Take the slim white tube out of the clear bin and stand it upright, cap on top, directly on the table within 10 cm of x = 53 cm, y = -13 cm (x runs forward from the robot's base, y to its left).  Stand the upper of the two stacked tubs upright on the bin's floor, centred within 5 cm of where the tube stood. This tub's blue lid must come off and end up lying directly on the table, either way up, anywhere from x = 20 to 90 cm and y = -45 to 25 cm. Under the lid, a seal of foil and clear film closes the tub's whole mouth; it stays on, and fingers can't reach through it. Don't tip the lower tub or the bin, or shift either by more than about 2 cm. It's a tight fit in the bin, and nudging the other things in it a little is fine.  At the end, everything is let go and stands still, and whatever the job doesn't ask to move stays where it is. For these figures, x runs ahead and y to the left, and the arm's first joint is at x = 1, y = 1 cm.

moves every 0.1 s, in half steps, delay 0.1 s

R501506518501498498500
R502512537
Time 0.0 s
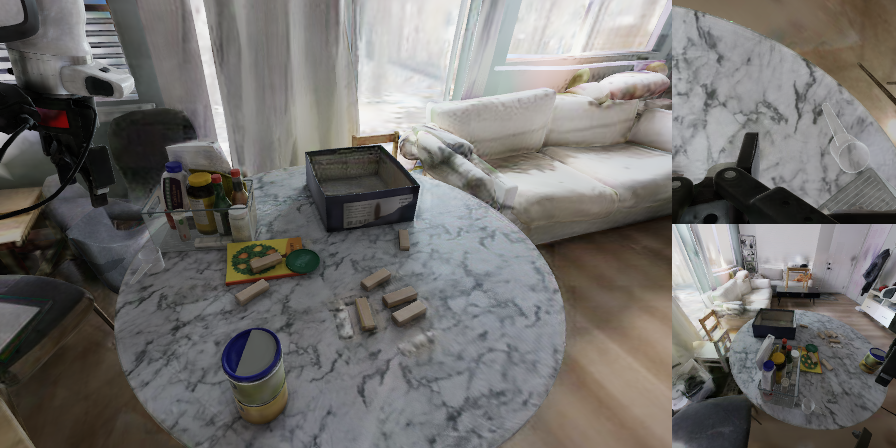C535 R395574369482598493417488554089e355474270

R508526579503494495500
R511536616504490493500
R515546652503488489500
R519554672503486489500
R522560683502486487500
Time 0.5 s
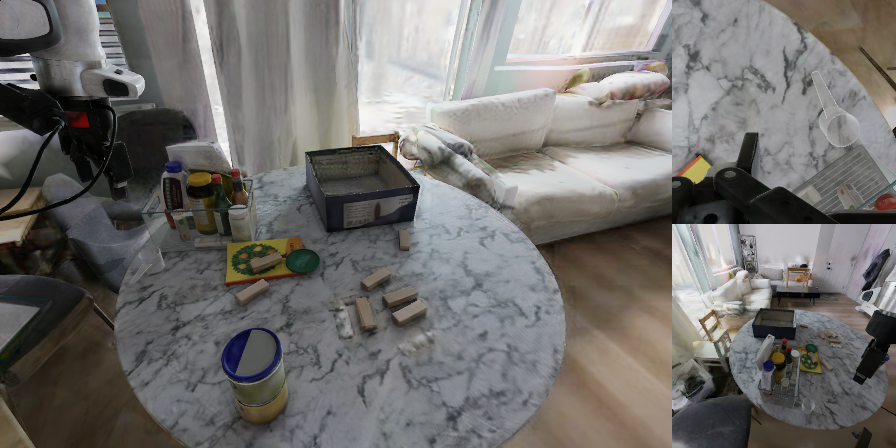C535 R396578382487599496414490550089e360474280

R524562689502488487500
R526560690502488487500
R524558691504488486500
R523550672505490488500
R521542652503492489500
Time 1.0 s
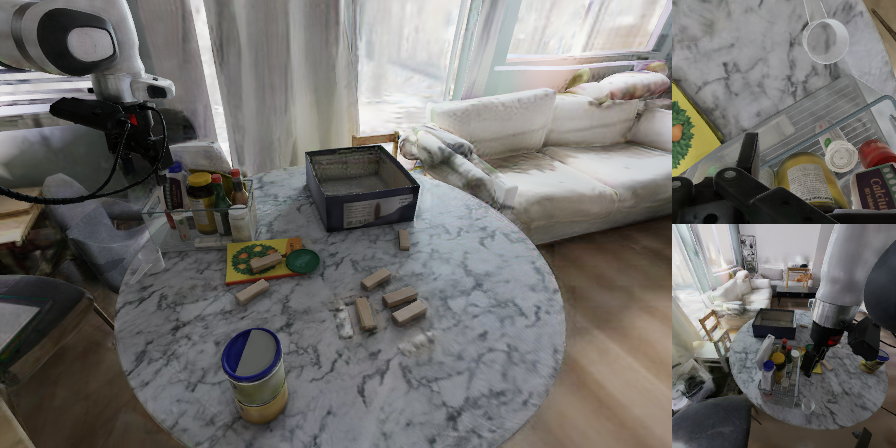C535 R398589412495600498409496541089e370479305

R518530620504494491500
R517520595502496493500
R514510569503498495500
R511504553
R508498535
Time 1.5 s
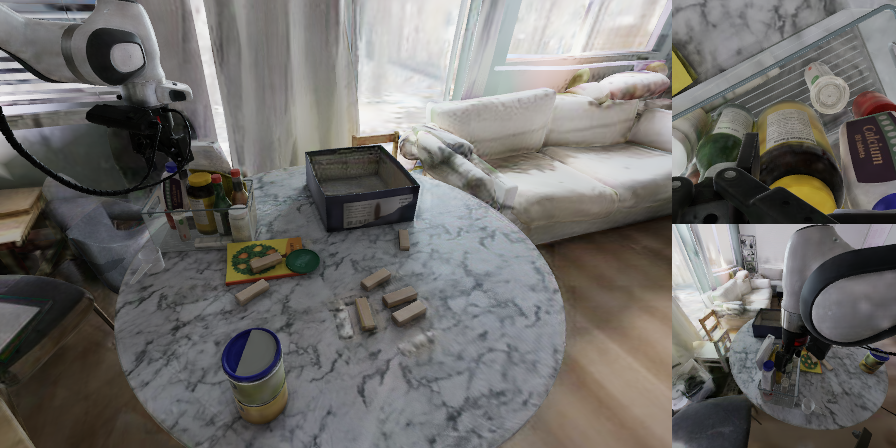C535 R400595430498600499407498537089e375487320

R507496523
R504494515
R503494512
R503494510
R503494510
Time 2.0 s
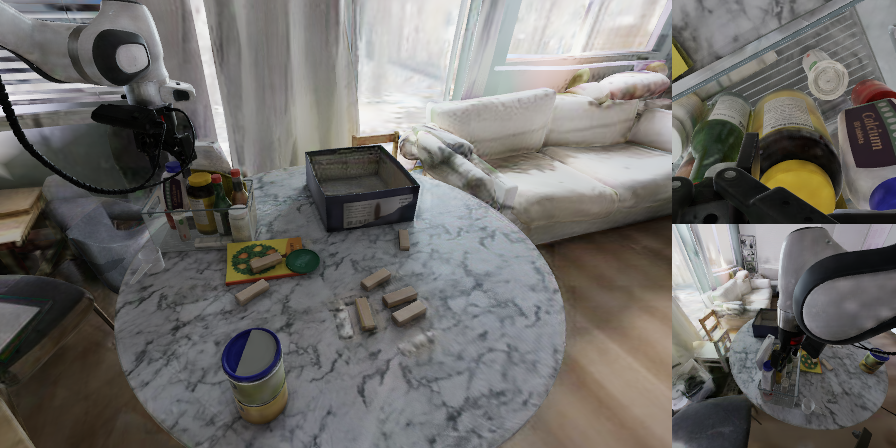C535 R401596432498600500407498537089e376489322

R502496508
R501498504
hold
hold
hold
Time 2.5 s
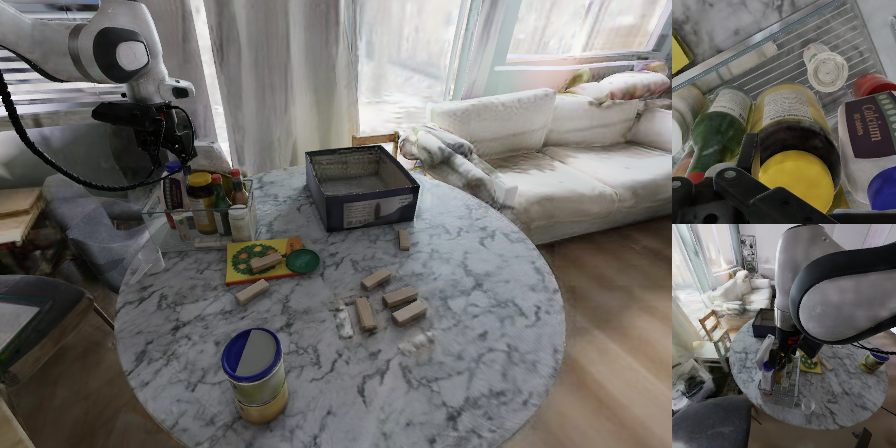C535 R401595434499600500407499537089e376489322

hold
hold
hold
R494508493499500498477
R486516489499500498477
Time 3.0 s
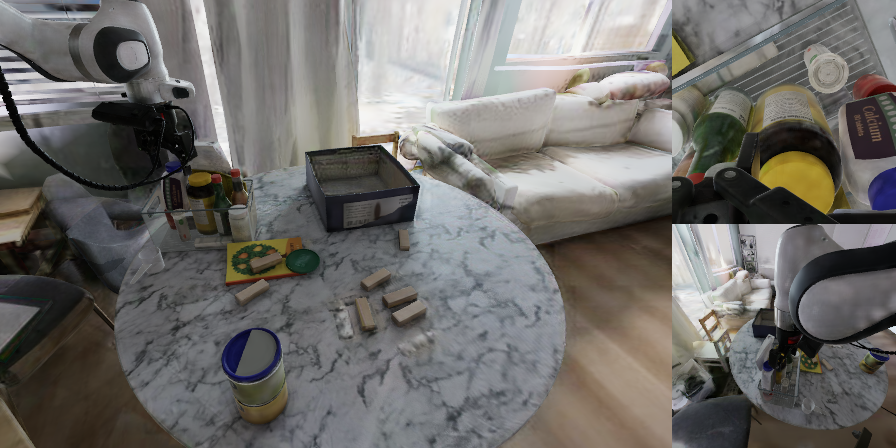C535 R401595434499600500407500537088e376489323

R482526487500500500460
R477536484502500499469
R483558486502500499479
R489578491504500499489
R494596495
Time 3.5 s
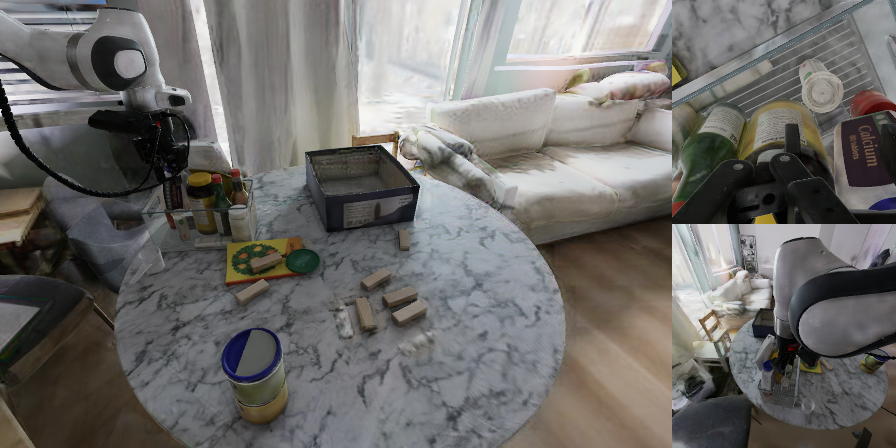C535 R398600431499600497407500537048e376490323

R498606499
R501600502506500498500
R501592502506500498500
R501570504506500498500
R499554504506500498500
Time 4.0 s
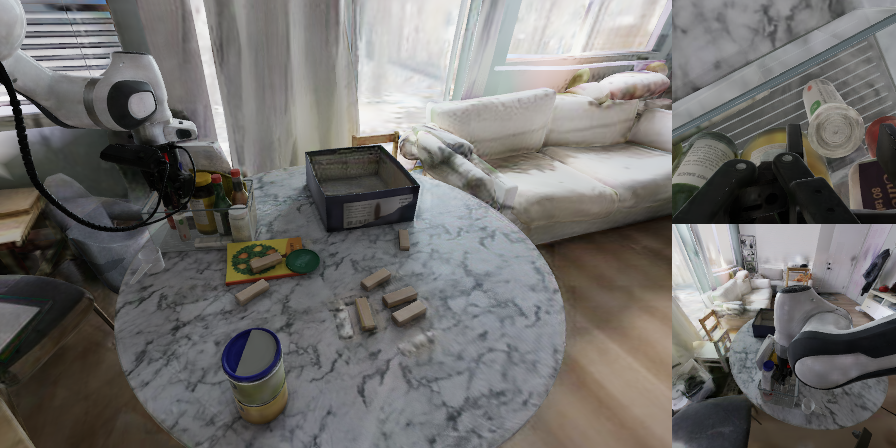C535 R398618431499600497407500537047e378495329

R499536504506500498500
R501524504508500498500
R501514504508500498500
R501506502506500498500
R500504500506500498500
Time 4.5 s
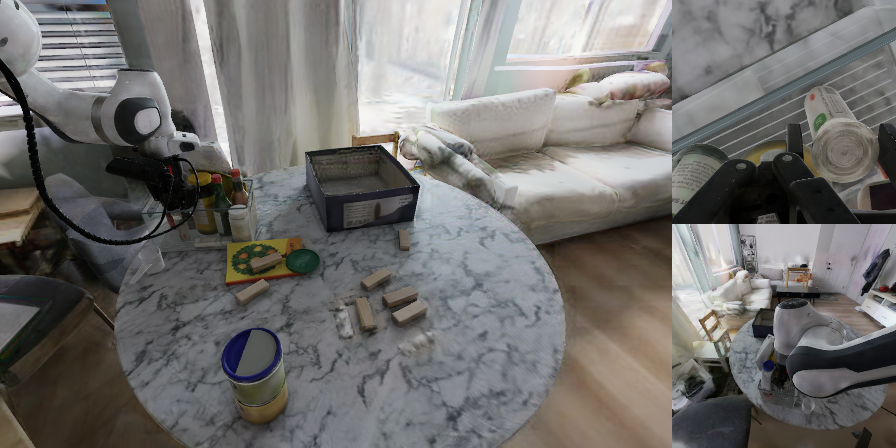C535 R397624431499600497407500537047e379497332

R500502500506500498500
R500502500506500498500
R500502500506500498460
R499502498504500499460
R501500496504500499460
R501498496502500499465
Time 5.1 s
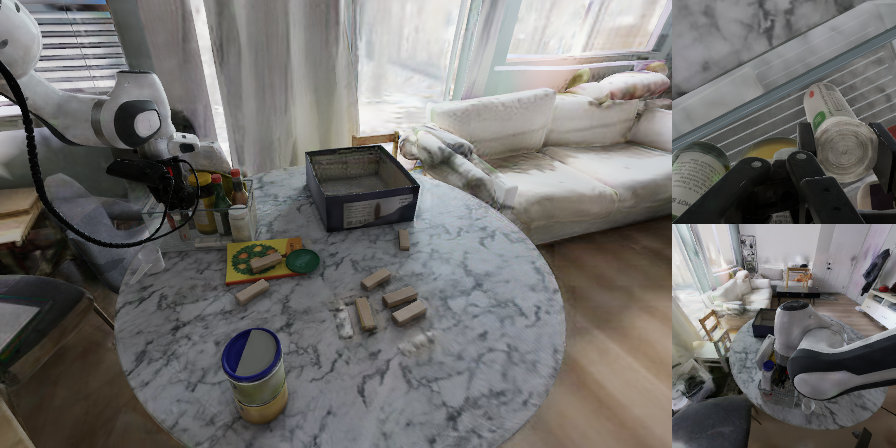C535 R398625432500600499407500537035e379497332

R500498494502500499466
R500498494500500500466
R500498494
R501498496
R499498496
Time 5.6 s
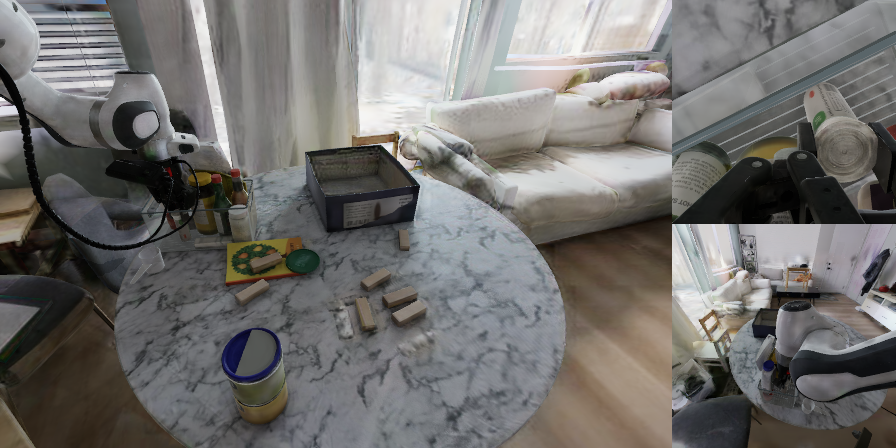C535 R398625431500600500407500537035e378497331

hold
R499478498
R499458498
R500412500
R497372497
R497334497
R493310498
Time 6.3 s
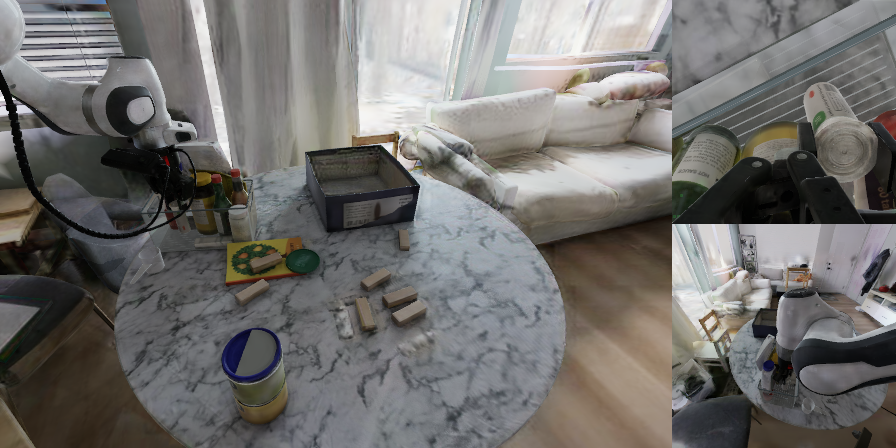C535 R399615431502600501407501537035e377493327

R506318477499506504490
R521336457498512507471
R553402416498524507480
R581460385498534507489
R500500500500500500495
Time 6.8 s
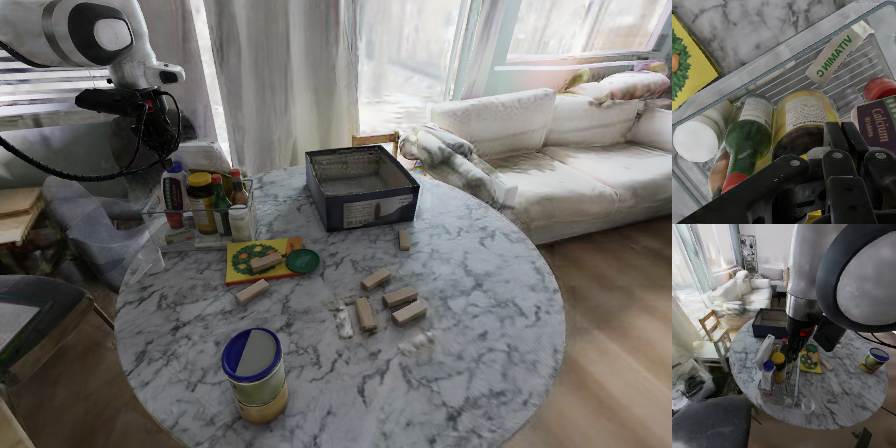C535 R404585425503600501410502544003e373484314

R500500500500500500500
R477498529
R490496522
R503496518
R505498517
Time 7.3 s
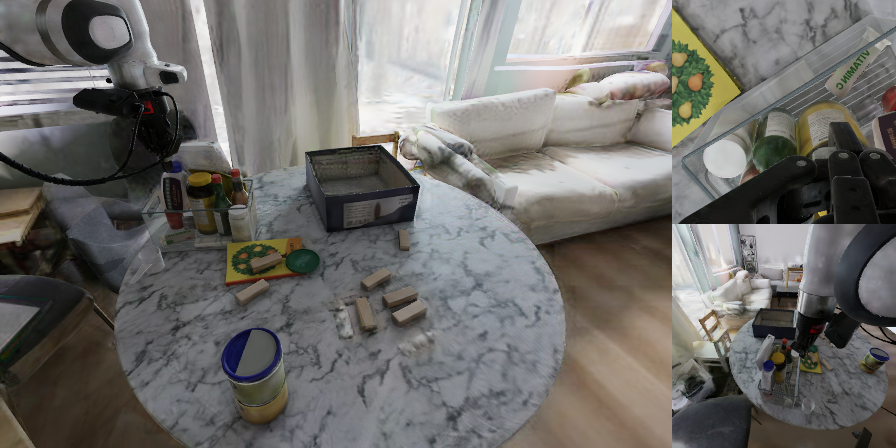C535 R406585421503600500411502546000e372482310

R505498517
R496508528501496504517
R486520539500492506517
R470546561498486515540
R453572576498480521540
R457594573498482521539
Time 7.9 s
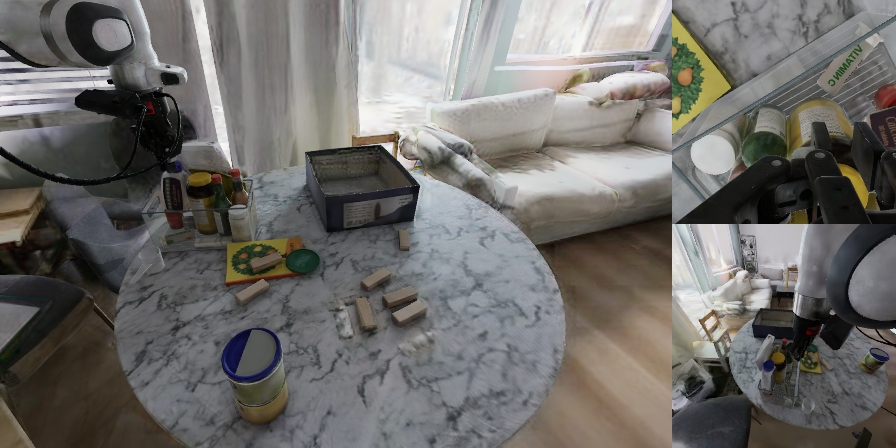C535 R404587424501600500410501544024e373483313

R465608564497486518530
R480614547500490513521
R487614535501494510512
R491610526502496508500
R493606519502496506500
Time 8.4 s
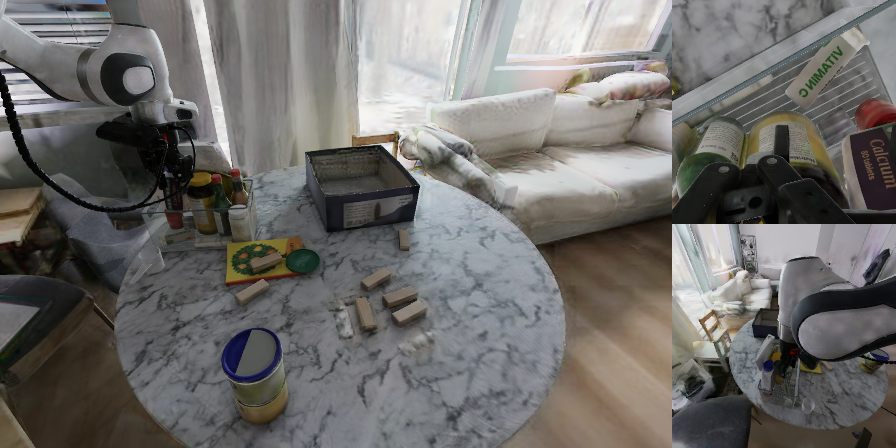C535 R399607431495600498408496539059e377491325

R494592514502496506500
R495580512501496504500
R496562509
R496548509
R498534509
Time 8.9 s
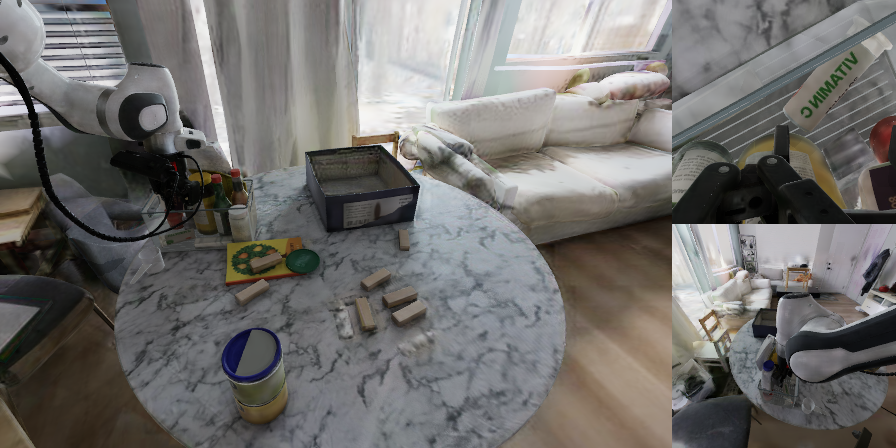C535 R399622432493600498408495539059e380497331

R498526509
R500518506
R500512506
R500510506
R500508506
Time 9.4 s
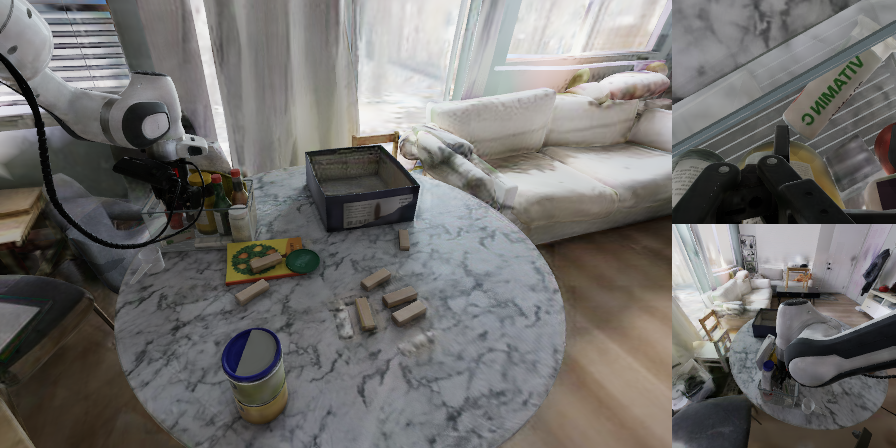C535 R398625432493600498408494539059e381499332

R500508506
R500508506
R500506506
R499504504
R499500504
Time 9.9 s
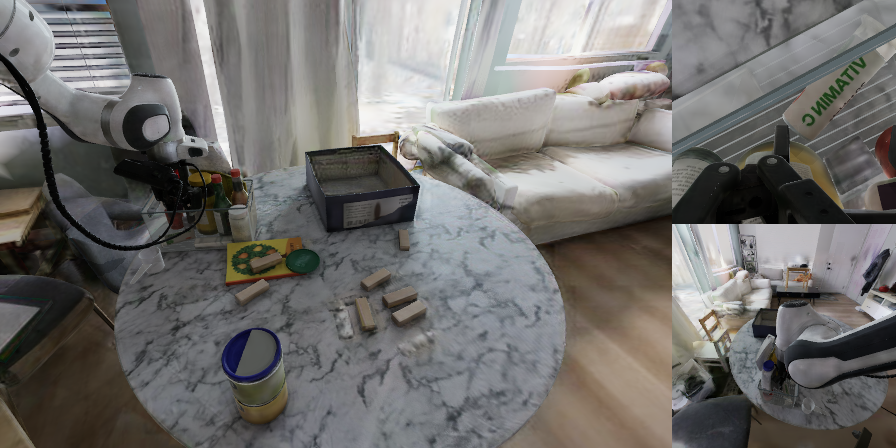C535 R398626432493600498407494537059e381499333

R499498504
R499498504
hold
hold
hold
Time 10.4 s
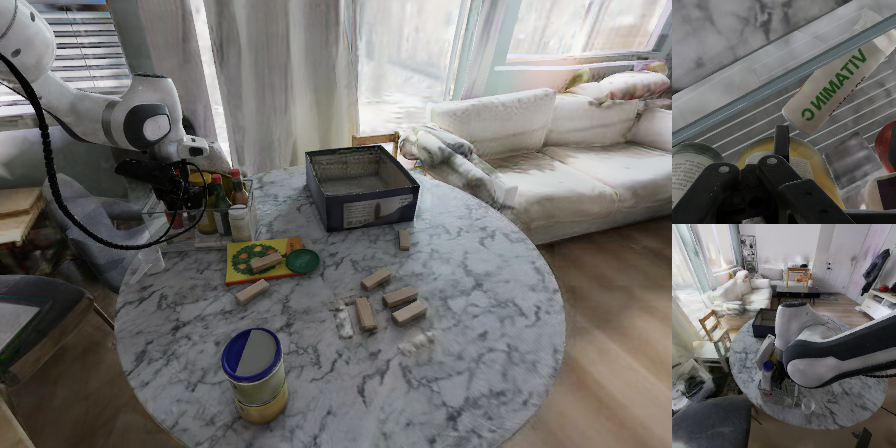C535 R399626433493600499407494537059e381500333

hold
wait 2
R498502492
R499506488
R499508488
R497512484
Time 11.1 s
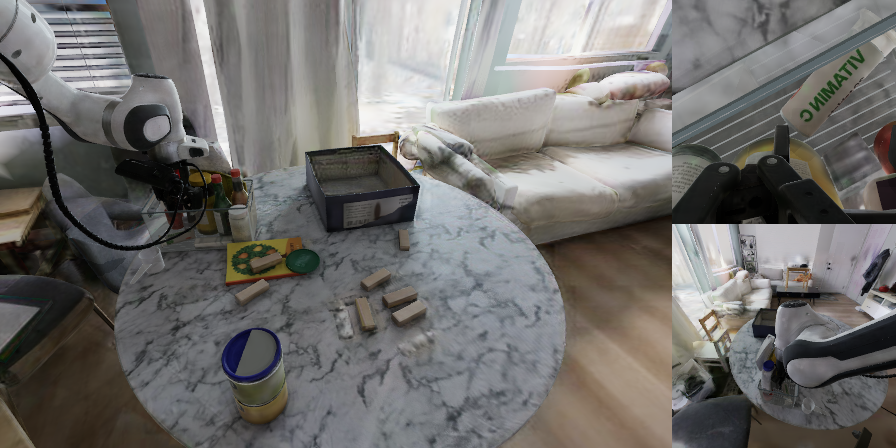C535 R398627433493600499407494537059e381500333

R495514483
R495512483
R496514485
R497516488
R497514490
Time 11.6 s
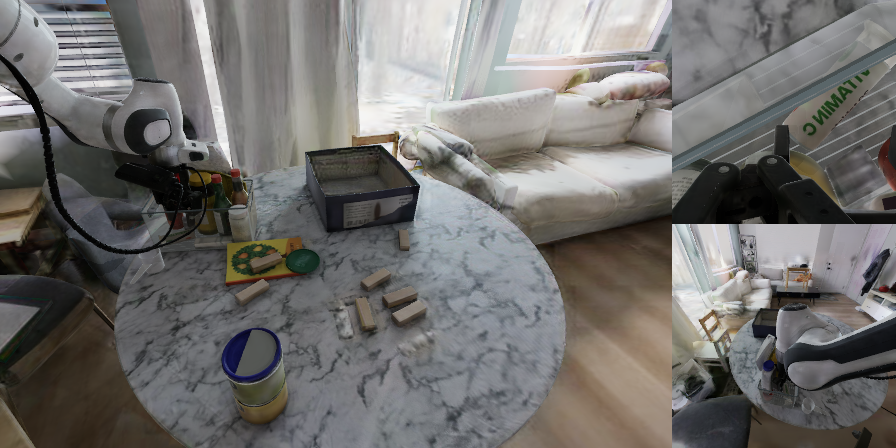C535 R398629431492600497407494537059e381500334

R497516490
R498518492
R498516492
R498518492
R498518492
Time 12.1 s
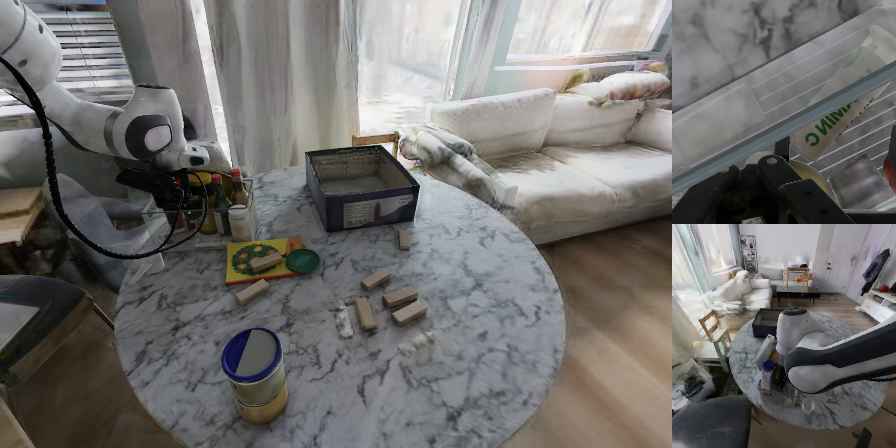C535 R398632431492600497407494537059e381501334

R498516492
R498516492
R497518490
R497514490
R497514490
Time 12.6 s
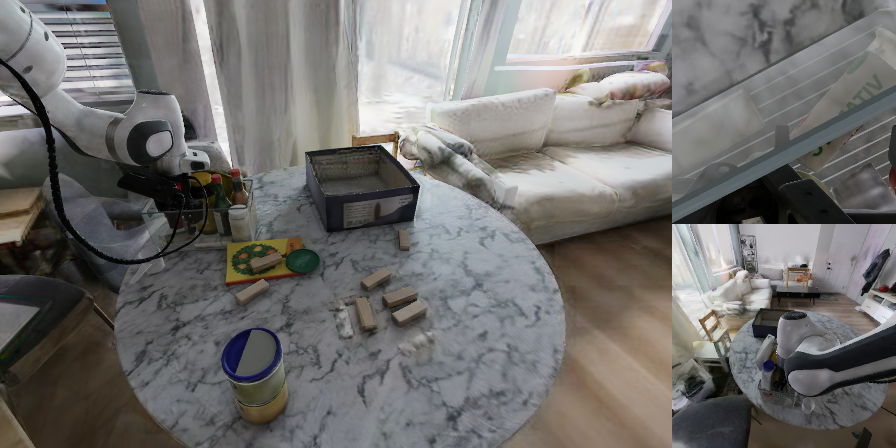C535 R398634431492600498407494537059e381502335

R498514492
R498510492
R498506492
R498504494
R498502494
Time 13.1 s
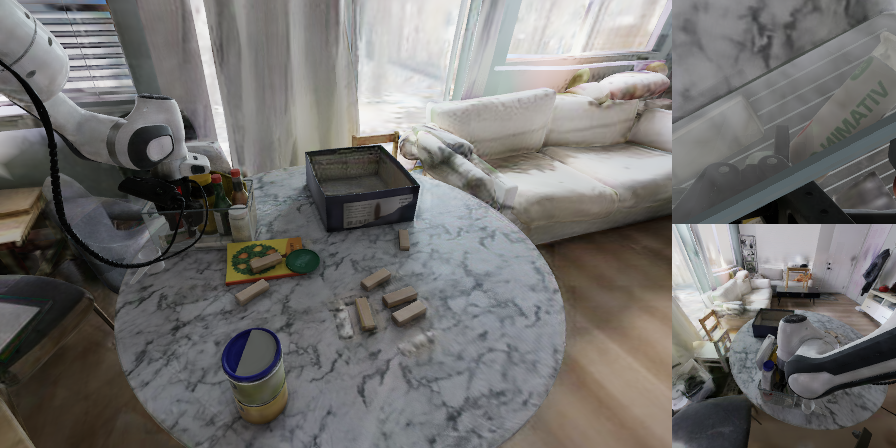C535 R397636430492600498407494537059e382503336

R500502494
R500502494
R500500492
R500498494
R500496494
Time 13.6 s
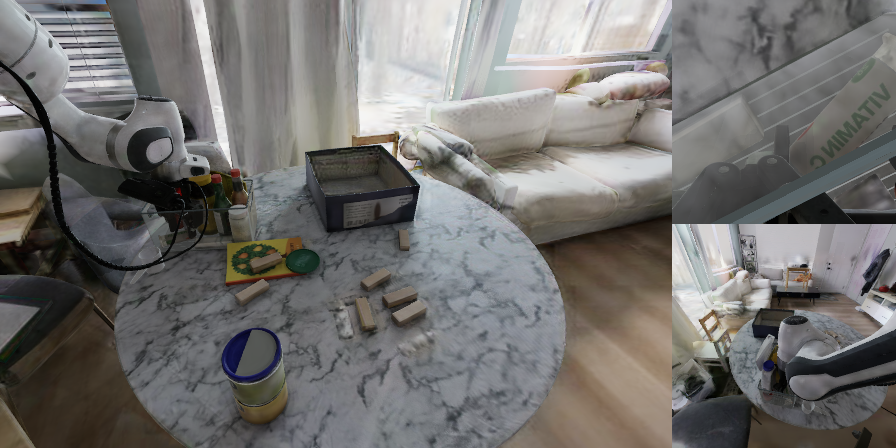C535 R397637430492600498407494537059e382503336

R501494496
R501492496
R501492496
R501494496
R501494498
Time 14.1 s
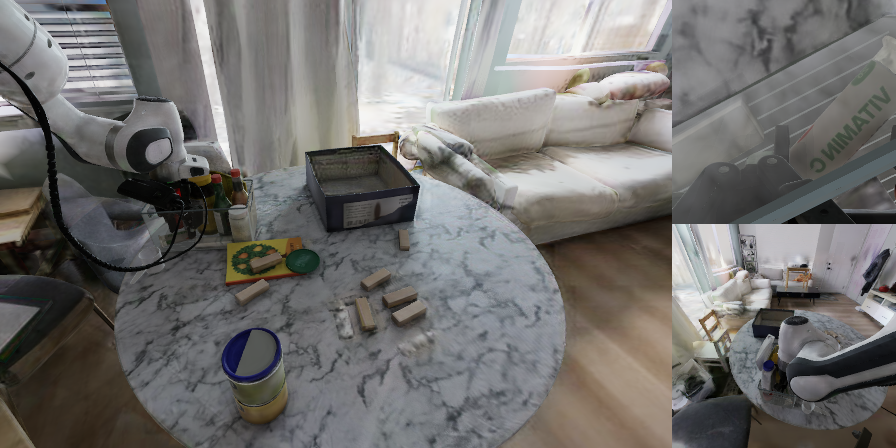C535 R397637430492600499407494537059e382503336

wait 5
R499506498
R498508499501500502500
R498512499
R498514499499500504500
R498518499
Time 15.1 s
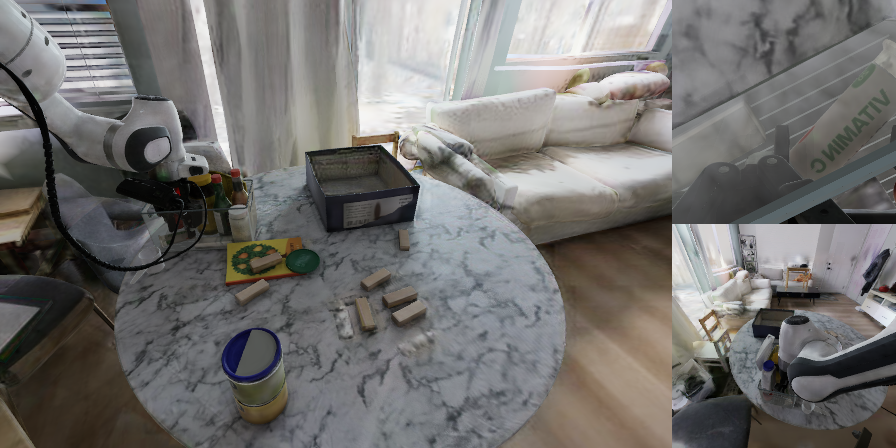C535 R397636429493600499407494537059e381502335

R498522499
R498522501
R498522501
R498522501
R498522501
R498520501
R498520501
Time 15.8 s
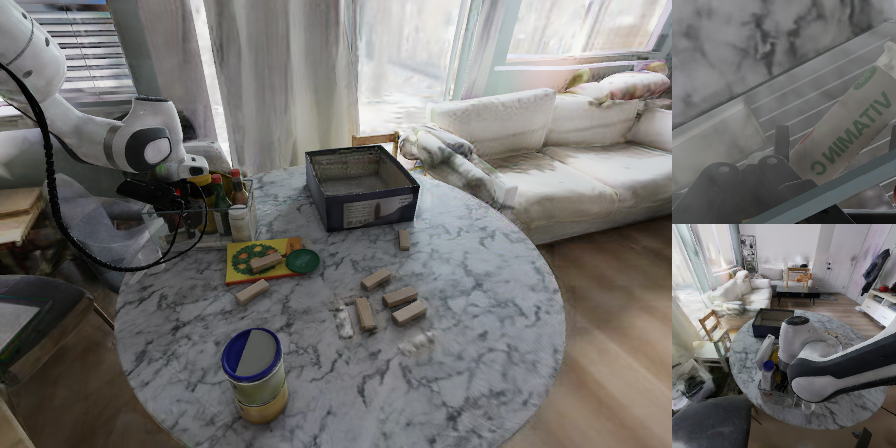C535 R397637429493600498407494536059e381502335

R498514501
R498510501
R499510502
R499508502
R499508502
R499508502
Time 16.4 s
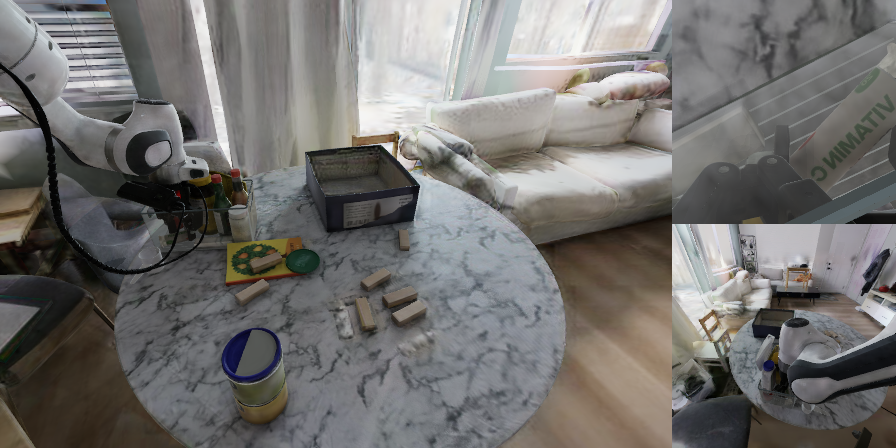C535 R397638429493600498407494536059e382503336

R501506502
hold
hold
hold
hold
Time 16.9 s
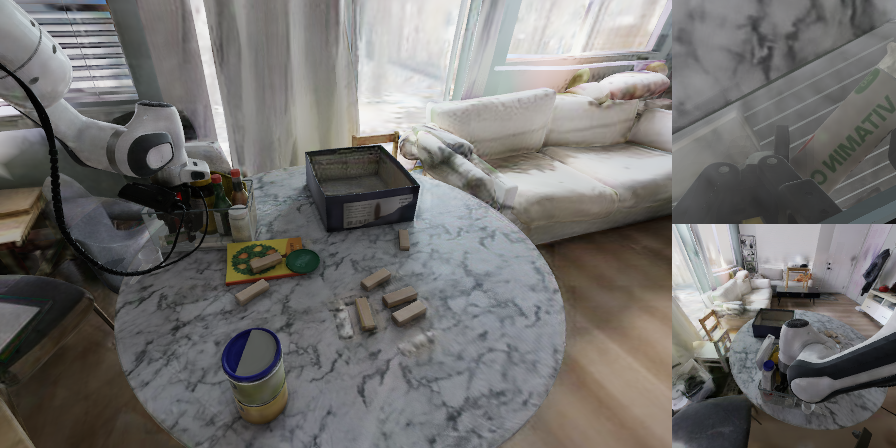C535 R397639429491600498407492537059e382504336

R501498502502502499500
R499498504504500499500
R500498506506500500493
R498498509509502502493
R498498509511500501491
R496496509511500501500
R494496508511498501492
R492494509511498503500
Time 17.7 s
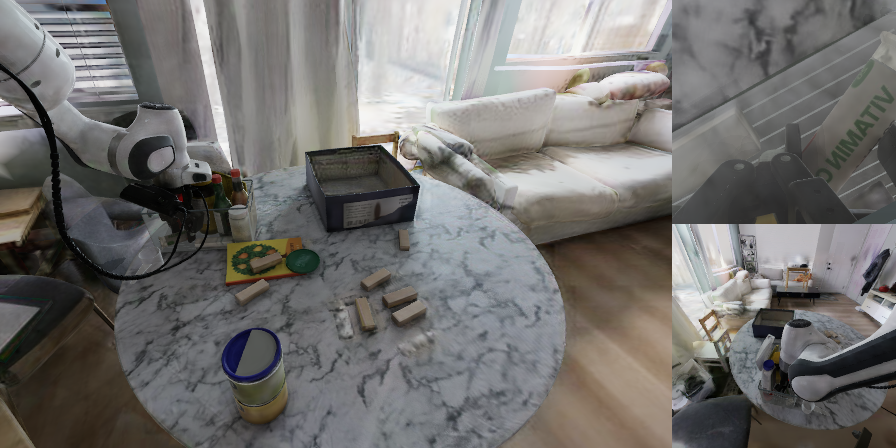C535 R397640430490599502408490538048e383504336

R493494506511498501500
R495492504508498500500
R495492504506498498500
R494492502
R494492502
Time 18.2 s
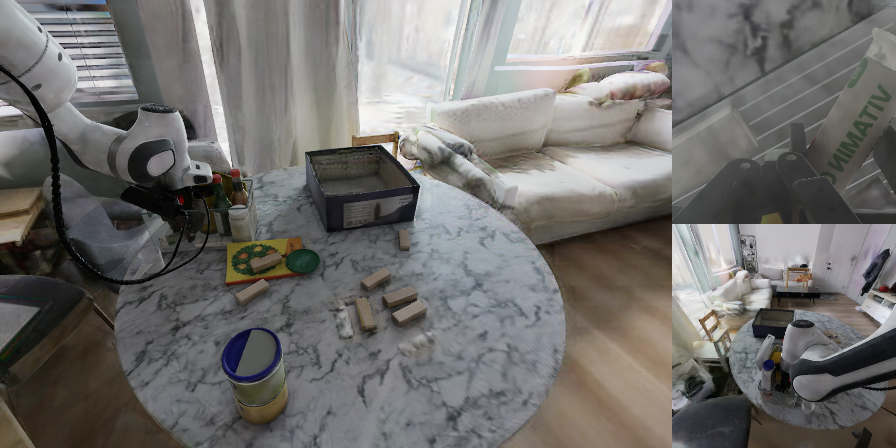C535 R397640431488599505408488538043e384504336

R494490502
R494490500
R494488500
R496488499
R498490499
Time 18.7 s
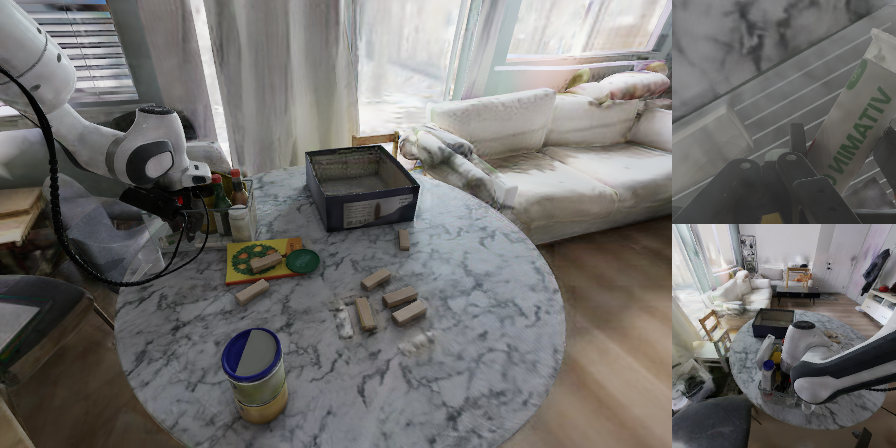C535 R396640431489599506408487537043e384504335

R499494498
hold
hold
hold
hold
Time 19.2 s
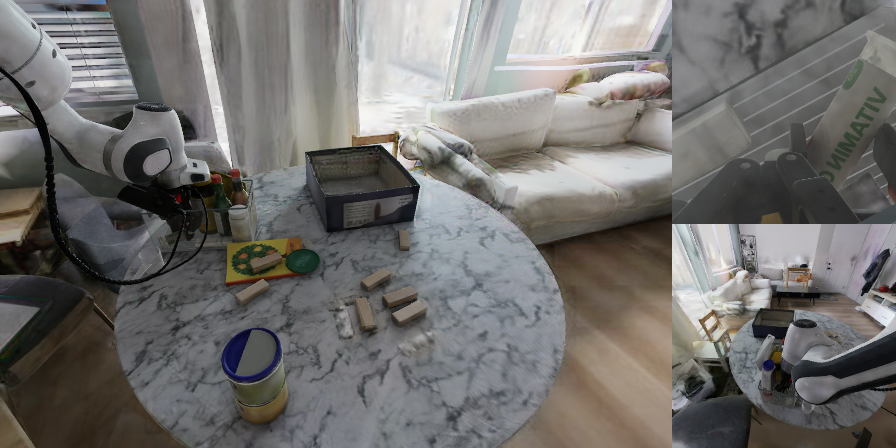C535 R396639431489599507408487537043e384503335

R499502502502500501500
R499504504
R497504505507500502493
R498502507507500502493
R498502507509502504490
R500500506507502504500
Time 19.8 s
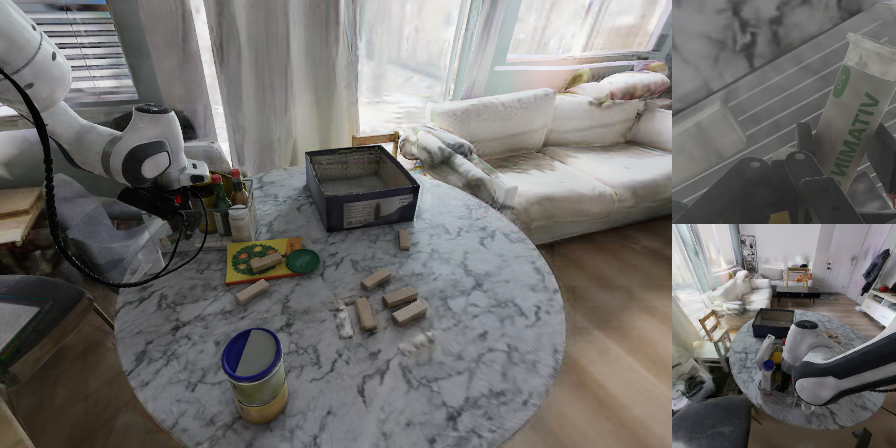C535 R396639432488599509408486537036e384503335

R501500504507500502464
R503498503505500503468
R502498501502500501469
R502498501502500501471
R501498502501500502471
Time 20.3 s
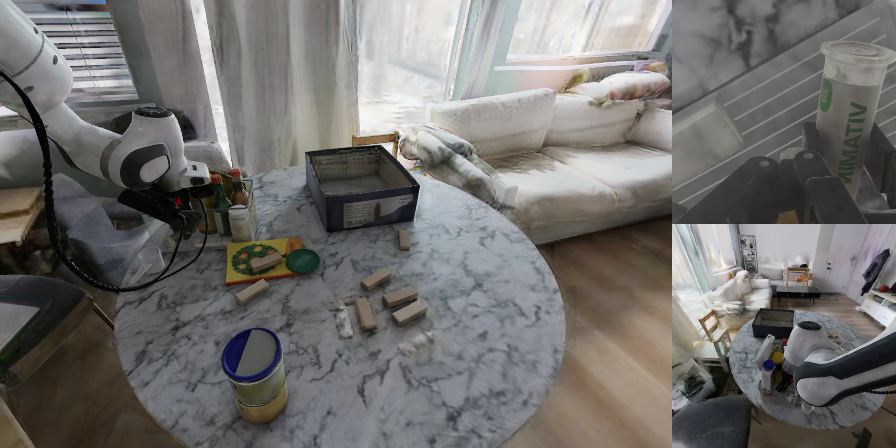C535 R395639432487598512409484537029e384503334

R501498502501500502471
hold
hold
hold
hold
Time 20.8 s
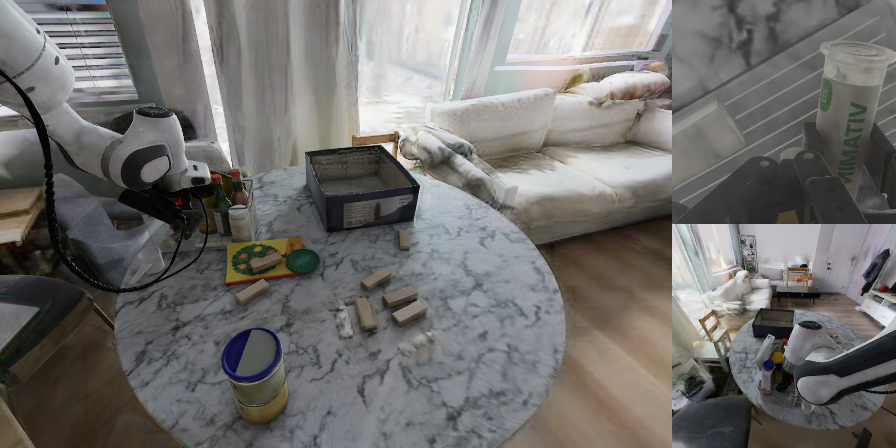C535 R396639432487598512409483537029e385502334

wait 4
R498492501
R496484501499500504490
R494474500493504506490
R493466498487508506490
R494458495482516501490
R497454497478524496490
R501448496480528489490
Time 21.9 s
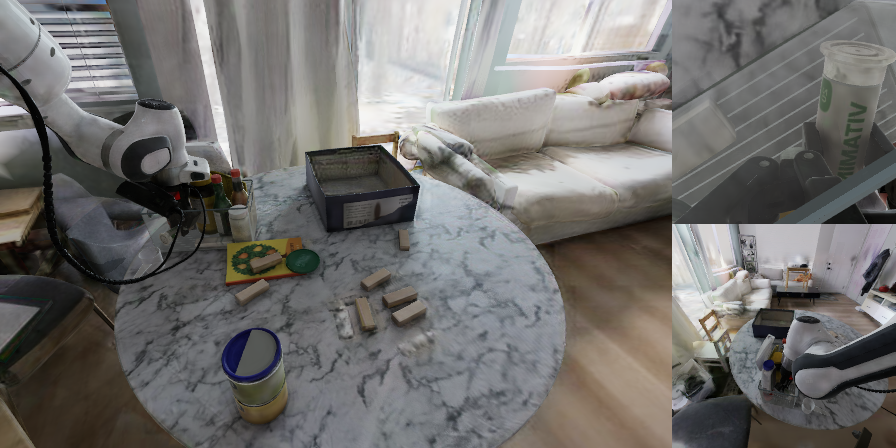C535 R394635432484598509411482541029e384501333

R505446494482532480490
R508434491486532479490
R511422488490532480490
R515404487493532483490
R518390482494530485490
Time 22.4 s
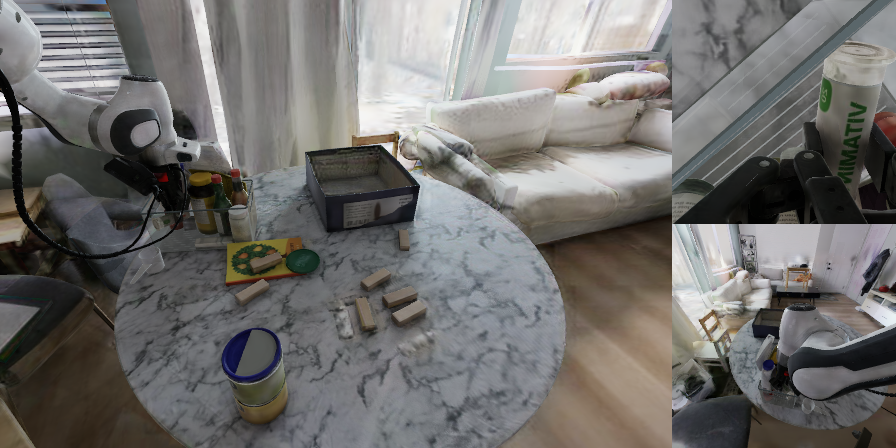C535 R394625433492600504419491557029e378496330

R517368479492526488490
R516354475493522490490
R537368448493514492490
R561388422495510491490
R589442385495506491490
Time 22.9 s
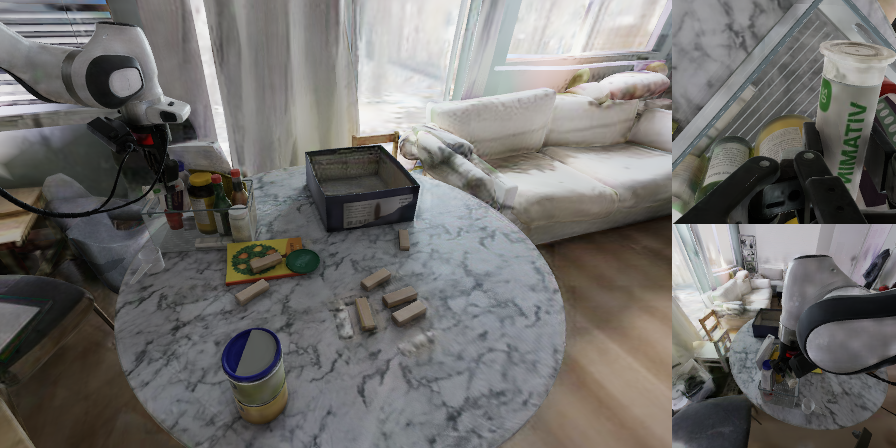C535 R397601431496600504426494567029e374488320

R608488356496502493490
R618520339496500493490
R618532339498498494490
R615532344502498493490
R610528349504498493490
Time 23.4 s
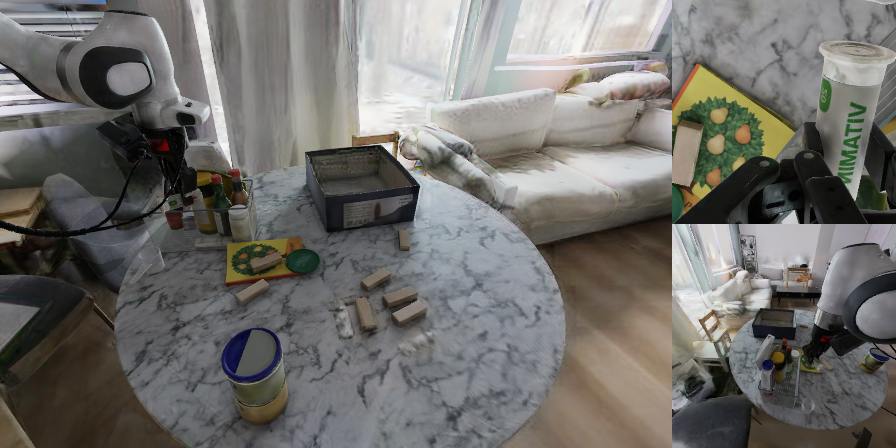C535 R418599406499600502427498568029e374481307

R607524352505498494490
R606522355505498494490
R604526357505496494490
R605532361507496494490
R593562377507498494490
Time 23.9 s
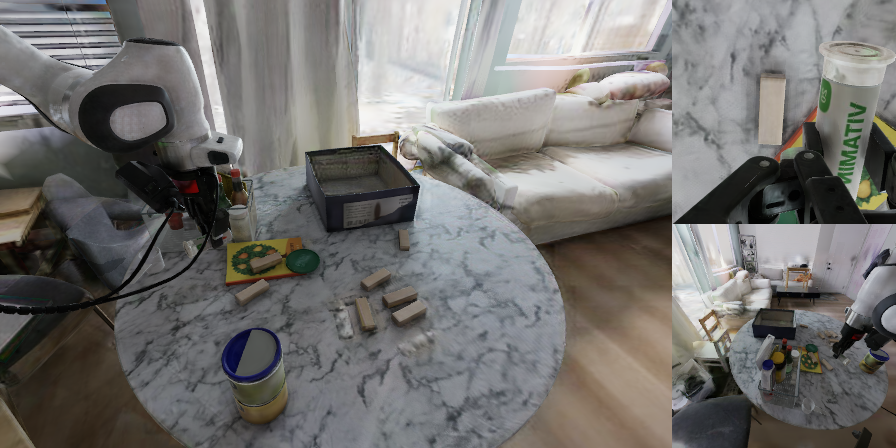C535 R440605378502600502426500567029e376478298

R585592390505498496490
R558624427
R540648459
R526642488
R518628503
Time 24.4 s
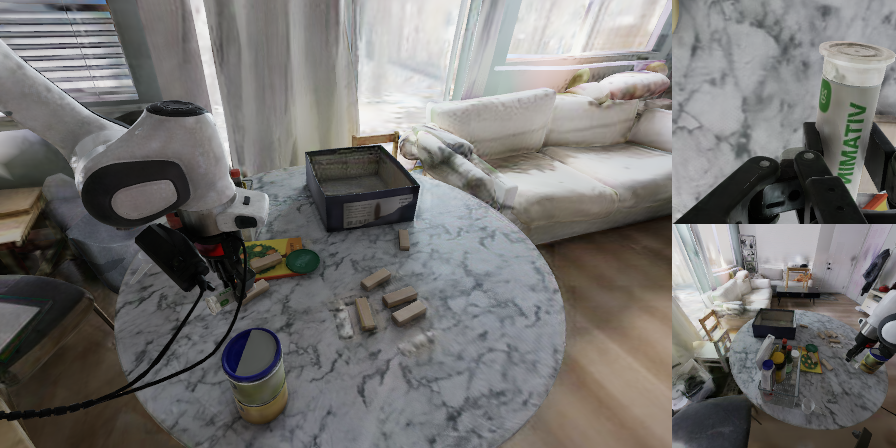C535 R452622360502600505426498567029e382480300

R515596510
R517570514
R519546515
R521532515
R520520513
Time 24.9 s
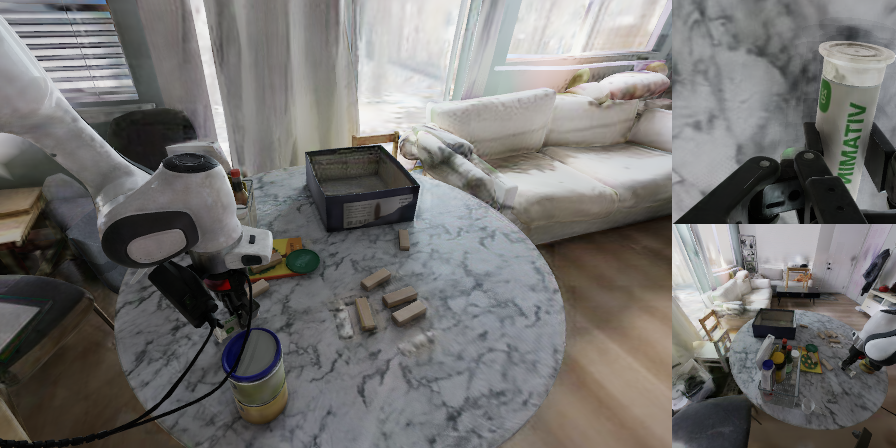C535 R452638359502600504425499567029e390486309

R518514513
R518510513
R516510512
R516510512
R515510510
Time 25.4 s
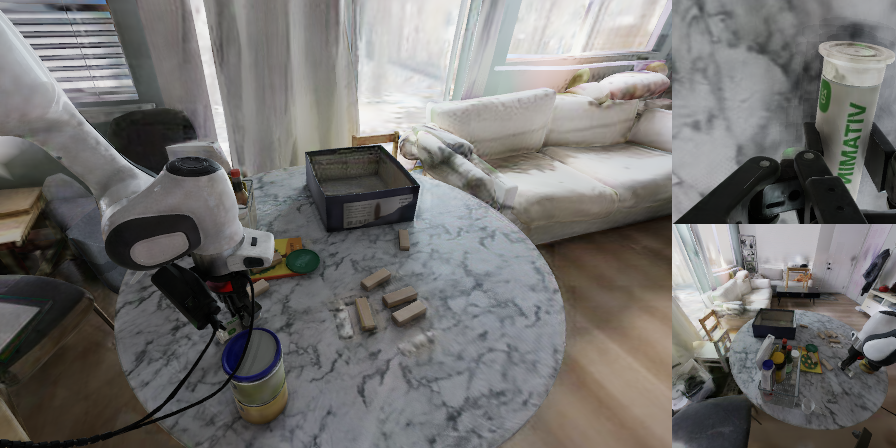C535 R452639359503600504425499567029e391487310

R513510509
R510508507
R506504505
hold
hold
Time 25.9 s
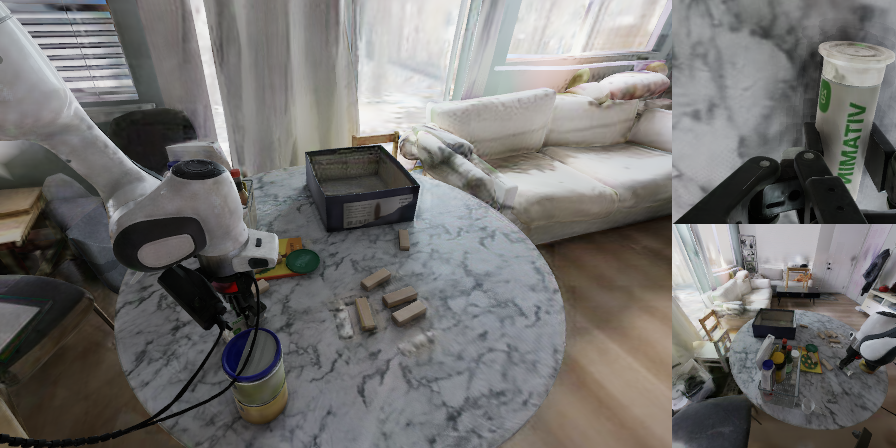C535 R454640361503600505425499567029e392488312

hold
hold
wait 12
R498498499500500500514
R498498499500500500513
R498498499500500500513
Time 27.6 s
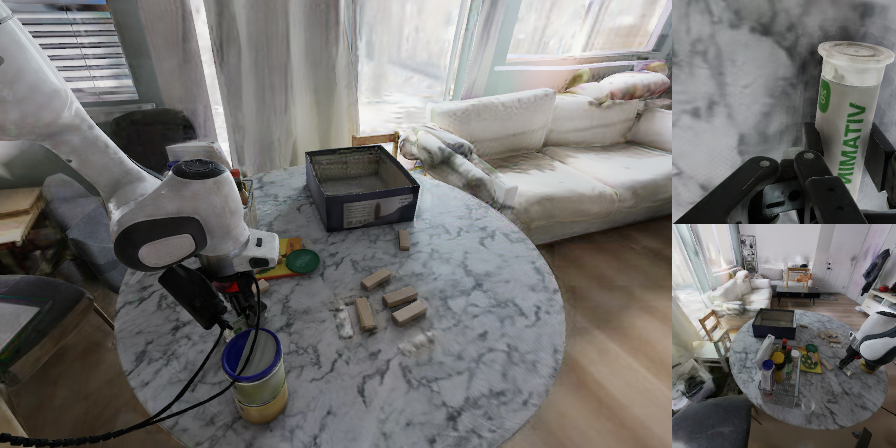C535 R454640361504600505425499567032e392489312

R498498499500500500506
hold
hold
hold
hold
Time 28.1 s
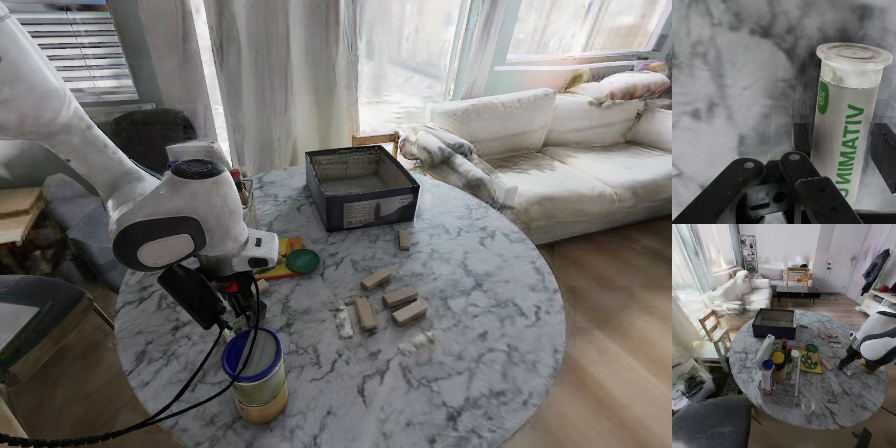C535 R454640360503600505425499567041e392488311

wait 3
R497500497510502491500
R496498495520502482500
R491498490526504474500
R488496481527504471500
R489494478529504471500
R493494477529502471500
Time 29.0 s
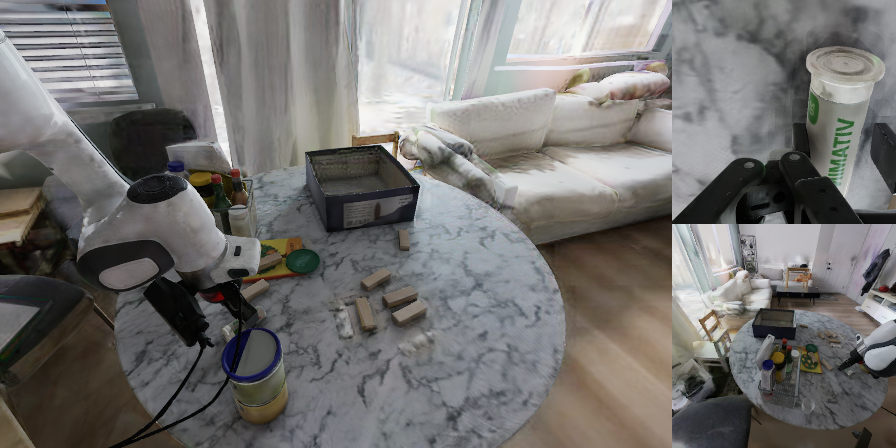C535 R453640361517597518427500568041e394488308

R498498478529502471500
R497506484530504473500
R495514497522502483500
R493518510517502493500
R495514520511502501500
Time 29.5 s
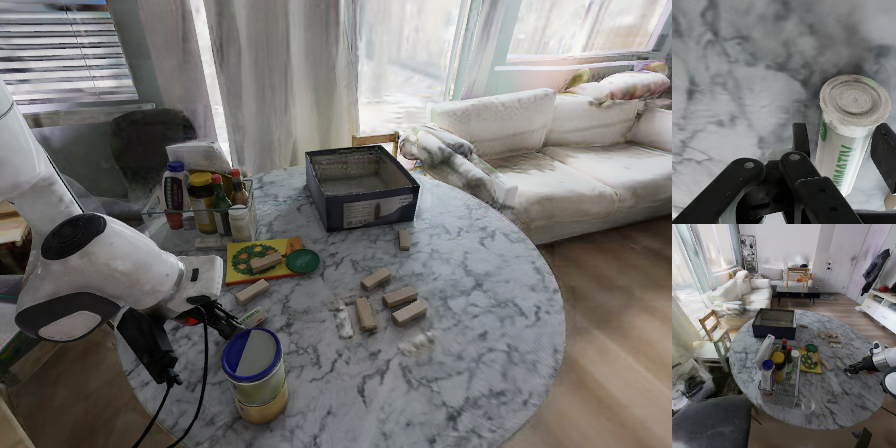C535 R452638355534589531428503569041e405491299

R500508523509502502500
R502504522507502502500
R504504520507502502500
R504508515507502502500
R505508511
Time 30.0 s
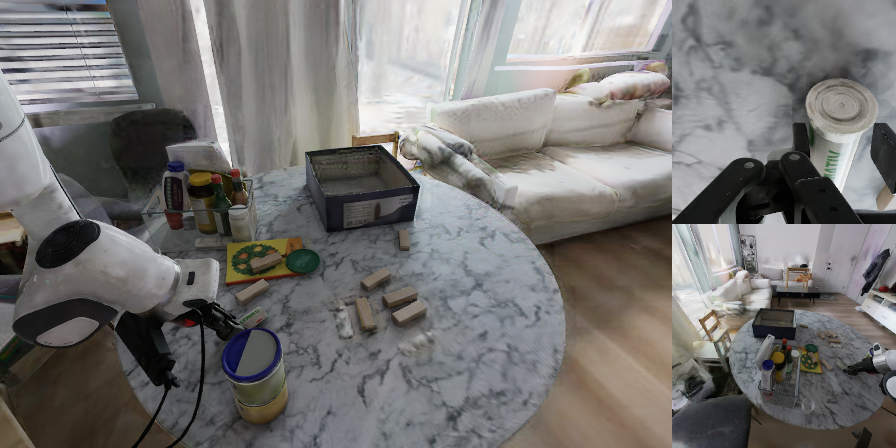C535 R451638357534588534428501569041e408492299

R506508507
R503506503
hold
hold
hold
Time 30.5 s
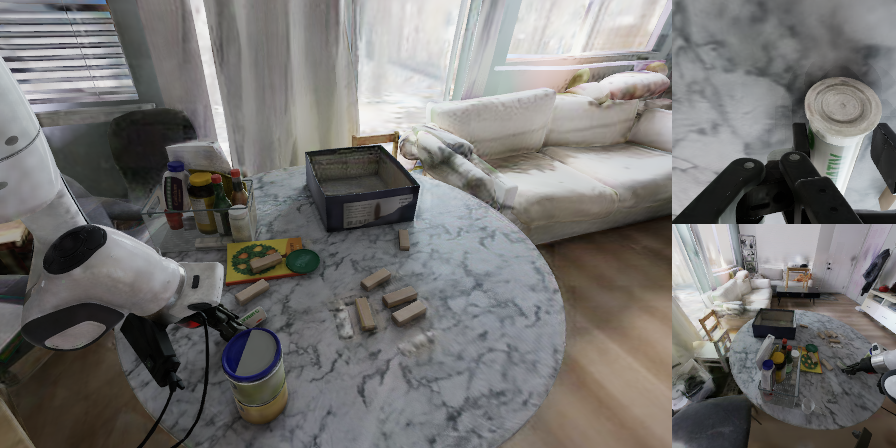C535 R452640358534587535429499570041e410494298

hold
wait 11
R499498498498500501460
R499498496498500501460
R497500497498500501462
R497502497498500501472
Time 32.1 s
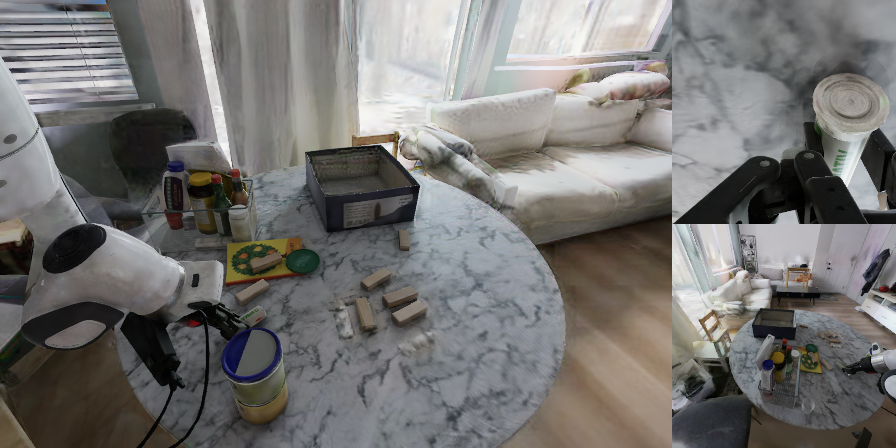C535 R452639358534587536428500570028e410494298

R498502499498500501472
R500502500498500501472
hold
hold
hold
hold
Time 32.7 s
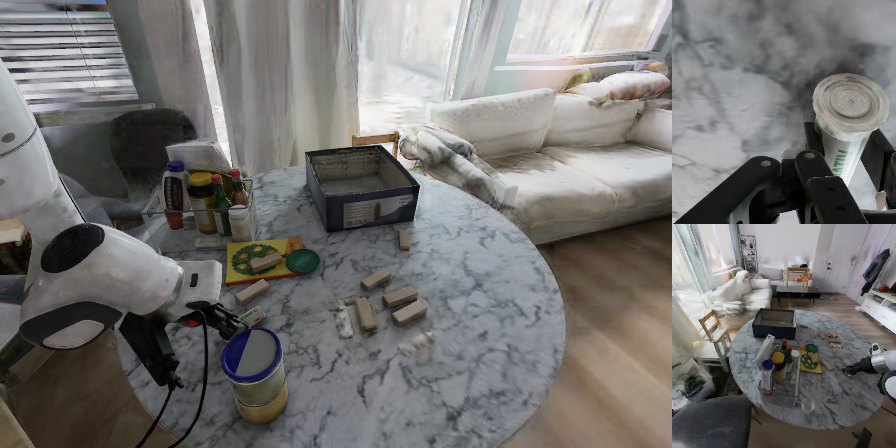C535 R452639358534587535428500570028e409493298

R501484498493500506490
R501466498487500512490
R502458499478500523490
R503450503469500530490
R501452512470500532490
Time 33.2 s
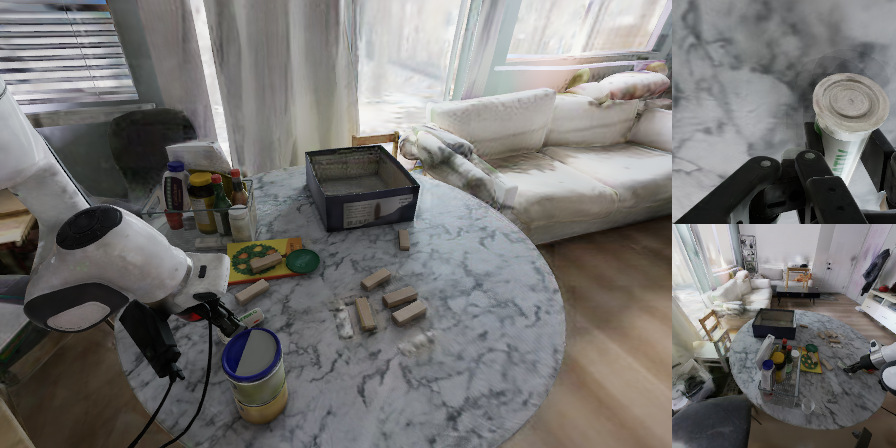C535 R451637356527592528429500570028e401488299

R500456515473500529490e400464527
R498462513465502537490e435480519
R502466506455502544490
R512470499449504548490
R524474495445504547490
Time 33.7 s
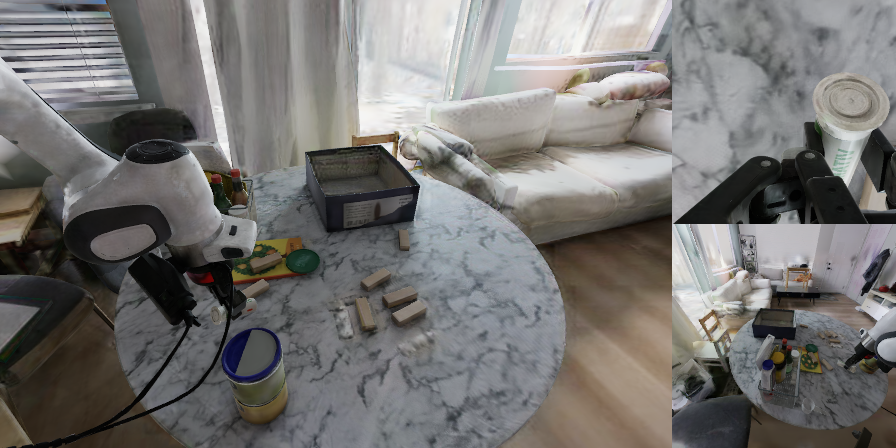C535 R448629359503600508428496569028e385482303

R529484494444504545490
R534502496439502549490
R537522500433500551490
R540538503432500551490
R547550503432498551490
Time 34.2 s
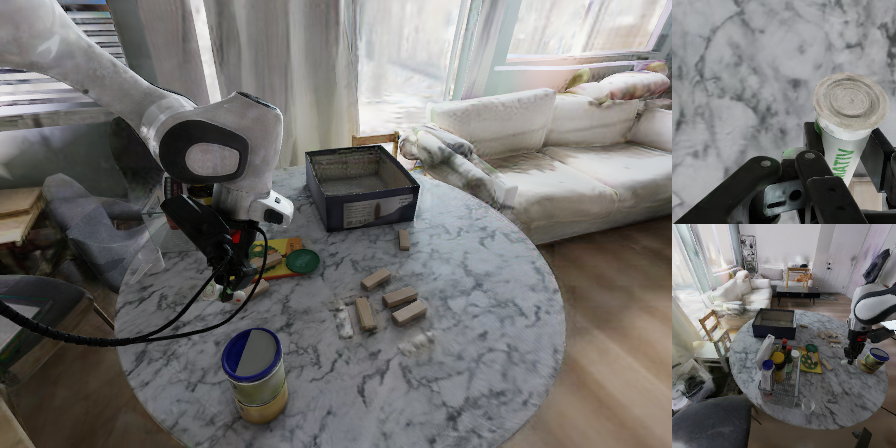C535 R446618359469592478430494571028e390488311

R548558501432500551490
R550558500434500552490
R552564501444500543490
R560566512456500534490
R562568521473500516490
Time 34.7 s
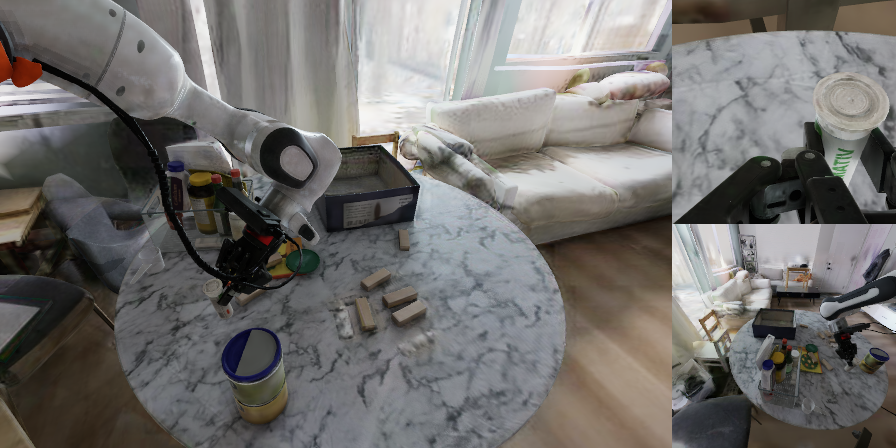C535 R444620357441561447431496572028e406514330

R558564521487500504490
R545558510491502498490
R530552497493502498490
R524546491494504500490
R521544486494504500490
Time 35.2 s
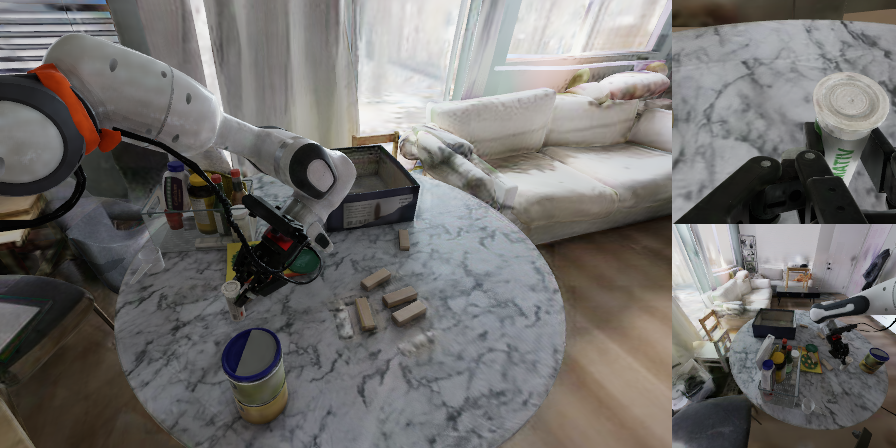C535 R449625361439554442430497571028e413532335

R518540484494504500490
R518540482494504500490
R516540483494504500490
R516540483496504499490
R516536483496504499490
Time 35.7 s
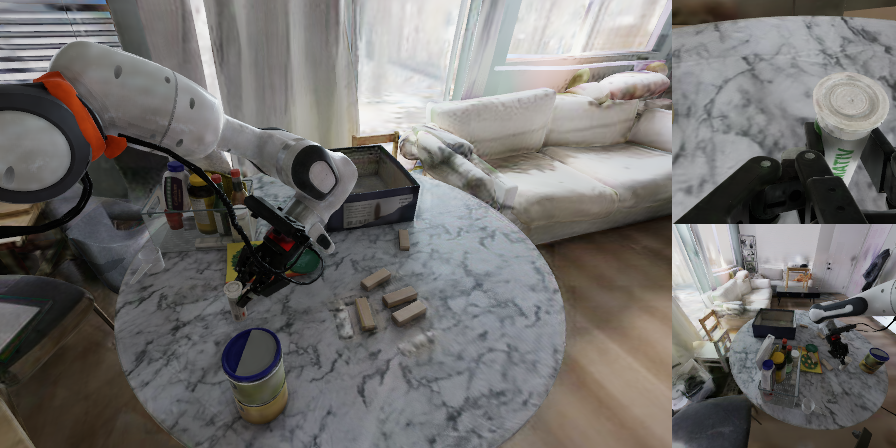C535 R450626361439554442430498572028e414534335

R513528486
R507516494
R502506501
R501504504
R499502504
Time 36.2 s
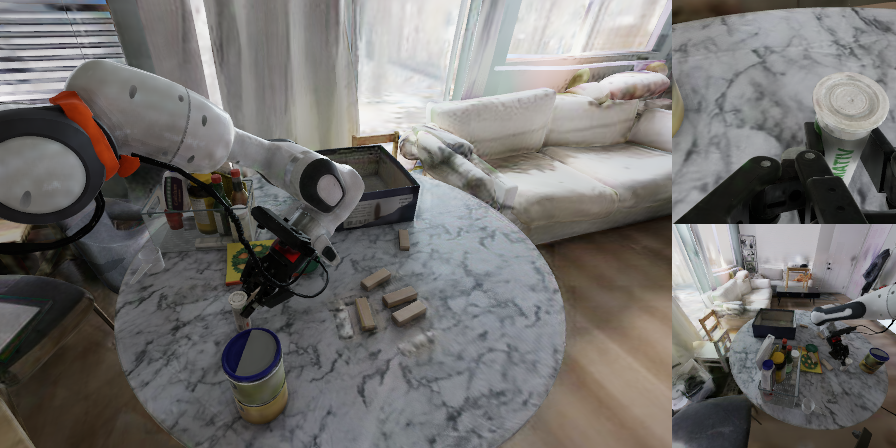C535 R452630359437552442432499573028e416538334

hold
hold
hold
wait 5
R501502498500500500528
R501502498500500500528
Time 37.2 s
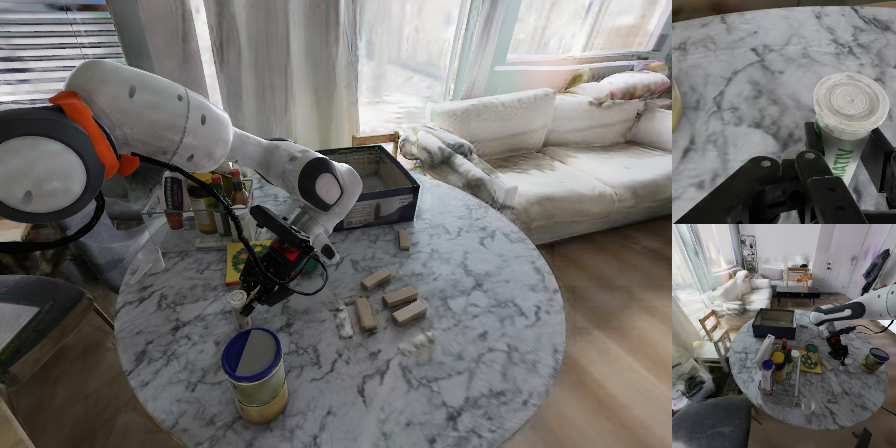C535 R452630360438552442431499573028e416538334

R501502498500500500528
R497500497501500502520
R494496495499500502511
R495496497
R495494497
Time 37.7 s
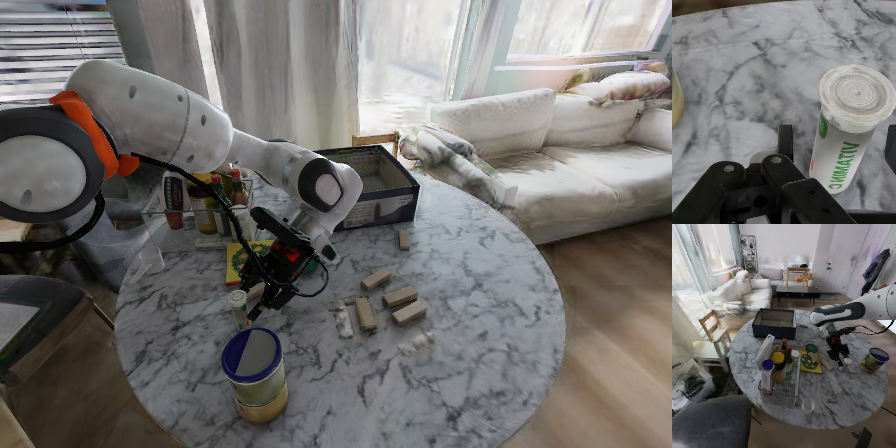C535 R452631359439553442431500573056e416538334

R496494499
R496494499
R498494499
R498494499
R498494499
R498494499
R509484510
R521476521
R539448533506502492507
R552428541510504483507
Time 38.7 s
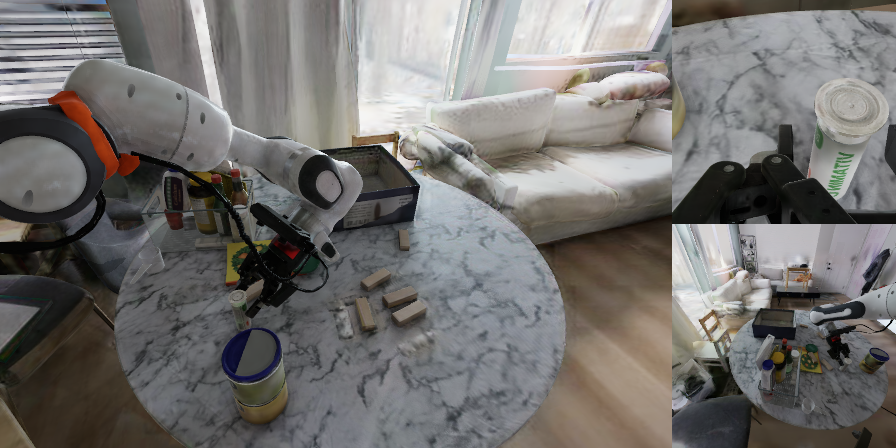C535 R452628360438552441431500572056e416538334

R546414528514508471521
R529418514514510471515
R516402497521514458513
R500426492517512466500
R492428465521514458512
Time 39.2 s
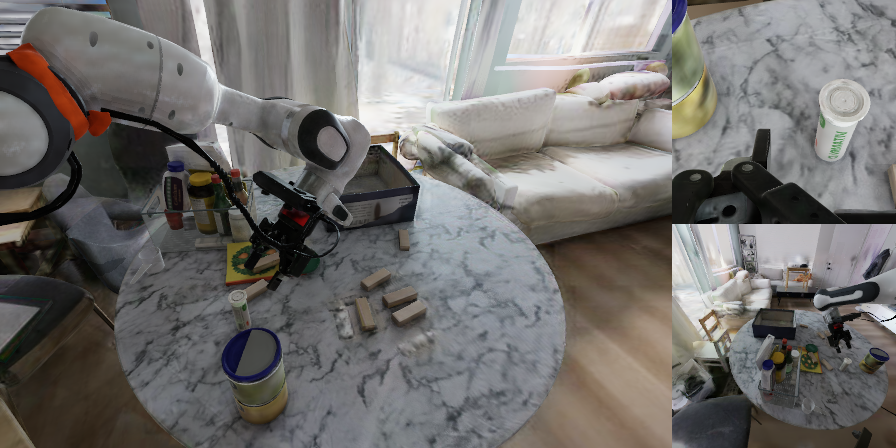C535 R461614364447567448433504574078e413526331

R483446457517512464512
R485442434522514452510
R480456439517512460500
R484470409523512452500
R487482383527514442500
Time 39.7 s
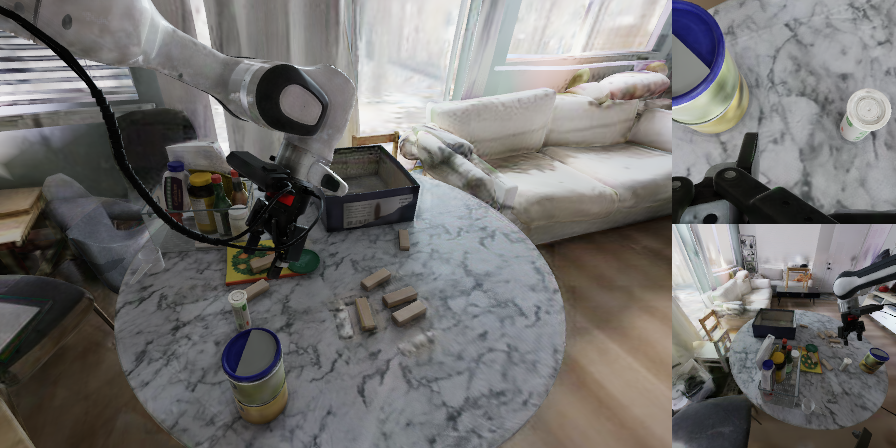C535 R464603358462583460441510580089e400499319

R492496357531516435500
R483498342533516434500
R463508350531514443500
R452520370529512450500
R456528419525508464500
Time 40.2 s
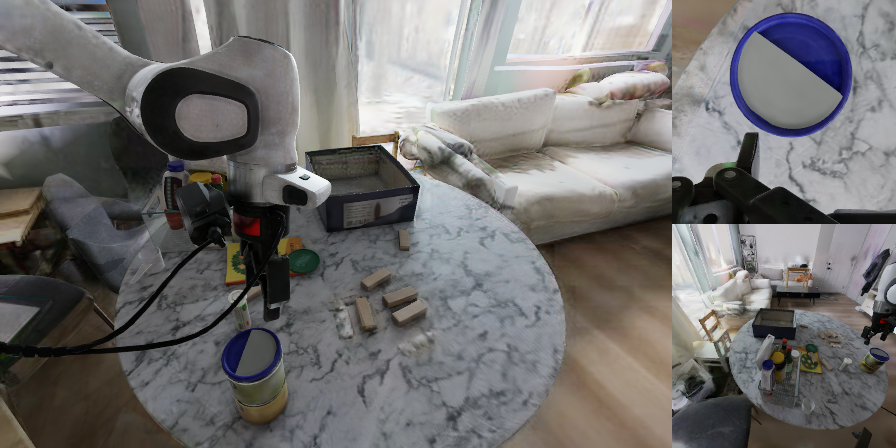C535 R469601332494597477453518587089e383479295

R472526460517504474500
R488518489512502484500
R503514503507502488500
R513506509504502491500
R517498508504502491500
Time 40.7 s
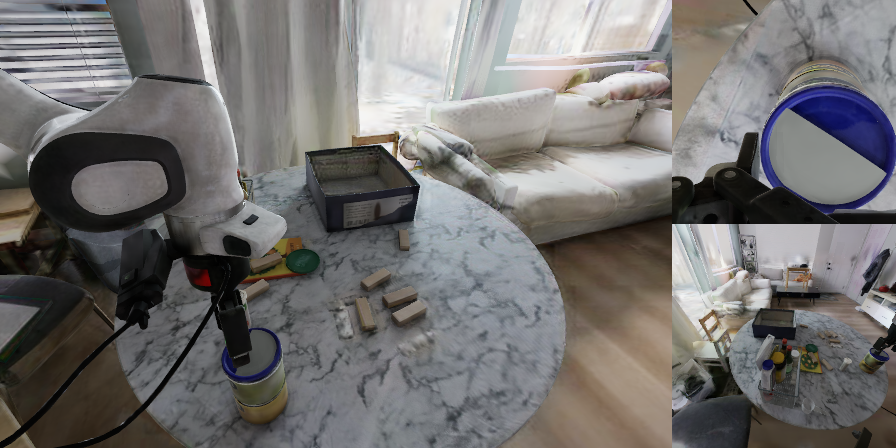C535 R463607323503599485457515589089e375475283

R519496507502502491500
R519494507502502491500
R519494507502502491500
R519494507502500491500
R516496506500500494500
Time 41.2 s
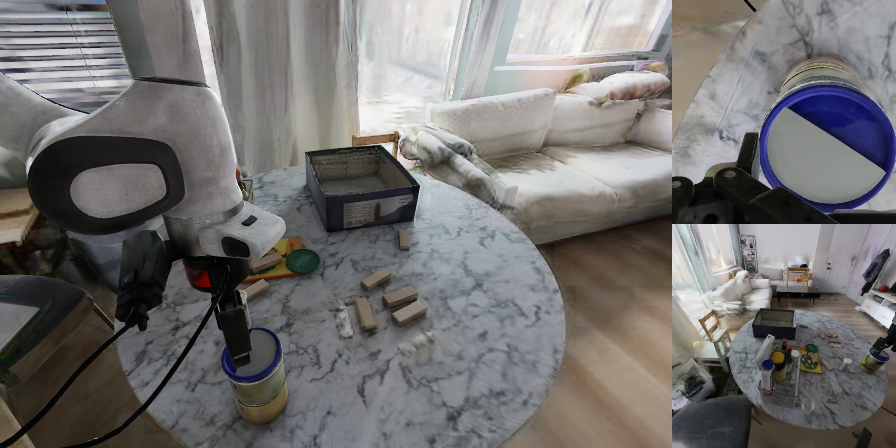C535 R463607323504599486458515589089e375475283

R509498504
R505498503
R503500503
hold
hold
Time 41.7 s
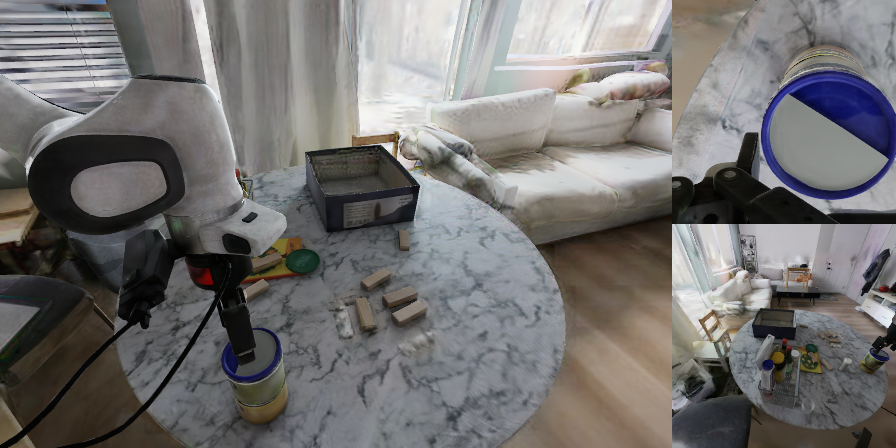C535 R465606324507599486458515589089e375475283

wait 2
R509512502
R514522506
R514532506
R512536505
R510530505
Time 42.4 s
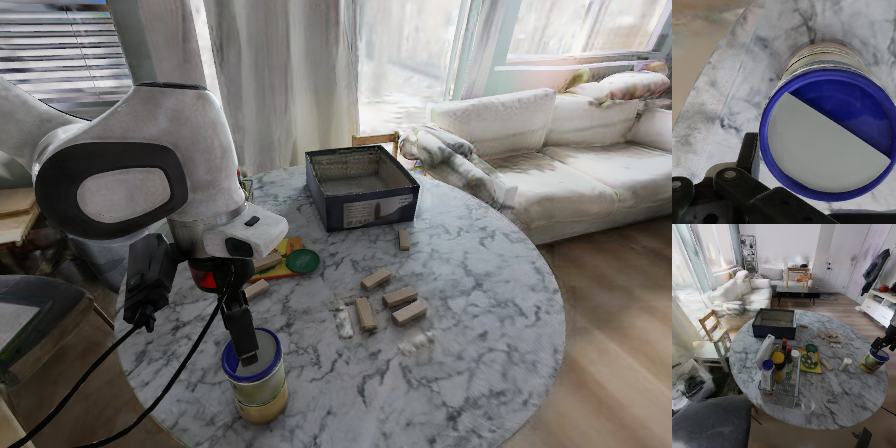C535 R466609324507599486458516589089e377475284

R507524504
R506520505
R506514505
R507510502
R506506498
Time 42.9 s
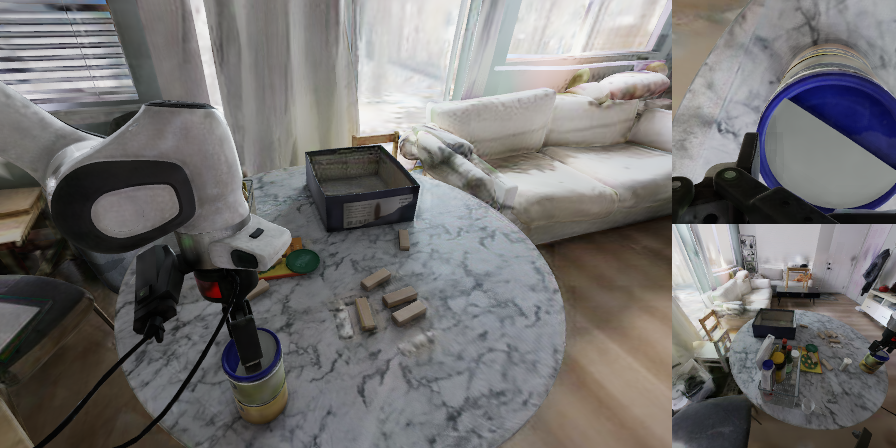C535 R466613324508599485457517589089e379476287

R508504498
R508504498507502504500
R506506498512502505500
R504508499517500508500
R504510499519498509500
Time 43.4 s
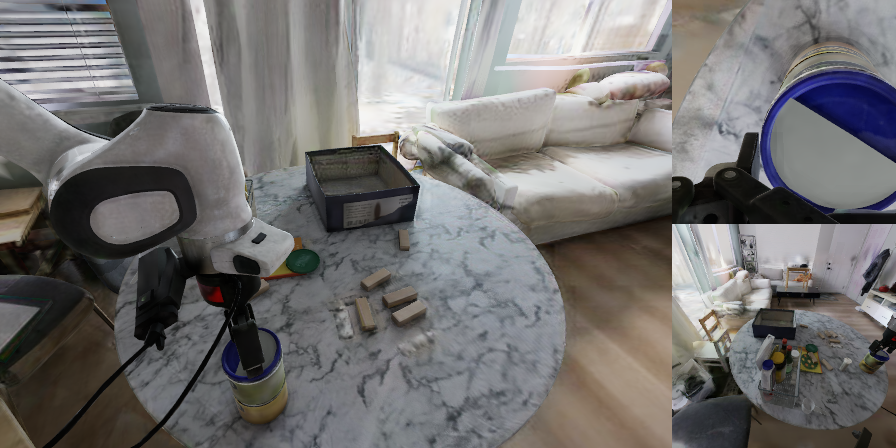C535 R467613323507599487459514590089e380476287

R501510498522498510500
R499508498522498512500
R498506499517496510500
R498504501512496505500
R498504501507496502500
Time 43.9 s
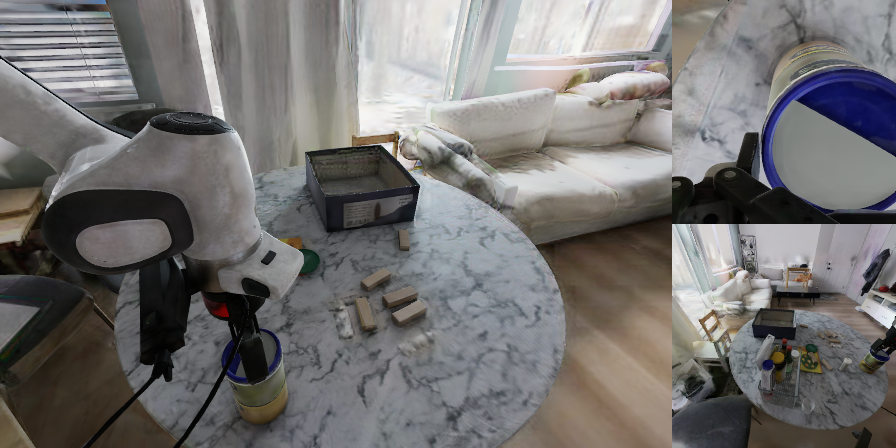C535 R467614323501600498459502591089e380477287

R499504502
R497504503
R497504503
R498504501
hold
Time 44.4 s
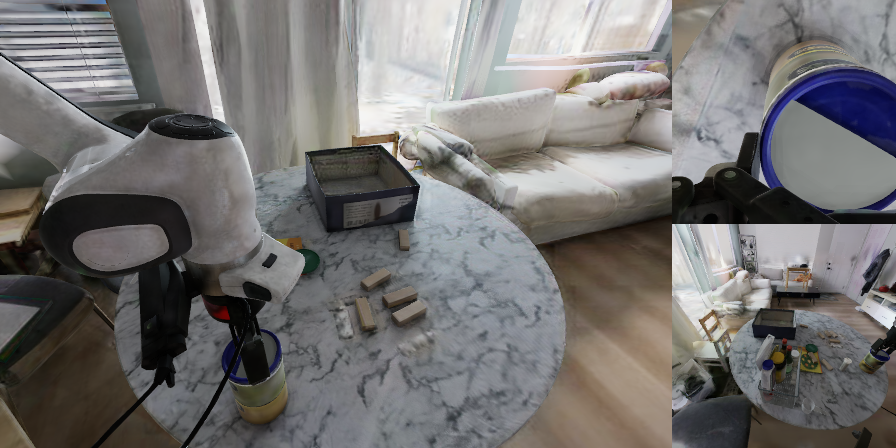C535 R467614323501600500458500591089e380477287

hold
R499500504
R499500504
hold
hold
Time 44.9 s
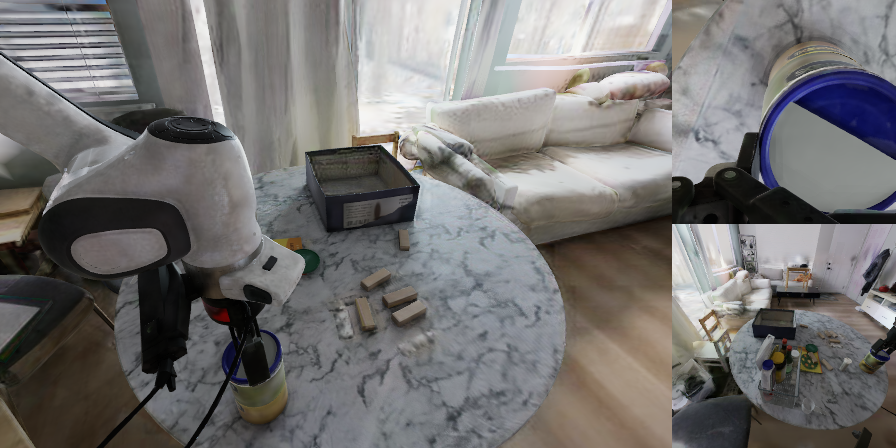C535 R467615323500600501457500590089e381477287

hold
hold
R500500500500502500460
R500500500500502500460
R500500500500502500460
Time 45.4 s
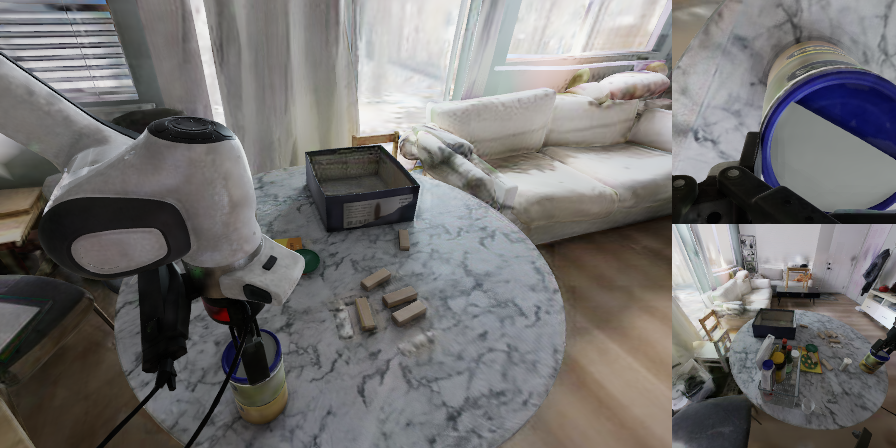C535 R467614323500600501457500590087e381477287

R500500500498502501460
R500500500498502501460
R500500500498502501460
hold
hold
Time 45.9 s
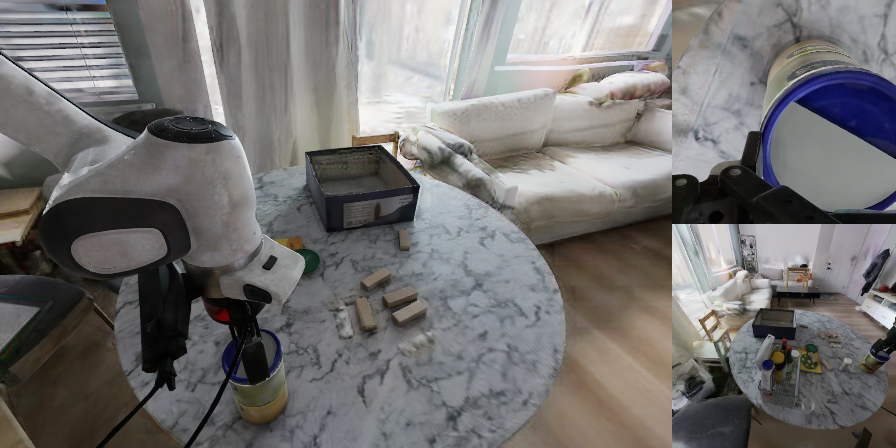C535 R467614323500600501458500591086e380477287

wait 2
R498508499
R495516497
R492522494496498499490
R490528493491498498490
R491526490486498496490
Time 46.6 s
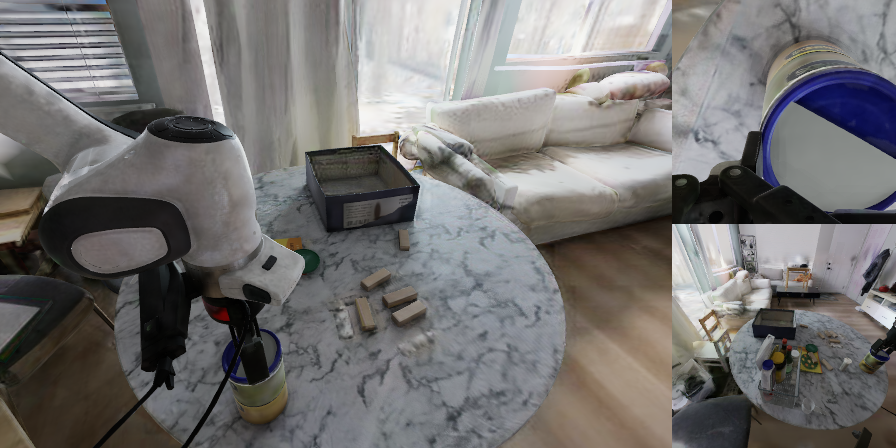C535 R467614323501600500458500591086e380477287

R492524488481498493490
R492522486479498492490
R493522481479500492490
R491522482479500493490
R489522482479500493490
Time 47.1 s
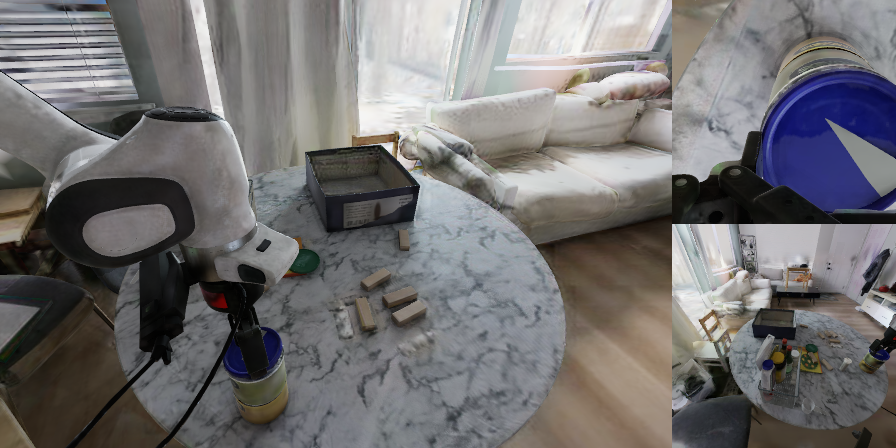C535 R468613324506599491458511590086e380477287

R487520483477500494490
R485520484476502497490
R485514486479502498490
R488508487482502501490
R491500490486502502490
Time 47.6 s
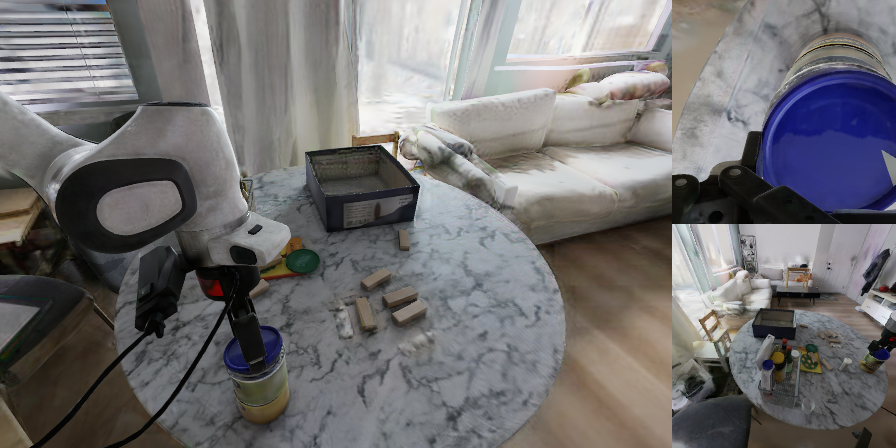C535 R468612324513598482459522589086e379476288

R495490491490500503490
R494480495493500504490
R496468499495500504490
R493450506499500504490
R489436512504500505490
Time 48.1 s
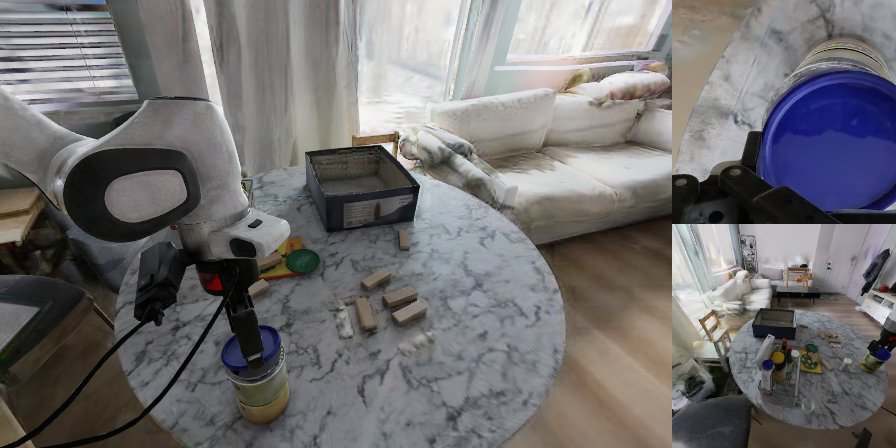C535 R468611324512597478459525588086e379476288

R486442510506500505490
R483454505506498505490
R484470501504498505490
R482480497502498506490
R482486497502498506490
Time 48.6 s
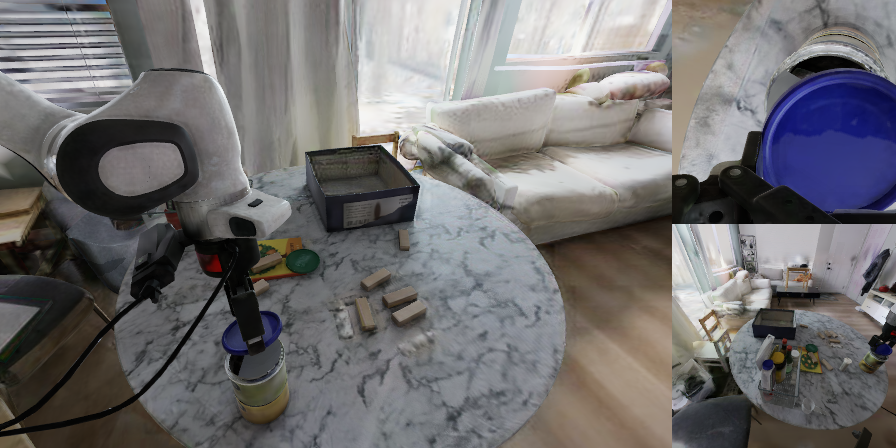C535 R468605326512597479460524589086e377476285

R483486499502498506490
R487486498502496506490
R491488498
R495492497
R499498496
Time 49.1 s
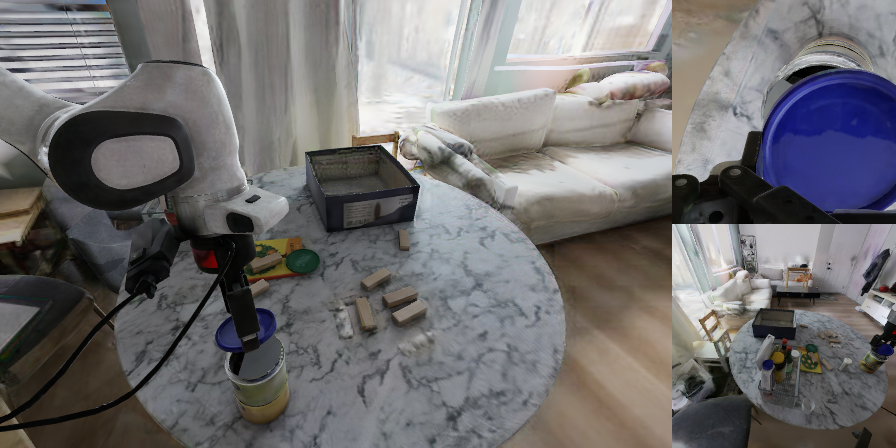C535 R466604326510597480458523588086e376475284

R499502496
R501504496
R501504498
R501504498
hold
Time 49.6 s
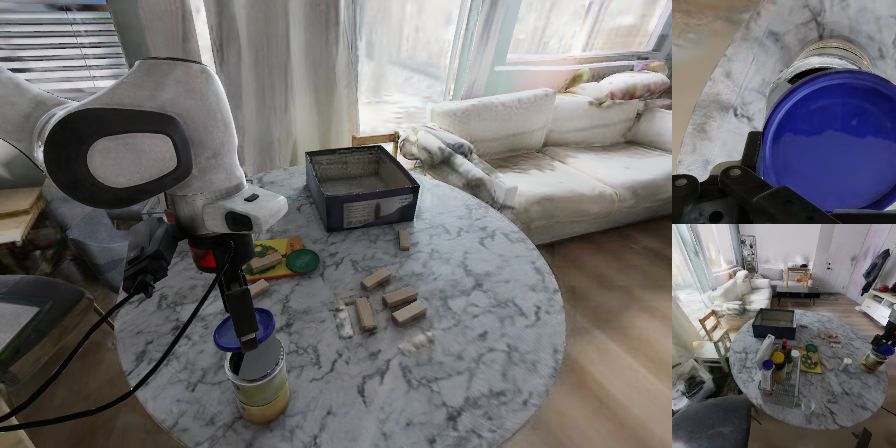C535 R466603325509597480458522588086e375475284

hold
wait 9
R512500519504508499490
R523500535506516500490
R544500573513532500490
R567498603517546501490
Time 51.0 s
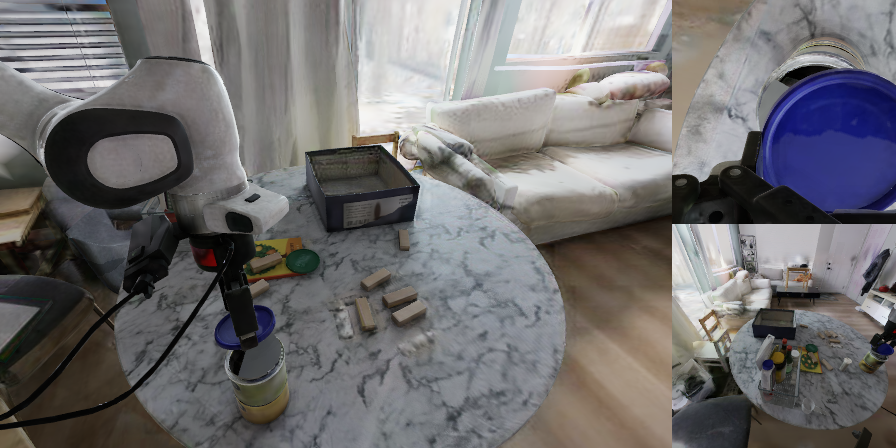C535 R466603328508598483462519590086e376476285

R588502633520558503490
R599506648520564505490
R596542643518562505490
R586578631515558508490
R561626588506540507490
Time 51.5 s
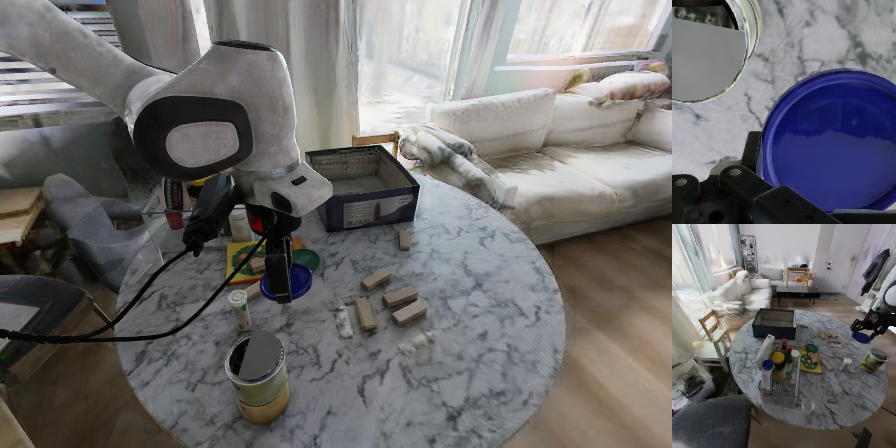C535 R479603351503600499494501600086e386481299

R547660553501524504490
R532670524496514501490
R522662512496508499490
R518628511
R517596514
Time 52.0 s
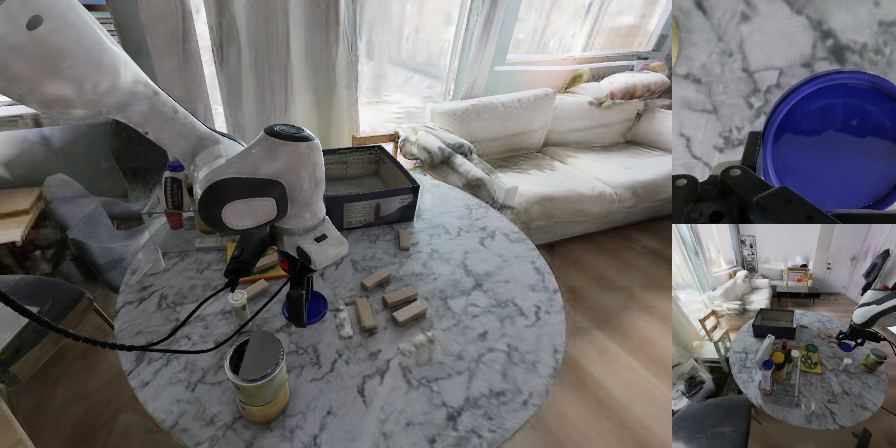C535 R484631358500600500508500600086e399494315

R517564514
R517544514
R514528513
R512520511
R510512512
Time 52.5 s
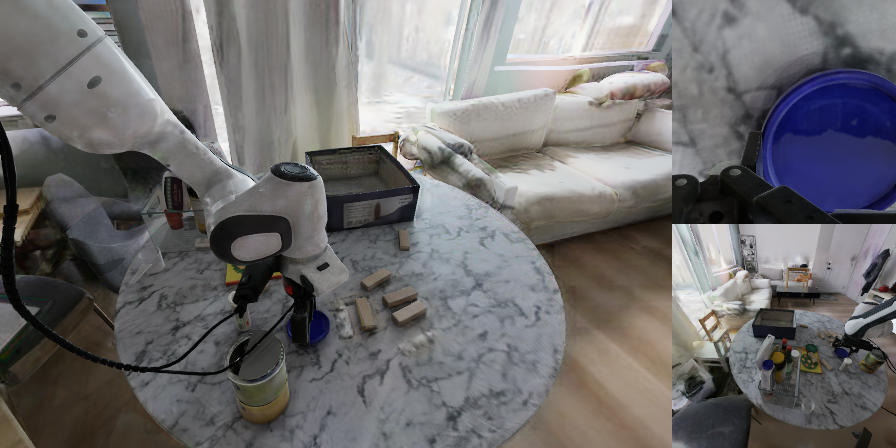C535 R485643358500600499509501600086e404501320

R510506512
R510504512
R509502510
R507502510
R507502510
R507502508
R504502505
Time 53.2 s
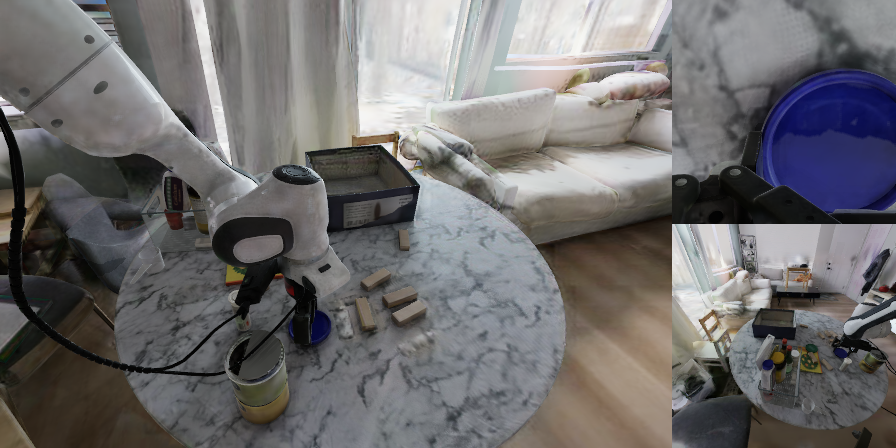C535 R486644359500600500509500600086e404502320

R502502501
hold
hold
hold
R499500498500500500514
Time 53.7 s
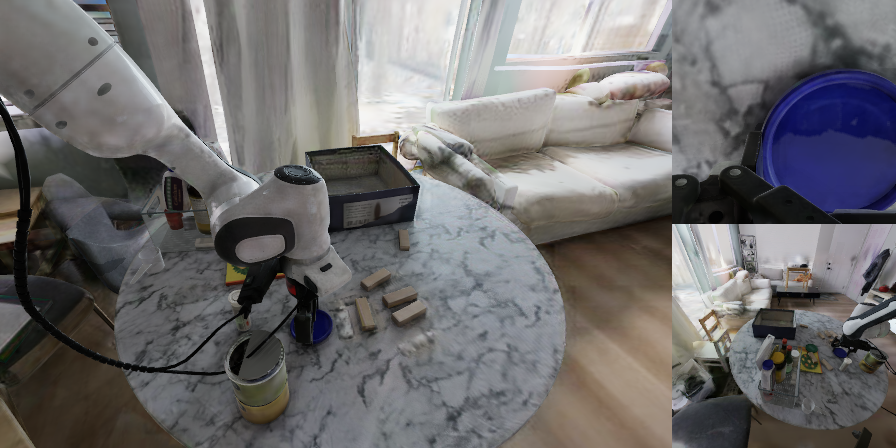C535 R486644360501600500509500600086e405503321

hold
hold
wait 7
R498480501
R498460501
R498414501
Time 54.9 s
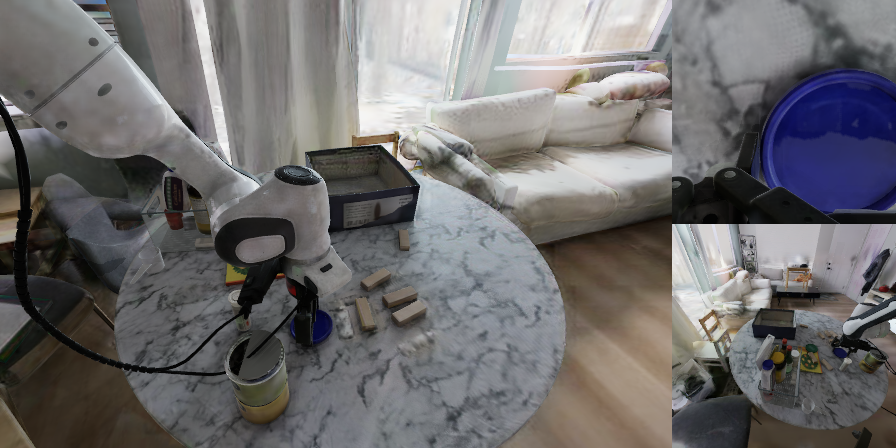C535 R486644360501600500509500600090e404502320

R498372499
R490330495
R483306492
R470300475497500505500
R460306462495500506500
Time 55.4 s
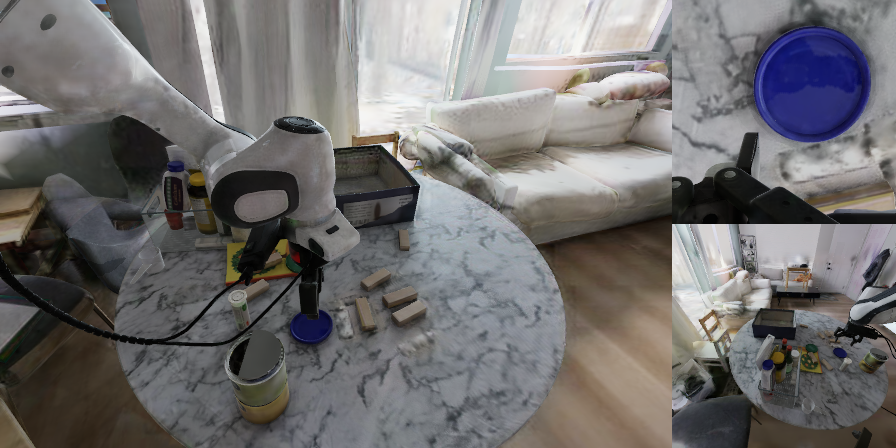C535 R489622361502600502507498600090e398493314

R437356412495480504500
R415406373493458504500
R395458339493444504500
R382486324495438504500
R389496339497442503500
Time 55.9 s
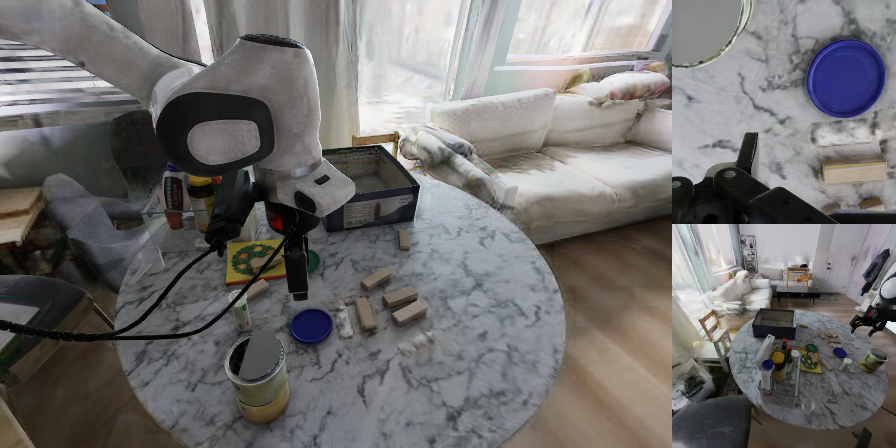C535 R483601346501600500487500599090e386481298

R401498360500448500500
R422506404502460499500
R442514436501472498500
R461520466501484498500
R475522480499490498500
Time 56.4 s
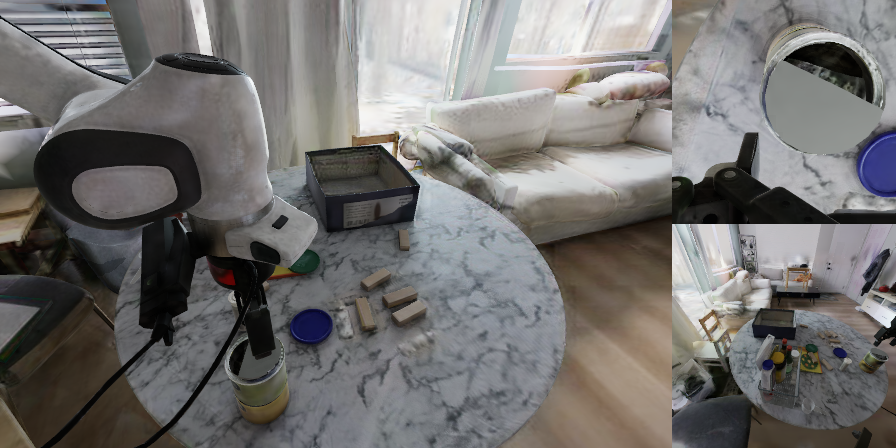C535 R470602325499600501462499592090e377475283

R484514488
R491506490
R493502492
R494500493
R494500493
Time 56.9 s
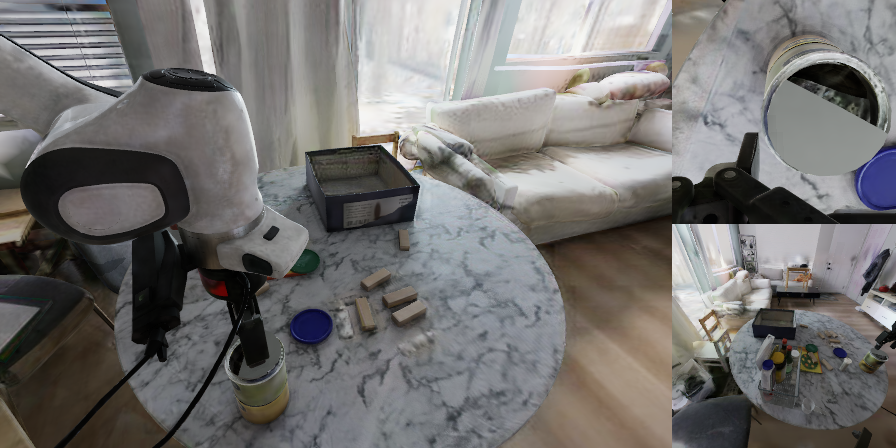C535 R468604324499600501459499591090e376475282

R494500493
R494500493
R494498493
R495496497
R496496501
R497496503
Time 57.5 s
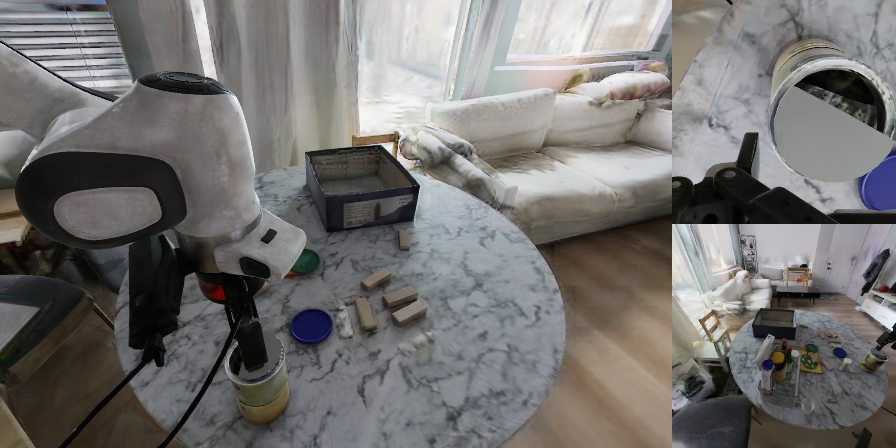C535 R468605322500600500458500591090e376475282

R499498502
hold
hold
hold
hold
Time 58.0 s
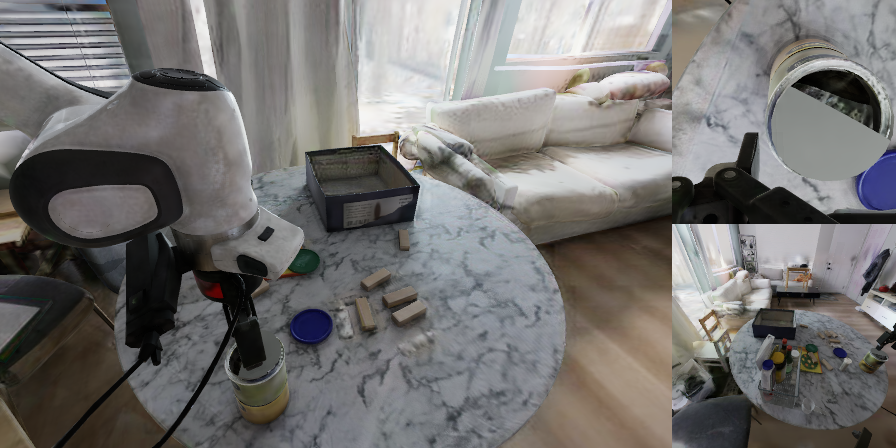C535 R467604323500600500458500591090e375475281

hold
hold
R504514505
R505526509
R507538510
R507546508
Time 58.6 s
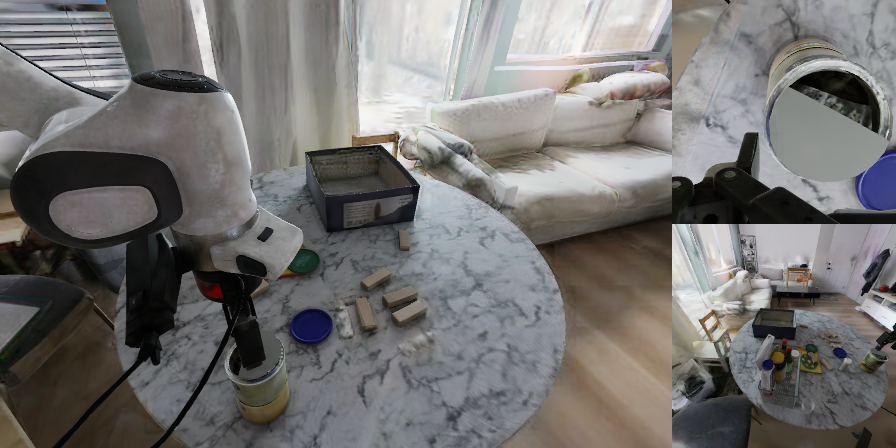C535 R467605323500600500458500591090e376475281

R509550508
R508548506
R508542506
R507534504
R507524504
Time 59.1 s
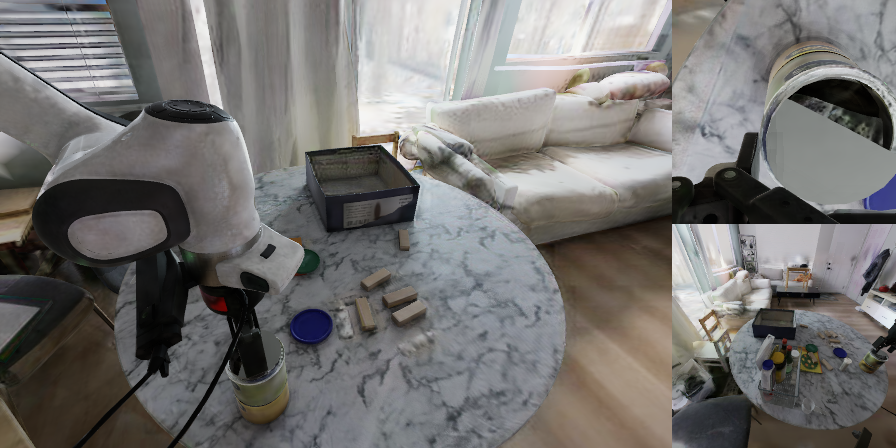C535 R467612323501600499459501591090e379476285

R507516504
R506512505
R506510505
R505508503
R507506502
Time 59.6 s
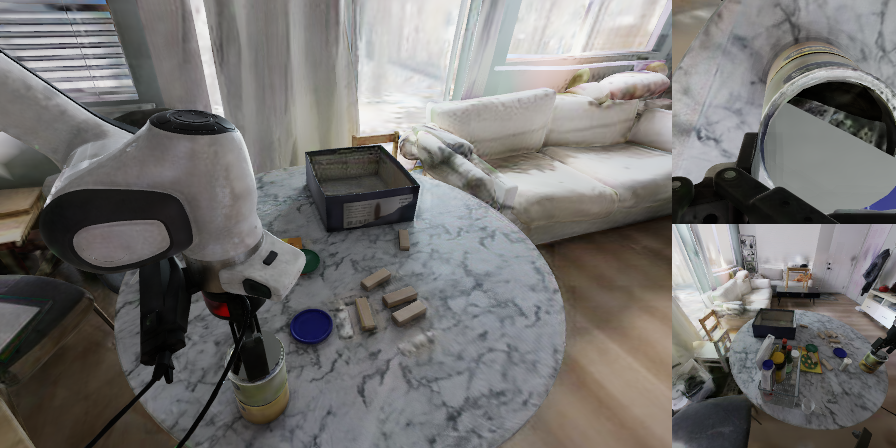C535 R467613324500600500459500591090e380477287

R506504500
R506500500
R504498501
hold
hold
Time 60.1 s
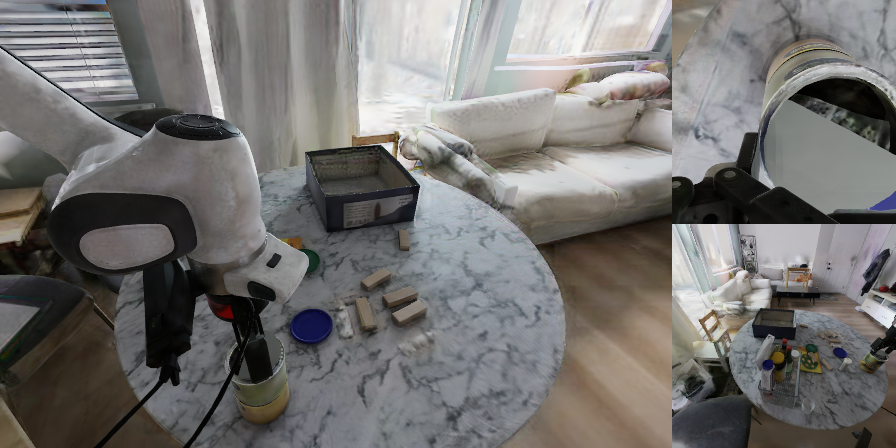C535 R468614324500600500458500591090e381477288

hold
hold
hold
R498500499500500500460
R498500499500502500460
R498500499500500500460
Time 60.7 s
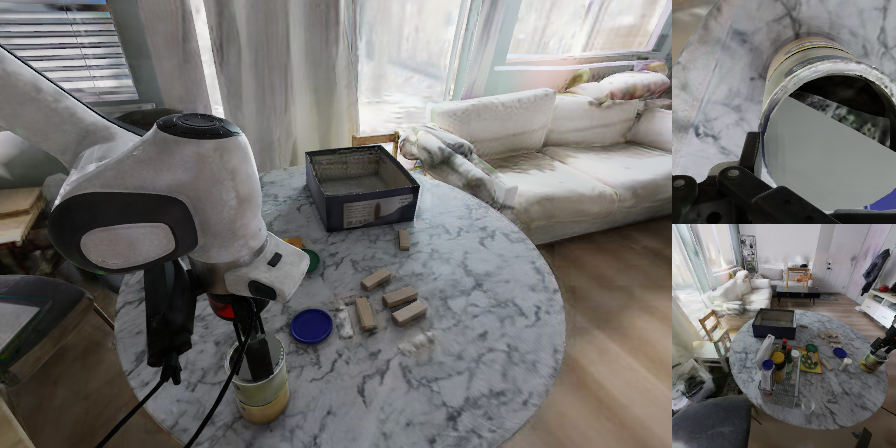C535 R469614324500600500458500591084e381477288

R498500499500500500460
R498500499500500500460
R498500499500500500460
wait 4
R498480499
R498460499
R493414504
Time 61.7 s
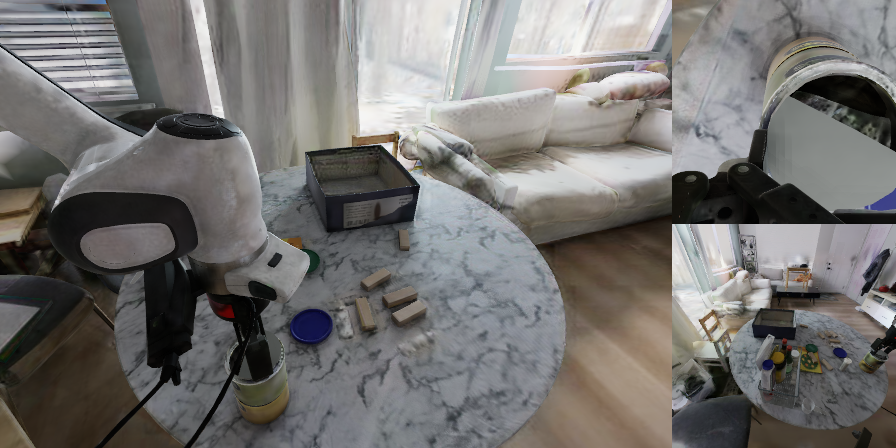C535 R469614324500600500459500591081e380477287

R490370509
R463364552502486501490
R434376590506472505490
R406414621506460507490
R393448639504454507490
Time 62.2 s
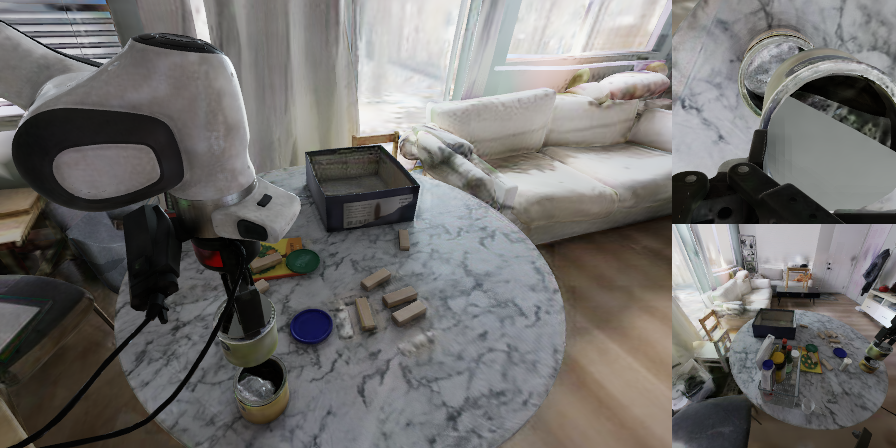C535 R464597332499600502451498587081e373474280

R389470649502450508490
R390480651505448509490
R392480652505448511490
R398480650505448511490
R403480653503448512490
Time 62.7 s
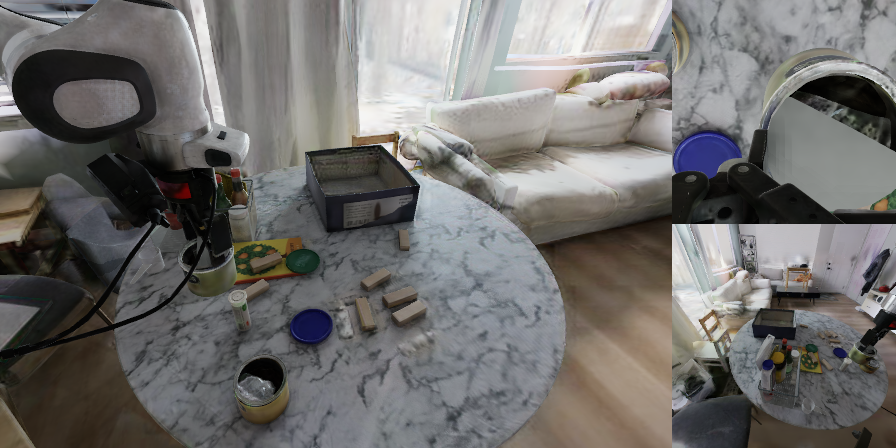C535 R443592360495600505427493568081e369474281

R403484655503448510490
R405486659503448510490
R403488661503448510490
R403490661501448512490
R405490661501448512490
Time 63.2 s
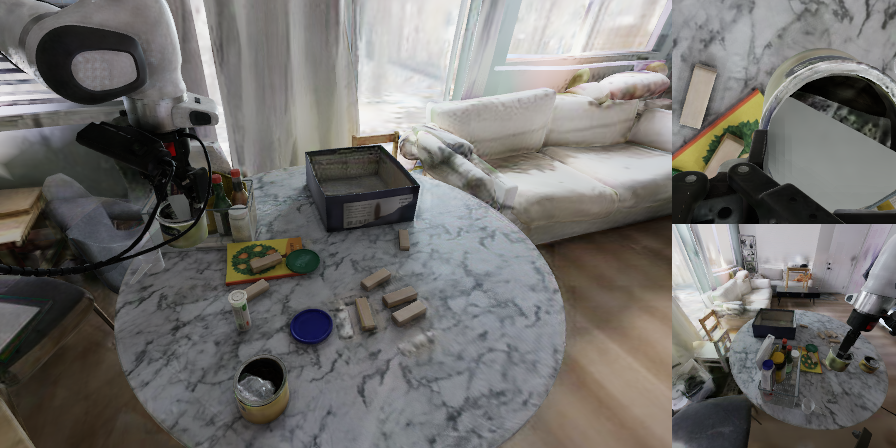C535 R423589387488599506409487540081e370475291

R406494663501454510490
R404496665500462508490
R412500650500474506490
R421502637499484504490
R441504607497492503490
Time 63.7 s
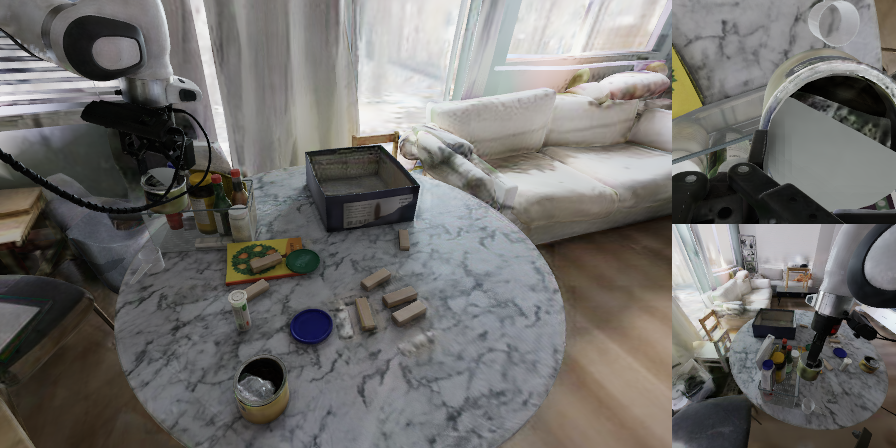C535 R404588414483598504403483516081e372480307

R457502583
R473498558
R481496543
R487492527
R490492517
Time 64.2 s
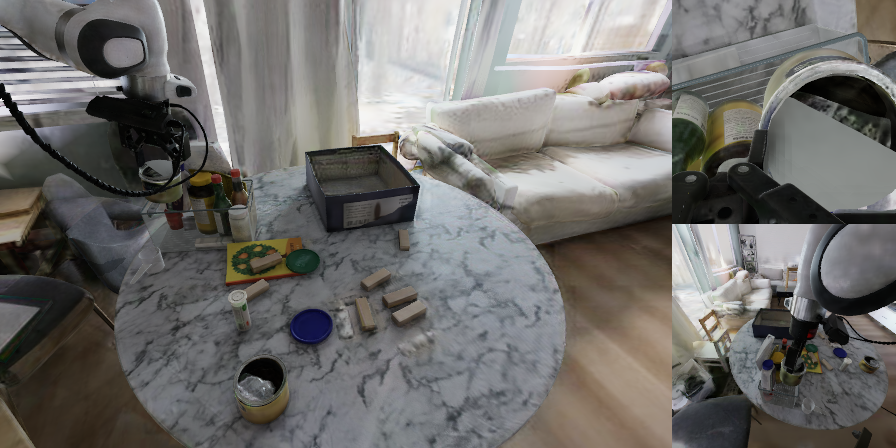C535 R397589426482598504402482513081e372484316

R491492513
R493492510
R492492509
R492494509
R495496506
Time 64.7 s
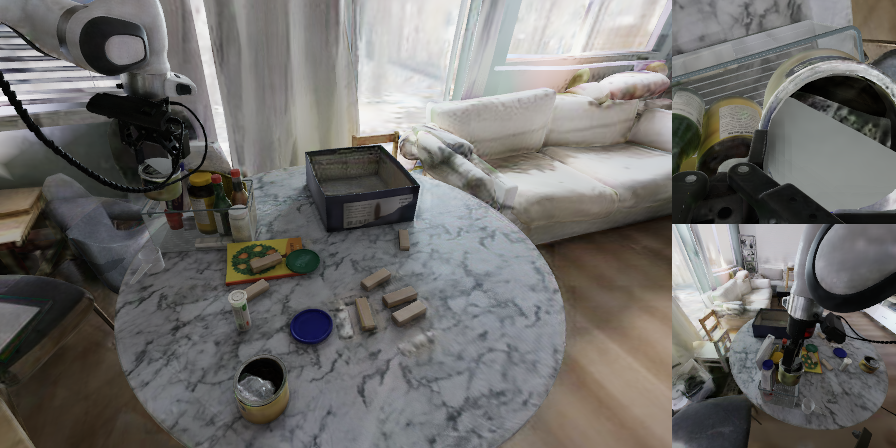C535 R396589428482598503403482514081e373485317

hold
R504502499
R506502498
hold
hold
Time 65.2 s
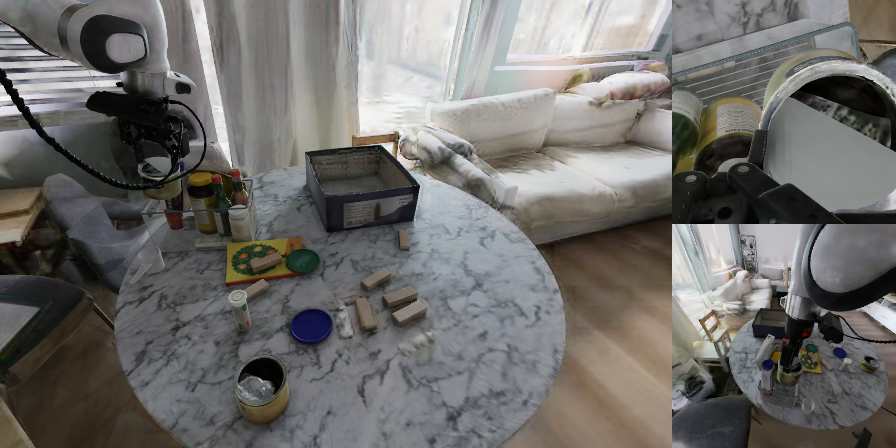C535 R396589428482598502403482515081e372486318

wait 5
R499506502
R498514507
R499524511
R498532513
R500542515
R502548514
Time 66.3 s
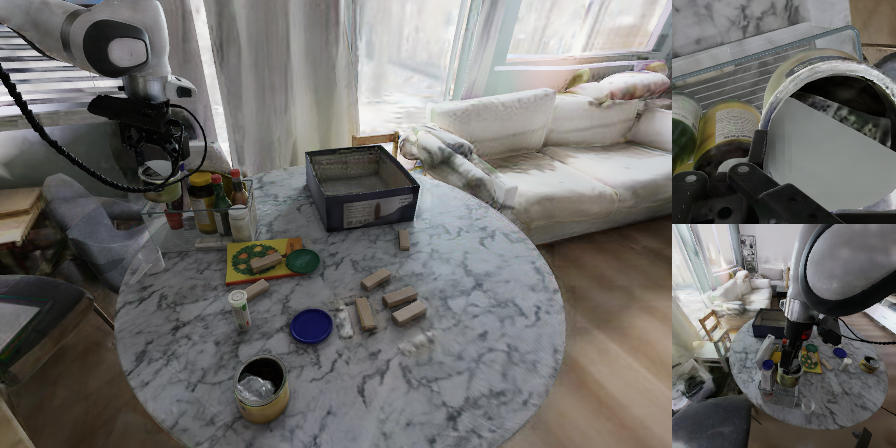C535 R395591428482598501403482515081e373486319

R503566516
R502582514506500500490
R501594510506500500490
R500600506506500500490
R497598505506500500490
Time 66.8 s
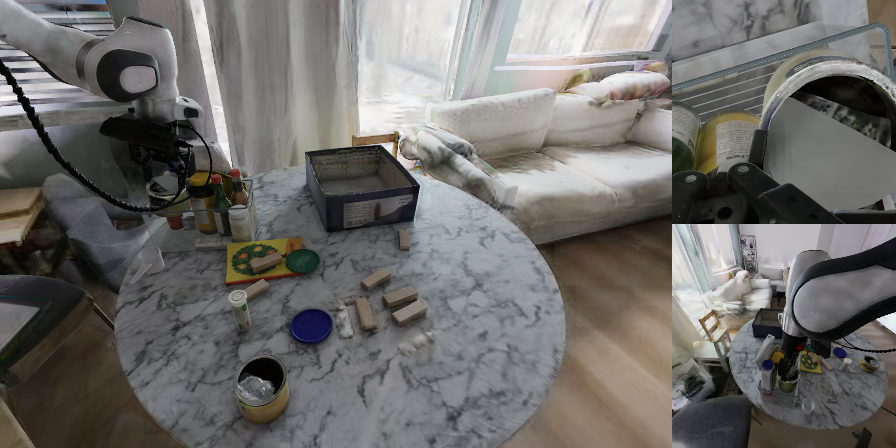C535 R396603429482598500403482516081e374490324

R497588505506498500490
R497568505506498500490
R497556505506498500490
R497544505508498500490
R497538505508500500490
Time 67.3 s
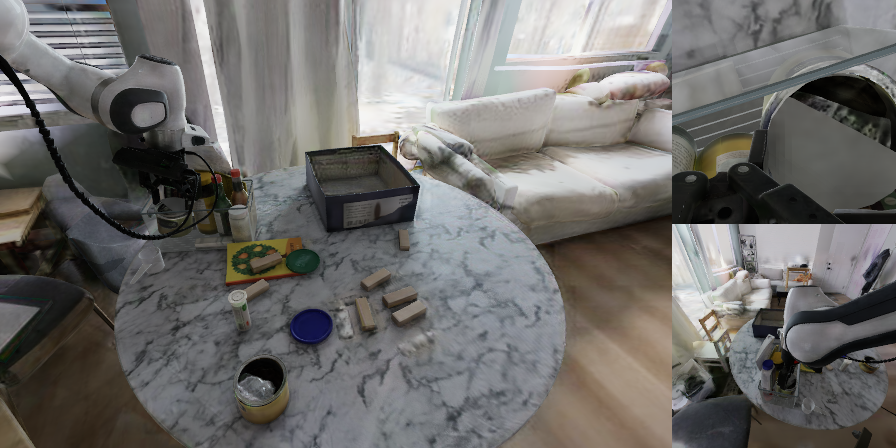C535 R396618429482598500403482516081e375495330

R497534503506500500490
R496530501506500500490
R497522503506498500490
R497520503506498500490
R499520502506498500490
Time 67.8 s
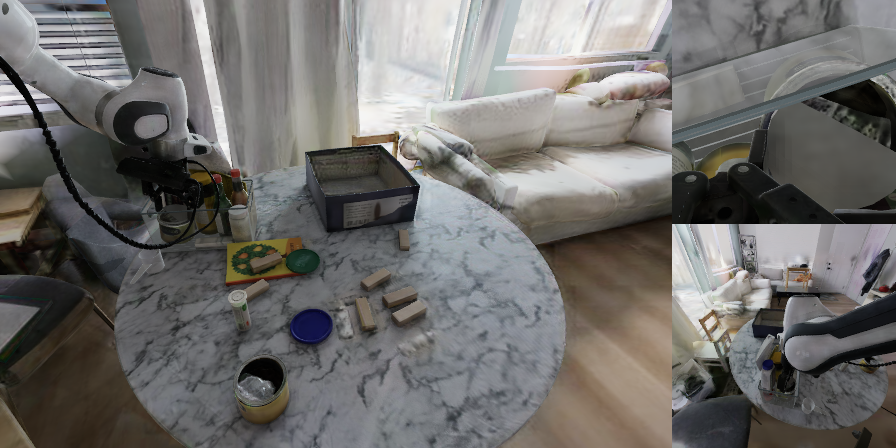C535 R396623430482598500403482516081e375497332

R499520502506500500490
R499520502506500500490
R499518502506500500490
R497514503506498500490
R497510503506498500490
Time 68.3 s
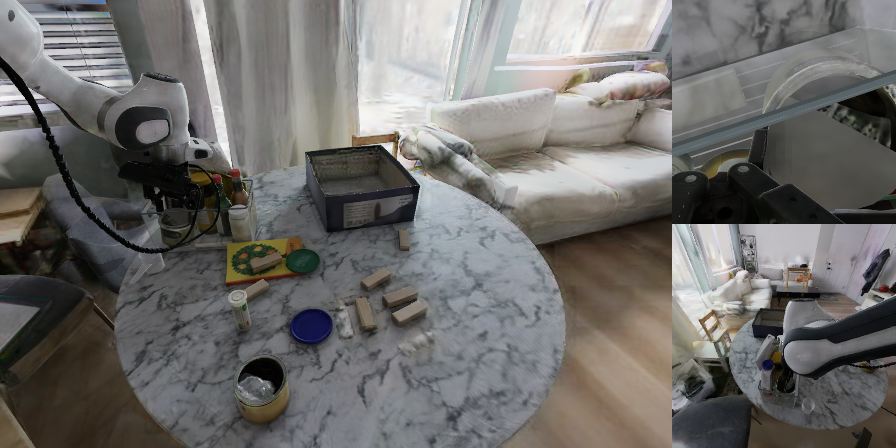C535 R396625429482598500403482516081e376498333

R497506505508498500490
R499506504508500500490
R499506502506500500490
R498504499
R499502496
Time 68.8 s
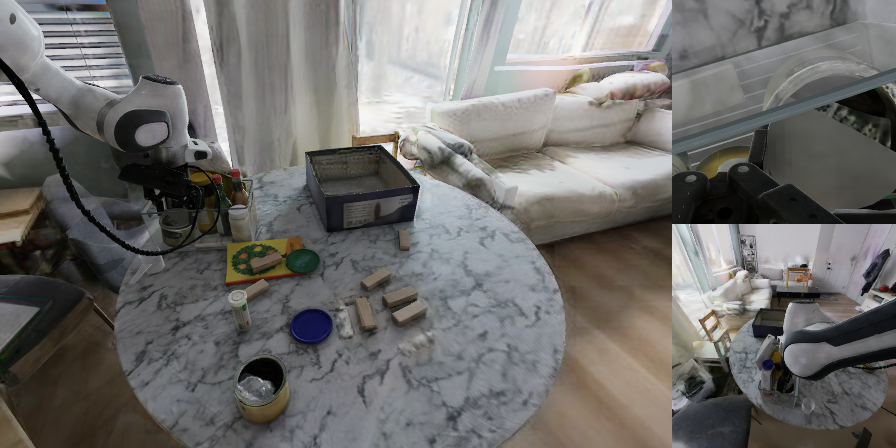C535 R396626430482598502403482515081e376498333

R499502496
R498502494
R498502494
R498502494
R498502494
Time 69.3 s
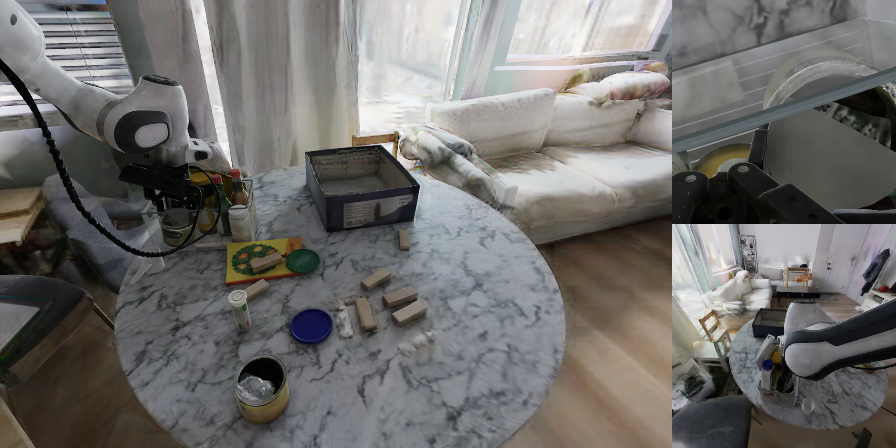C535 R396626431482598503403482515081e376498333

R498502494
R498502494
R498502494
R498502494
R498502494498500501514
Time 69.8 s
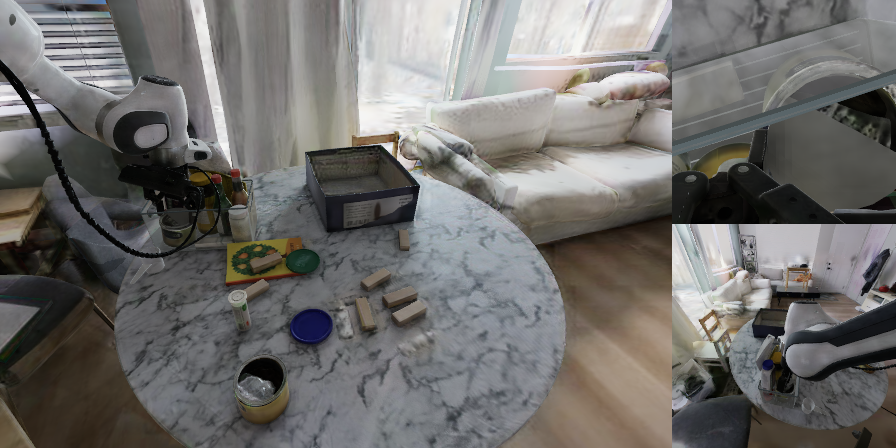C535 R396626431482598503403482515081e376497332

R499502496498500501505
R499502496498500501505
hold
R502494506
R502494508
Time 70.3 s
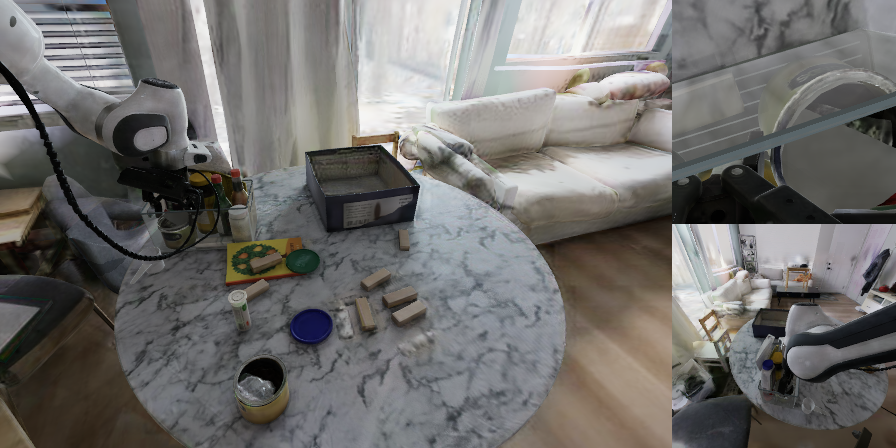C535 R395627429482598502403482515085e376497332

R502492508
R502494508
R502494508
R502494506
R501496504
hold
R499482498
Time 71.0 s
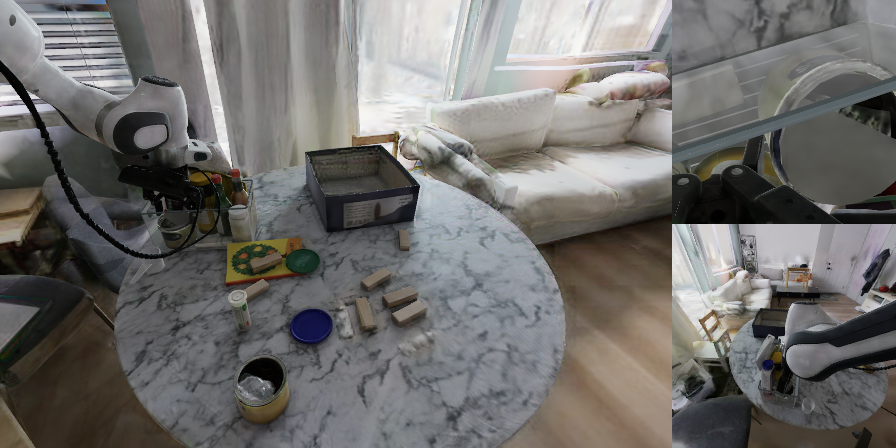C535 R396626430482598503403482515085e376497332

R499466498
R499436496
R500410494
R502388487498500492500
R505374482495502483500
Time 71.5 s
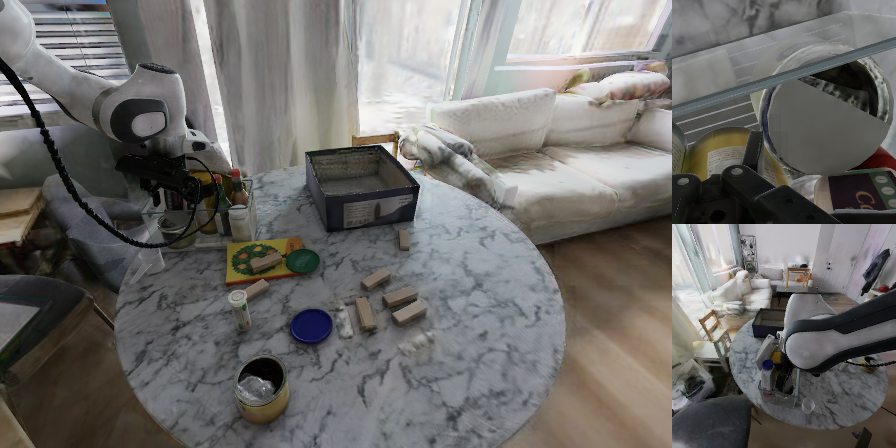C535 R395618432481598504403481514085e375495329

R507370475493502477500
R503368474492502473500
R502384477493504475500
R504398478493504477500
R507430481495504483500
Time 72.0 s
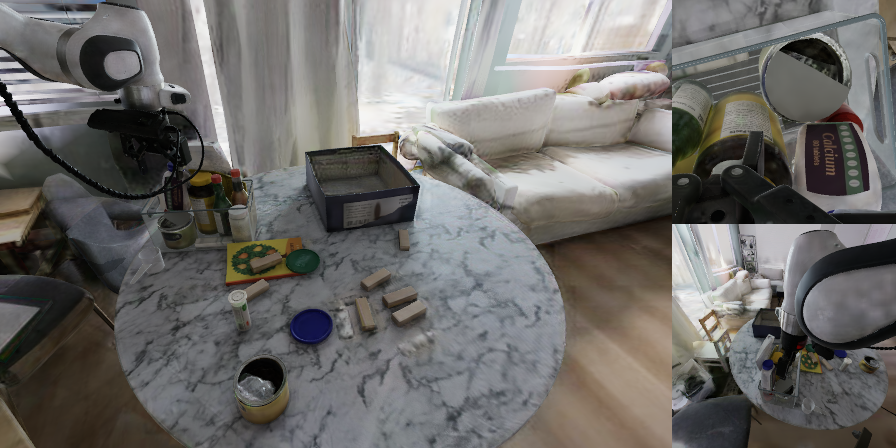C535 R395594430492600502401492513085e371487320

R510454483496504485500
R511480486495504489500
R509494489495504491500
R508502491496504493500
R506502492496504495500
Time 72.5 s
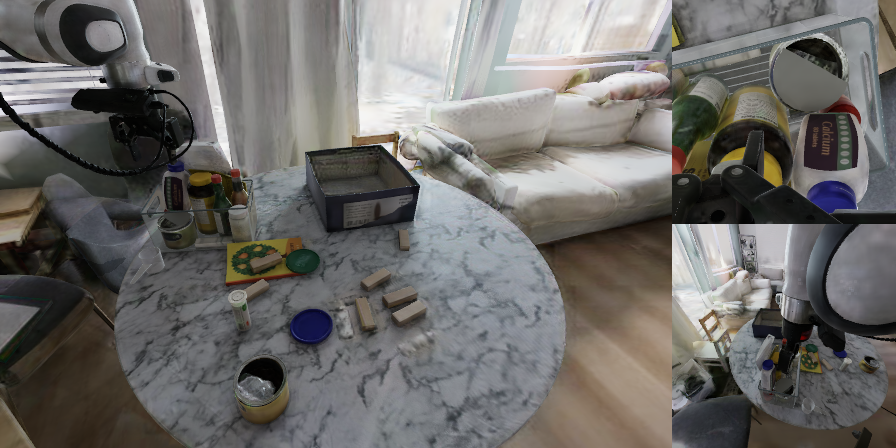C535 R395586429497600502401497513085e369484316

R506502492496504495500
R506502492496504495500
R504502493496502495500
R501500496
hold
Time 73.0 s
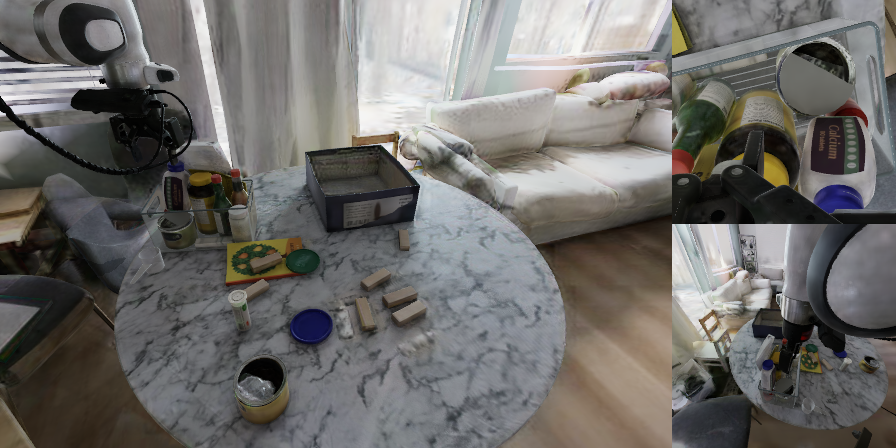C535 R396586428500600501401499514085e369484316

hold
hold
hold
hold
hold
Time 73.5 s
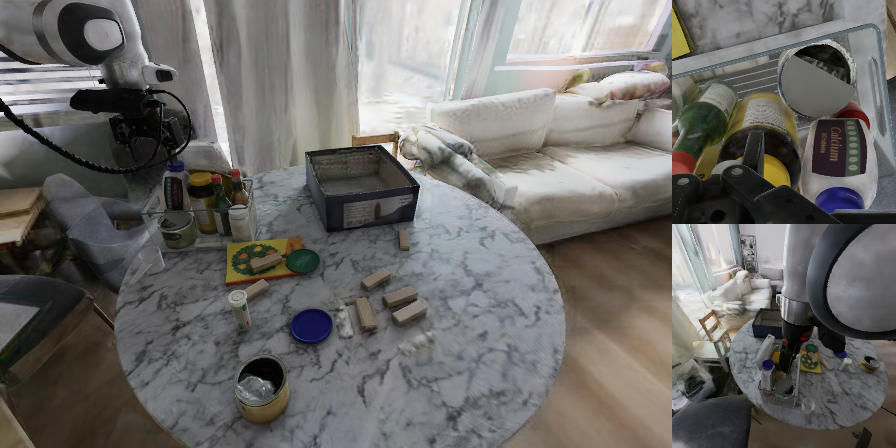C535 R396587428500600500401500515085e369484316

hold
hold
hold
hold
hold
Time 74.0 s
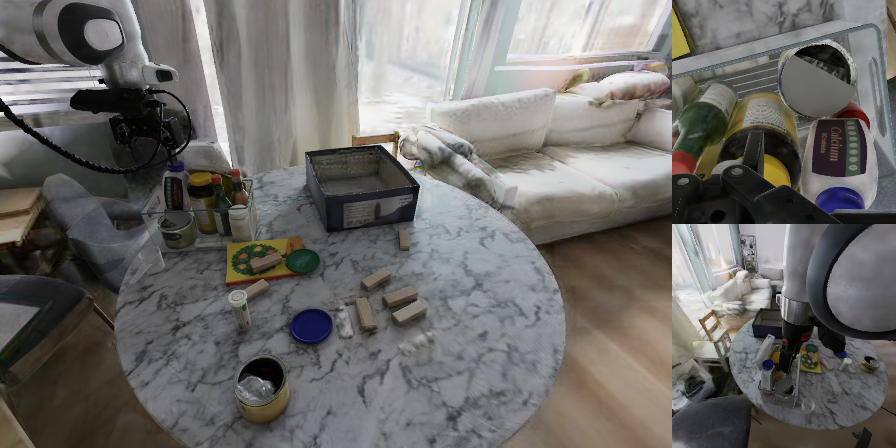C535 R396587428500600500401500515085e369484316

hold
hold
hold
hold
hold
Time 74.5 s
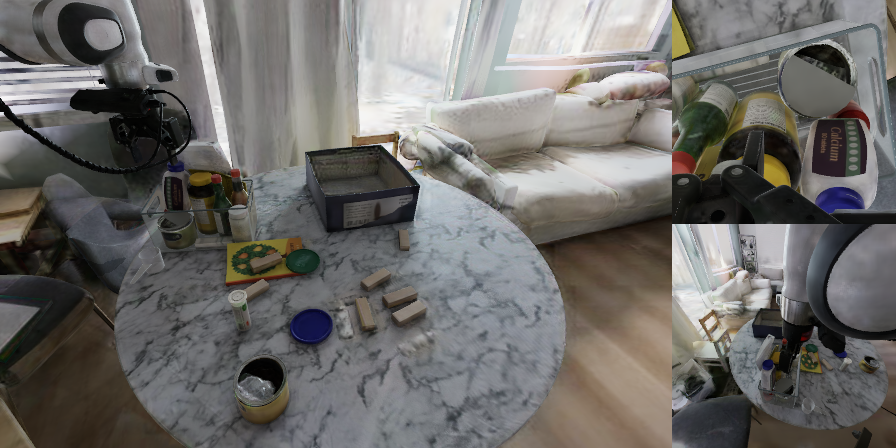C535 R396587428500600500401500515085e369484316

done
